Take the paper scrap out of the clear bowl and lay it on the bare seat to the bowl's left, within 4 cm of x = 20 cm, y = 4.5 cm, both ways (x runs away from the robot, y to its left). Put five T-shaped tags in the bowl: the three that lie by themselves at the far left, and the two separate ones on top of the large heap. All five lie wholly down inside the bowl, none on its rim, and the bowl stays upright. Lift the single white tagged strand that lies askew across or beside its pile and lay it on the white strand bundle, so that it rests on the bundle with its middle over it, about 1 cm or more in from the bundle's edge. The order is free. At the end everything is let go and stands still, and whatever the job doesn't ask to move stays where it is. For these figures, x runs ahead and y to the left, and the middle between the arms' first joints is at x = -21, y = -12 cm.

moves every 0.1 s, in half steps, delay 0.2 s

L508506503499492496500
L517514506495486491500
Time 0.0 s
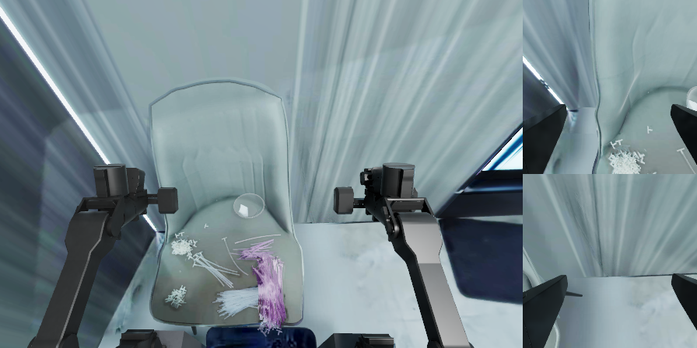C552 R564650350499564577600500501086 L422650353501566575600500499086

L521518509493480489500
L519518508495480489500
L519518508495480489500
L519518508495482489500
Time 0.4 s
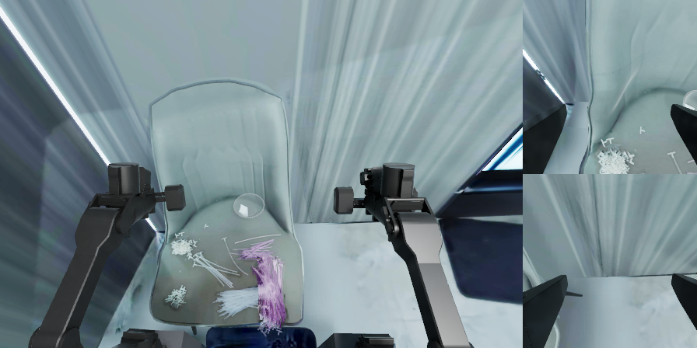C552 R564650350499564576600500501086 L426653354497568573600495508086

L521516511495482489500
L515512506497484492500
L515512506497482492500
L517516508495480489500
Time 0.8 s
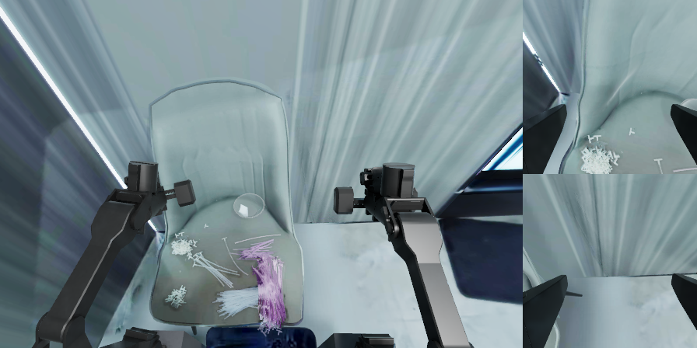C552 R564650350499564576600500501086 L430657356493571570597489521086

L519518508493480489500
L519516508494478487500
L519514508494476485500
L517512506496478487500
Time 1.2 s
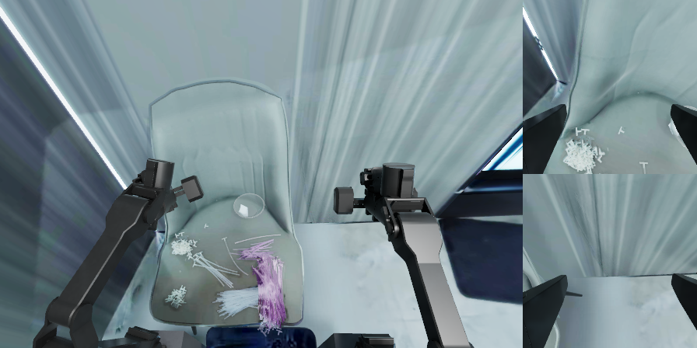C552 R564650350499564576600500501086 L433660357489574567593483534086

L517512506496478487500
L519516508494476487500
L515514506493480489500
L515512506494478487492
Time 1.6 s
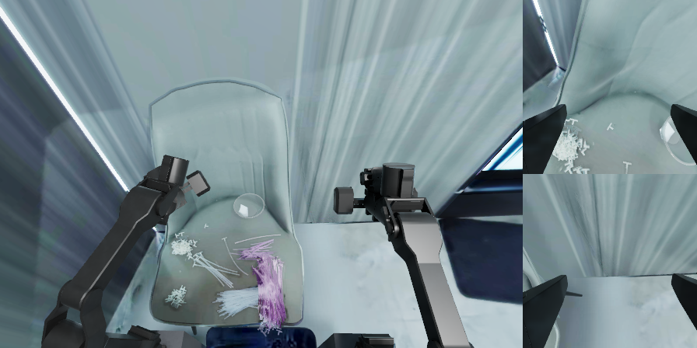C552 R564650350499564576600500501086 L437664359484578561583477551086

L517514508494476485492
L513510506495480489500
L515510506495480489495
L517514508494474487492
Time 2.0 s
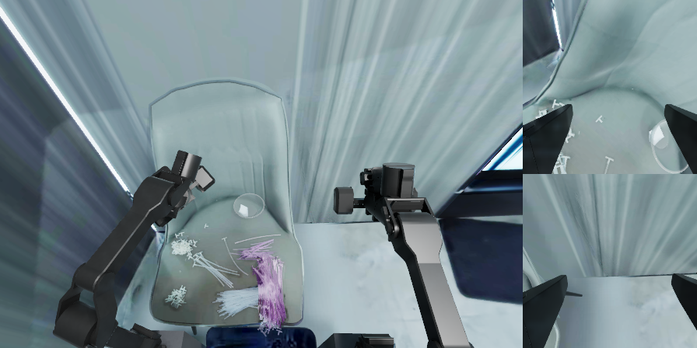C552 R564650350499564576600500501086 L440666360483582555573473563078

L513510506495480489500
L513510506496480487493
L515514508494474485492
L513512506495480489500
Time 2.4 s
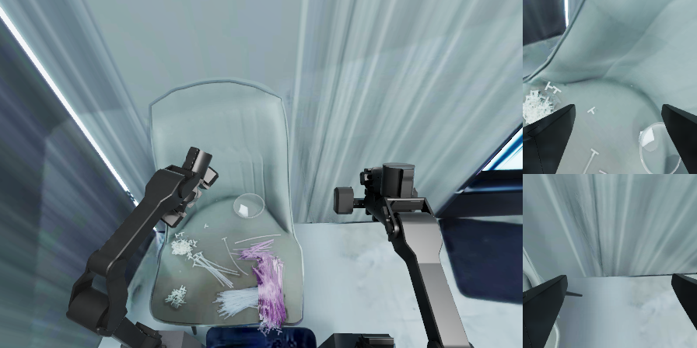C552 R564650350499564576600500501086 L443669361481585549561471574064

L513508506496480487493
L517512508492476485490
L521516509490470481492
L521518509492468483492
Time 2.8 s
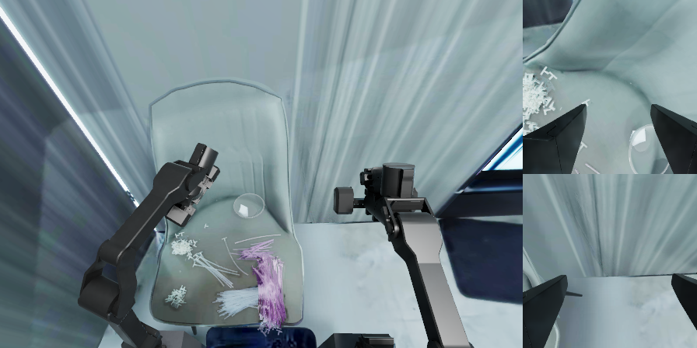C552 R564650350499564576600500501086 L446672362481589542544469585053

L523516509492468483489
L523516509492468481500
L521518509492468481487
L521518509492468481500
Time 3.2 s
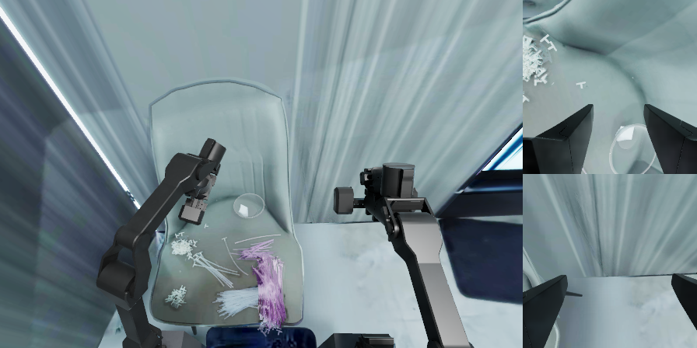C552 R564650350499564576600500501086 L451676364484593532519471594030

L523518509490468483488
L523516509490468483500
L511510505495480489495
L513510506496482487500
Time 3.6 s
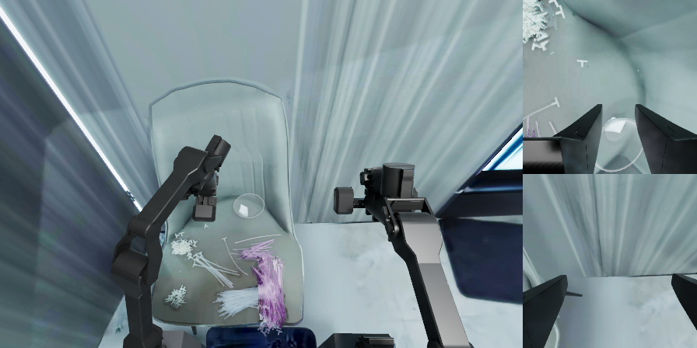C552 R564650350499564576600500501086 L455680365488597523495476597015

L517516508494476485493
L513512506495480489500
L513510506495480489495
L517514508494478487500
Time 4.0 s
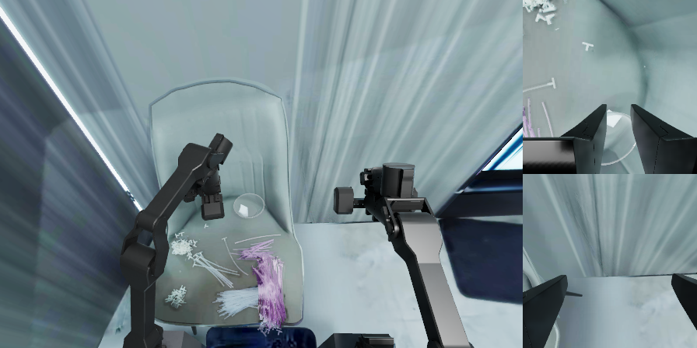C552 R564650350499564576600500501086 L457682366493598519481480596016

L515512508495482489500
L515512506495480489500
L517514508494478487500
L517514506494480487500
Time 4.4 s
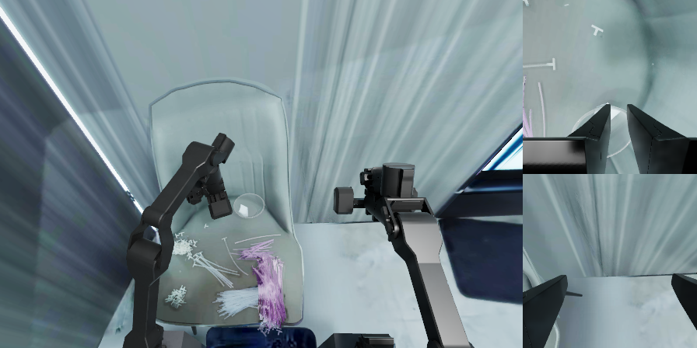C552 R564650350499565576600500501086 L460685367497599515467485593013

L517514506495480489500
L519516508495480489500
L519516508496478487500
L519518508494482487500
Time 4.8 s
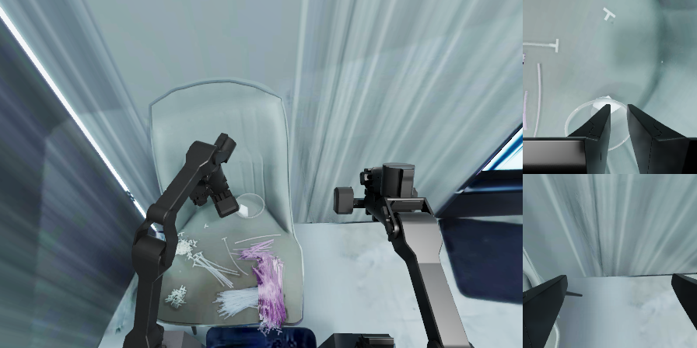C552 R564650350499565576600500501086 L465688368503599511451492587013

L521520509495482489500
L521518511495480489500
L515514506495486491500
L517514506497488494500
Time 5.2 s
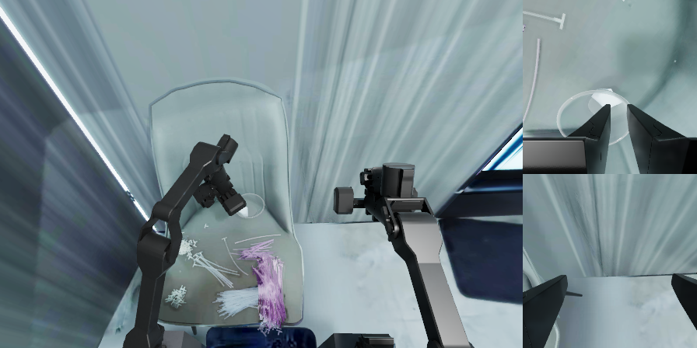C552 R564650350499565576600500501086 L469692370510599508440499580013

L519516508497488494500
L521520509497486494500
L519518508497488494500
L517518508499492494500
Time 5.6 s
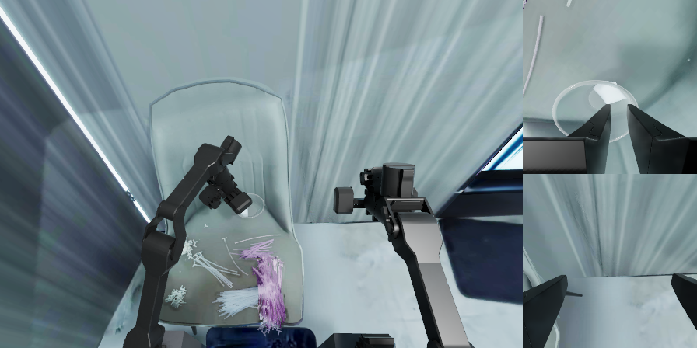C552 R564650350499565576600500501086 L472695371513599507434503575013

L517520508499494496500
L519520506499494496500
L519520508498494498500
L511510505
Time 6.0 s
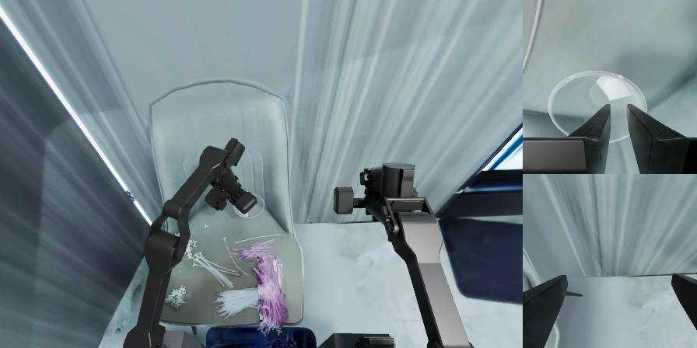C552 R564650350499565576600500501086 L476700372516599506430507571013

L507510505
L510512503
L509516505
L507516505
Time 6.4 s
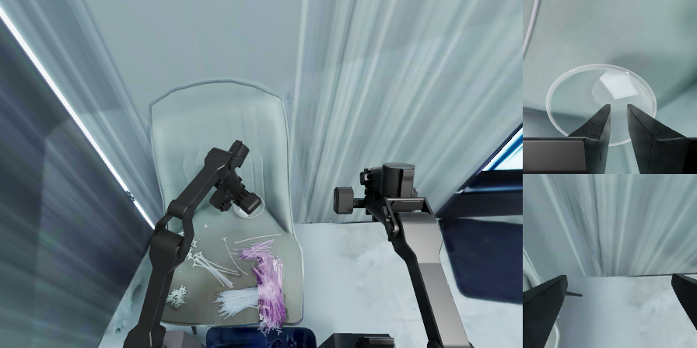C552 R564650350499565576600500501086 L478702373516598506429508570013

L508514503
L506510503
L506508503
L506508503
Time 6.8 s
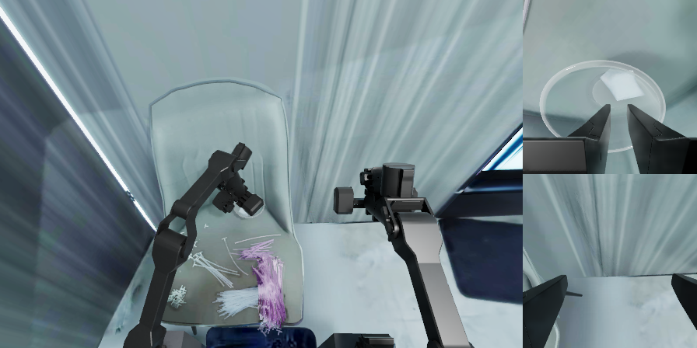C552 R564650350499565576600500501086 L480706374516598506429508570013

L504508502
L502508502
L504508502
L502508502
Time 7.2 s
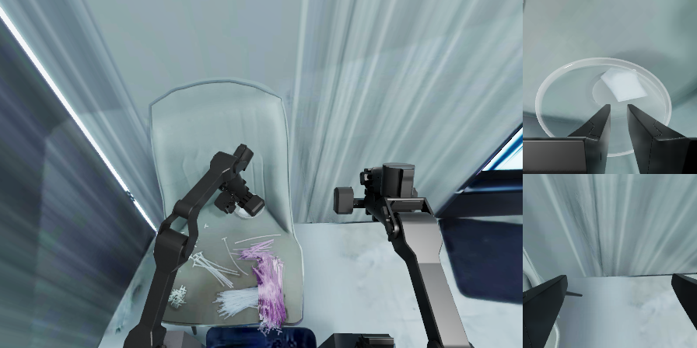C552 R564650350499565576600500501086 L481707374516598506429508570013

L504508502
L502508500
L502506502
L504508500
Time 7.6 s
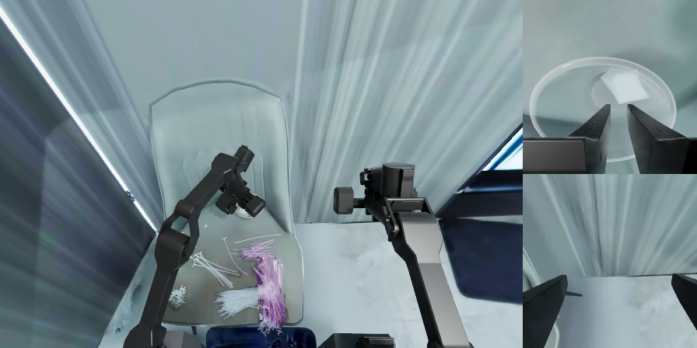C552 R564650350499565576600500501086 L481709375516598506429508570013

L502510500
L504508502
L502508502
L502506500
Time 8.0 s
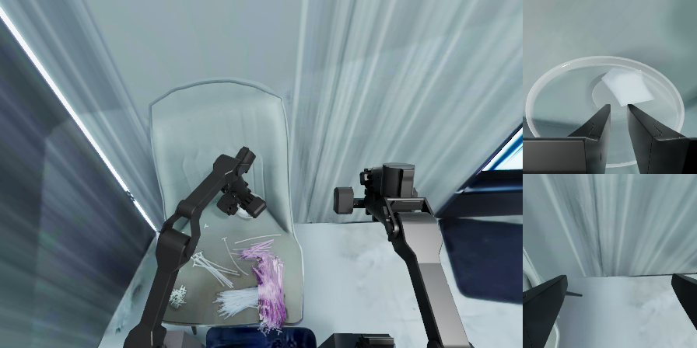C552 R564650350499565576600500501086 L482711375516598506429508570013

hold
hold
hold
hold
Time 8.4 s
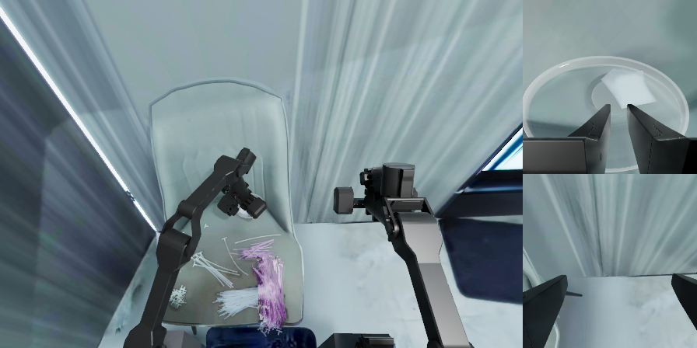C552 R564650350499565576600500501086 L483712375516598506429508570013

hold
L500504502500500500495
L500506504500500500495
L502508502
L500508502
L500510500498502500500
L498512500
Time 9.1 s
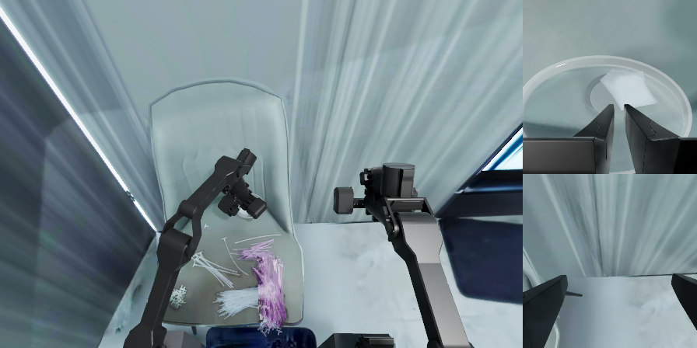C552 R564650350499565576600500501086 L483713375516598506429508570006

L500510502
L500510502
L502508502500502502500
L500508502
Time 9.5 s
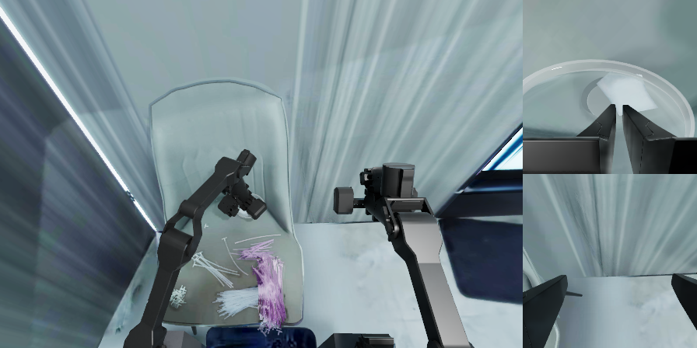C552 R564650350499565576600500501086 L482715375516599505429508570005

L500508500
L500512498
L500512500
L500500500
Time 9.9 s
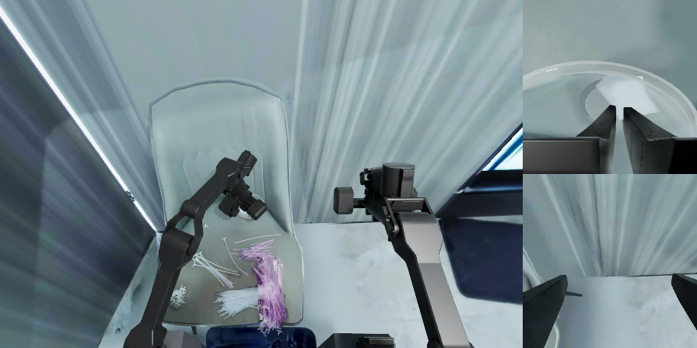C552 R564650350499565576600500501086 L483716375516599505429508570005

L500500500
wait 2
L504500500500498500500
L506502499500494500500
L506502499500494502500
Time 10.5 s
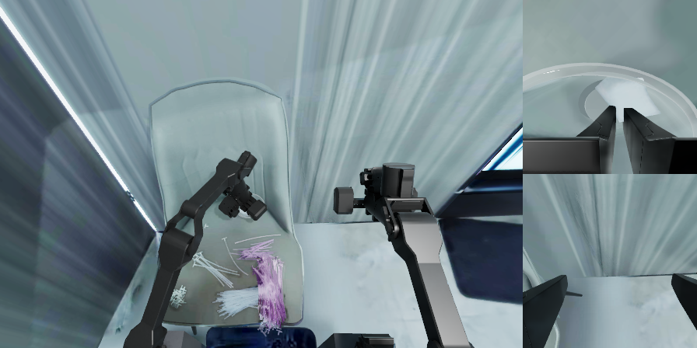C552 R564650350499565576600500501086 L483716376516599505429508570005

L506504499500492502500
L510502499500492500500
L508504497
L508502497500494500500
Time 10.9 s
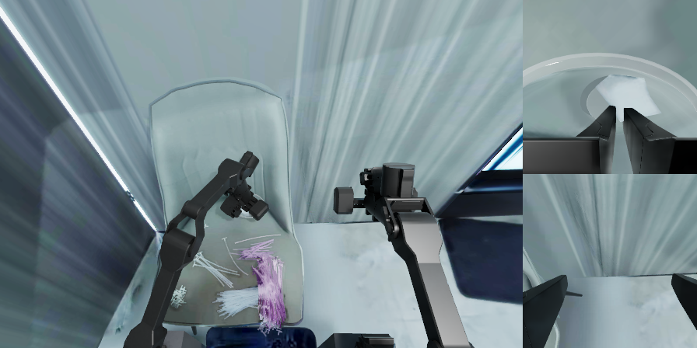C552 R564650350499565576600500501086 L484716376514599506426506567005

L510502497500494500500
L510504497500494502500
L510502497
L510504499
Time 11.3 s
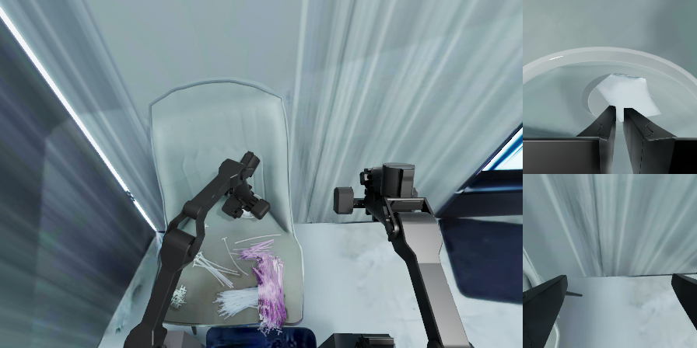C552 R564650350499565576600500501086 L484716376514599507422506563005

L512510497
L514510498
L500500500500500500500
L500500500
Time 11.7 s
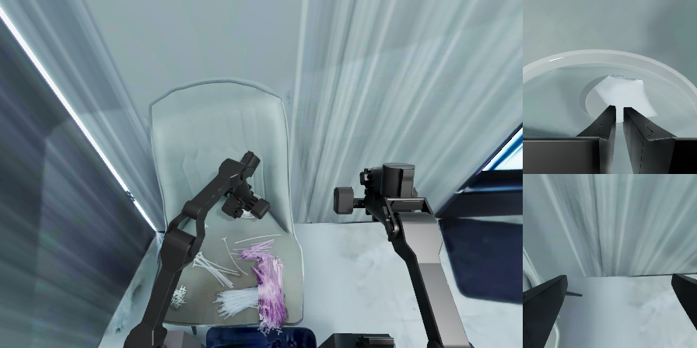C552 R564650350499565576600500501086 L483716376512599507421505562005

L502504498
L502504496
L502504496
L502502496
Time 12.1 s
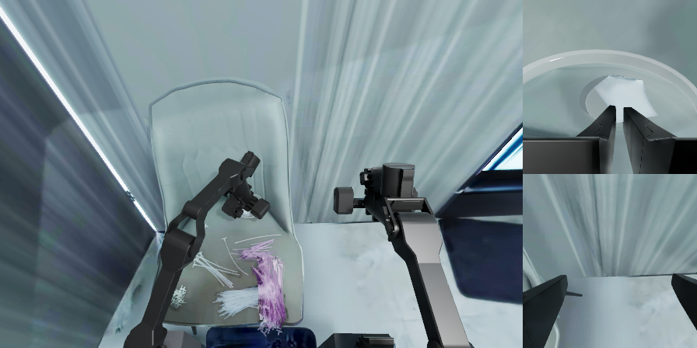C552 R564650350499565576600500501086 L483716376512599507421505562005

L502504496
L502504498
L502504498
hold
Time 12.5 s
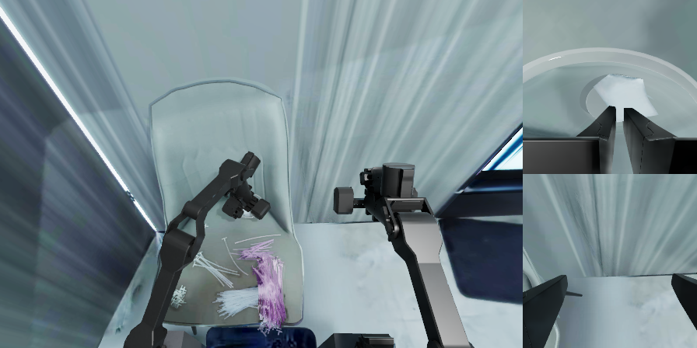C552 R564650350499565576600500501086 L484716376513599508422505562005

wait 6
L498492500507506495500
L496484498511510491500
L492482497509516493526
L492480499504518499526
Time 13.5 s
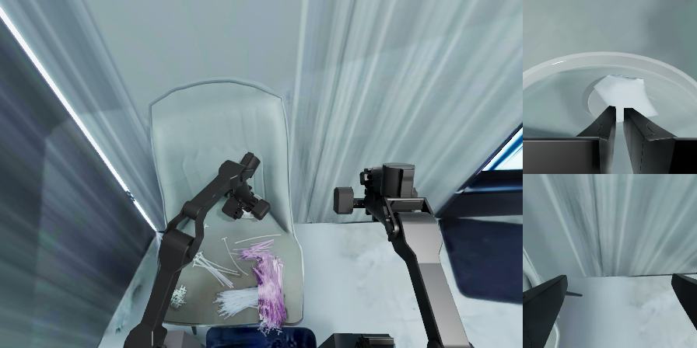C552 R564650350499565576600500501086 L484716375515598509423505564005

L494484501502512500513
L496490503
L498496504
L498494504
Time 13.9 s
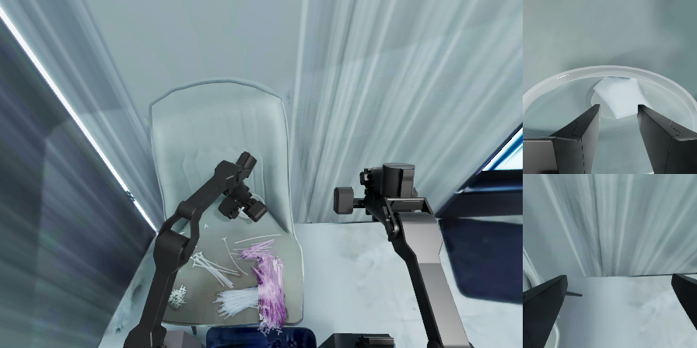C552 R564650350499565576600500501086 L483714375517598510430505571030

L498494502
L496496501
L496498501
hold
hold
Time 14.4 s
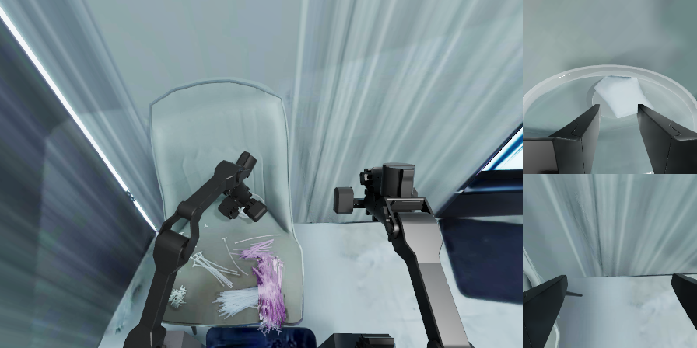C552 R564650350499565576600500501086 L483714375517598510430505571030

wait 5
L504502500
L504506500
L506508501498500500500
L504508500
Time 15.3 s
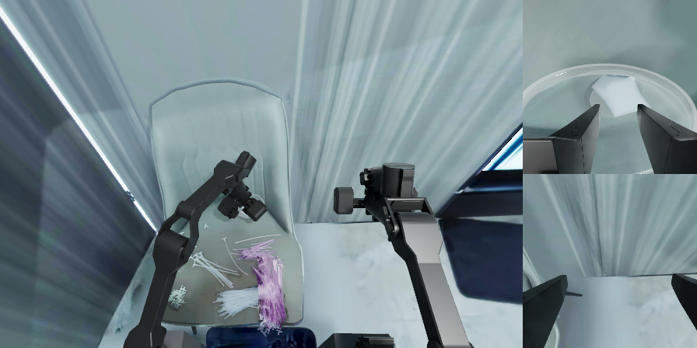C552 R564650350499565576600500501086 L483714375518598510430505571030

L504508500498502500500
L504508500
L502508502
L500508502
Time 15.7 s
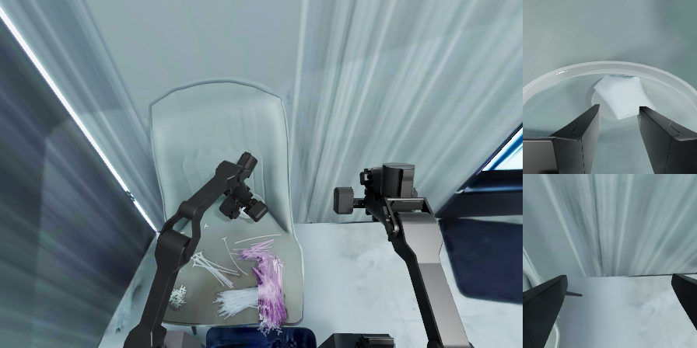C552 R564650350499565576600500501086 L484715375518598509430506571030

L500508502
L500510500
L498512500
L500512500
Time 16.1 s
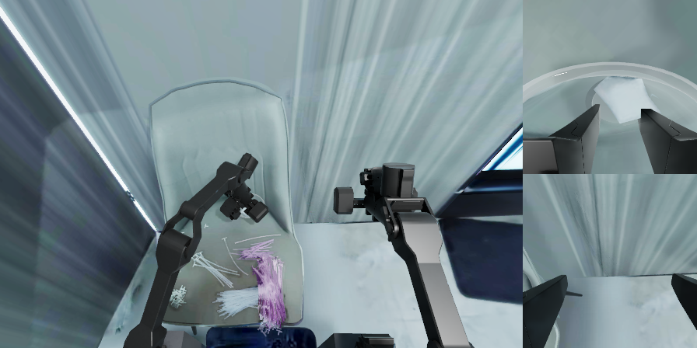C552 R564650350499565576600500501086 L484717375518598509430506571030

L500510500
L500500500
L500500500
hold
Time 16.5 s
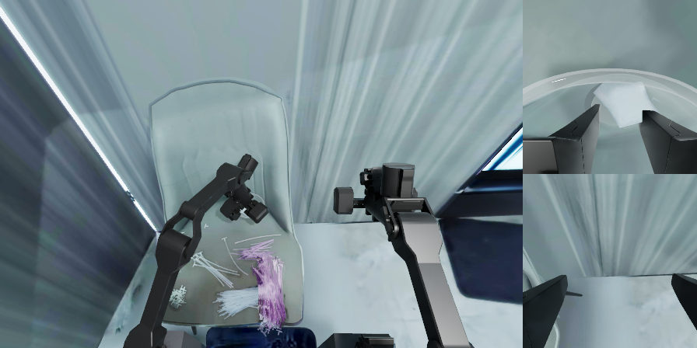C552 R564650350499565576600500501086 L484717375518598509430506571030

hold
L498504500
L500504500
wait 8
L500502498500500500495
L500500500500500500495
L498502500500500500495
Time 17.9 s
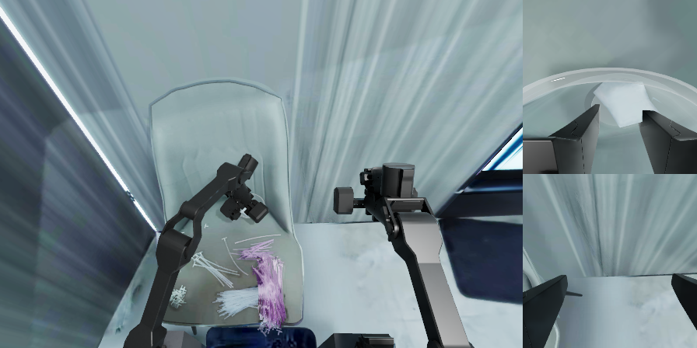C552 R564650350499565576600500501086 L484717375518598509430506571030

L500500500500500500495
L500500500500500500495
L500500500500500500495
L500502500500500500495
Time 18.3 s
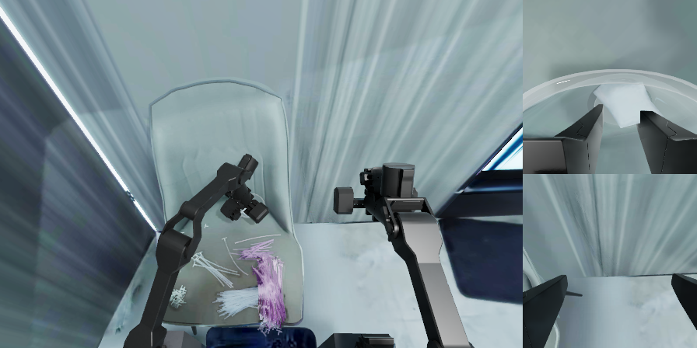C552 R564650350499565576600500501086 L485717375519598509431507572023

L498502502500500500495
L498502500500500500495
L500500500500500500508
hold
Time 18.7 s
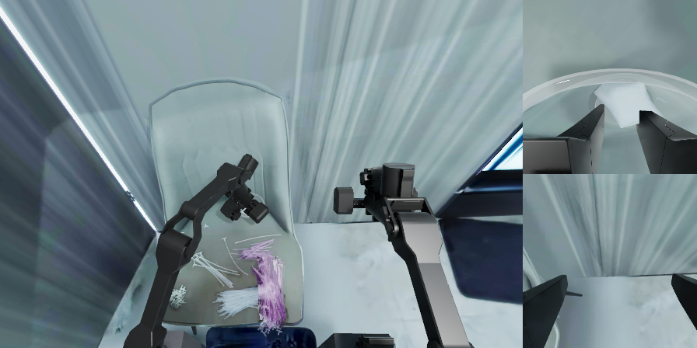C552 R564650350499565576600500501086 L485717375519598509431507572022

L498494500
L498488500
L496480498
L497472496
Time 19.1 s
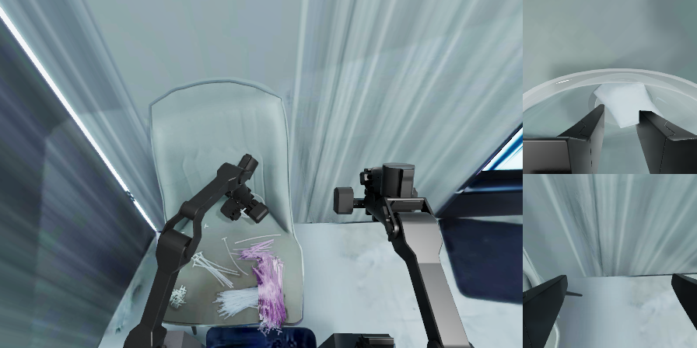C552 R564650350499565576600500501086 L485717375519598508431507572022

L498478498
L502488500
L502494502
L502494500
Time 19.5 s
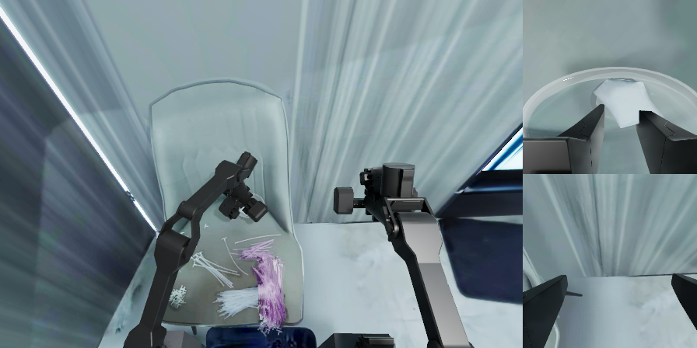C552 R564650350499565576600500501086 L484714374518598508430507572022

L502494500
L502496500
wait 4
L492474497
L483450494500502500500
L479442493500516502500
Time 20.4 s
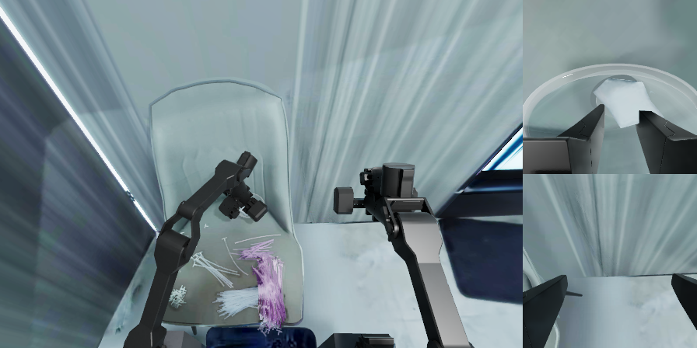C552 R564650350499565576600500501086 L484714374518598509430507572022

L477448493500530504500
L477464491499538506500
L475476491497538506500
L473490493497536508500
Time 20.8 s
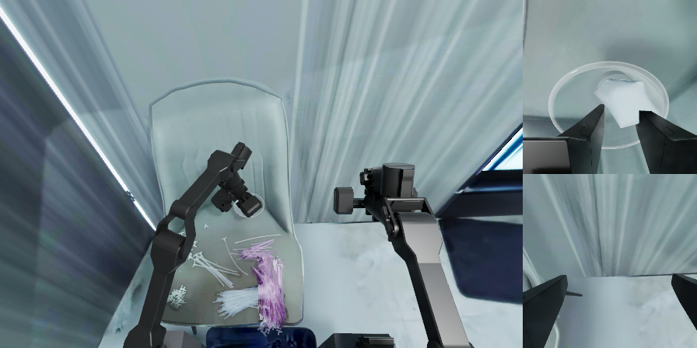C552 R564650350499565576600500501086 L479702373517598505443505582022

L475496491495536507500
L475502493495536507500
L475504491499536506500
L486502496500522504500
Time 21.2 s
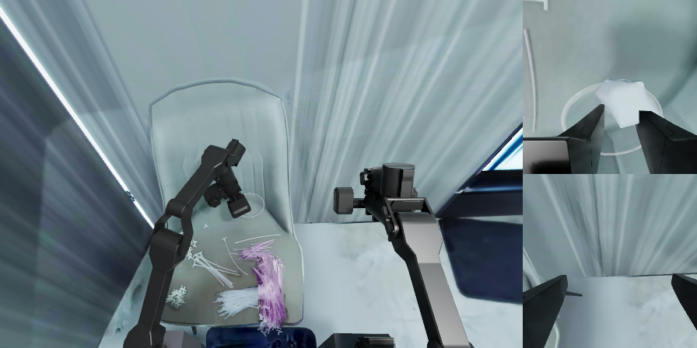C552 R564650350499565576600500501086 L474701371515599500463506593022

L494502497500508502500
hold
hold
hold
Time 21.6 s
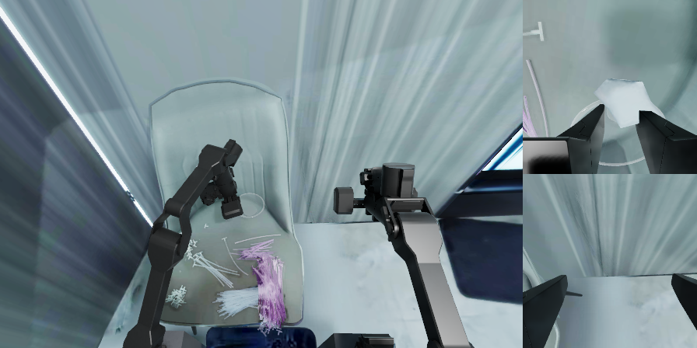C552 R564650350499565576600500501086 L472701370513599498475505597022

hold
L492502499502514500500
L484508498506528501500
L478512495505536505500
L477512493503536506500
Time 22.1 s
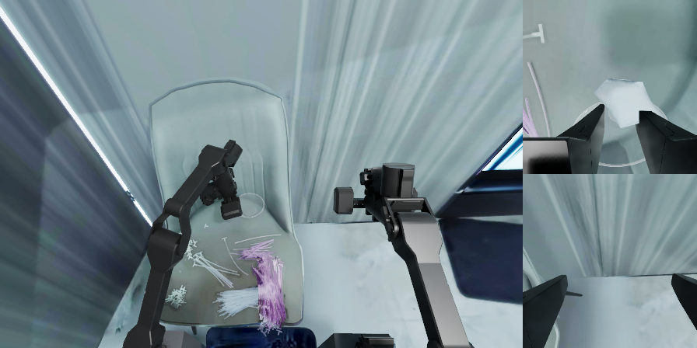C552 R564650350499565576600500501086 L471701370513599498480504598022

L477512491499536508500
L477514491497536508500
L477518493497536508500
L477518493497532508500
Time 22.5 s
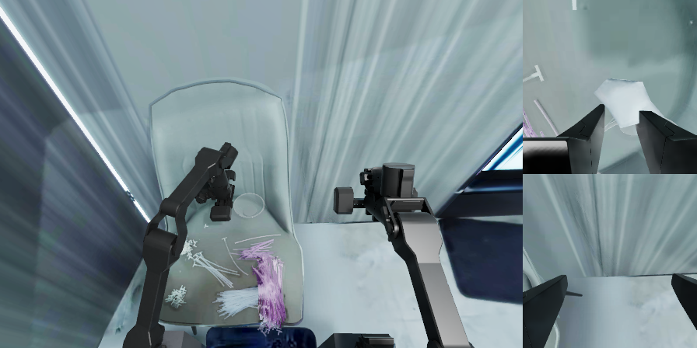C552 R564650350499565576600500501086 L466704369510599497506503600022

L483514494497522506500
L485514494497516506500
L487516494500512504500
L487518494500512504500
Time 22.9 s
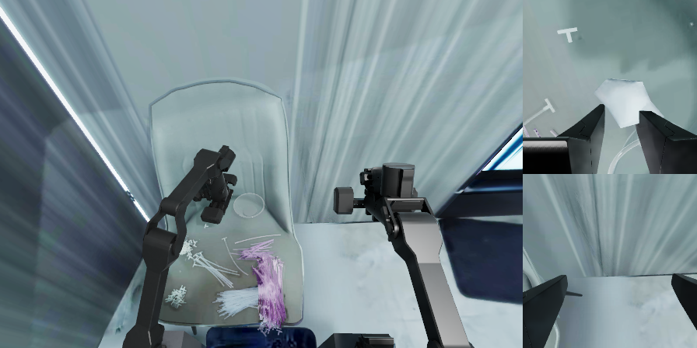C552 R564650350499565576600500501086 L462706368505600493524505597022

L487516494498512502500
L490514497498510502500
L492508497500506502500
L494510499
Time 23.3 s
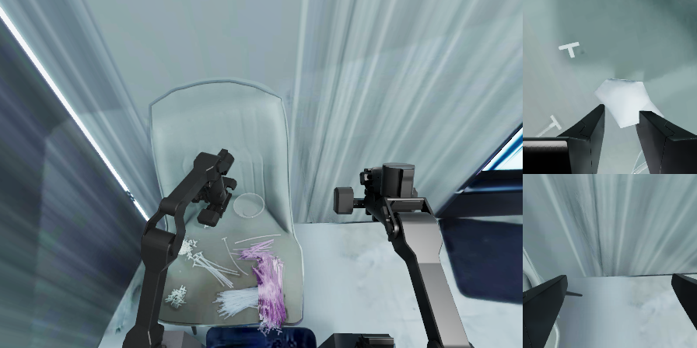C552 R564650350499565576600500501086 L459710367502600492533507594022

L494510497500502502500
L494512497
L494510497500500502500
L496510500
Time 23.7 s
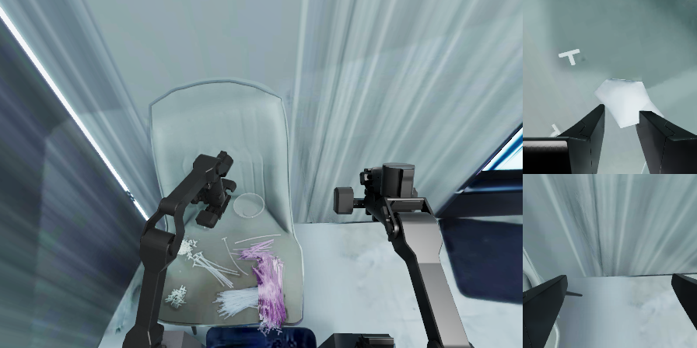C552 R564650350499565576600500501086 L459711367501600492534507594022

L496508500500500502500
L494508499
L496508498500500502500
L496508498
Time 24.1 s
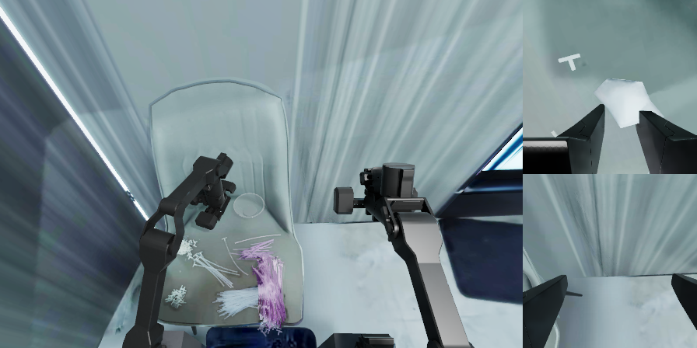C552 R564650350499565576600500501086 L458713366500600492534508594022

L494508499502500502500
L496508498
L496508498
L498506500
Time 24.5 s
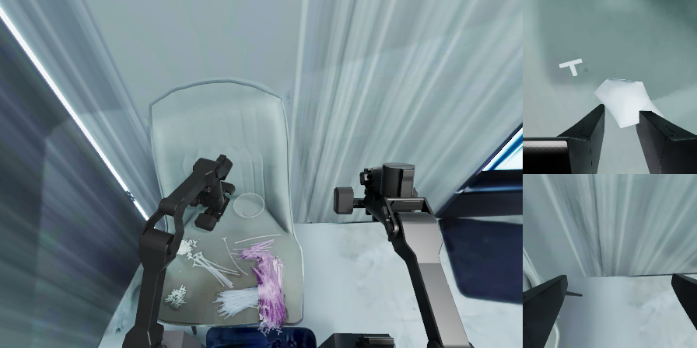C552 R564650350499565576600500501086 L457715366499600492534508594022

L500508500
L500506500
L500506500498500502514
L500502500498500502509
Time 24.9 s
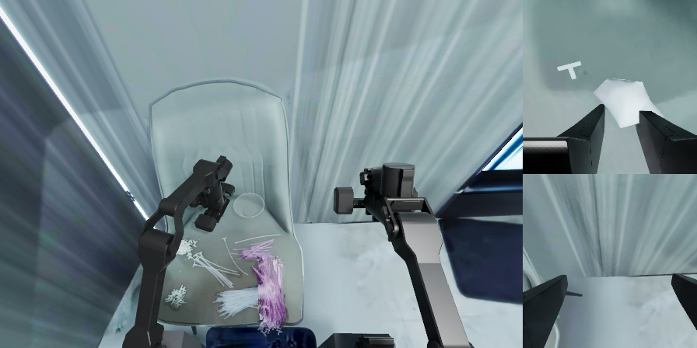C552 R564650350499565576600500501086 L457716366499600492534508594022

hold
L498502498500500500495
hold
hold
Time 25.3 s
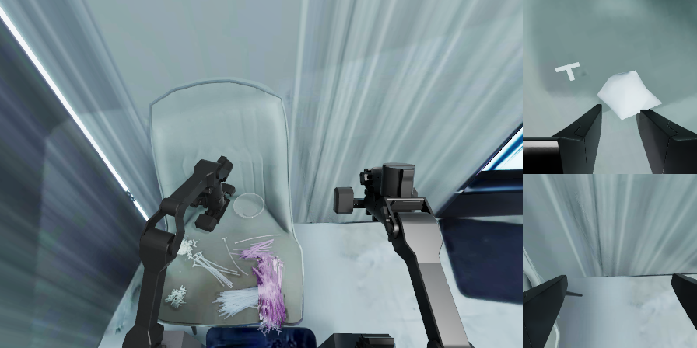C552 R564650350499565576600500501086 L457716366498600492534508594030

hold
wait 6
L500482500502510500500
L500464500504516500500
L500464500504528502500
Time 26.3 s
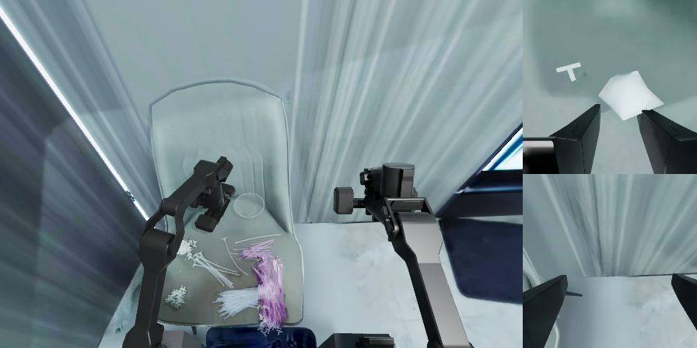C552 R564650350499565576600500501086 L456716366498600492535508593030

L498476500506534503500
L495486495506536503500
L493490495506538503500
L491492495506538503500
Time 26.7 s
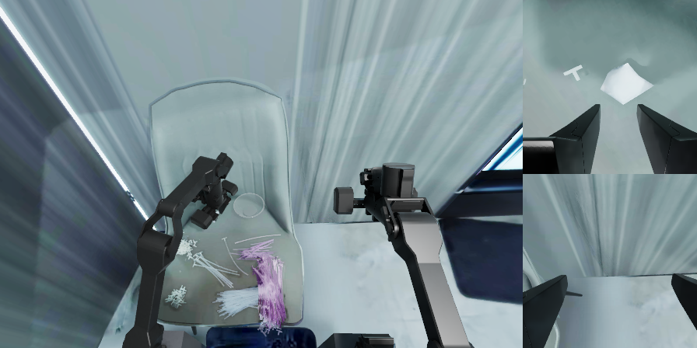C552 R564650350499565576600500501086 L456711366496600495553506585030

L491494495506538503500
L491500495506536503500
L491500495506536501500
L489502495506538501496
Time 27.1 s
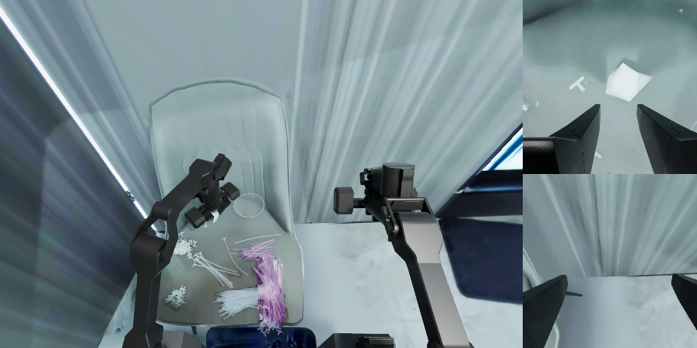C552 R564650350499565576600500501086 L455709365495600501573503569030

L489502495506538503500
L491504495506538503500
L491504495506536503500
L489504493506536503500
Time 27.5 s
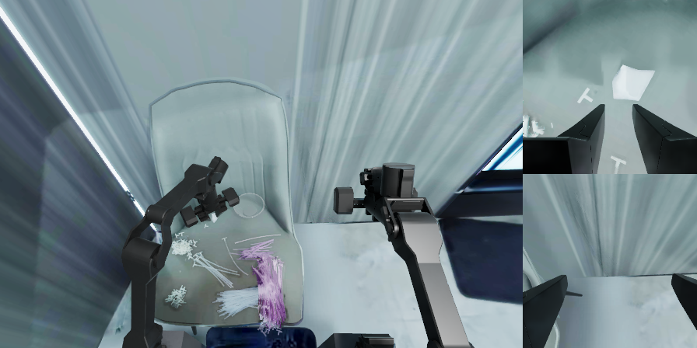C552 R564650350499565576600500501086 L453709364495600506589501545027

L489504493506536503500
L493502495504522500500
L494504497502518500500
L492504497502520500500
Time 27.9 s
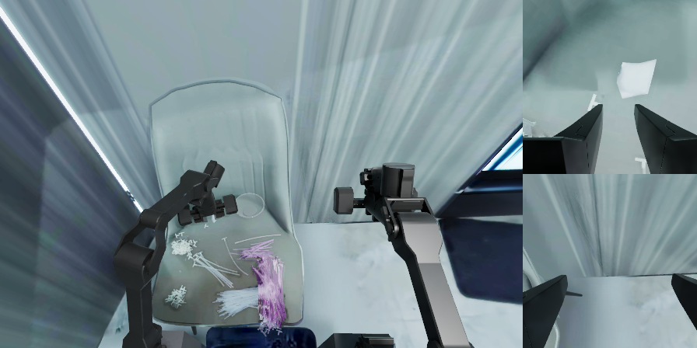C552 R564650350499565576600500501086 L451710363497599511597501523025

L493504495504522500500
L495502495502516500500
L494504497502508500500
L494504497
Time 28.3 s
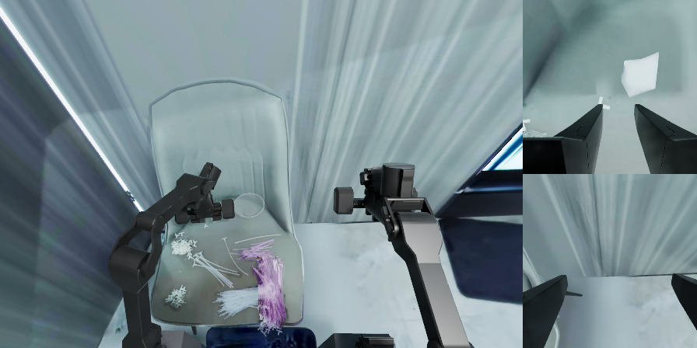C552 R564650350499565576600500501086 L450711363498599513599501511025

L494506497500504500500
L497506496
L496506498500504500500
L494506497502504500500
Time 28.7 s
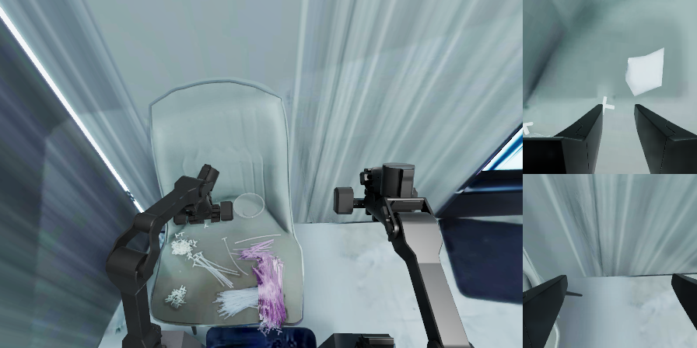C552 R564650350499565576600500501086 L449712362498599513600501509025

L494506497502506500500
L495506495
L495504495500504500500
L496504498500504500500
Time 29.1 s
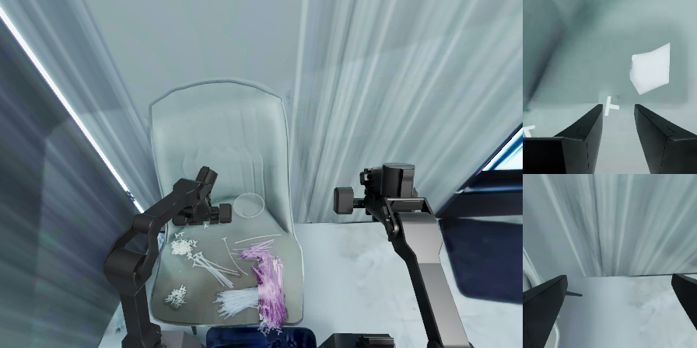C552 R564650350499565576600500501086 L448713362498599514600501506025

L498502498
hold
hold
hold
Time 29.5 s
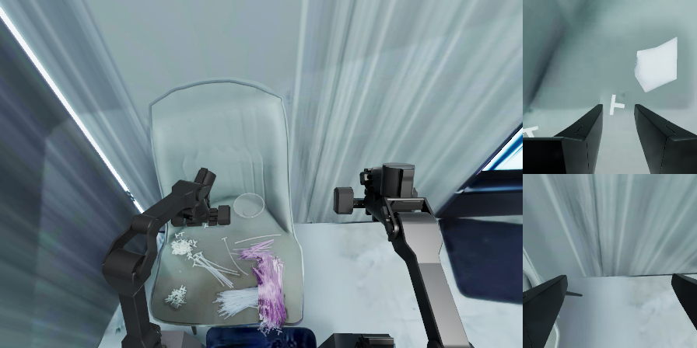C552 R564650350499565576600500501086 L447714361498599514600501504025

hold
L500504500
L500508502
L500510502502502500500
L498508500
L498506498
L500506500
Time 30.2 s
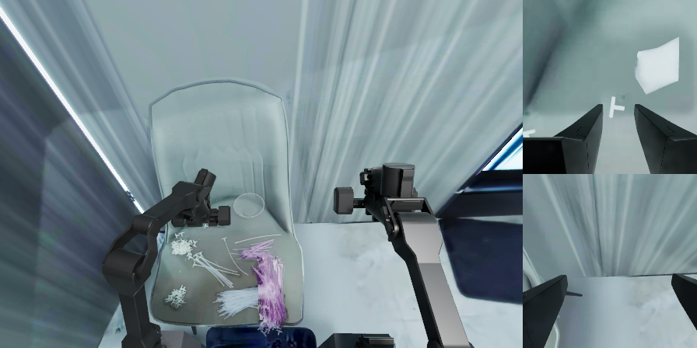C552 R564650350499565576600500501086 L447715361499599515600501503025

L500508500
L500510500
L500510500
L500500500
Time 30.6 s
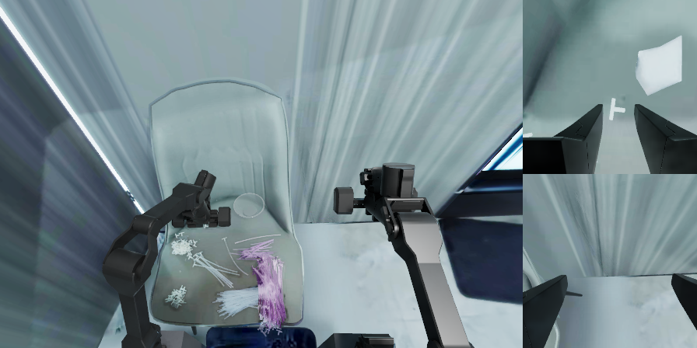C552 R564650350499565576600500501086 L447716361499599515600501503025

L500500500
hold
hold
hold
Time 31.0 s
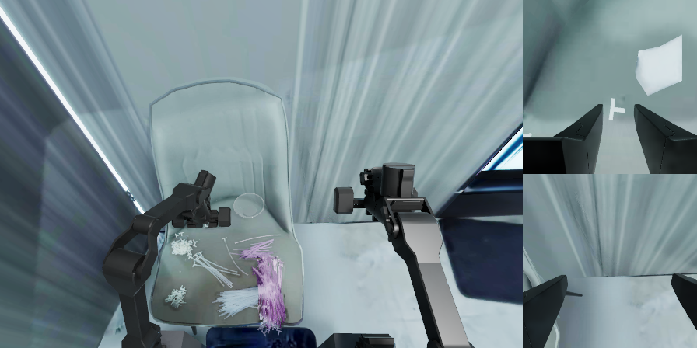C552 R564650350499565576600500501086 L447716361499599515600501503025

hold
L500504500500500500495
L500502500500500500495
L500502500500500500492
L500502500500500500493
L500502500500500500492
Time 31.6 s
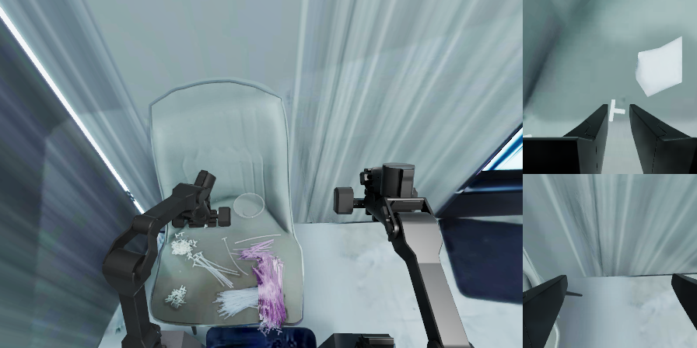C552 R564650350499565576600500501086 L447716361499599515600500503018

L502498498500500500495
L500500498500500500495
L498502498500500500495
L500502500500500500495
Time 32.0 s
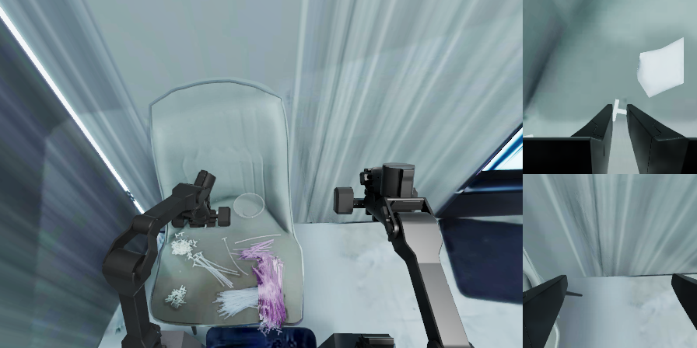C552 R564650350499565576600500501086 L447716361498599516600501503009

L500502498500500500495
L500500498500500500495
L500502498498500500506
hold
hold
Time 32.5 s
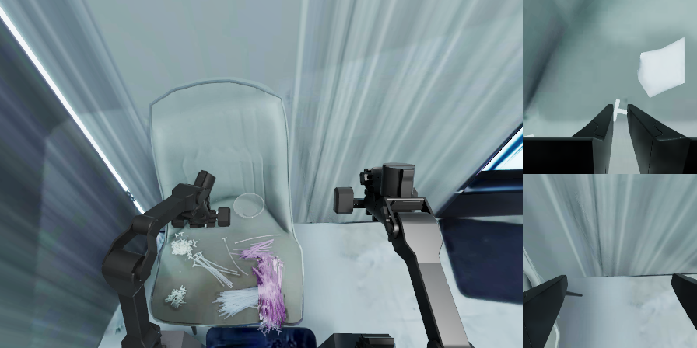C552 R564650350499565576600500501086 L447716361499599516600501503009

hold
hold
L513478506
L525458509
L546440520504510500500
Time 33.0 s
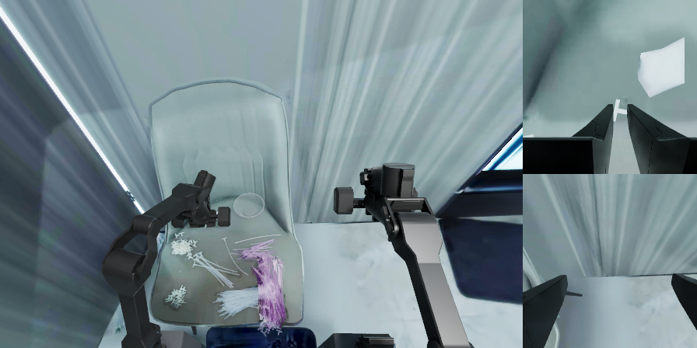C552 R564650350499565576600500501086 L447716362499599515600501503009

L557434525506520499500
L559440525508528497500
L552450520508534497500
L538466517508528499500
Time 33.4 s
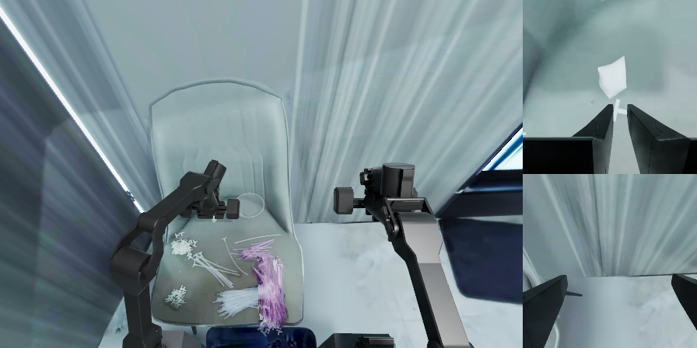C552 R564650350499565576600500501086 L456706365501599517600500494009

L531476514506522499500
L525482511506518499500
L521482511506514499500
L523488511504516499500
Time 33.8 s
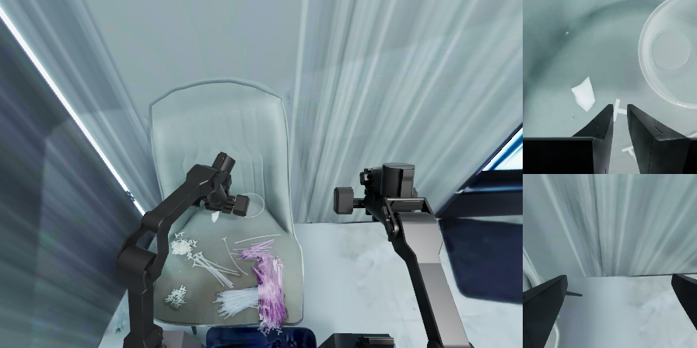C552 R564650350499565576600500501086 L465700368506598521597500475009

L527492513504518499500
L529492514506518499500
L523492511506516501500
L525500511504514499500
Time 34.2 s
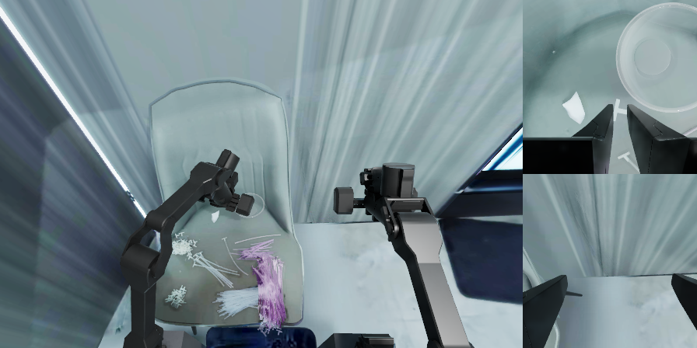C552 R564650350499565576600500501086 L470698370509597523593500463009

L523506511504514499500
L525510511504516499500
L523506511506514499500
L519512510504512499500
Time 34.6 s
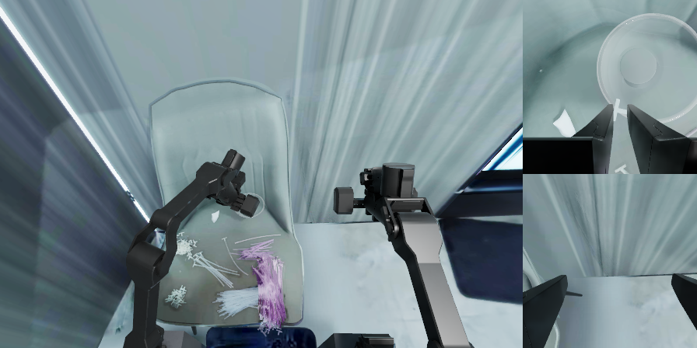C552 R564650350499565576600500501086 L474700372512596524589501454009

L517516510504510500500
L517518508504510500500
L515516508504510500500
L515514508502508498500
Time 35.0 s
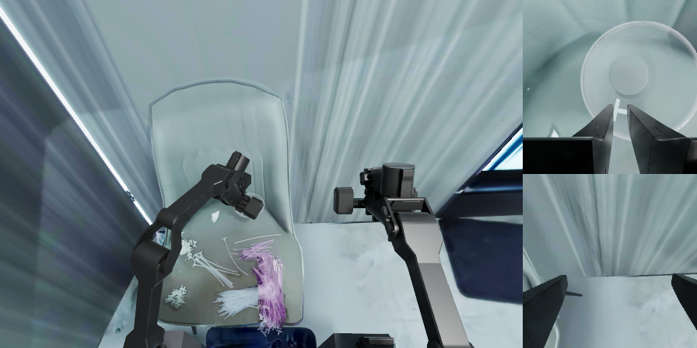C552 R564650350499565576600500501086 L478703373514596525585501447009

L513512508
L511512507
L511508505502502498500
L511506505
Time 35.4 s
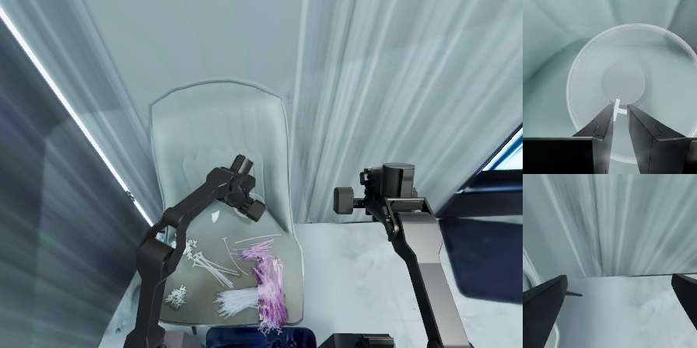C552 R564650350499565576600500501086 L481707374515596525582502443009

L509506505
L507504505502502500500
L505502505
L505502505
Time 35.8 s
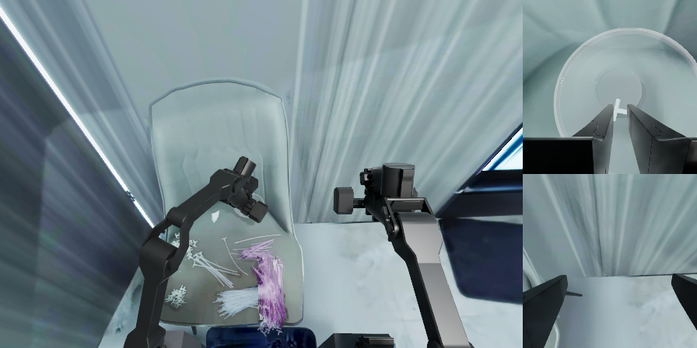C552 R564650350499565576600500501086 L483710375516595525582502442009

L505502505
L505504505
L505504505
L505502505
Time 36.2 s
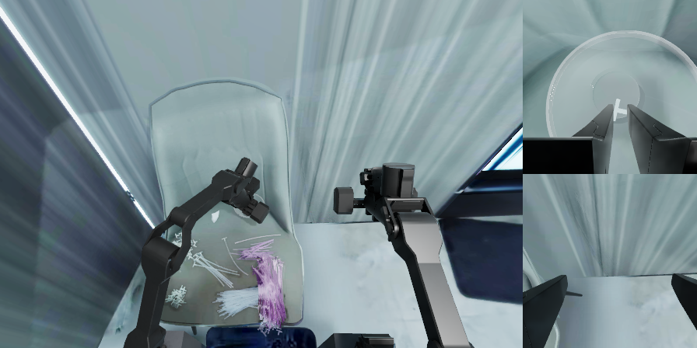C552 R564650350499565576600500501086 L484711375516595525581502441009

L505502505
L505502507
L505502505
L505502507
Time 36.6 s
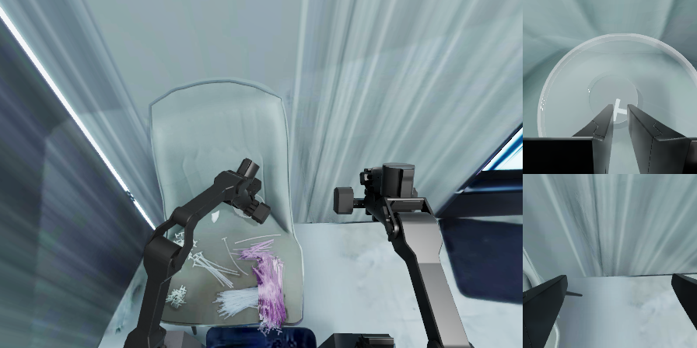C552 R564650350499565576600500501086 L485713376516595525581502441009

L505502505
L505504505
L503500504
L502496502500498500514
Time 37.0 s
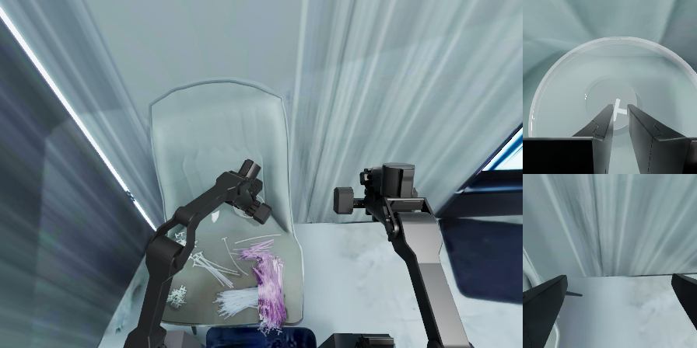C552 R564650350499565576600500501086 L486714376516595525581502441009

L500494502500498500509
L500496504
L500496504502500498495
L501494504502500498506
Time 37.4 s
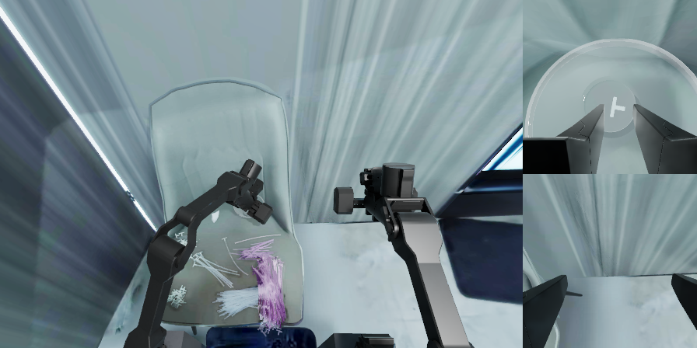C552 R564650350499565576600500501086 L487714376516596525581502442011

hold
hold
hold
hold
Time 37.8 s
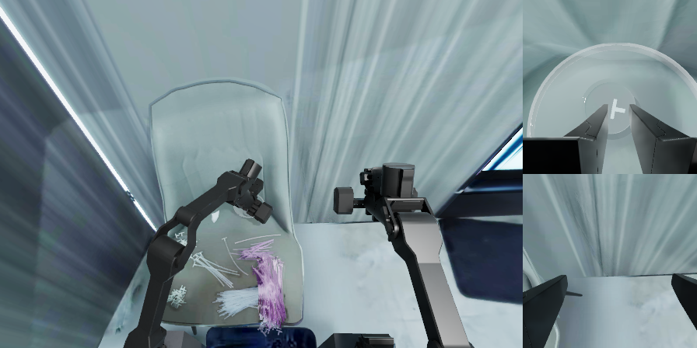C552 R564650350499565576600500501086 L487714377516595526581502442017

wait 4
L485482494
L469460488
L454444482
L450432480
L448442478
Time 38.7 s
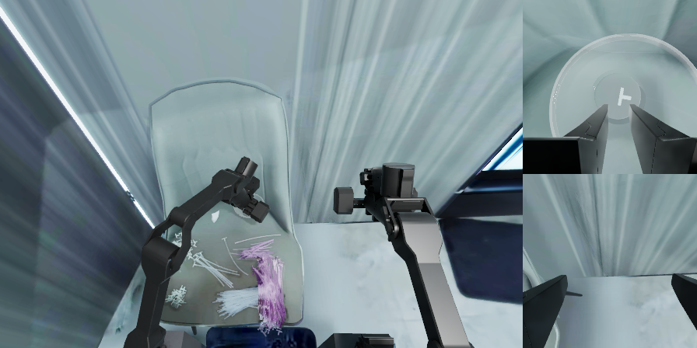C552 R564650350499565576600500501086 L482707375516595526582502442017

L448450478
L460472481
L470486484500502498500
L476494485
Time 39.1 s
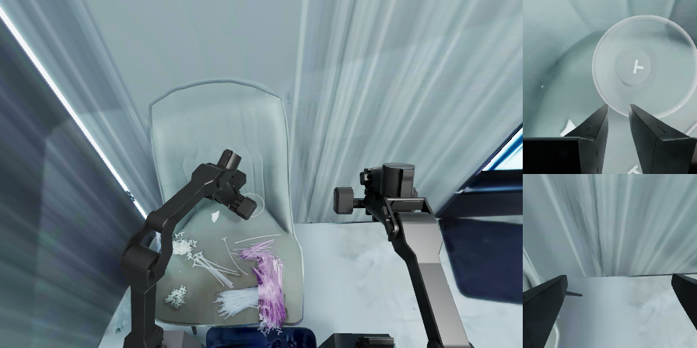C552 R564650350499565576600500501086 L472697371516595526582502442017

L479494487
L479496487500500498506
L478498485500500498506
L478502483
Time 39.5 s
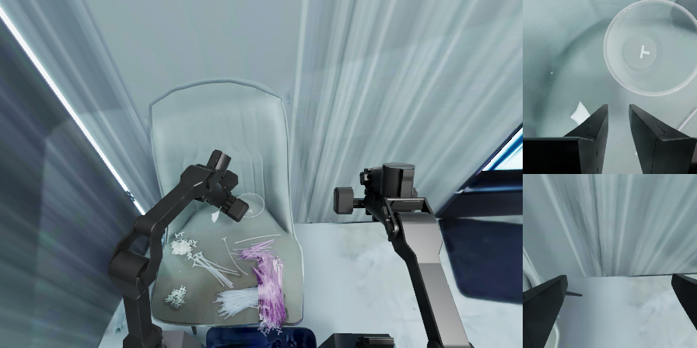C552 R564650350499565576600500501086 L468695368517595526581501442018

L480504485
L480506485
L480508485
L478510483502502498500
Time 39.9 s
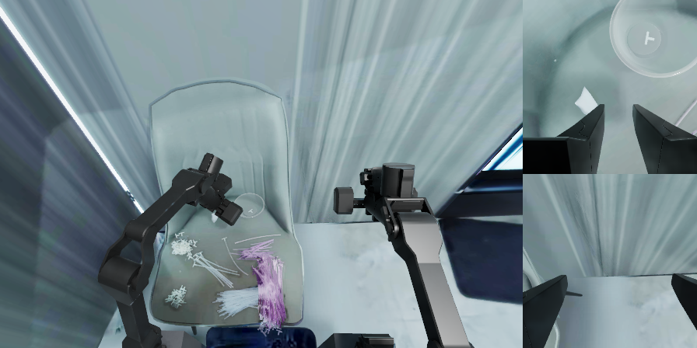C552 R564650350499565576600500501086 L463696365518595526581500442023

L480510485
L481510488
L479510487
L475512487
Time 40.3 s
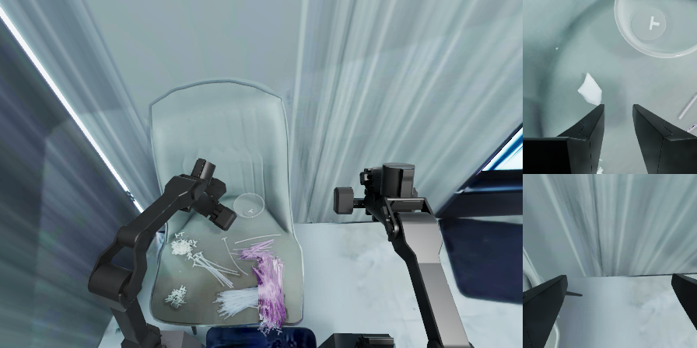C552 R564650350499565576600500501086 L459698362519594527581500441023

L479510489
L479510489
L477510489500502498500
L477510489
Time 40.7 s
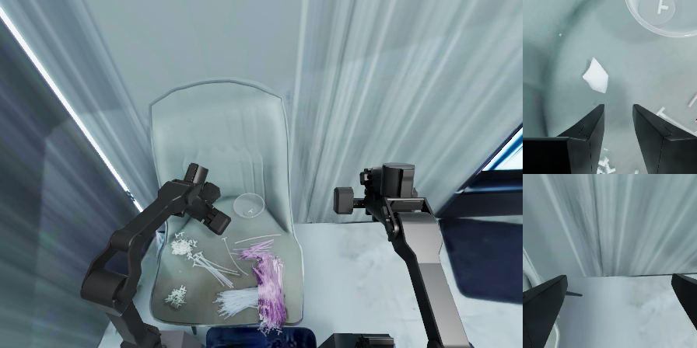C552 R564650350499565576600500501086 L455700360519594527581500441023

L479510491
L477508493
L475510493
L475512493
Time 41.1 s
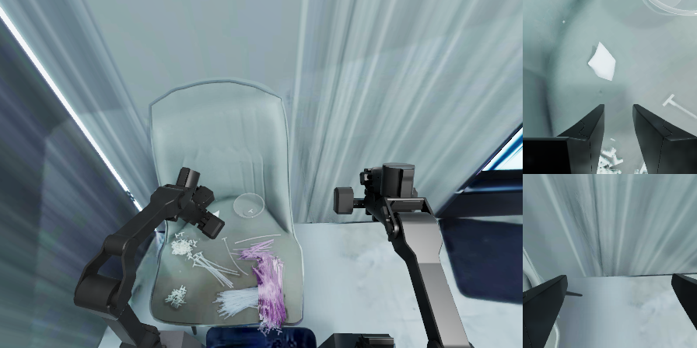C552 R564650350499565576600500501086 L450701358520594527581499441023

L479510493
L476508495
L474510495
L472512495500500498500
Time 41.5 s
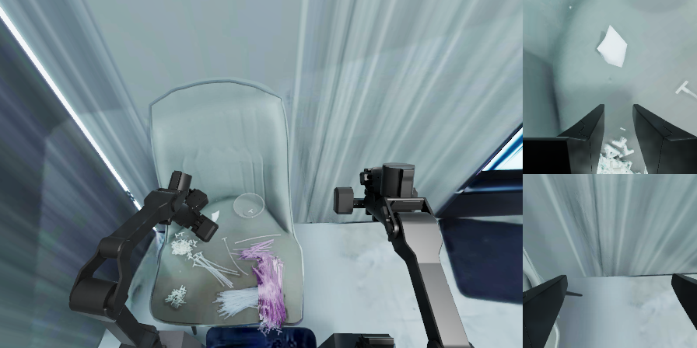C552 R564650350499565576600500501086 L445703357520594527581499441023

L478508495
L478510497
L476510495
L474510497
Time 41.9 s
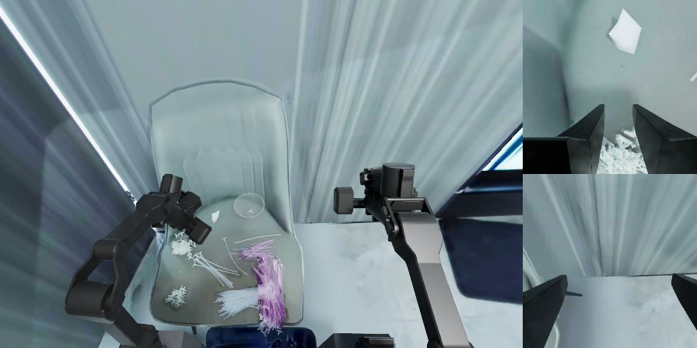C552 R564650350499565576600500501086 L441705356521594527581499441023

L476510497
L486504498
L488504499
L488506499
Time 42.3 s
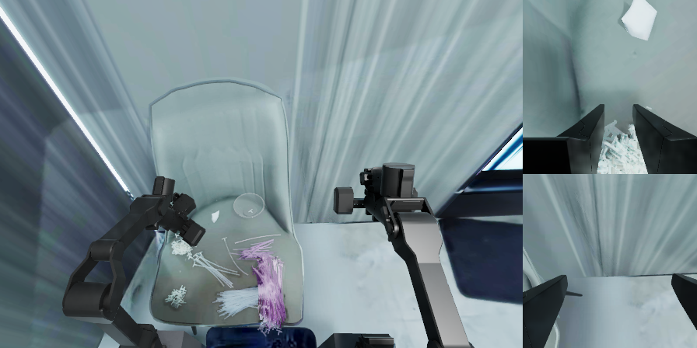C552 R564650350499565576600500501086 L435707355521594527581499441023

L484508498
L484506498
L486506498
L488506499
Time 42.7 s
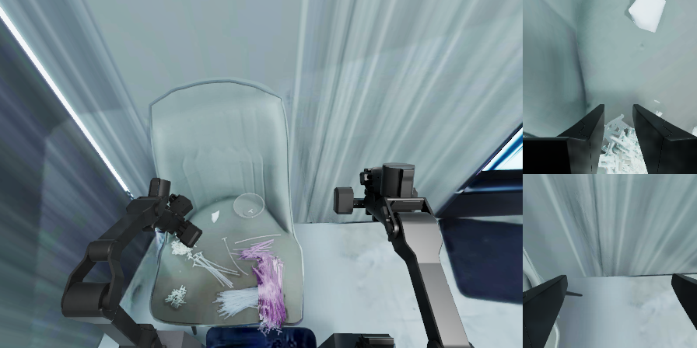C552 R564650350499565576600500501086 L433708355522594527581499441023

L490506499
L494504499
L496506500
L496506500
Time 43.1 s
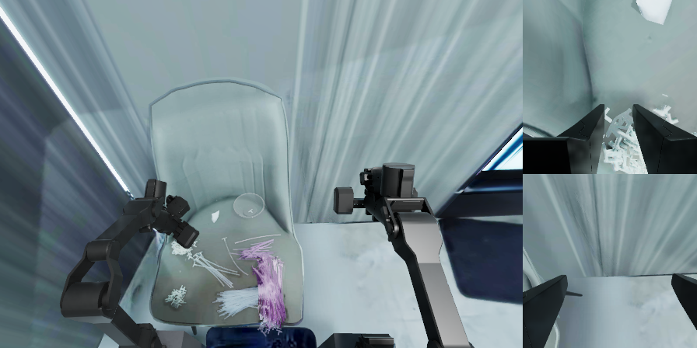C552 R564650350499565576600500501086 L431709354522594527581499441023

L494508499
L494506499
L494508497
L494508499
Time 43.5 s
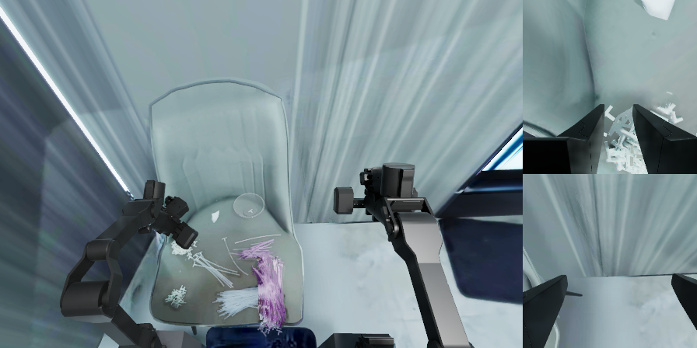C552 R564650350499565576600500501086 L430710354522594527581499441023

L496508500
L494506499
L494506499
L494508499
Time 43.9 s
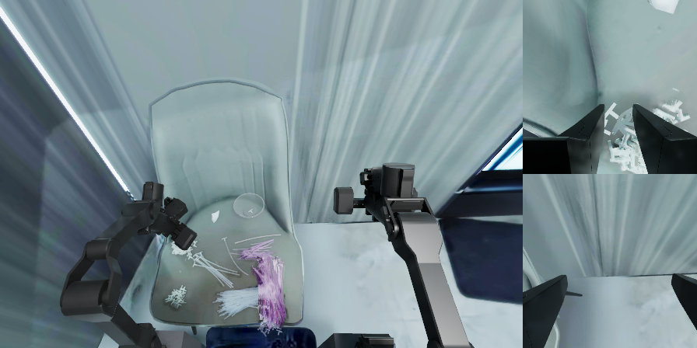C552 R564650350499565576600500501086 L429711354522594527581499441023

L496508500
L498504500
hold
hold
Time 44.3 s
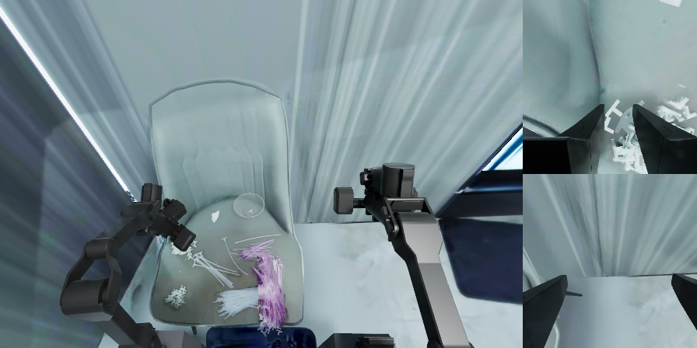C552 R564650350499565576600500501086 L428713354522594527581498441023

hold
L498504500500502498500
L496506500500504498500
L496508500
L498506500500504500500
L500508500
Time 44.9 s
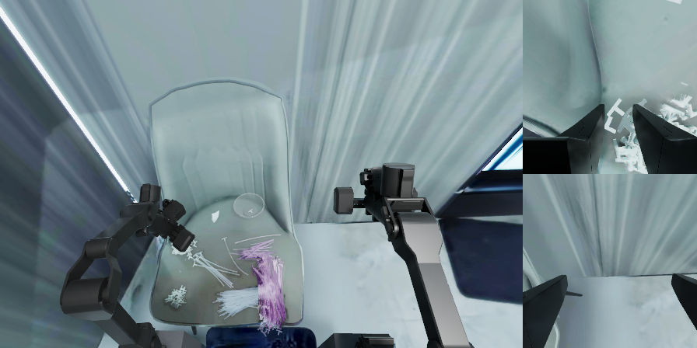C552 R564650350499565576600500501086 L427713354523593527580498440023

L500508500
L500510500
L500508498
L500504500500500500495
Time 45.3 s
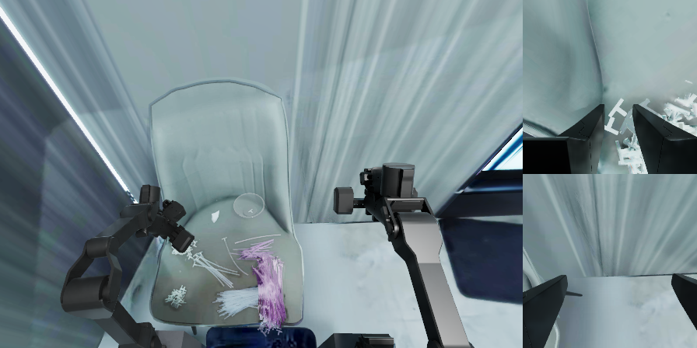C552 R564650350499565576600500501086 L427715354523593527579498439023

L500500500500500500495
L502500500500500500492
L500500500500500500494
L500502500500500500495
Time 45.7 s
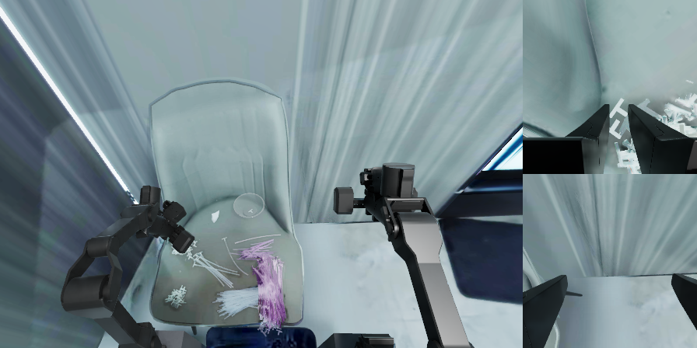C552 R564650350499565576600500501086 L427715354524593527579498439015

L500500500500500500495
L500500498500500500495
L500498500500500500495
L500500500500500500495
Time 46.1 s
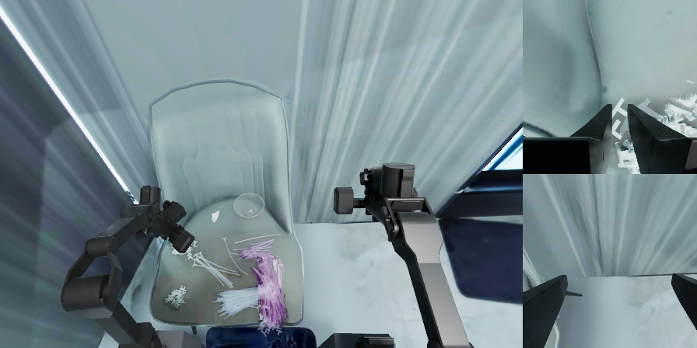C552 R564650350499565576600500501086 L427715354524593527579498439010

L500500500500500500495
L500500500500500500495
L500500500500500500506
hold
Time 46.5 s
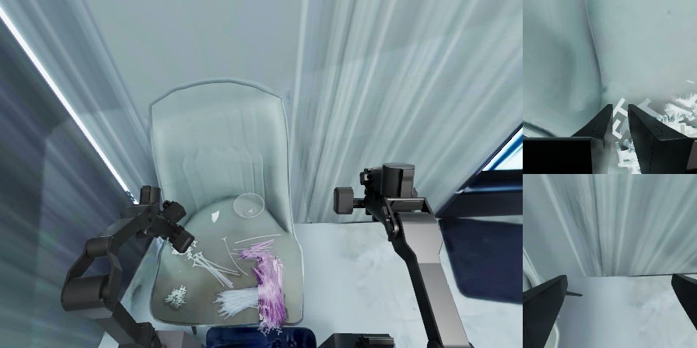C552 R564650350499565576600500501086 L427715354524593527579498439010

hold
hold
L504476502
L508452503
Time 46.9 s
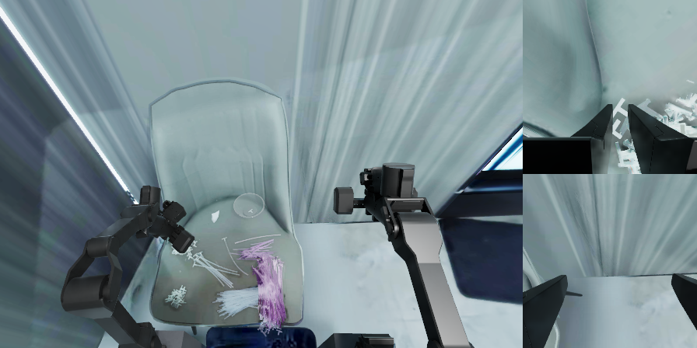C552 R564650350499565576600500501086 L427715354524593527579498439010

L515424508
L521414511
L535422512500496500500
L545436512
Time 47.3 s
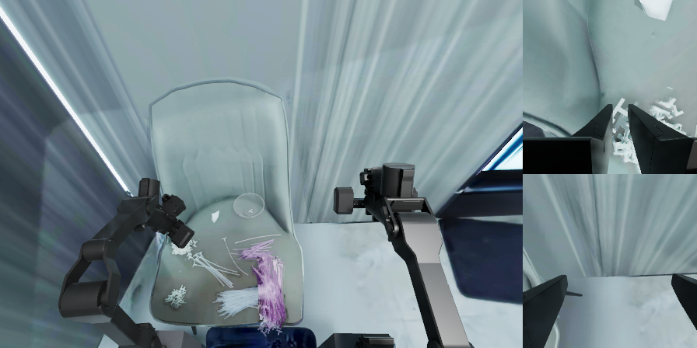C552 R564650350499565576600500501086 L429705355524593527579498438010

L543462509
L533482508500498498500
L528492505
L524494505
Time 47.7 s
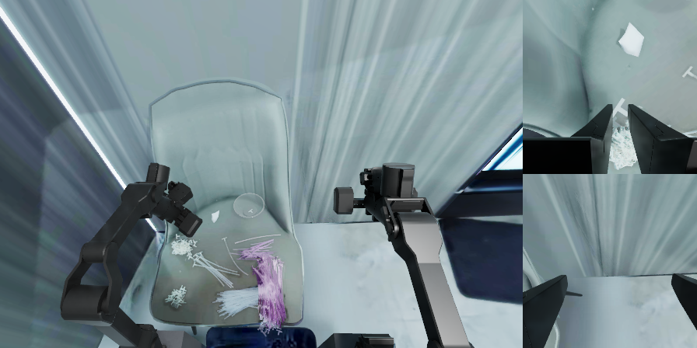C552 R564650350499565576600500501086 L438694357523593527579498439010

L524496505502498500500
L528500505
L530502506500496500500
L526502505
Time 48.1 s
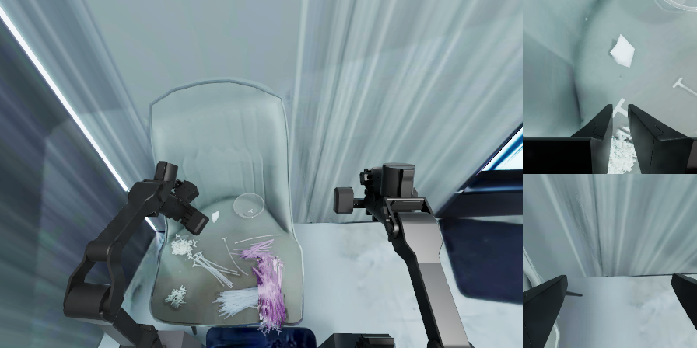C552 R564650350499565576600500501086 L443694358523593528581498441010

L526502505
L528502505502498500500
L527504507
L526504505500498498500
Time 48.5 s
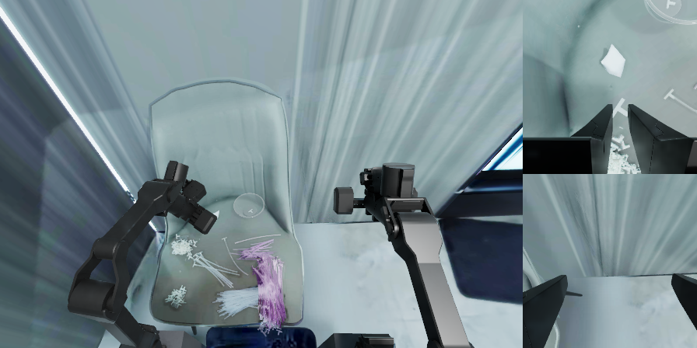C552 R564650350499565576600500501086 L447694359522593528581498442010

L525504507
L525504509500496498500
L529504512
L525504509
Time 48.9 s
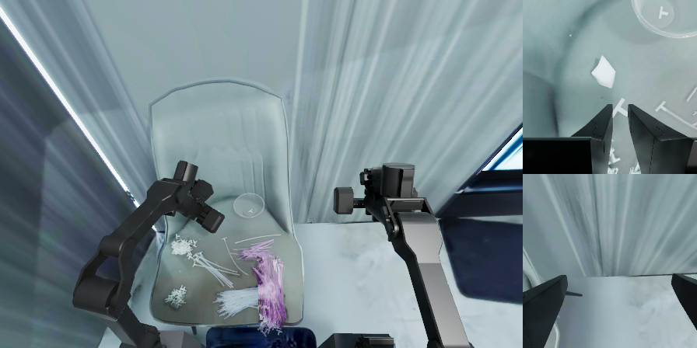C552 R564650350499565576600500501086 L453695360523593529582498443010

L523504509
L525504511500498500500
L527504513500496500500
L525504513
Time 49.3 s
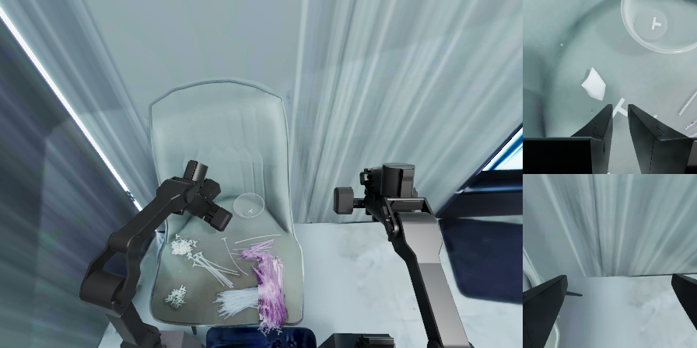C552 R564650350499565576600500501086 L458696362522593529583498444010

L523506513
L522504515500498498500
L524504515
L523502513500496498500
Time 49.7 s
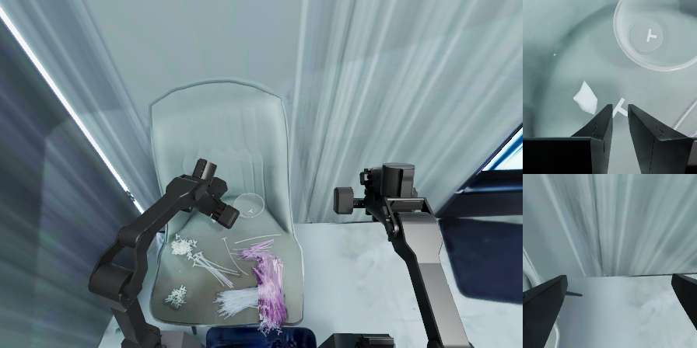C552 R564650350499565576600500501086 L462697365522593529584497445010

L520504515
L522504517
L524506519
L520504517502498500500
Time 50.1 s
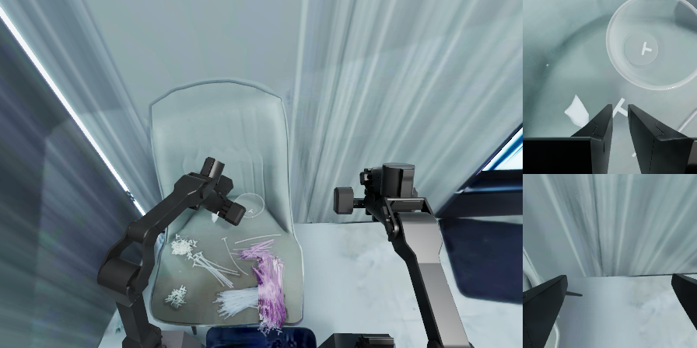C552 R564650350499565576600500501086 L467698367522593529585497447010

L520506515
L522506517
L524510517
L520508515
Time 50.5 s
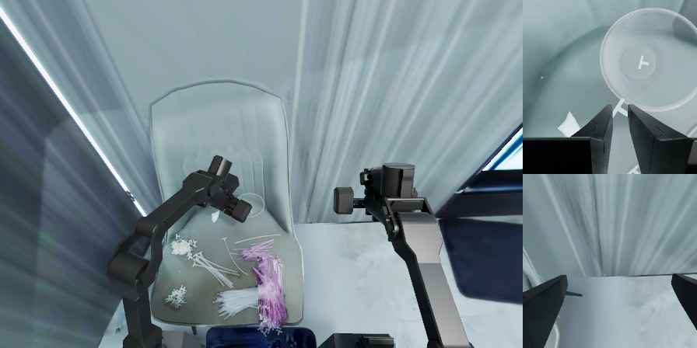C552 R564650350499565576600500501086 L471700371522593530585497447010

L518510514500498500500
L520512515
L520514515
L519512512
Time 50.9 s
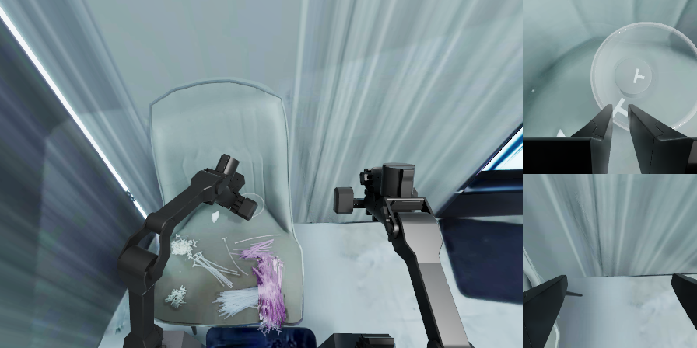C552 R564650350499565576600500501086 L475702374522593530585497448010

L517514510
L513516508
L511514505
L509512505
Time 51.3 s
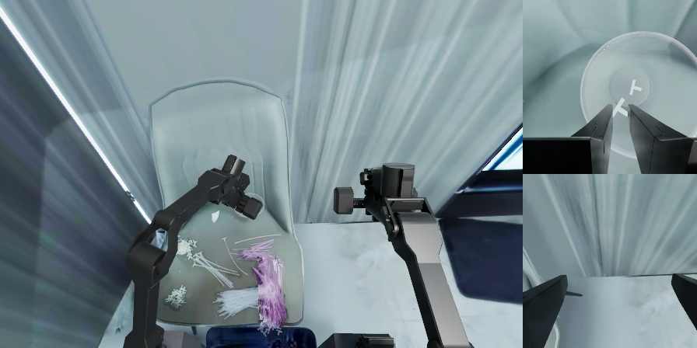C552 R564650350499565576600500501086 L479705376521593530585497448010

L509510505
L509510505
L508508503
L506506503
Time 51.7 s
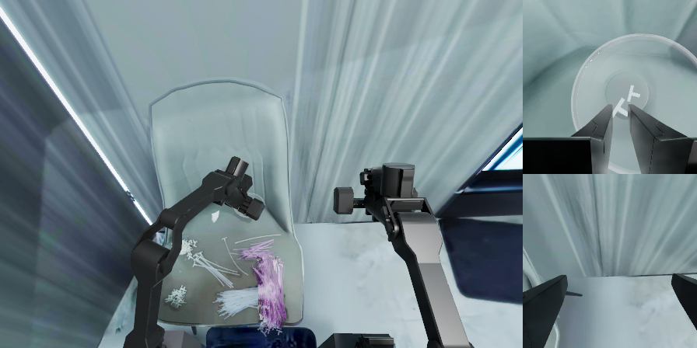C552 R564650350499565576600500501086 L481708377521593530585497448010

L506508503
L506508503
L506506503
L506506503
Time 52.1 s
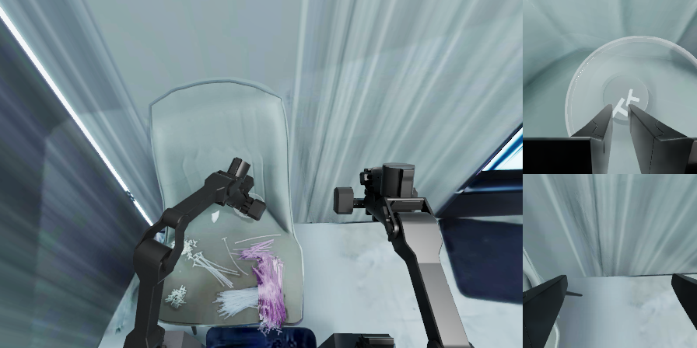C552 R564650350499565576600500501086 L482710377521593530585497448010

L506506503
L506508503
L504506502
L504506502
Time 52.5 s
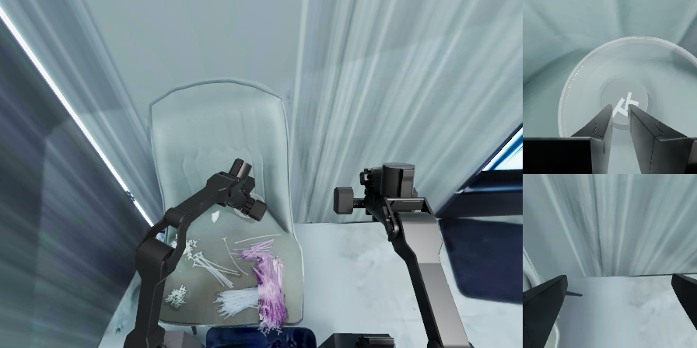C552 R564650350499565576600500501086 L483711377521593530585497448010

L506506503
L506508503
L504506502
L502502502500498498514
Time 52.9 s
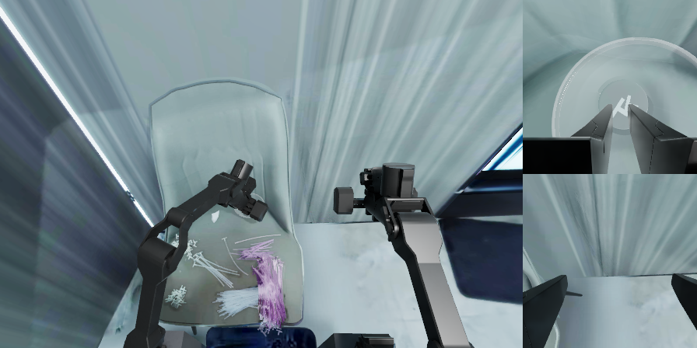C552 R564650350499565576600500501086 L483713378521593530585497448010

L502500502500498498508
hold
L500498500500500500495
L500498500500500500507
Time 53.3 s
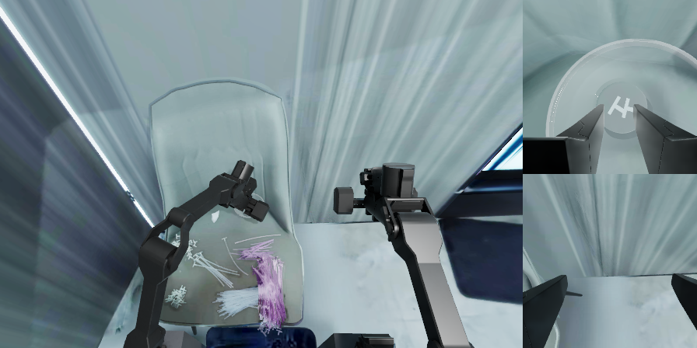C552 R564650350499565576600500501086 L484713378521593530586497449011

hold
hold
hold
hold
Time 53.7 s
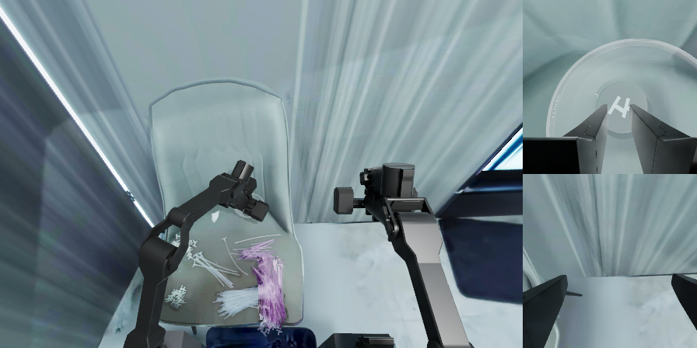C552 R564650350499565576600500501086 L484713378521593530586497449017

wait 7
L489478495
L477454491
L463432485500496500500
L456424483500492500500
L462448483498490502500
L471474488498488502500
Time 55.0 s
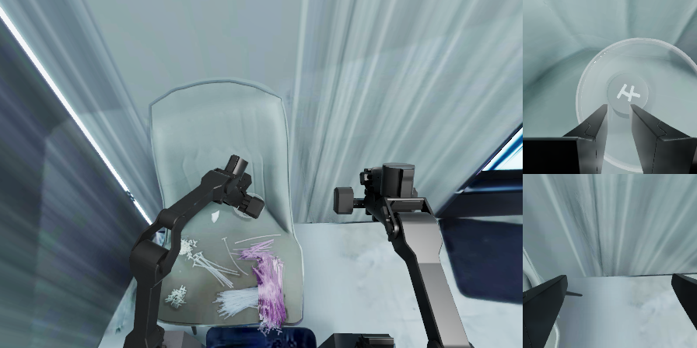C552 R564650350499565576600500501086 L479704376521593531587497450017

L475490489498488500500
L477492489498490500500
L475494489498488500500
L475498489498486500500
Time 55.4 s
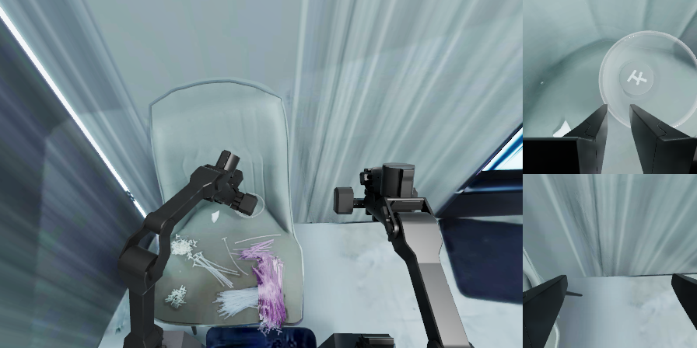C552 R564650350499565576600500501086 L473698373518593531590497457017

L471500488498486502500
L475498489498488502500
L475502489498486502505
L473504489498484500505
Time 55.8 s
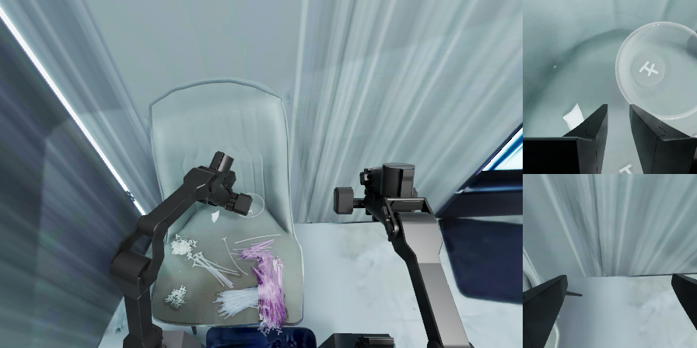C552 R564650350499565576600500501086 L468697372515594531594497465017

L471506488498484500500
L475504489498486502500
L475506489498484502500
L475506489498482502500
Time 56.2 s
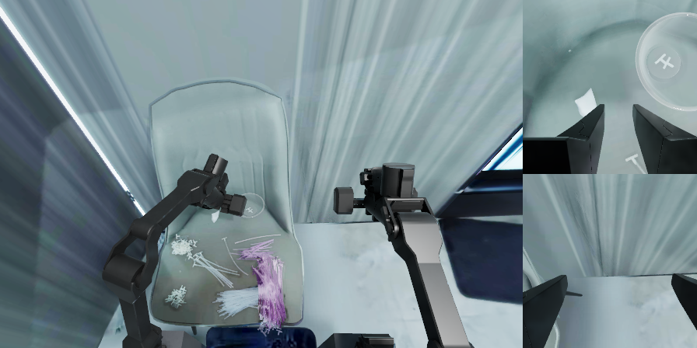C552 R564650350499565576600500501086 L463697369511594532597497475023

L471508486496482500500
L475504491498484500500
L475508491498484502500
L475508489496482501500
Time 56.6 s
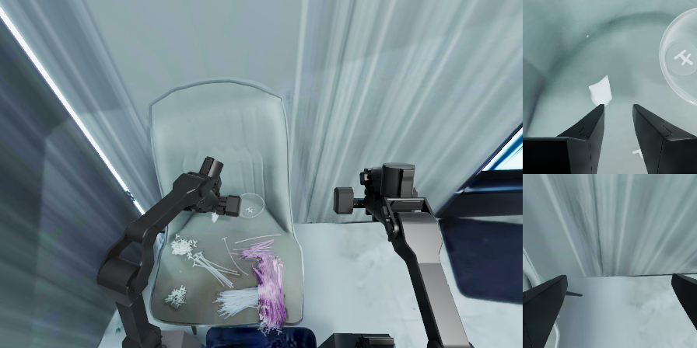C552 R564650350499565576600500501086 L457698367507595531599497486023

L473510487496480501500
L475508489498484500500
L475510489498484500500
L473510491498484500500
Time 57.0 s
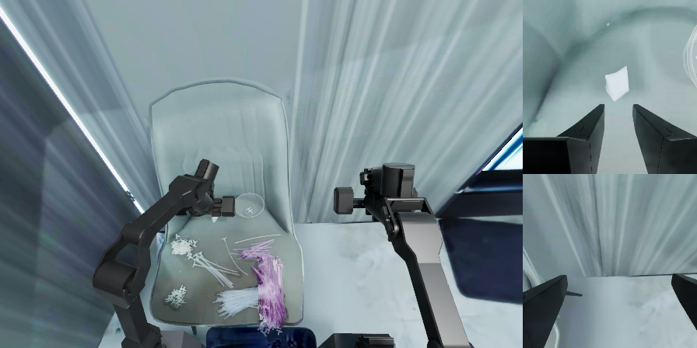C552 R564650350499565576600500501086 L452700365502596530600498500023

L473512489498482502500
L477510489496484501500
L475508491498486502500
L475510489498486500500
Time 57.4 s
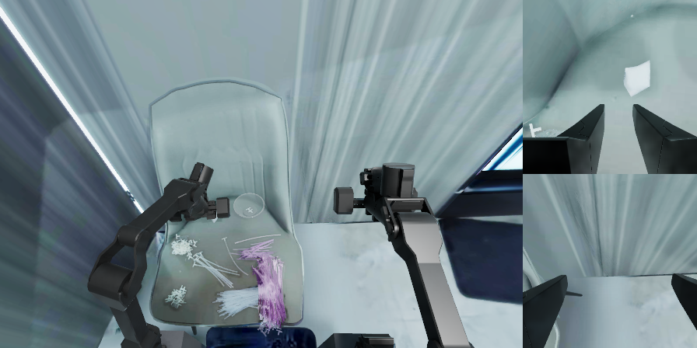C552 R564650350499565576600500501086 L447702363498596528599499511023

L473514487498484500500
L477510491498486500500
L477508491498488502500
L475510489498488502500
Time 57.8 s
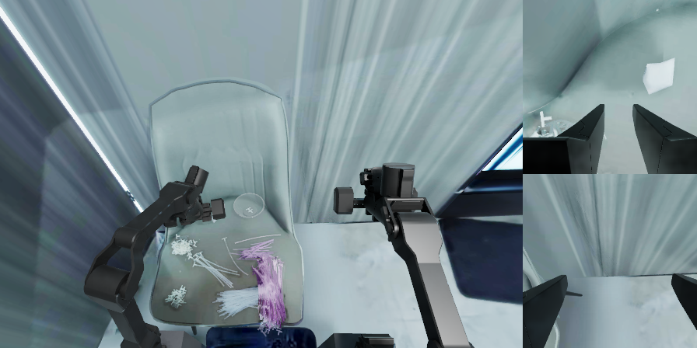C552 R564650350499565576600500501086 L442704361495596527598499520023

L473512487498488502500
L475510489498490500500
L475510489498492500500
L475512489498492500500
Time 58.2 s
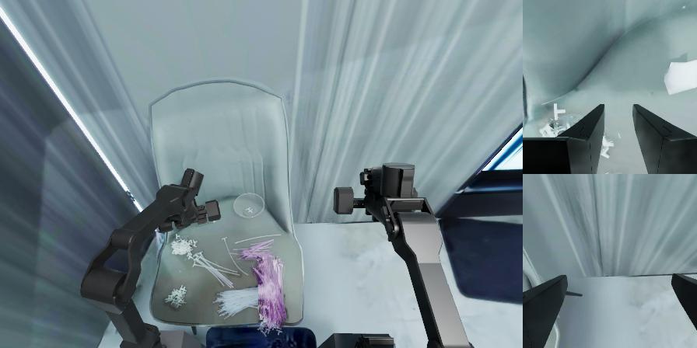C552 R564650350499565576600500501086 L438705359493597525596501527023

L475512489500494500500
L477510489500494500500
L479510489
L483508492
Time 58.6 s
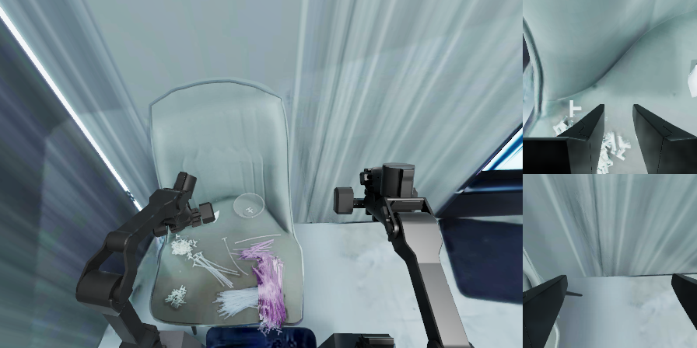C552 R564650350499565576600500501086 L433707357491597524595501532023

L483508492
L485508492
L487508494
L489506495
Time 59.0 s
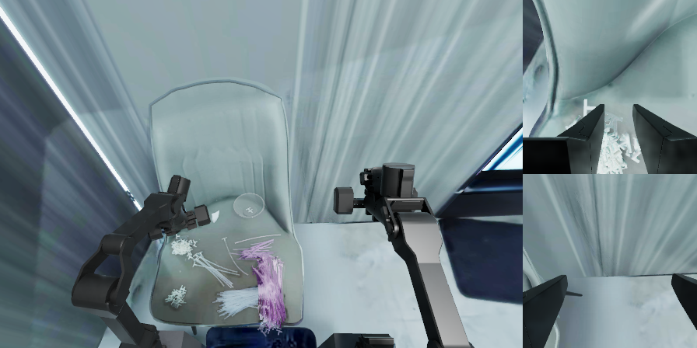C552 R564650350499565576600500501086 L429709355491597524594500533023

L491504495
L491506495
L491506495
L492506497
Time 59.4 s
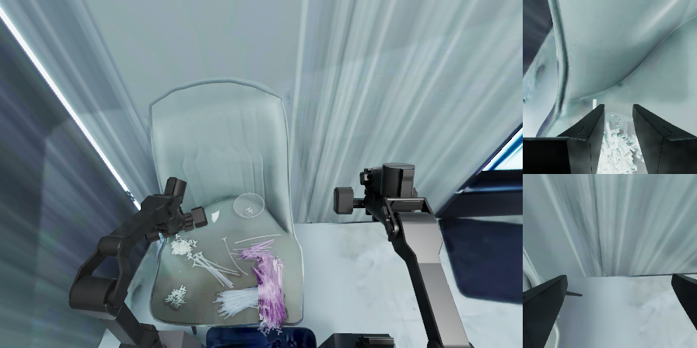C552 R564650350499565576600500501086 L427710354491597524594500533023

L494504497
L494506497
L495506495
L492506497
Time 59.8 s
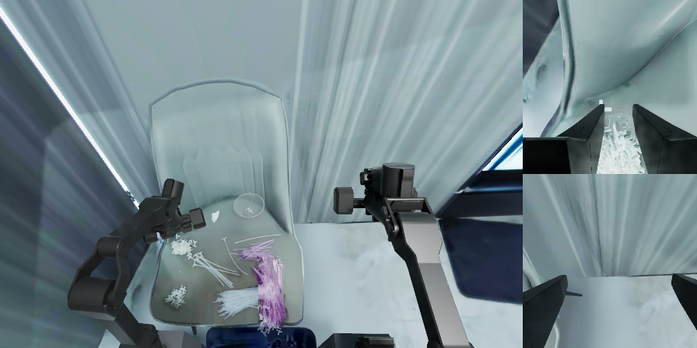C552 R564650350499565576600500501086 L425711353491597524594500533023

L493506495
L495506495
L495506495
L492506497
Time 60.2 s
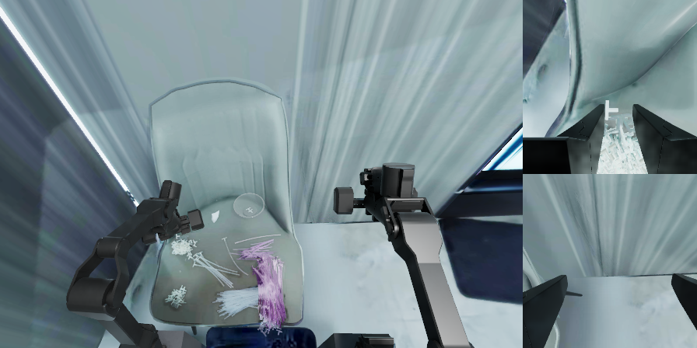C552 R564650350499565576600500501086 L424712353491597524594500533023

L492506497
L496504498
hold
hold
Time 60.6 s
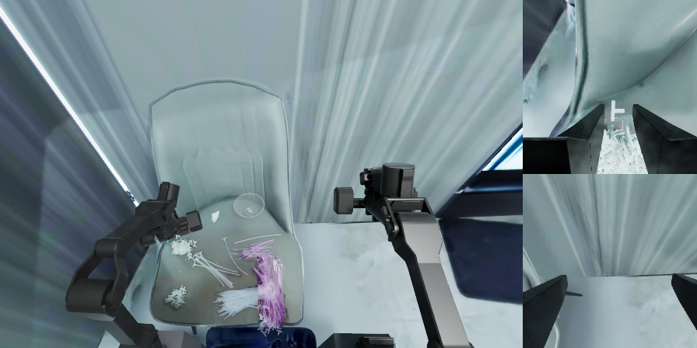C552 R564650350499565576600500501086 L423713352491597524594500533023

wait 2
L502504498
L502506496498502500500
L502508496498504500500
L502506498
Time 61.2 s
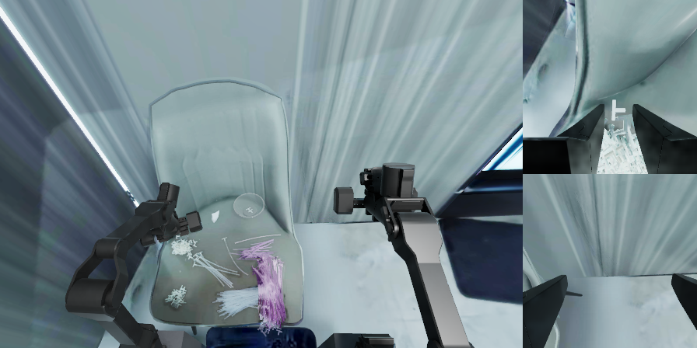C552 R564650350499565576600500501086 L423713352491597524594500533023

L502508498
L500508500
L500510498
L500506500
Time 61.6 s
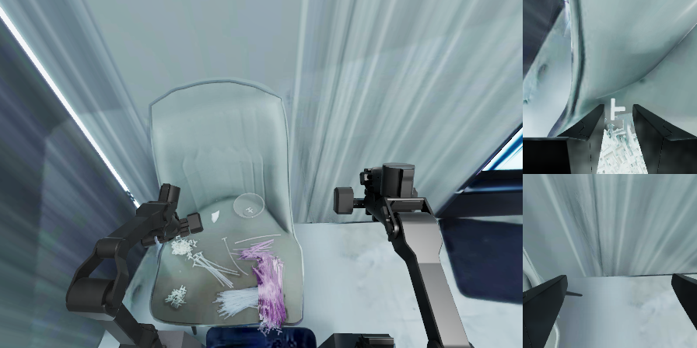C552 R564650350499565576600500501086 L423715352492597524595500531023

L500504500500500500495
L500502500500500500495
L500500500500500500492
L500502500498500500493
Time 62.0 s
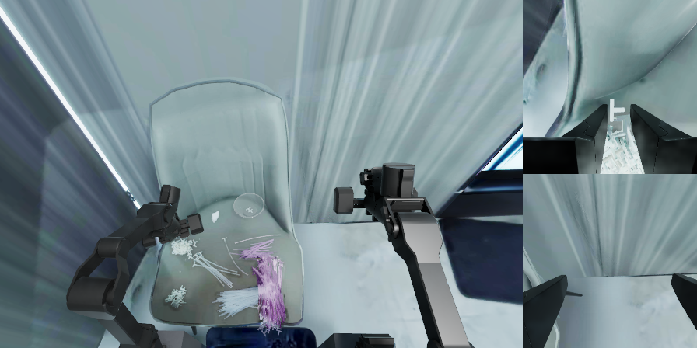C552 R564650350499565576600500501086 L423716352492597524595500531015

L500502500498500500494
L500500500500500500495
L500500498500502500495
L500502498500502502495
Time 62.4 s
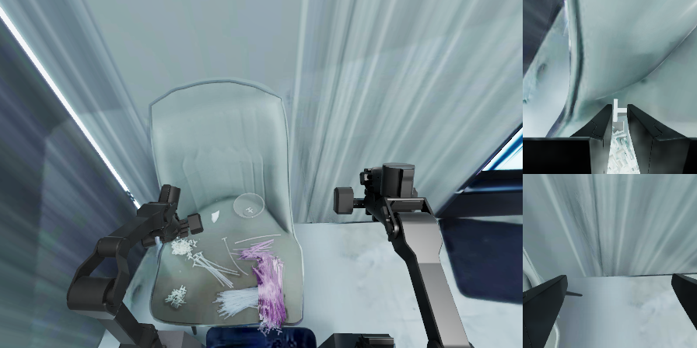C552 R564650350499565576600500501086 L423716352492597523595500531010

L500502500500500500506
hold
hold
hold
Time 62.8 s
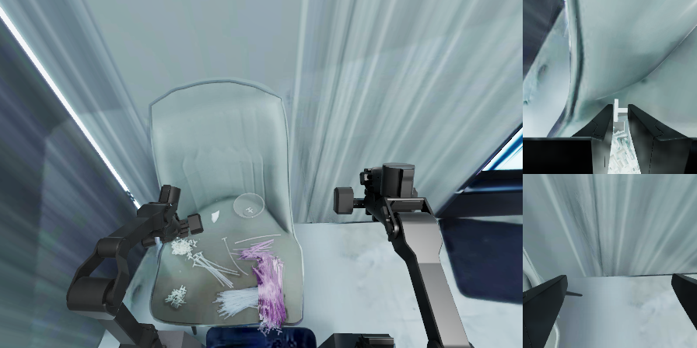C552 R564650350499565576600500501086 L423716352492597524595501531009

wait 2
L513478506
L527458509
L548438520502502500500
L559434525502506500500
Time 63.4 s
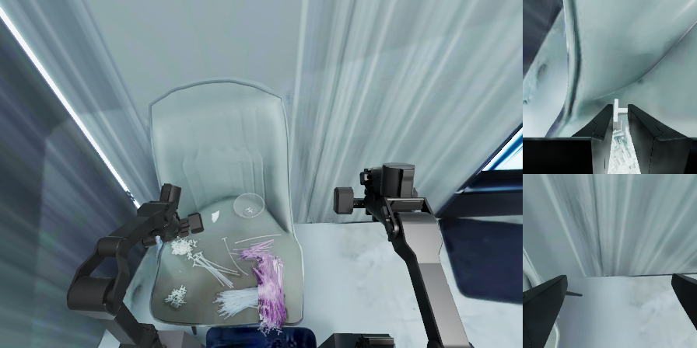C552 R564650350499565576600500501086 L426712352492597523595500531009

L563440526502510498500
L562446524502514496500
L544464517502512498500
L531476514504510499500
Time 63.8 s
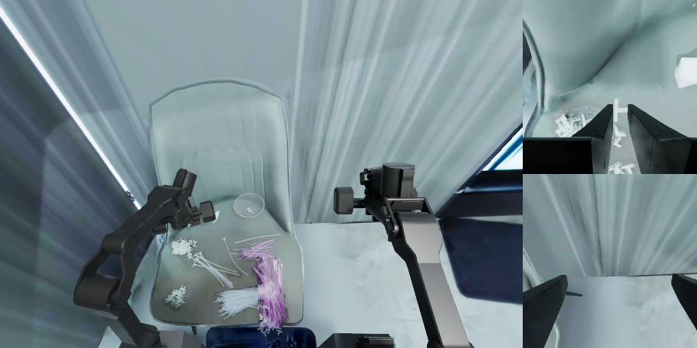C552 R564650350499565576600500501086 L437701357494597525597499525009

L523486509502508498500
L521484509502508498500
L525484511502510498500
L525488511502510498500
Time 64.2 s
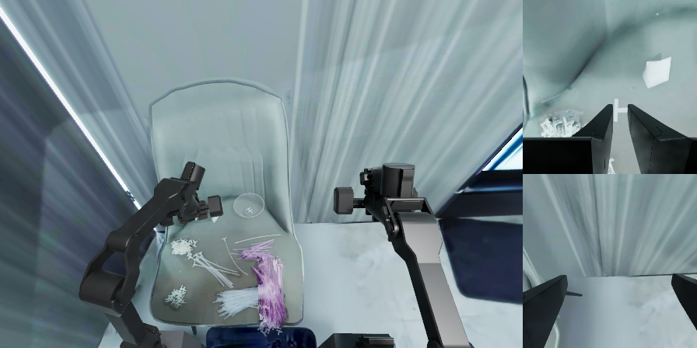C552 R564650350499565576600500501086 L443697360497596526598498520009

L527488511502510498500
L525488509502510498500
L525492509502510498500
L527494511502510498500
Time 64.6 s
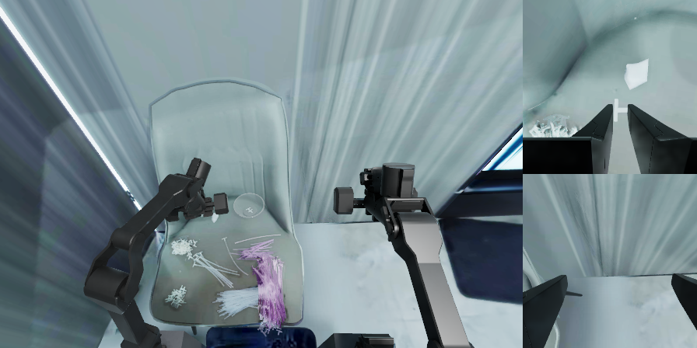C552 R564650350499565576600500501086 L448695362500596527599497514009

L527492511502510498500
L527492511502510496500
L527494511502510498500
L527498511502510498500
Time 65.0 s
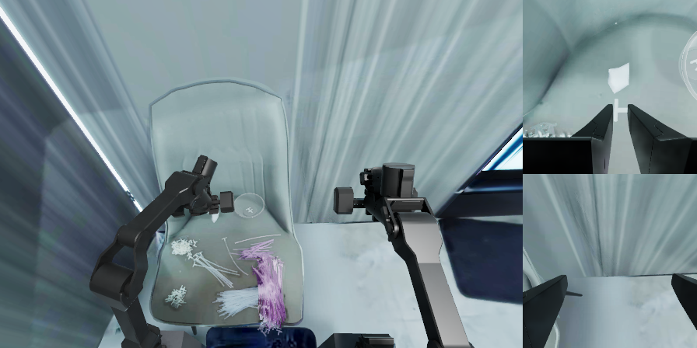C552 R564650350499565576600500501086 L453694364503596528600495507009

L529498512504510499500
L527498509502510498500
L527500511502510498500
L527502511502510496500
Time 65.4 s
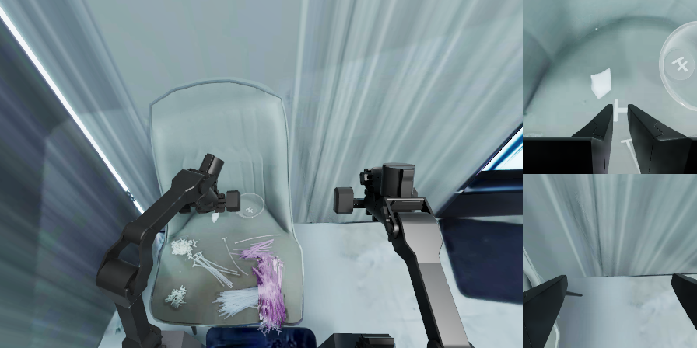C552 R564650350499565576600500501086 L459694366506595529600494500009

L529504512502510496500
L527502511502508498500
L525504511502508498500
L525506509502508498500
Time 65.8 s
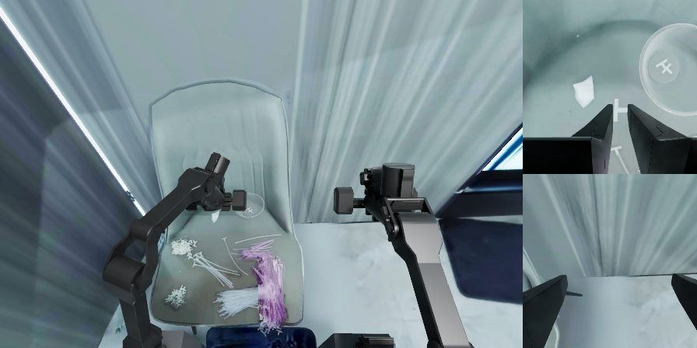C552 R564650350499565576600500501086 L464695368510595530599492494009

L529506510502510498500
L525506511502508498500
L525506511502506498500
L525510509502506498500
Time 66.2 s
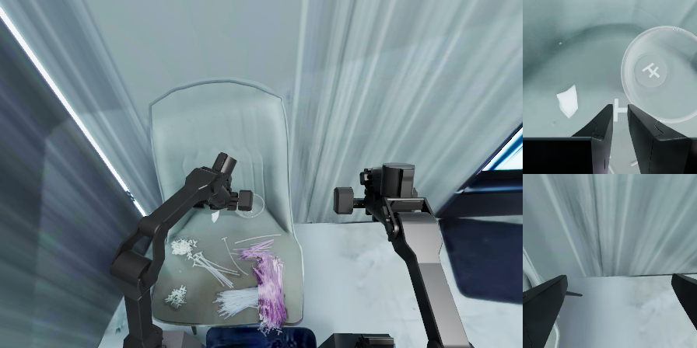C552 R564650350499565576600500501086 L469697370512595530599491488009

L527512509502506498500
L523510509502506500500
L521512511502506500500
L521514511
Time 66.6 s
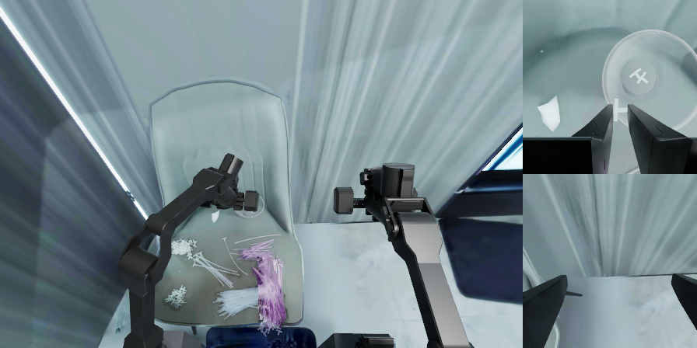C552 R564650350499565576600500501086 L474700371514594530598490484009

L521518509502504498500
L519516508
L511510505
L509508505
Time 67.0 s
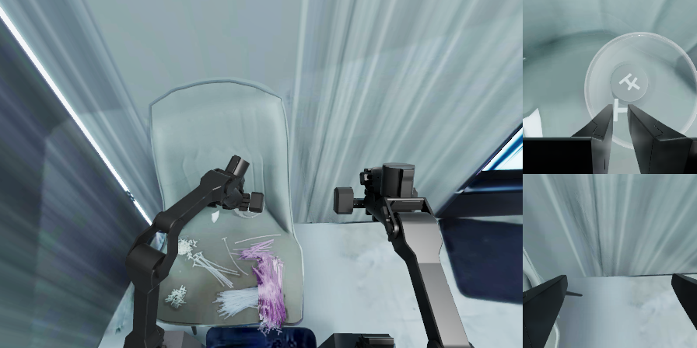C552 R564650350499565576600500501086 L479704373515594531598490481009

L509512505
L511512505
L512512503
L509510505
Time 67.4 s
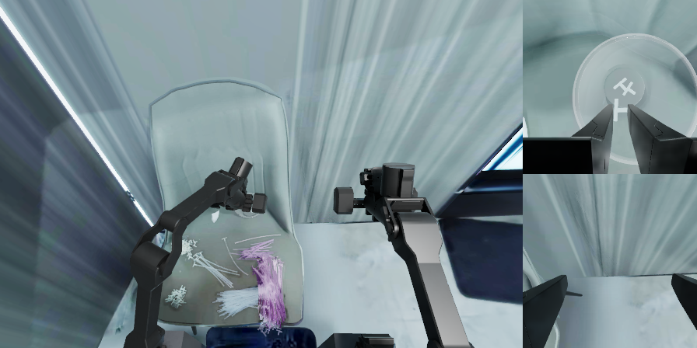C552 R564650350499565576600500501086 L480706374516594530598490481009

L507510505
L505506505
L508506503
L506504503
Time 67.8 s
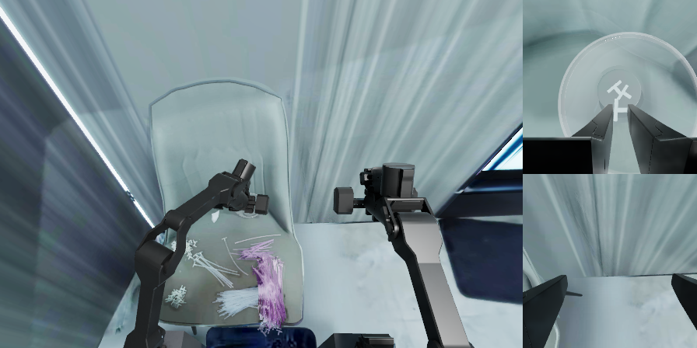C552 R564650350499565576600500501086 L482709374516594530598490481009

L506504503
L505506505
L505504505
L504504502
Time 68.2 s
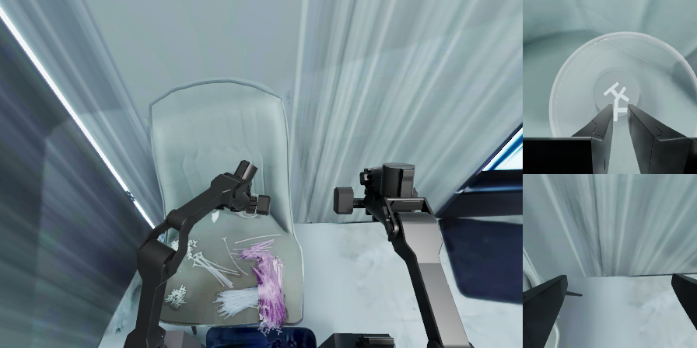C552 R564650350499565576600500501086 L483710375516594530598490481009

L504504502
L505504505
L506504503
L505504505
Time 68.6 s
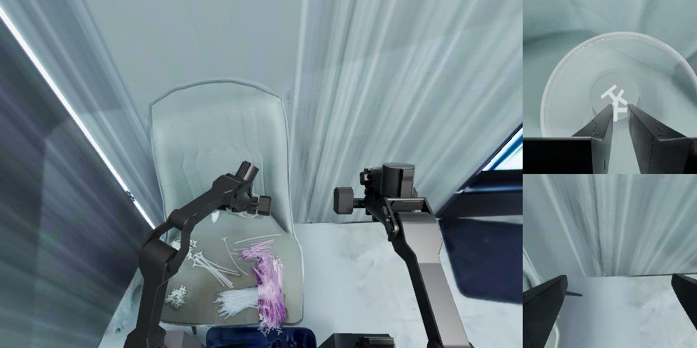C552 R564650350499565576600500501086 L484712375516594530598490481009

L505504505
L504504502
L504502502
L502502502500502500514
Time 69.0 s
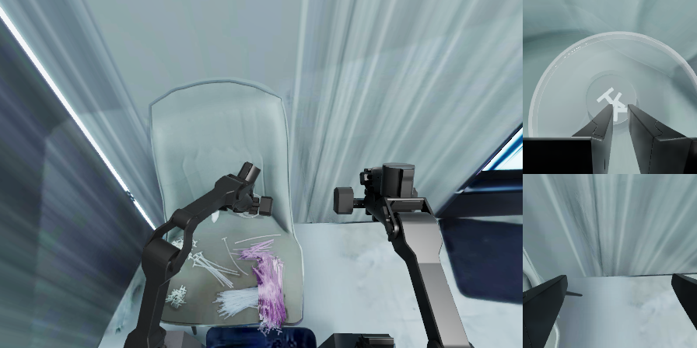C552 R564650350499565576600500501086 L485713376516594530598490481009

L502500502500502500509
hold
L498496502502500500494
L498498500502500500506
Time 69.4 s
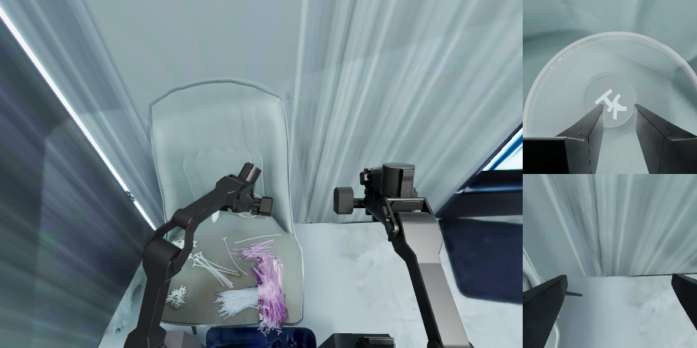C552 R564650350499565576600500501086 L486714376516594530598490480018

hold
hold
hold
hold
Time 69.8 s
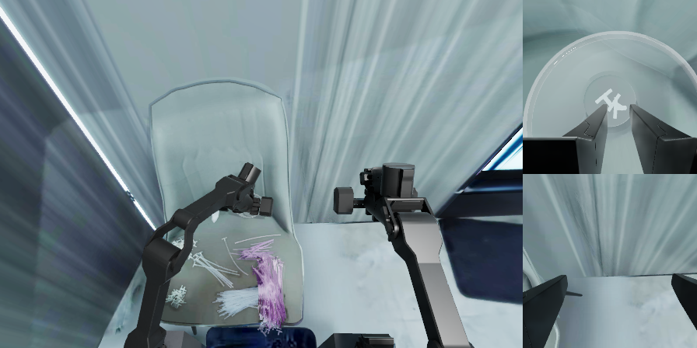C552 R564650350499565576600500501086 L486714376516594531598490480018

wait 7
L489478493
L479456487
L466438480498502500500
L459432473498506502500
L463454475498506504500
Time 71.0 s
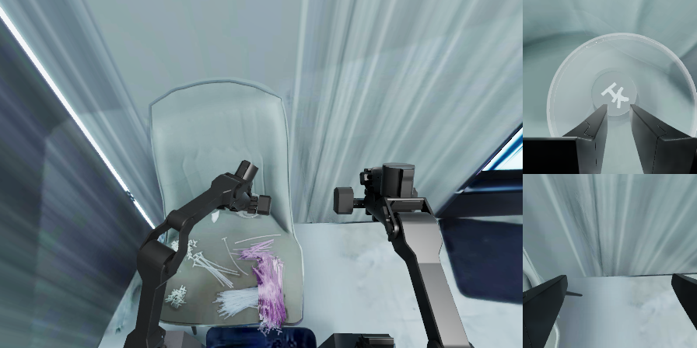C552 R564650350499565576600500501086 L483708374516594531598490480018

L472480482498506504500
L478494483496506501500
L480494483498506502500
L478494485498506502500
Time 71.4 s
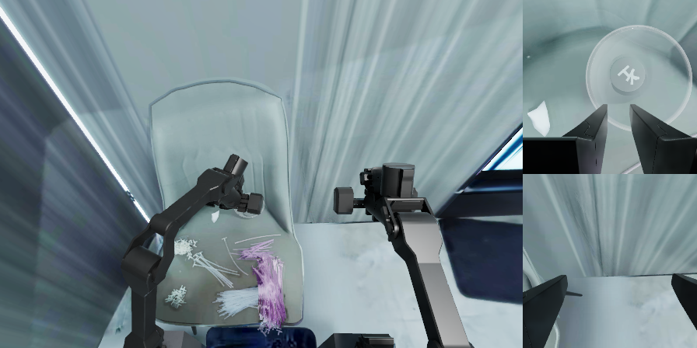C552 R564650350499565576600500501086 L476700370515595529597492476018

L478498485498508504500
L478500483496508503500
L478498485498506502500
L478502485498506502506
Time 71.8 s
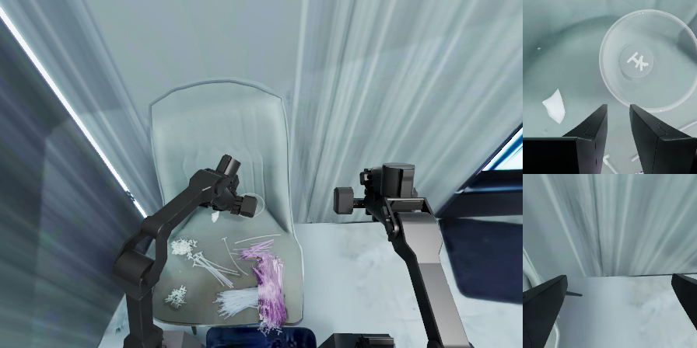C552 R564650350499565576600500501086 L471698367515595526596493471018

L476504483498508504506
L474504483495510505500
L480502483496510503500
L478504485498508504500
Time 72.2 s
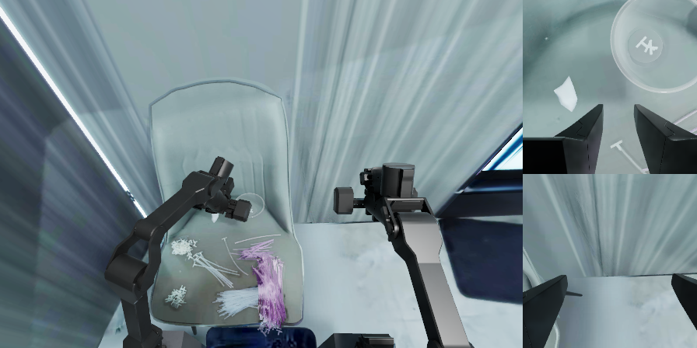C552 R564650350499565576600500501086 L467698364515596524594494467024

L478506485498508504500
L476508485498510504500
L480506485498508504500
L478506485496508503500
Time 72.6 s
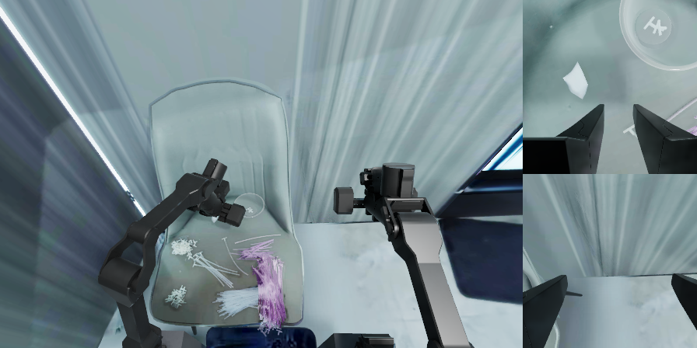C552 R564650350499565576600500501086 L462699360513597521592496461023

L478506485498508504500
L476508483496510503500
L478508485496508503500
L479508487498508502500
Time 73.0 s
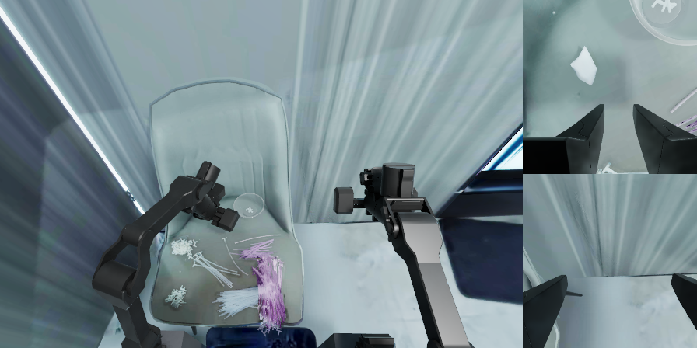C552 R564650350499565576600500501086 L458700358512598518590497456023

L476510485498508504500
L478508485498508504500
L479506487498508502500
L480508485498506502500
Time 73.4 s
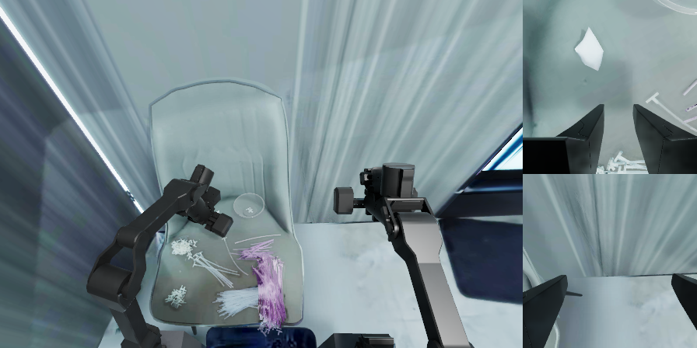C552 R564650350499565576600500501086 L453702354512598515587498450023

L476508483498506504500
L476510485498506504500
L480508485498506502500
L480508485
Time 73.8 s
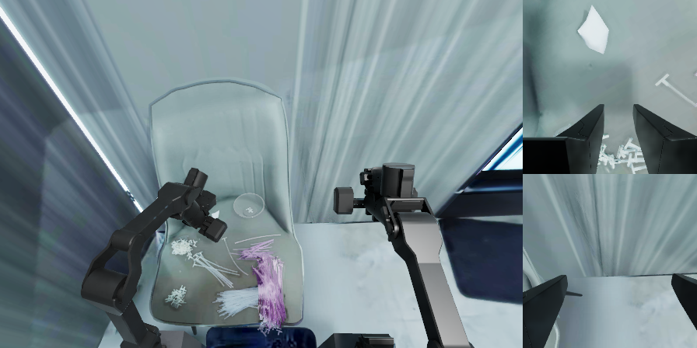C552 R564650350499565576600500501086 L449703351511599513584498447023

L478508485500504502500
L480510485
L480508485498504502500
L479508487
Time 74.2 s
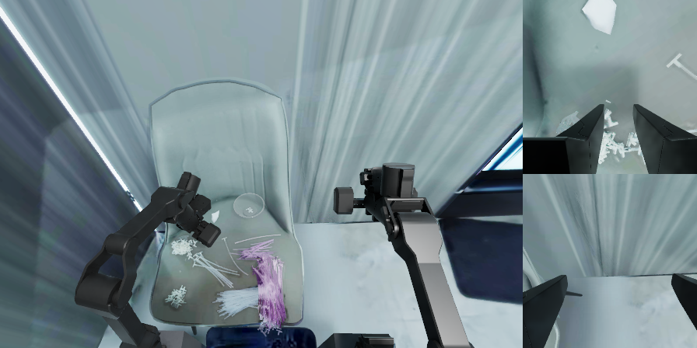C552 R564650350499565576600500501086 L445705349510599512583498445023

L483508490
L483508490
L487506490
L487504492
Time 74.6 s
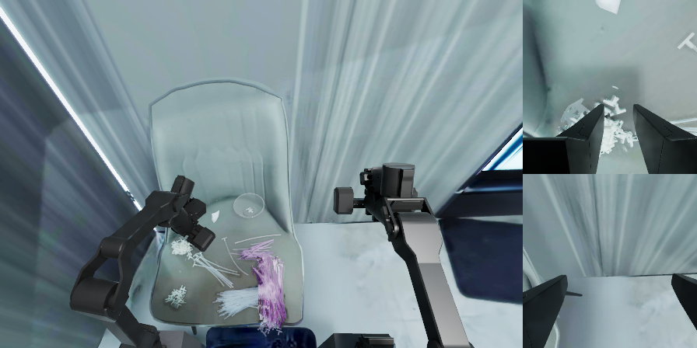C552 R564650350499565576600500501086 L441707346509599511583499444023

L489504493
L493504495
L495506495
L493504495
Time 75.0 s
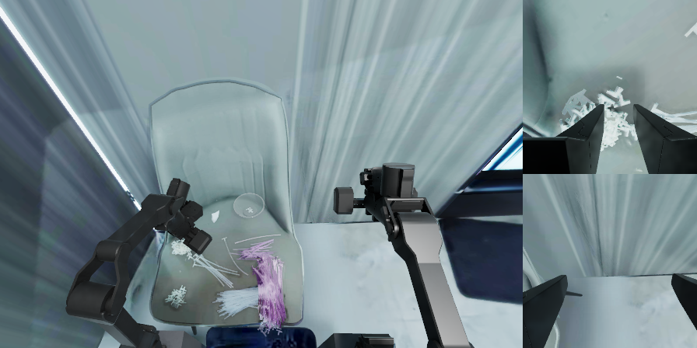C552 R564650350499565576600500501086 L438707345509599511583498444023

L493506495
L492504497
L495506495
L495506495
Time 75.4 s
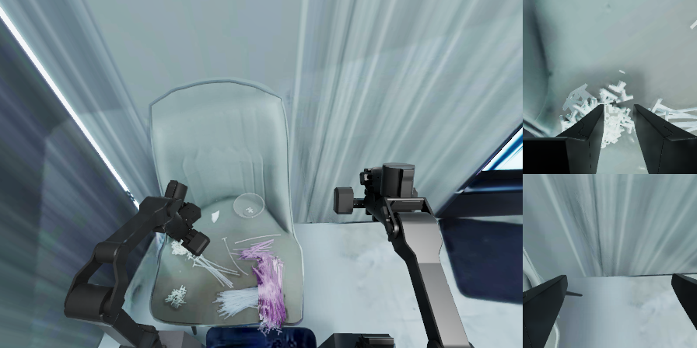C552 R564650350499565576600500501086 L437708344510599511582498444023

L494506497
L495506495
L495506495
L497504496
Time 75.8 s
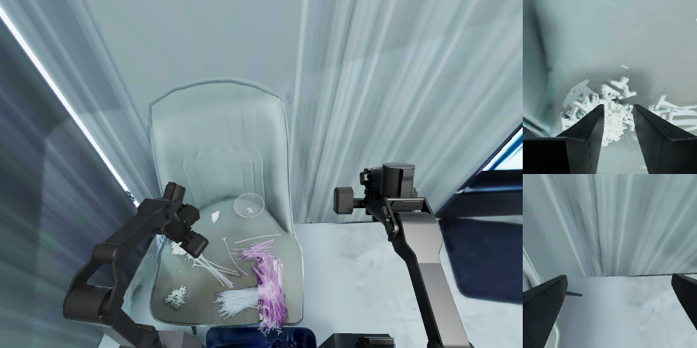C552 R564650350499565576600500501086 L436709343510599511582498443023

L494504497
L495506495
L496504498
hold
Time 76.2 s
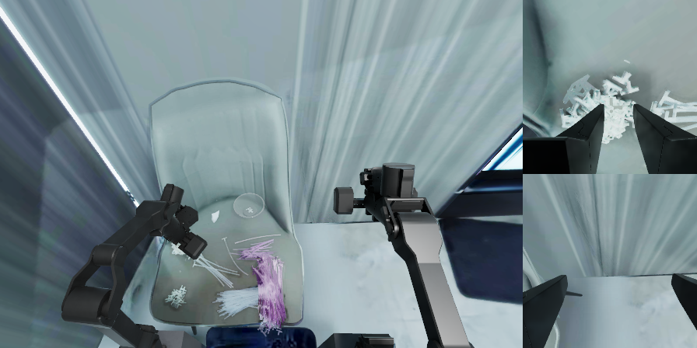C552 R564650350499565576600500501086 L435710342510599511583498444023

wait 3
L502502500
L500506500500502500500
L500510500
L500510500
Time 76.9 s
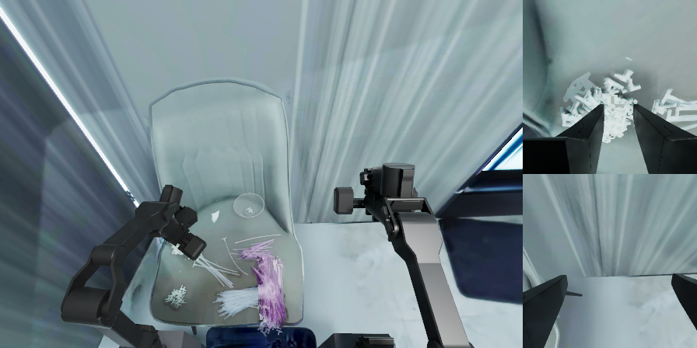C552 R564650350499565576600500501086 L435711342510599511582498443023

L500506500
L500506500
L500508500
L500512500
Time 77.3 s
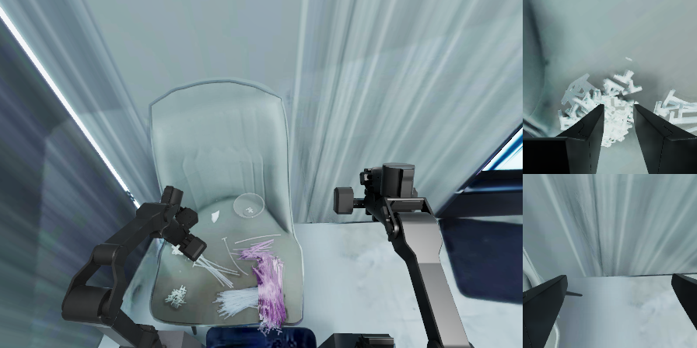C552 R564650350499565576600500501086 L435712342510599511582499443023

L500512500
L500510498
L500506500500500500495
L498502500500500500495
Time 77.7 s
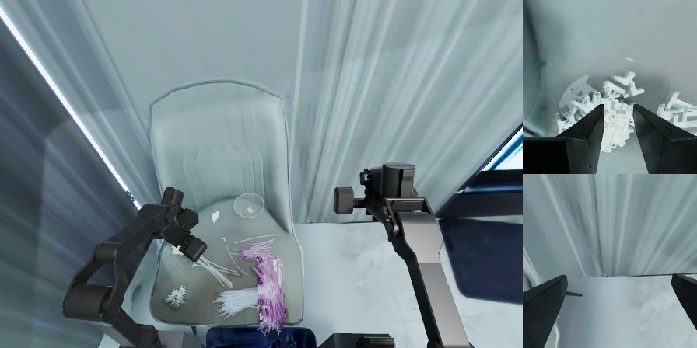C552 R564650350499565576600500501086 L435714342510599512582499443023

L498502498500500500492
L500502498500500500494
L500502500500500500493
L498502500500500500495
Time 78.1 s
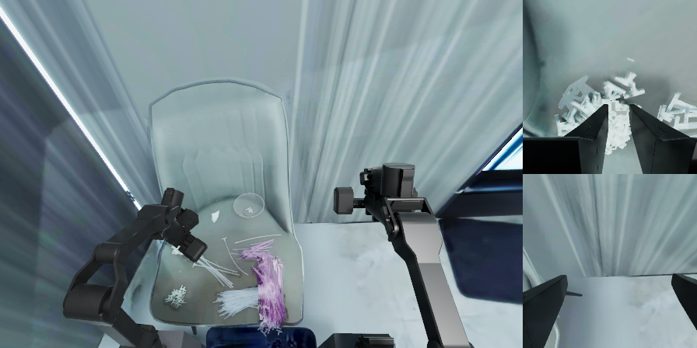C552 R564650350499565576600500501086 L435714342510599512582499442013

L500500498500500500495
L500500498500500500495
L500500500500500500495
L500500500500500500495
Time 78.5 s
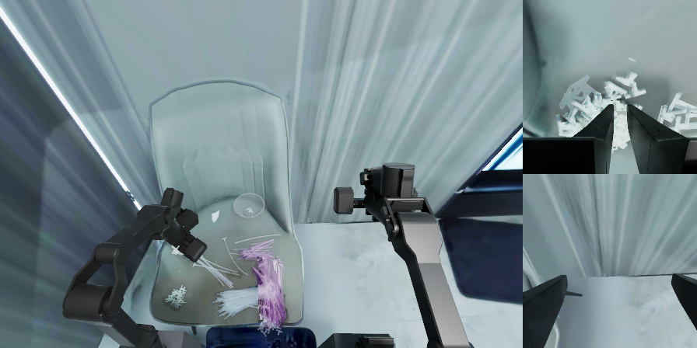C552 R564650350499565576600500501086 L435714342510599512582499443008

L500500500500500500506
hold
hold
hold
L511478507
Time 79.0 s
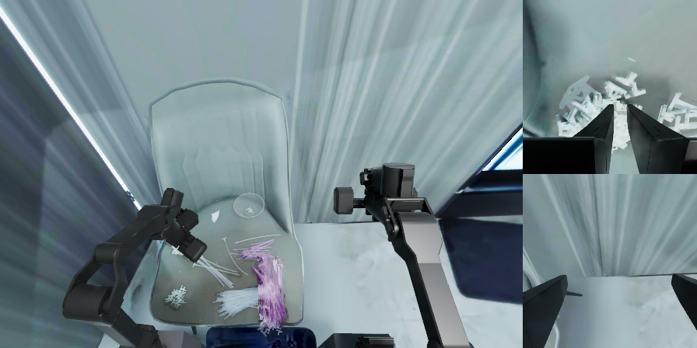C552 R564650350499565576600500501086 L435714342510599512582499442008

L522456515
L543438531
L554436539
L557440541502500496500
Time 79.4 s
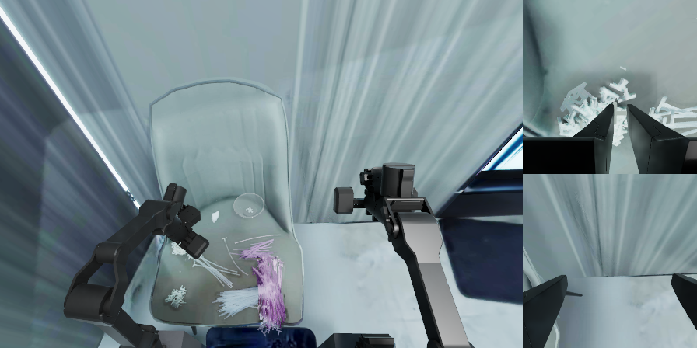C552 R564650350499565576600500501086 L438709344510599511581498442008

L556446537505500495500
L539464529
L528478520
L522486515500500496500
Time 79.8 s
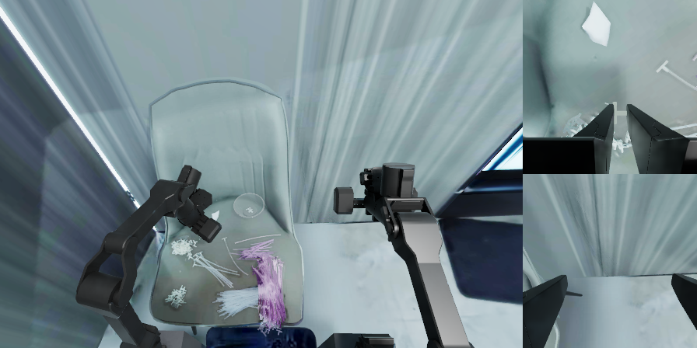C552 R564650350499565576600500501086 L448698351511598513582498442008

L520486515
L522486515502500496500
L524488517
L526488517502502498500
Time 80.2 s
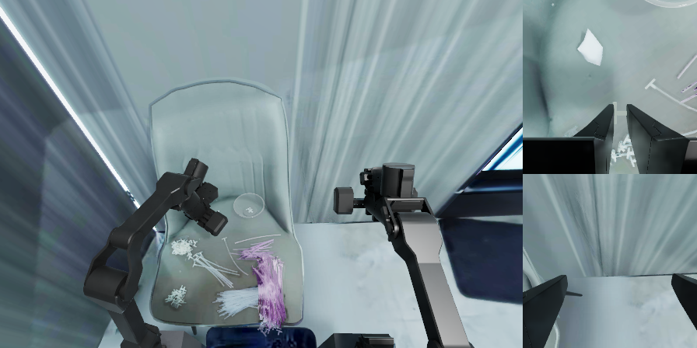C552 R564650350499565576600500501086 L453695355513598513581497442008

L524488517502502496500
L522492517
L524494517502500496500
L524496517
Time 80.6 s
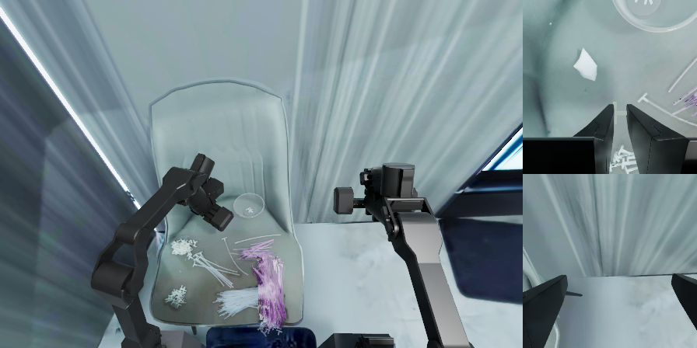C552 R564650350499565576600500501086 L458694358515598514581496441008

L524496517502500498500
L526500517502500496500
L524502517
L524502517502500496500
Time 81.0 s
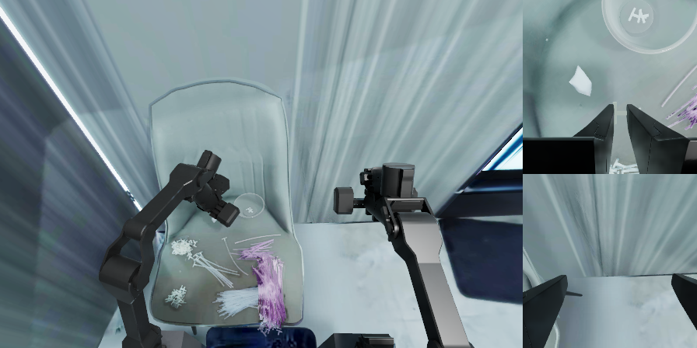C552 R564650350499565576600500501086 L463693361516597515581496441008

L524502517
L522506517
L524508517502500498500
L524508517504500497500
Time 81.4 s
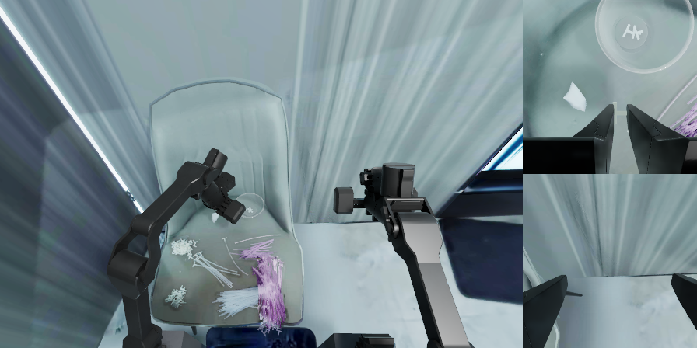C552 R564650350499565576600500501086 L467694364518597516581495441008

L524508517
L522510517
L522514515
L522514515502500498500
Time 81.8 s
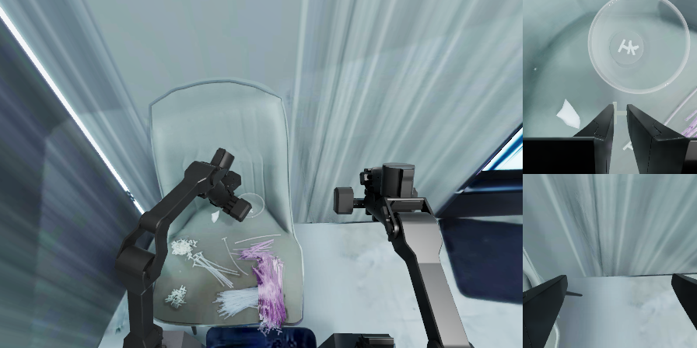C552 R564650350499565576600500501086 L472697367519597518581495441008

L520514515
L518514514
L518516514502500498500
L519518512
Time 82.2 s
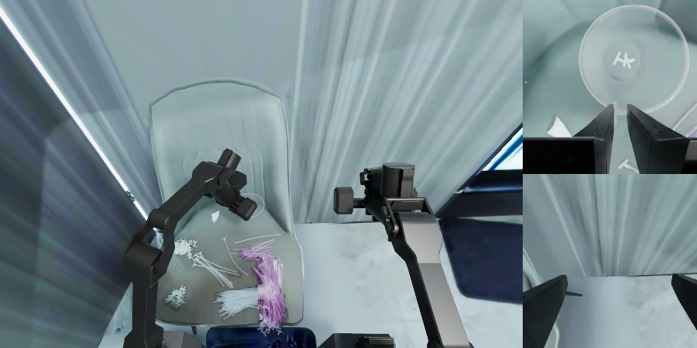C552 R564650350499565576600500501086 L475700370520596518581494441008

L519518512
L511510507
L509510507
L511512509
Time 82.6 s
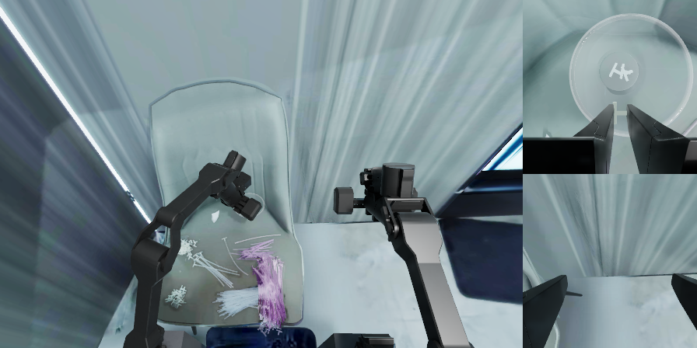C552 R564650350499565576600500501086 L479704372521596518581494441008

L511514509
L511512507
L509510507
L507510507500500498500
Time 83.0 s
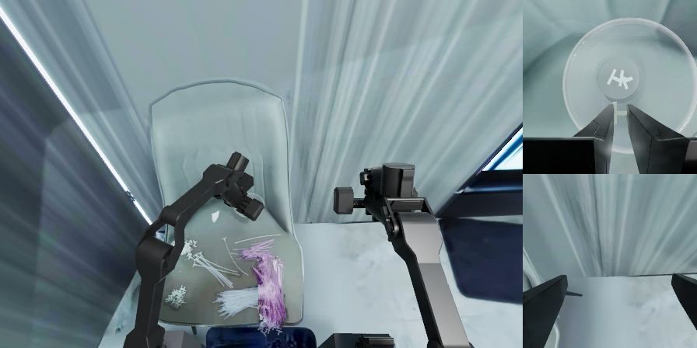C552 R564650350499565576600500501086 L481707373521596518581494441008

L505506507
L505508505
L505508505
L507504505
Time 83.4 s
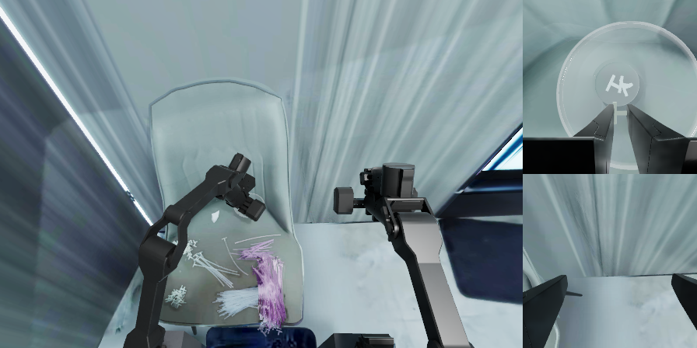C552 R564650350499565576600500501086 L482709374521596518581494441008

L507504505
L506506503
L503506504
L505506505
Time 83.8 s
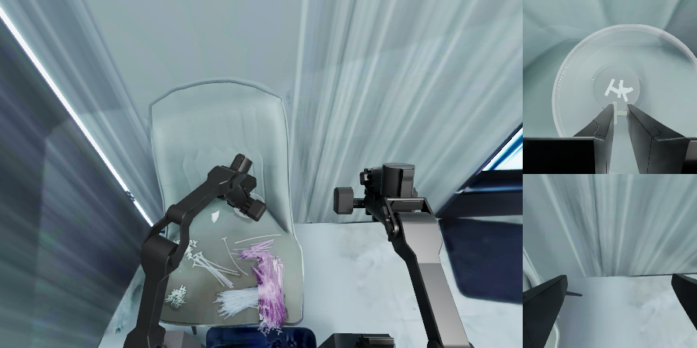C552 R564650350499565576600500501086 L483710375521596518581494441008

L505506505
L507504505
L505506505
L505506505
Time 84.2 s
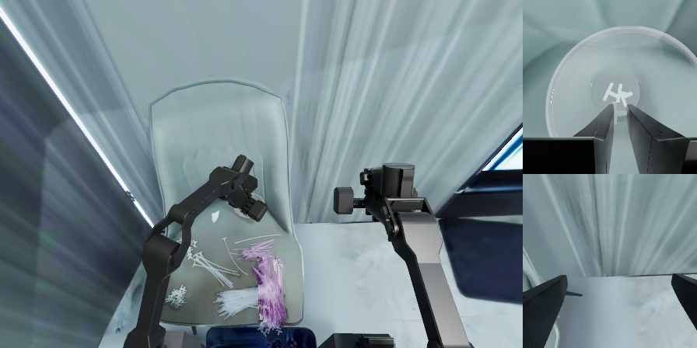C552 R564650350499565576600500501086 L484712375521596518581494441008

L506504503
L503504504
L502500502502500498514
L500500502502500498510
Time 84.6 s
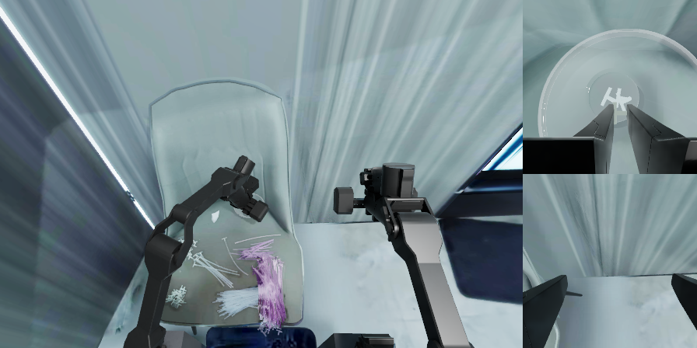C552 R564650350499565576600500501086 L484713376521596518581494441008

L500500500500500500505
L502496502500500500495
L502496502500500500506
hold
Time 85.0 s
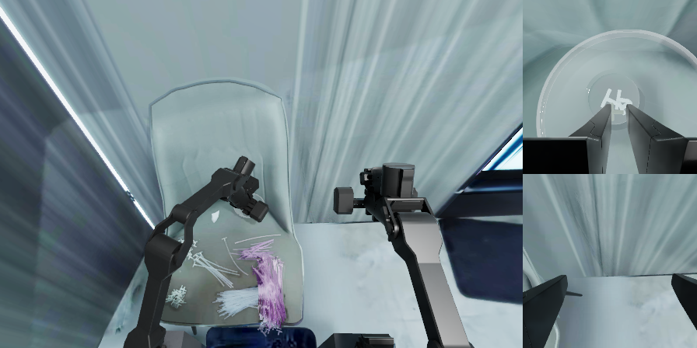C552 R564650350499565576600500501086 L485713376521596519581494441020

hold
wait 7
L487478494
L477454487
L464440480
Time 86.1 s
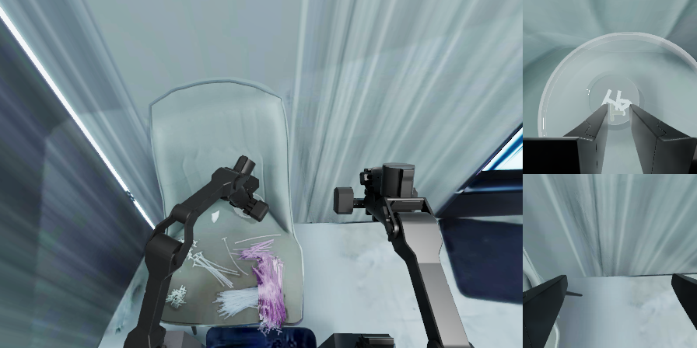C552 R564650350499565576600500501086 L484712375521596518581494441017

L459434475
L462456477
L470478482500500502500
L474492485
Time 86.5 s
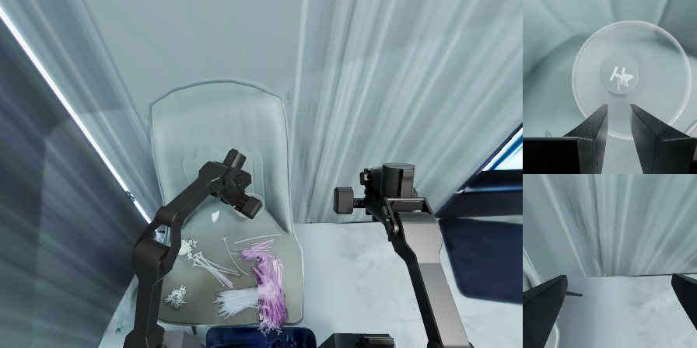C552 R564650350499565576600500501086 L478701372521596519581494441017

L479492487500500502500
L477496487498500502500
L476496485
L476498483498502504500
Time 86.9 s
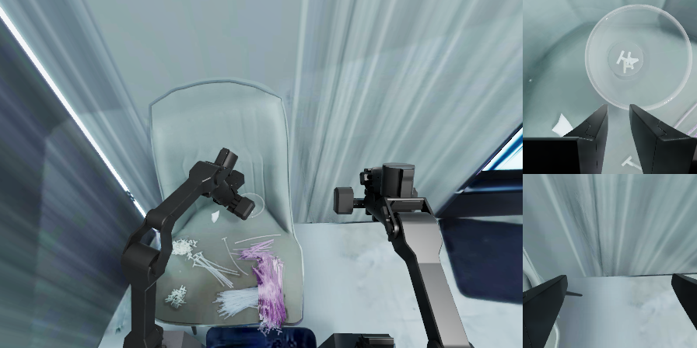C552 R564650350499565576600500501086 L473698369520596518581494442017

L478498485
L477500487500500502505
L474502485498500502505
L474502485
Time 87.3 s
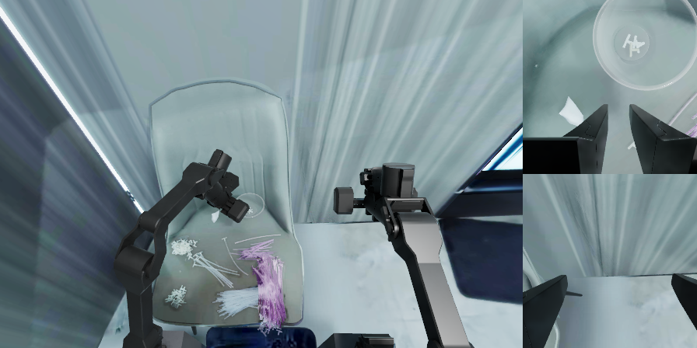C552 R564650350499565576600500501086 L468698366519597517581494441018

L477502487
L478504485500500502500
L476504485500500504500
L474506483
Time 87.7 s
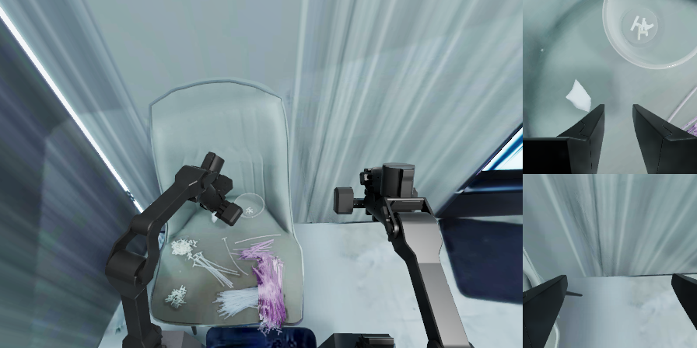C552 R564650350499565576600500501086 L463698363518597516581495441022

L475504487498500504500
L477504487
L475506487
L474508485498502502500
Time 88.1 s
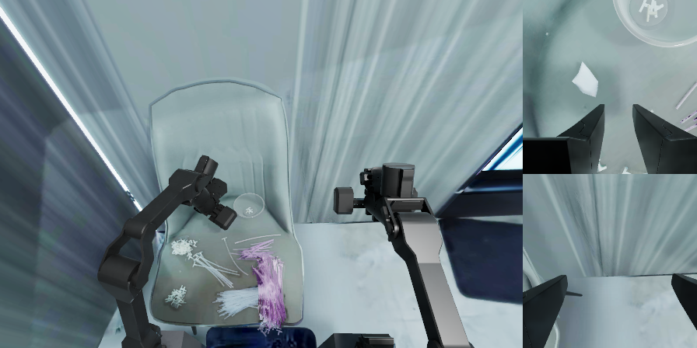C552 R564650350499565576600500501086 L458699360516598515581496441022

L478508485
L480506485498502504500
L478506485
L476508485
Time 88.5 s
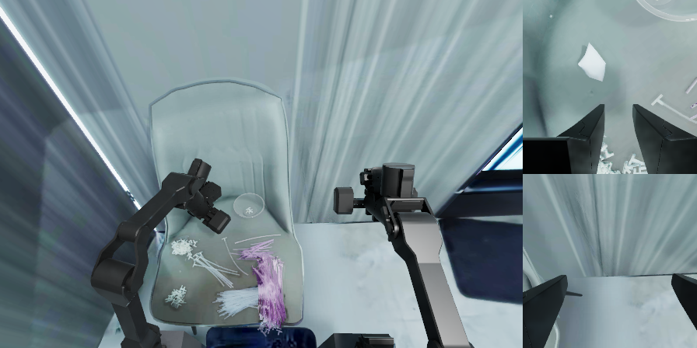C552 R564650350499565576600500501086 L454700358515598514581496441022

L477508487500500502500
L477508487
L478508485498500502500
L474508485
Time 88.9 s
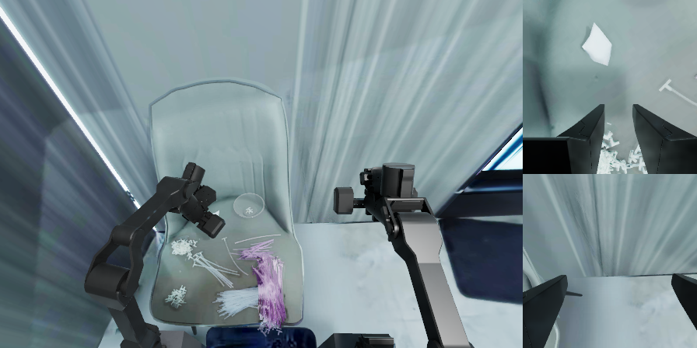C552 R564650350499565576600500501086 L450702355514598513580497441022

L477508487498500502500
L480508485
L478508485500500502500
L476508485
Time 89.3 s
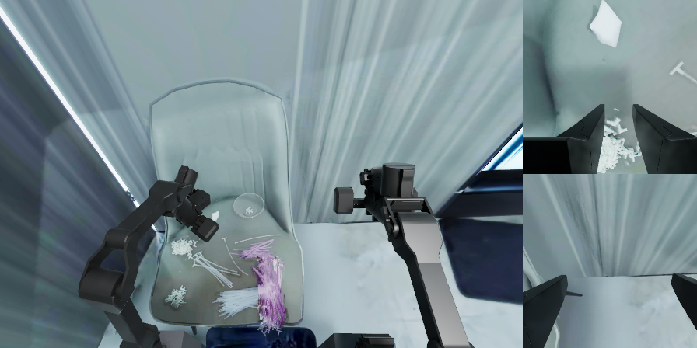C552 R564650350499565576600500501086 L444703352512599512581497441022

L477506487500502502500
L477506487
L477508487
L475510487500500502500
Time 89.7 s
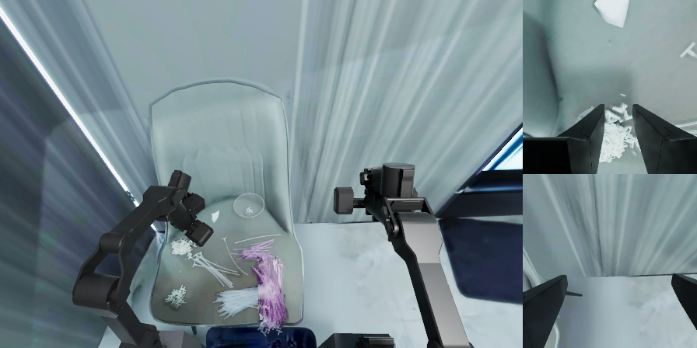C552 R564650350499565576600500501086 L440704350512599512580498440022

L477508487
L481506488
L483506488
L483508490
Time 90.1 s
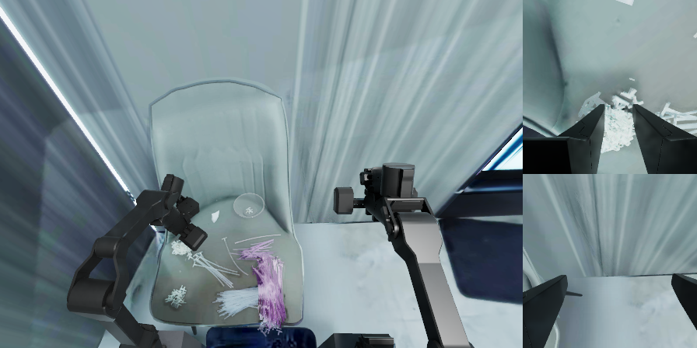C552 R564650350499565576600500501086 L436706347511599512580498440022

L485506492
L487506492
L489504493
L491504493
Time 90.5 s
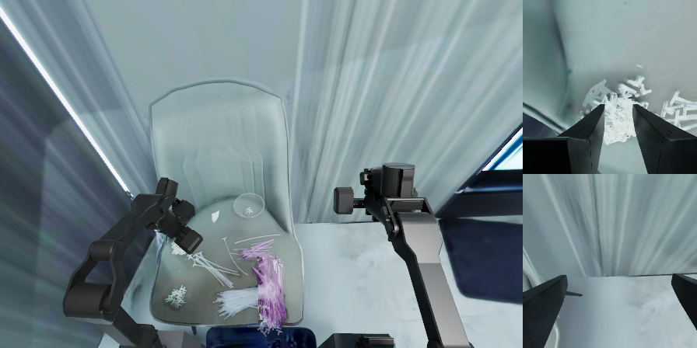C552 R564650350499565576600500501086 L432707345510599512580499440022

L493504495
L493506495
L495506495
L495506495
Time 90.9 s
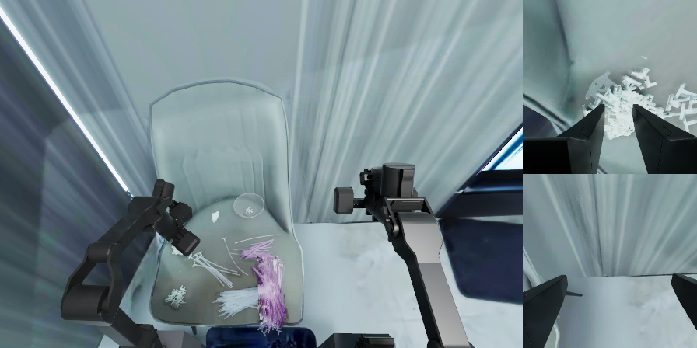C552 R564650350499565576600500501086 L431708344510599512580499440022

L495504495
L493504495
L493504495
L494506497
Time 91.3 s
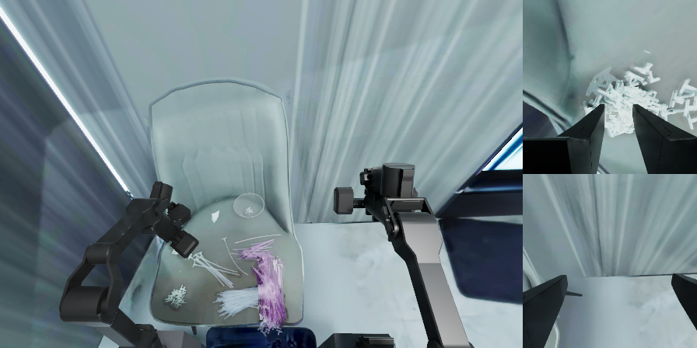C552 R564650350499565576600500501086 L429709343511599512580499440022

L494506497
L495504495
L495506493
L495504495
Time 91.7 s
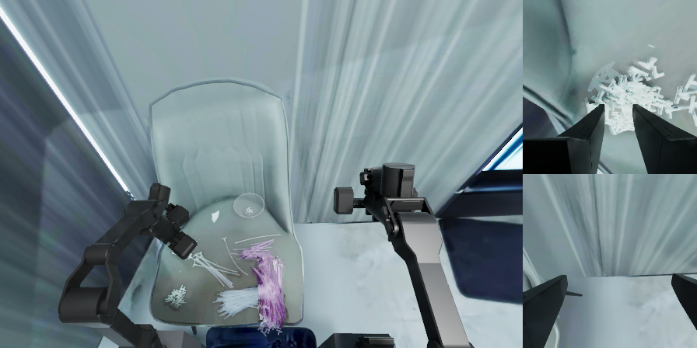C552 R564650350499565576600500501086 L428710343511599512580499440022

L496502498
hold
hold
hold
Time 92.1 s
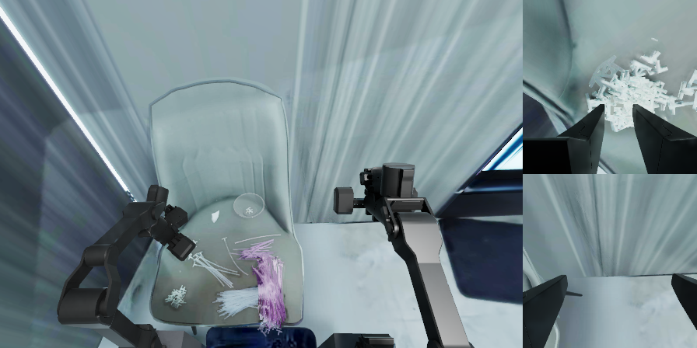C552 R564650350499565576600500501086 L427710342511599512580499440022

hold
L502504500
L500506502
L500510500
L498512500498500502500
L500506500
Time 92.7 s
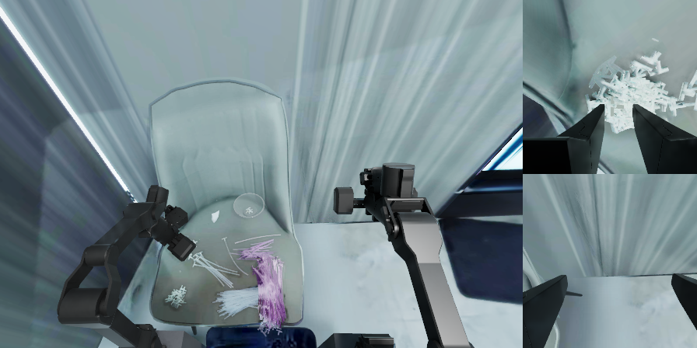C552 R564650350499565576600500501086 L427711342511599512580499440022

L500506500
L500506502
L500510500
L498510498
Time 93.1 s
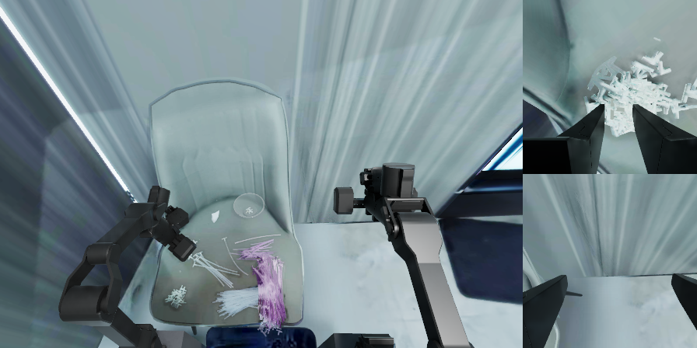C552 R564650350499565576600500501086 L427713342510599511580499440022

L498508500
L500506500500500500495
L500504500500500500495
L500502500498500500492
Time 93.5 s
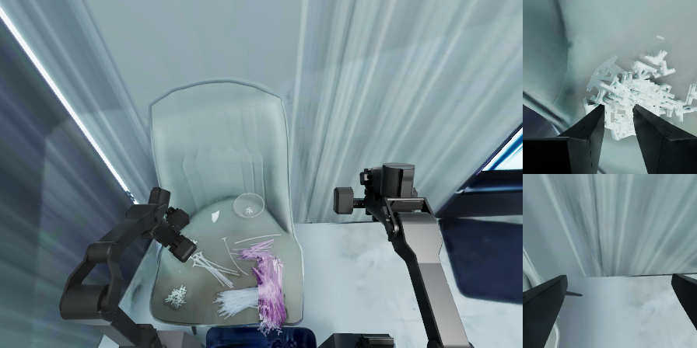C552 R564650350499565576600500501086 L427714342510599512580499440018

L500500500498500500494
L500500500500500500494
L500500500500500500495
L500502498500500500495
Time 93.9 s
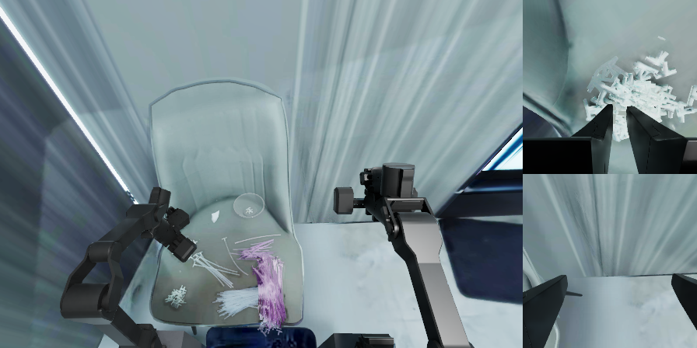C552 R564650350499565576600500501086 L427714343510599511580499440010

L500500500500500500495
L500500500500500500495
L500500500500500500495
L500502498500500500506
L500500500
hold
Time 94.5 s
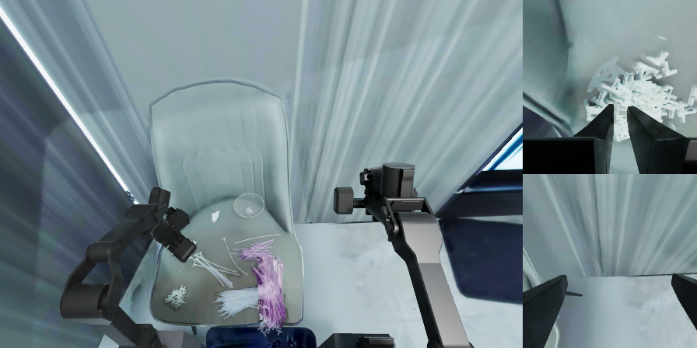C552 R564650350499565576600500501086 L427714342510599511580499440008

hold
L511478507
L523456513
L543438527502498498500
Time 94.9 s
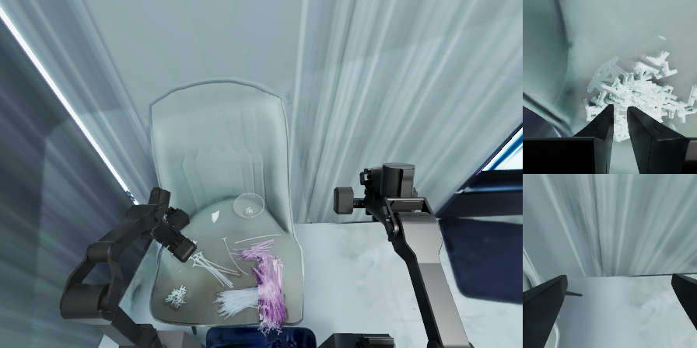C552 R564650350499565576600500501086 L427714343510599511580499440008

L556436533500494498500
L558442535502490496500
L555450531504488497500
L540468523504490497500
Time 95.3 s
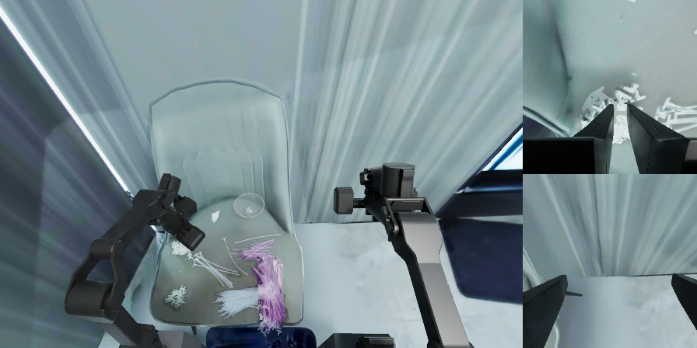C552 R564650350499565576600500501086 L438702348511599512581498442008

L528480518502492496500
L522486515502492496500
L522486515502492496500
L524488515502492496500
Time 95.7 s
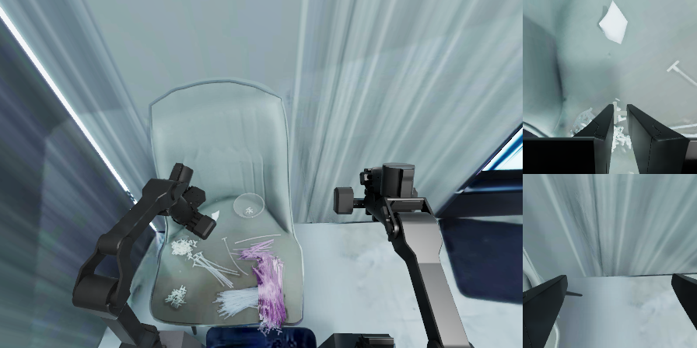C552 R564650350499565576600500501086 L444697352512598515585497447008

L524490515502492496500
L524492515502492496500
L524490515504492497500
L524492515504492497500
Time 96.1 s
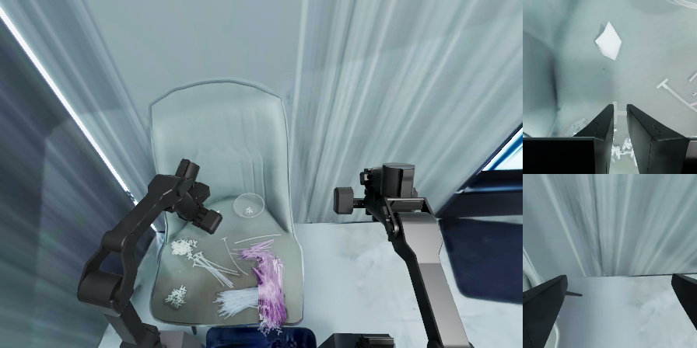C552 R564650350499565576600500501086 L448695355513598516587496452008

L526494515504492497500
L526496517502492496500
L524496515502492496500
L524500515504490499500
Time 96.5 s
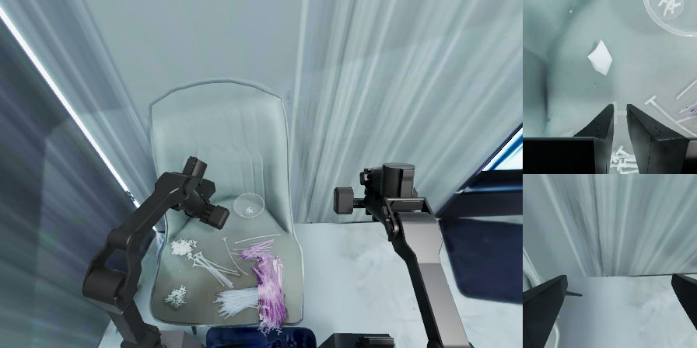C552 R564650350499565576600500501086 L454694358515597519590495457008

L526500515504490497500
L526502517504492497500
L524500517502492496500
L524502517502492496500
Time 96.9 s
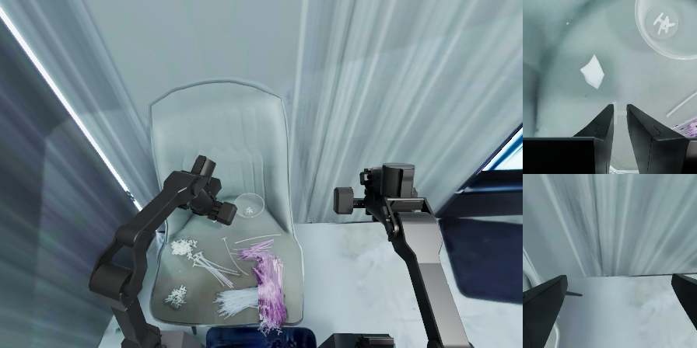C552 R564650350499565576600500501086 L459695361515596522593494463008

L526504515502492496500
L526504515504492497500
L524504515504492497500
L524506515502492496500
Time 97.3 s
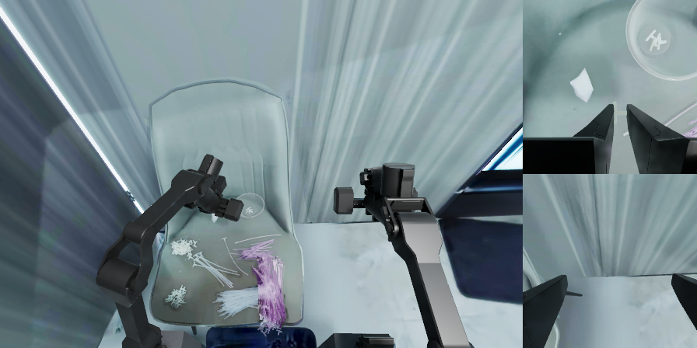C552 R564650350499565576600500501086 L464696364516596525594492468008

L524508515502492498500
L526508515502494498500
L524506515502494496500
L522506515502494496500
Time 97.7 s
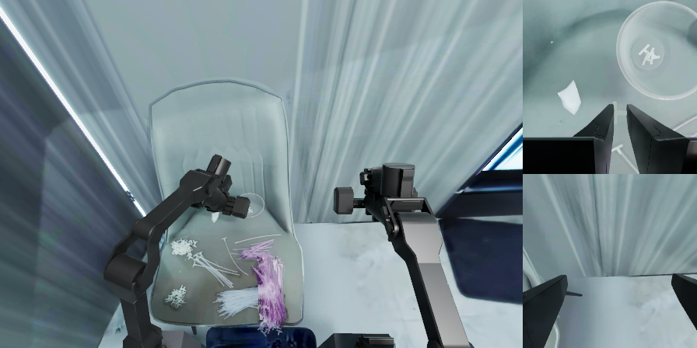C552 R564650350499565576600500501086 L468698367516595527596492473008

L524508515502494498500
L525510513502494498500
L524508515502494498500
L522508515
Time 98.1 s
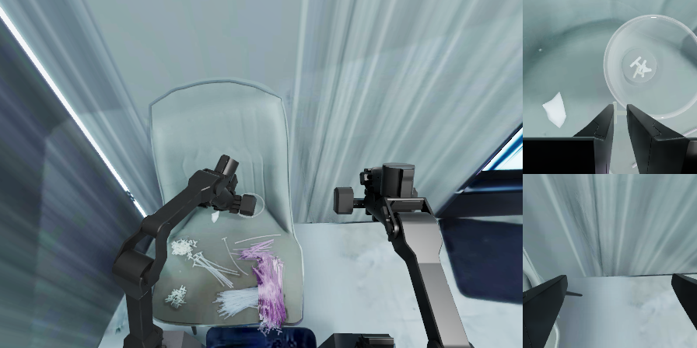C552 R564650350499565576600500501086 L473700369516595528597491476008

L522512515502496498500
L523514513
L522510515502496498500
L513506510
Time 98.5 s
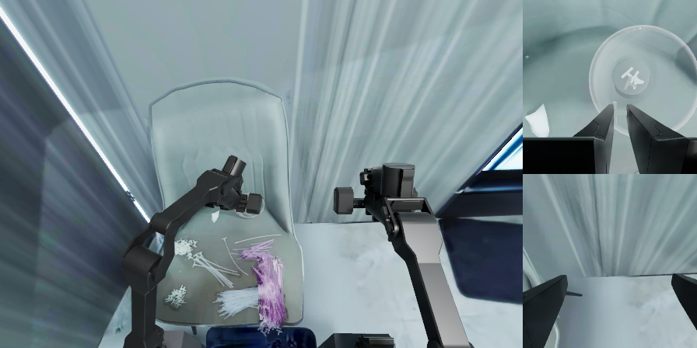C552 R564650350499565576600500501086 L477702372516594530597490478008

L511506507
L511512507
L511514507
L511510507
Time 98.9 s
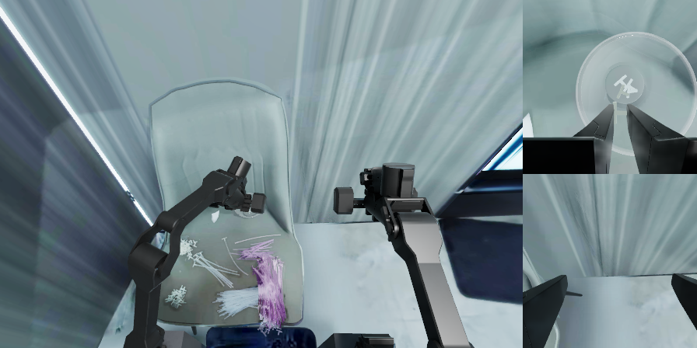C552 R564650350499565576600500501086 L480705373516594530597490480008

L511508507
L509508507
L507508505
L507506505
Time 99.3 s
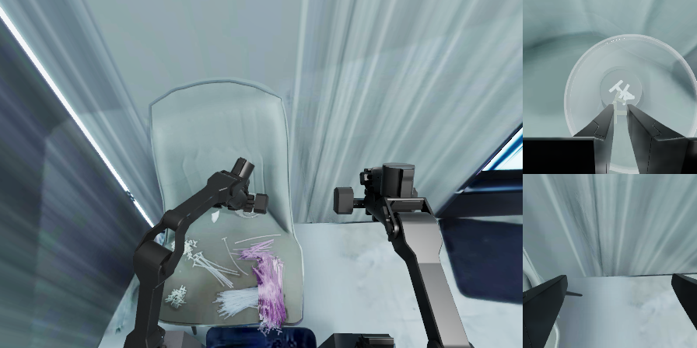C552 R564650350499565576600500501086 L482707375516594530597490480008

L505504507
L505504505
L506506503
L506506503
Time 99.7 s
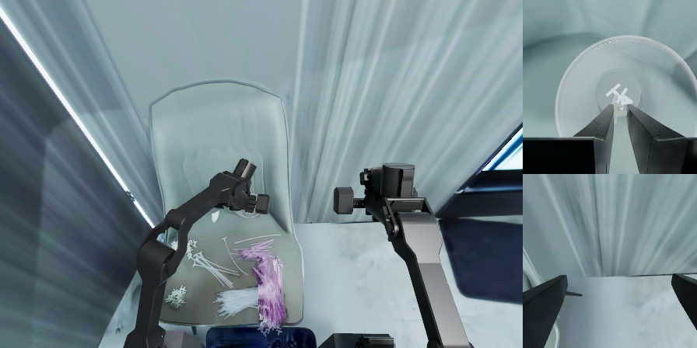C552 R564650350499565576600500501086 L483709375516594530597490480008

L506506503
L504508502
L503506506
L503506504
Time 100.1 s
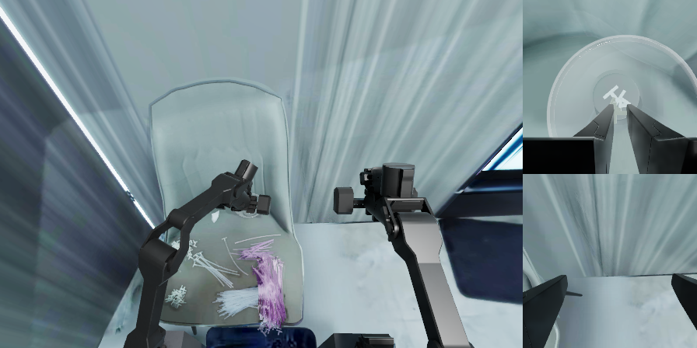C552 R564650350499565576600500501086 L484711376516594530597490480008

L506506503
L503506504
L505504505
L504504502
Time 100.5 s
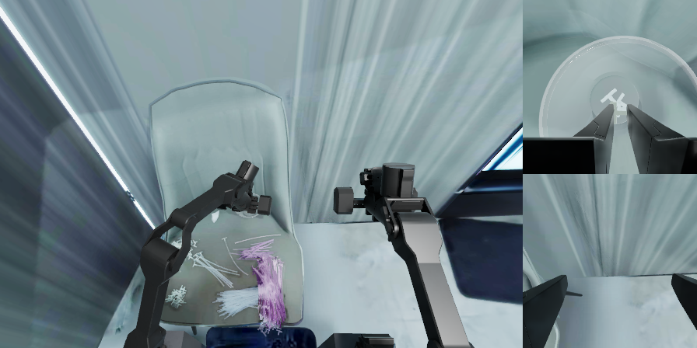C552 R564650350499565576600500501086 L485712376516594530597490480008

L502500502502500498514
L502500502502500498510
L502500502500500500505
L500496502500500500495
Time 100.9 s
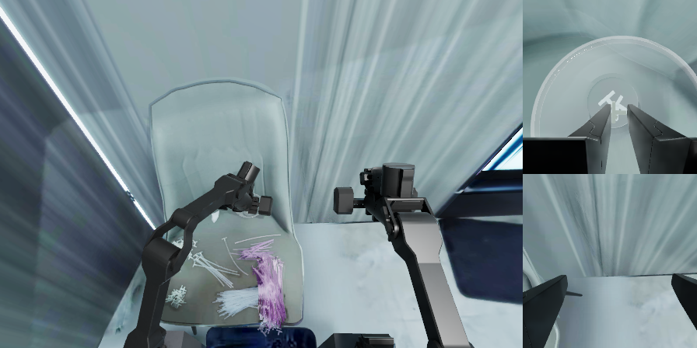C552 R564650350499565576600500501086 L485713376516594530597490480018

L500498500500500500506
hold
hold
hold
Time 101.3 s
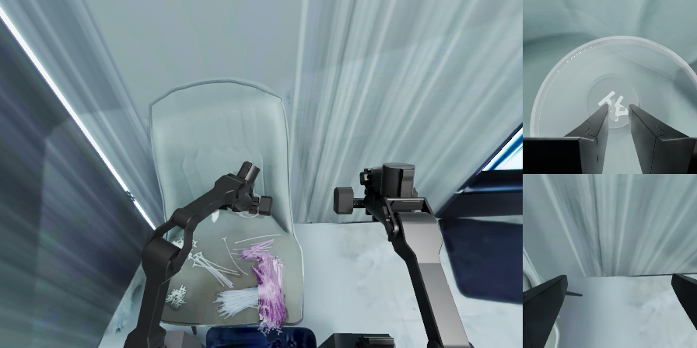C552 R564650350499565576600500501086 L485713376516594530597490480017

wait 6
L494478487
L487458472
L485442462496486500500
L481442455492474501500
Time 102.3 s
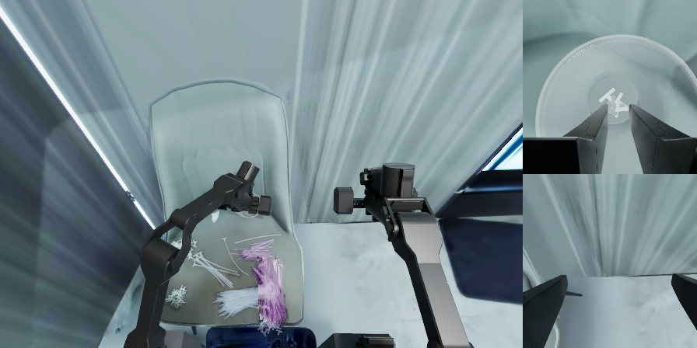C552 R564650350499565576600500501086 L484710375516594530597490480017

L483460460492472503500
L486482470492476503500
L489494474494478501500
L492496481496486501500
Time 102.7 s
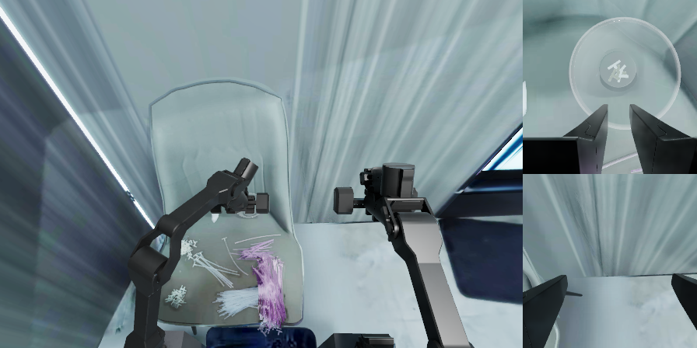C552 R564650350499565576600500501086 L481701367510596528600491497017

L490498481496484501507
L489502474492480501507
L489504474492476501500
L489506474492476503500
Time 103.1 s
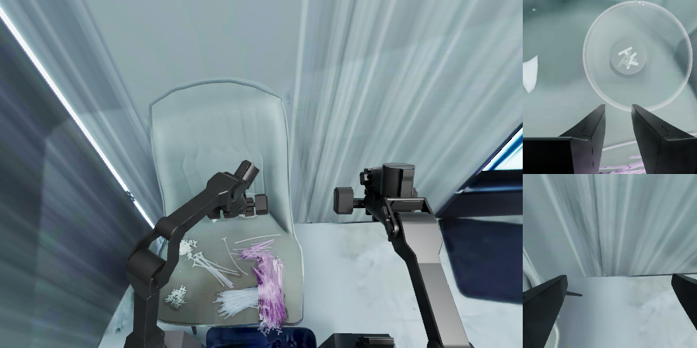C552 R564650350499565576600500501086 L478700362505597525599492510026

L487510474492476503500
L489510474492476503500
L489510476494478503500
L491512477494478501500
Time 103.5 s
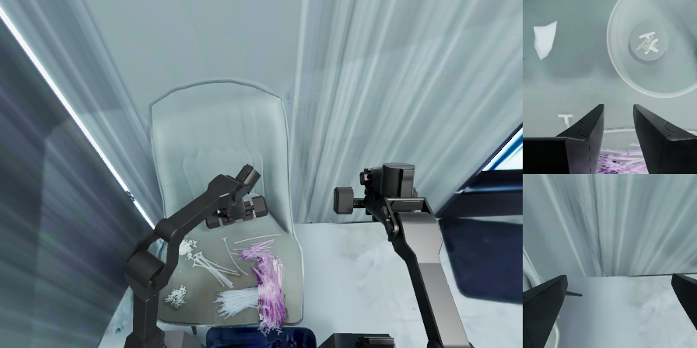C552 R564650350499565576600500501086 L476701358500598520597495525023

L491514475492476501500
L494508483496486501500
L492510483496488501500
L491512479496486501500
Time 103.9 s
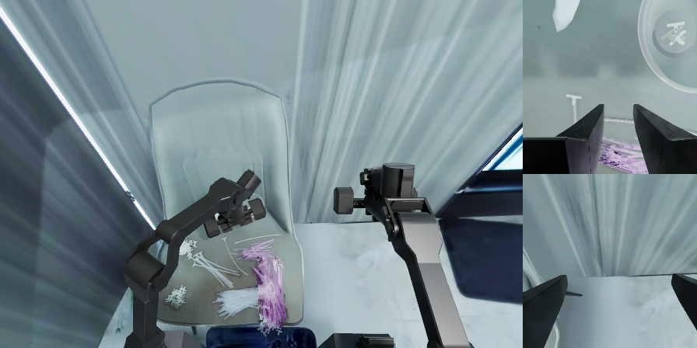C552 R564650350499565576600500501086 L474703353496599516592498540023

L491514477494484501500
L493512479494484501500
L492512481496488501500
L492512483498492502500
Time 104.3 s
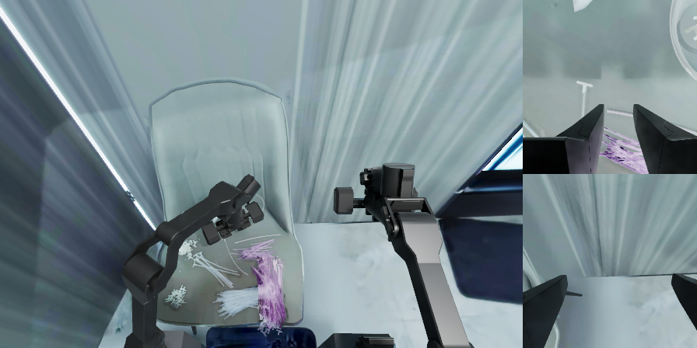C552 R564650350499565576600500501086 L472706349493599512587500549023

L494512483
L494508485500496500500
L494508487
L496508487498496500500
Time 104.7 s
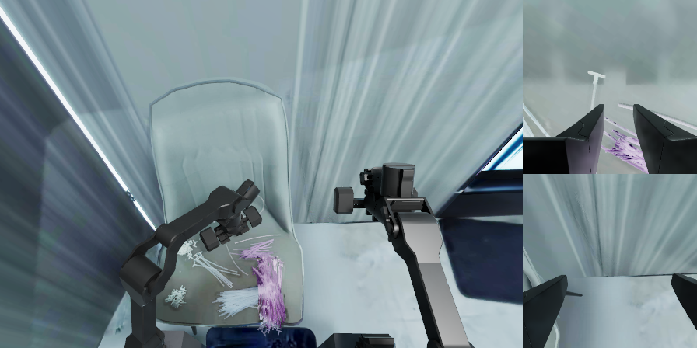C552 R564650350499565576600500501086 L471708345492599510585502553023

L495506491
L497506494
L499506494
L499506492
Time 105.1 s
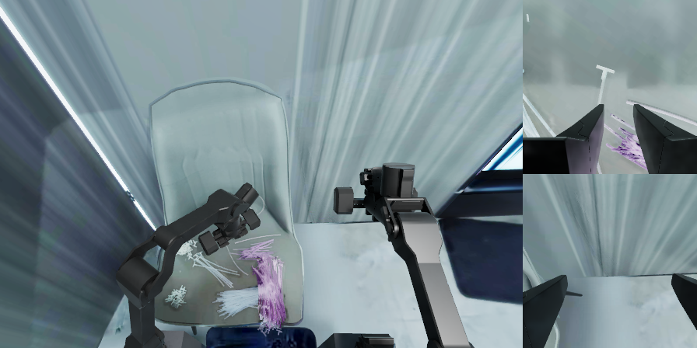C552 R564650350499565576600500501086 L469709343492599509584502555023

L499506494
L497506494
L497506494
L497506494
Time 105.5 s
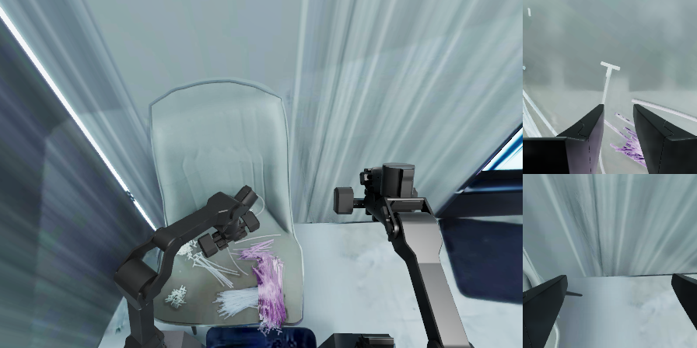C552 R564650350499565576600500501086 L469710342492599509584502555023

L499506492
L499506494
L497504494
L497506494
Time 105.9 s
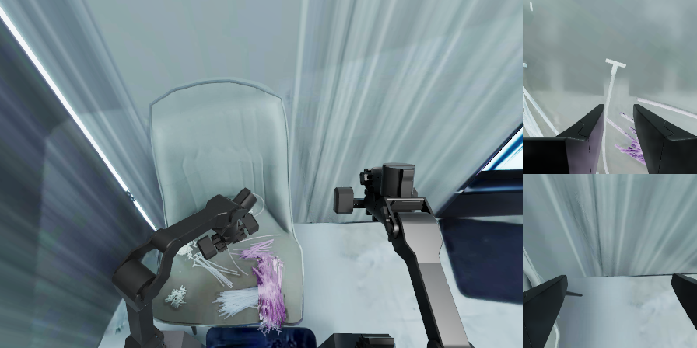C552 R564650350499565576600500501086 L469711341492599509584502555023

L497506494
L500504496
hold
hold
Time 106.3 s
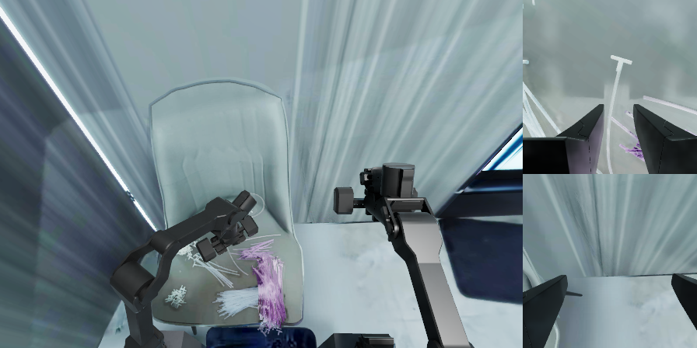C552 R564650350499565576600500501086 L468712339492599509584502555023

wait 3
L500504500
L498508500
L498510498
L500510498
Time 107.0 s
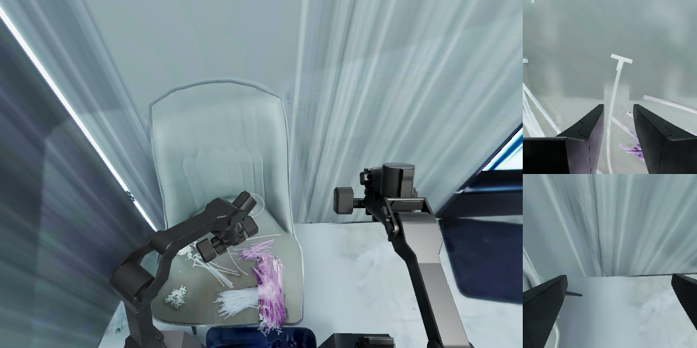C552 R564650350499565576600500501086 L468713339492599509584502555023

L500506498
L500508500
L500508500
L500510500
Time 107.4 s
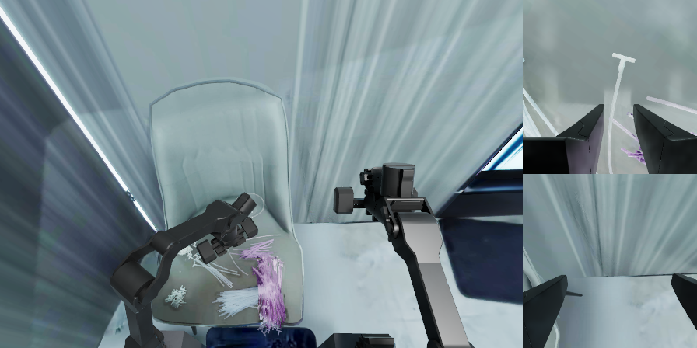C552 R564650350499565576600500501086 L468714339492599509584502555023

L500510498
L500510498
L500510500
L500512500
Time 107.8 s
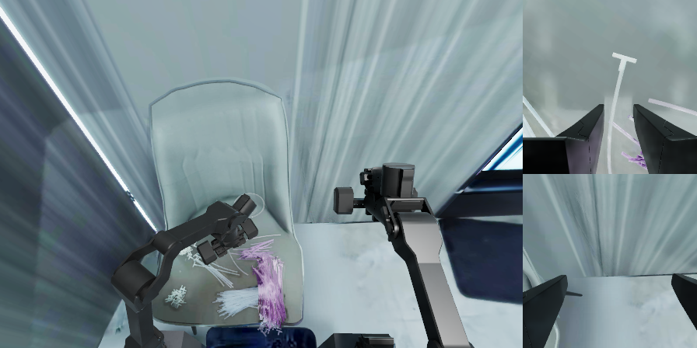C552 R564650350499565576600500501086 L468716339492599509584502555024

L500500500
L500500500
hold
hold
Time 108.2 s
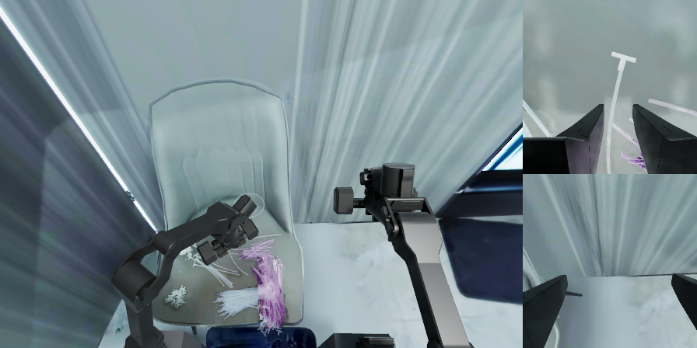C552 R564650350499565576600500501086 L468716339492599509584502555024

hold
L500504500
L502504500500500500495
L500504500500500500495
L500504500500500500492
L498504500500500500493
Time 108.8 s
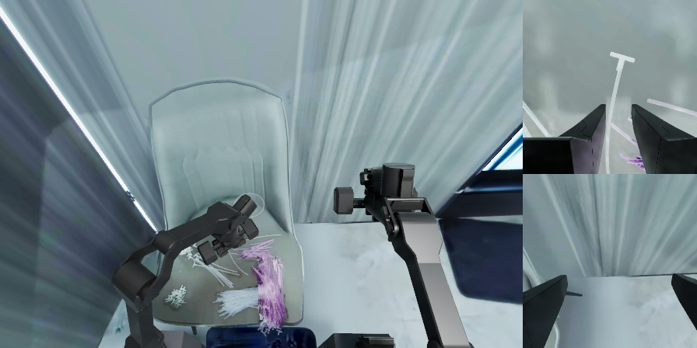C552 R564650350499565576600500501086 L469716340493599510584500555015

L500504500500500500493
L498502498500500502495
L498502498500500500495
L498502500500500500495
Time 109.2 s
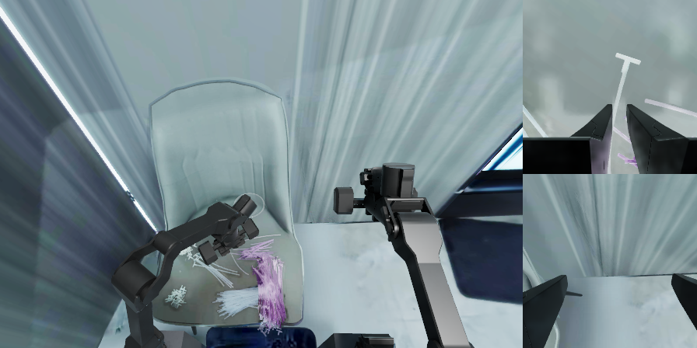C552 R564650350499565576600500501086 L469716339493599511584500555010

L498504500498500500506
hold
hold
hold
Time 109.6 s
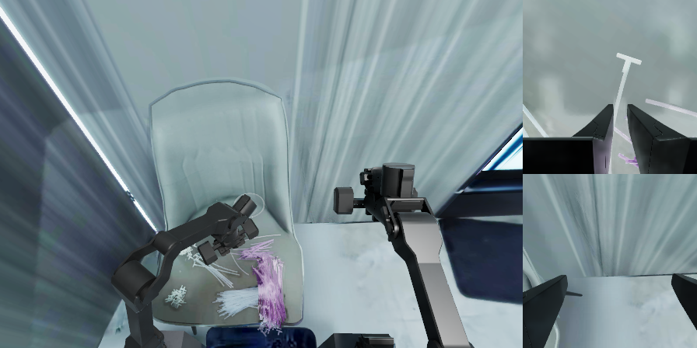C552 R564650350499565576600500501086 L469716339493599510583500555009

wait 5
L500478496
L499454494
L503438476502492500500
L503434456502484500500
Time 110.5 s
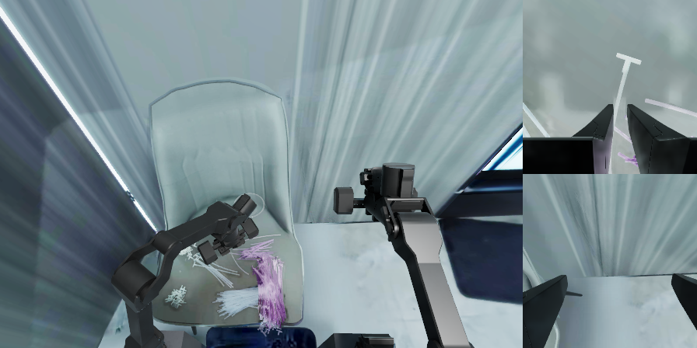C552 R564650350499565576600500501086 L468714339493599510584501555009

L503448456502472500500
L503462462500466500500
L502474470500464500500
L501476472502464498500
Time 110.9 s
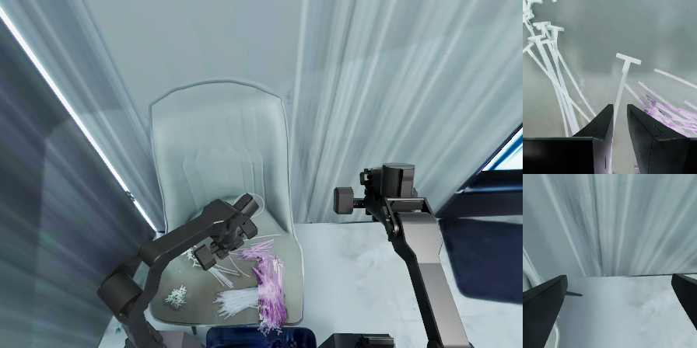C552 R564650350499565576600500501086 L468703331490599508576502566009

L501482472502464498500
L501484472500466500500
L502492482500478500500
L500494484500478500500
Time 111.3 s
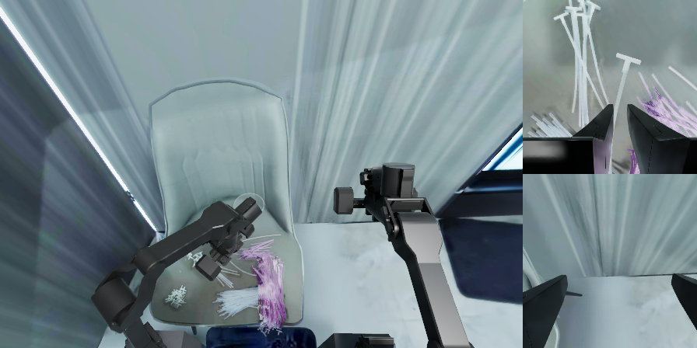C552 R564650350499565576600500501086 L468699325487599506554502584009

L501494478500472498500
L502498470500464500500
L502500468500464500500
L502506470500464500500
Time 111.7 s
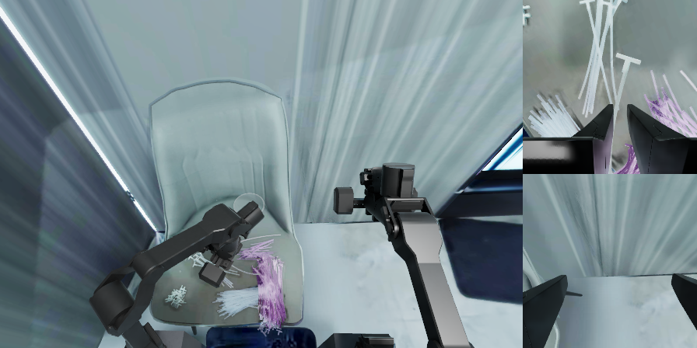C552 R564650350499565576600500501086 L469698320486599504538502593009

L501510472502466500500
L500508482502478500500
L502508484500480498500
L502512480500476498500
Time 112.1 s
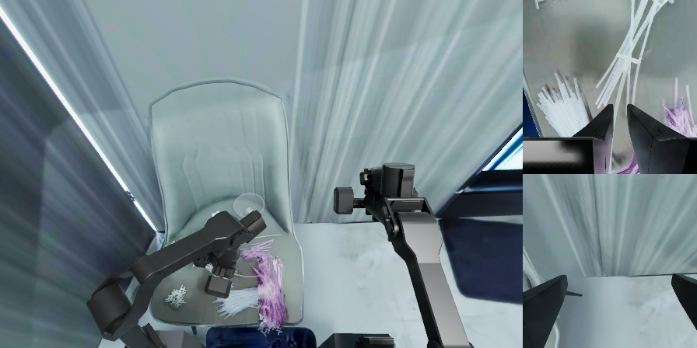C552 R564650350499565576600500501086 L468699314484599501516502599009

L502512482500478498500
L502512482500480500500
L500512480500480500500
L501514476500480500500
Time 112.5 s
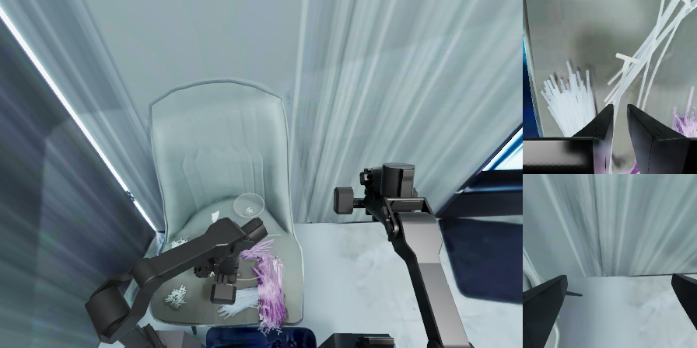C552 R564650350499565576600500501086 L468702311484599499503502600009

L502510482500484498500
L502510486500490498500
L502510486500494498500
L502508484502496498500
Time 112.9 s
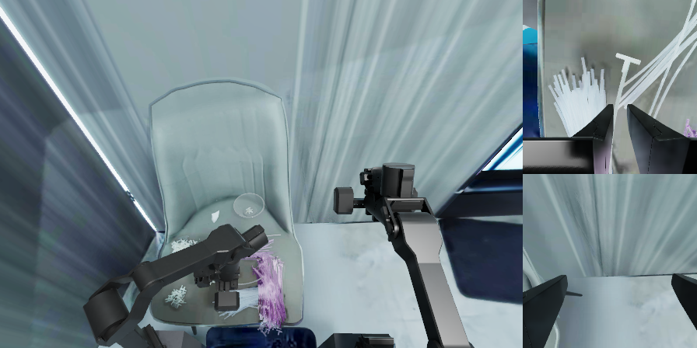C552 R564650350499565576600500501086 L468704307484599497491502600009

L502508484500494500500
L501508488
L503506490500496498500
L503504492
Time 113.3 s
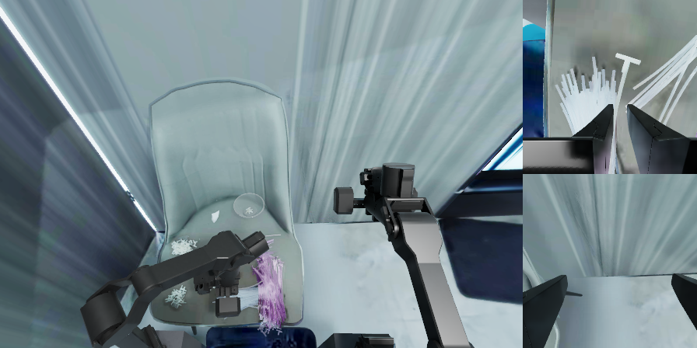C552 R564650350499565576600500501086 L468706304484599497488501599009

L501504492
L501504492
L503504492
L503504492
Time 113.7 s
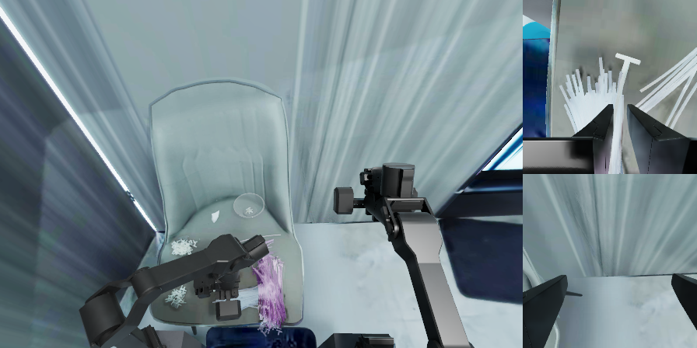C552 R564650350499565576600500501086 L468707302484599497486501599009

L501504494
L501504492
L501504492
L501506492
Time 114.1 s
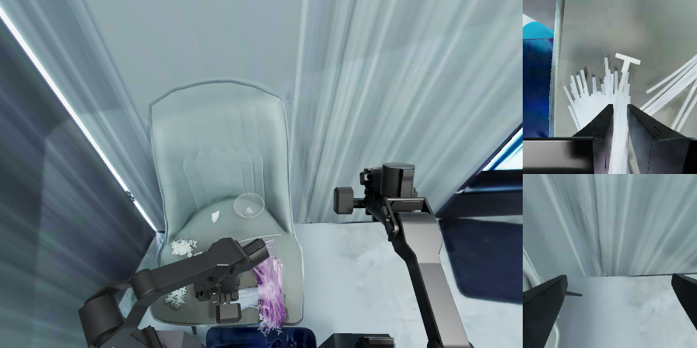C552 R564650350499565576600500501086 L468708301484599497486501599009

L501506492
L503504492
L501504492
L503504492
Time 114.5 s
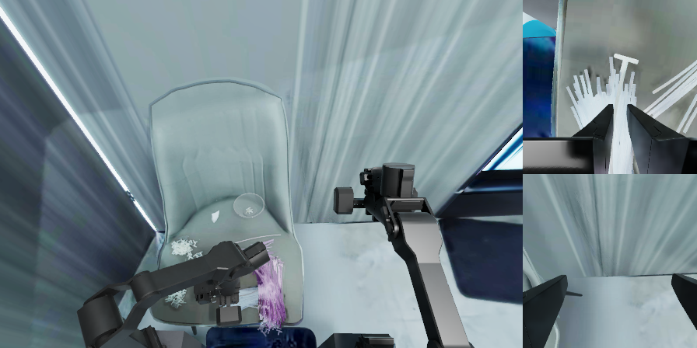C552 R564650350499565576600500501086 L469709300484599497486500599009

L501502494
hold
hold
hold
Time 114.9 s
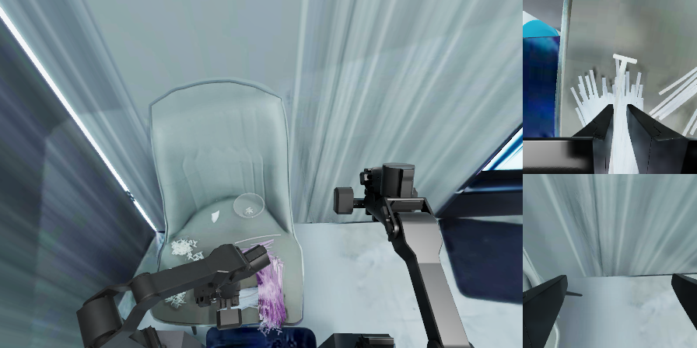C552 R564650350499565576600500501086 L469710298484599497486500599009

hold
L500502502
L498506502
L498508502
L496508500
L498508500
L500508500
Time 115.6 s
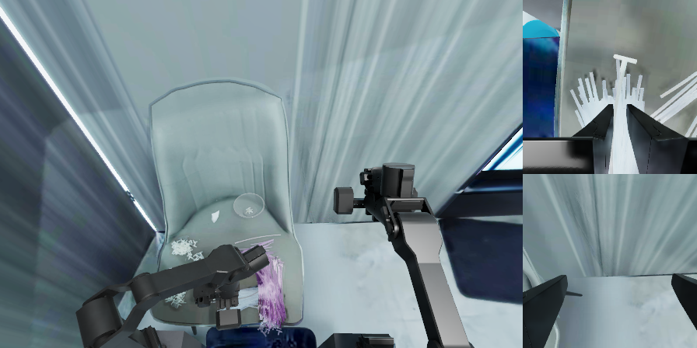C552 R564650350499565576600500501086 L468711298485599497486501599009

L500510500
L500510500
L500500500
L500500500
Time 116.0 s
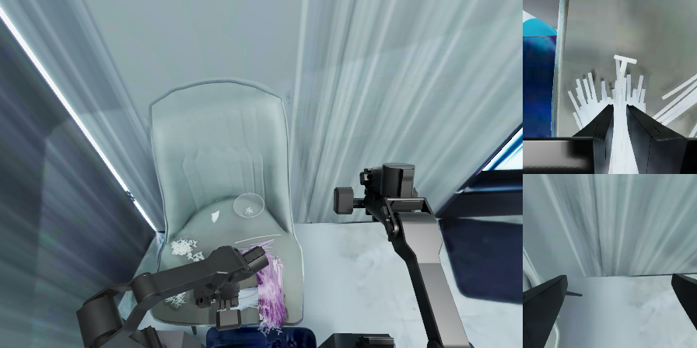C552 R564650350499565576600500501086 L468712298485599498486500599009

hold
hold
L500500500500500500514
L500498500
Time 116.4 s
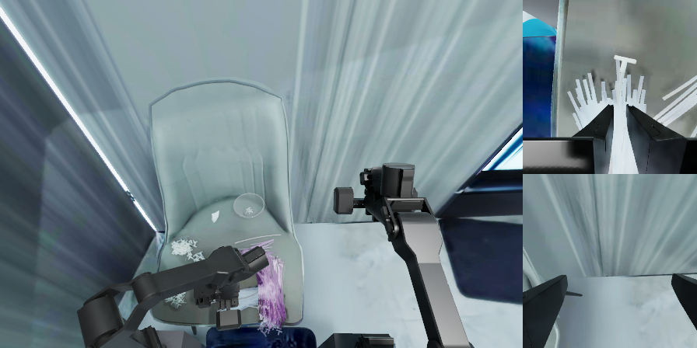C552 R564650350499565576600500501086 L468712298485599497486500599008

L500498500500500500513
hold
hold
hold
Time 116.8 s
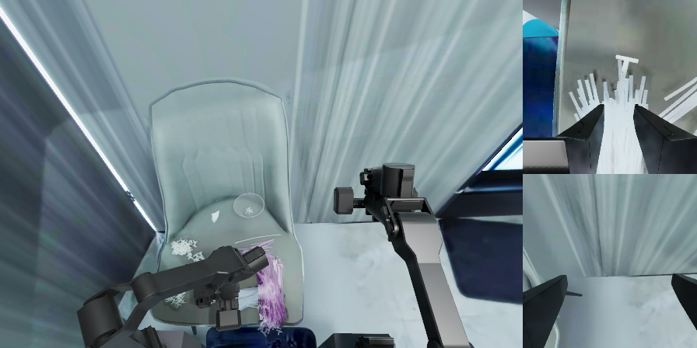C552 R564650350499565576600500501086 L468712298485599497486501599024

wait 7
L500486500
L500470500
L499446506502500498515
L493432509500500498515
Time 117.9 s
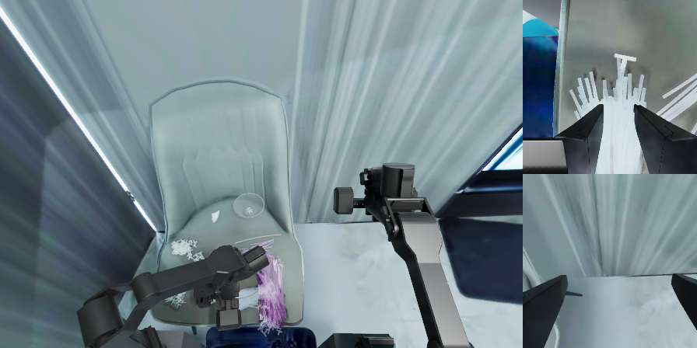C552 R564650350499565576600500501086 L469711298485599497486501599024

L488422519500500500521
L481418524500500500513
L480428532500500500523
L480438536500500500512
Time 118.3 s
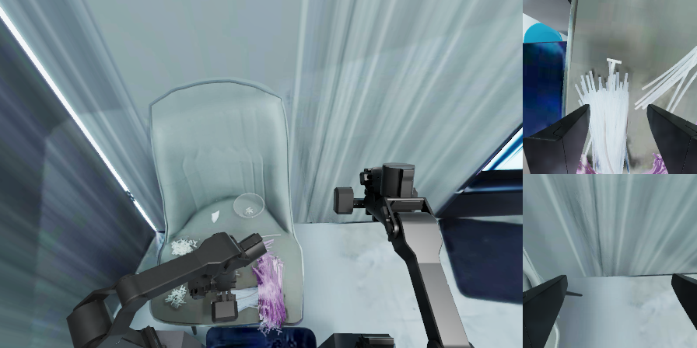C552 R564650350499565576600500501086 L466695301485599497486501599058

L487466521500500500508
L495488505
hold
L498500500
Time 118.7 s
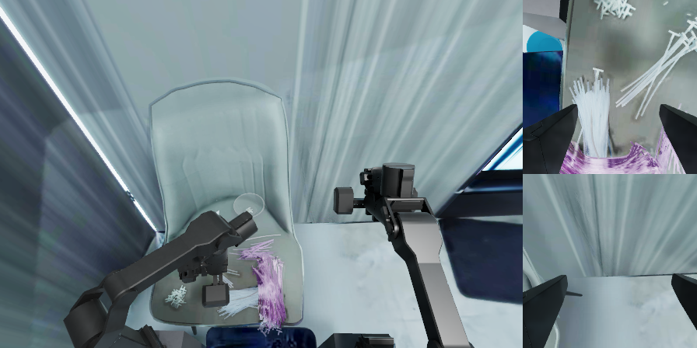C552 R564650350499565576600500501086 L463687306485599497486501599070

hold
hold
hold
hold
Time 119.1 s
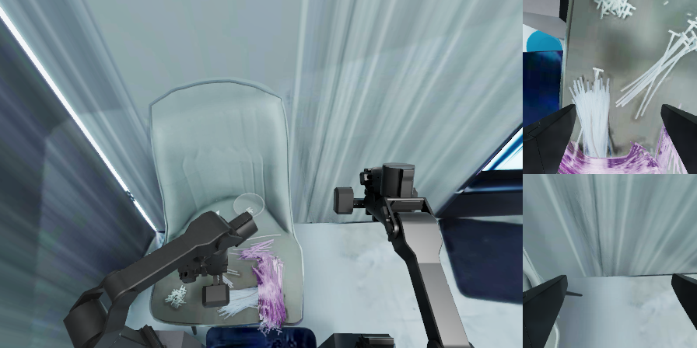C552 R564650350499565576600500501086 L463687306485599497486501599070

hold
hold
hold
hold
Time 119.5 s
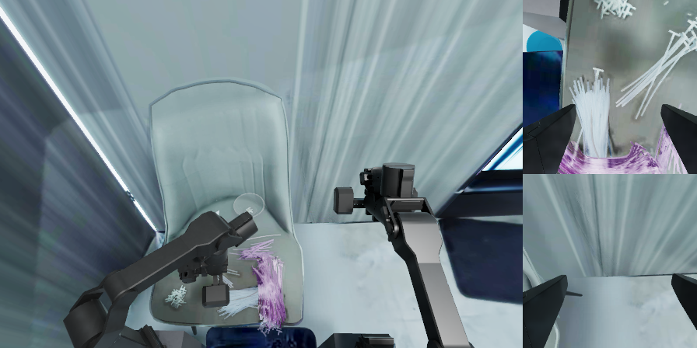C552 R564650350499565576600500501086 L463687306485599497486501599070

hold
hold
hold
hold
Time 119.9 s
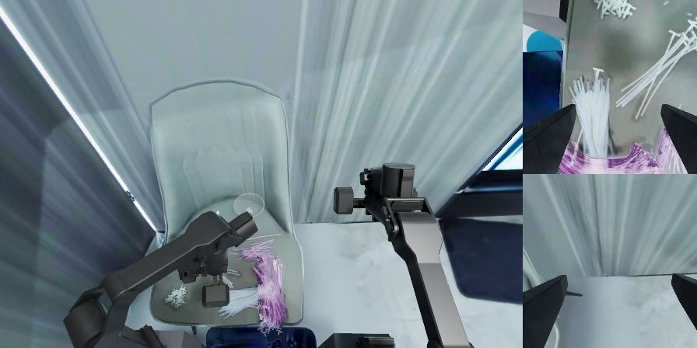C552 R564650350499565576600500501086 L463687306485599497486501599070

hold
hold
hold
hold
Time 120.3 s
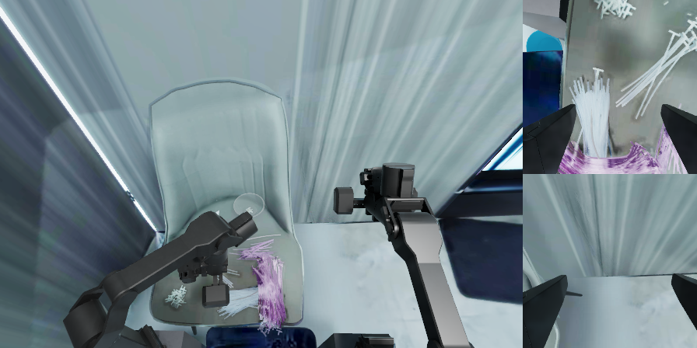C552 R564650350499565576600500501086 L463687306485599497486501599070

done
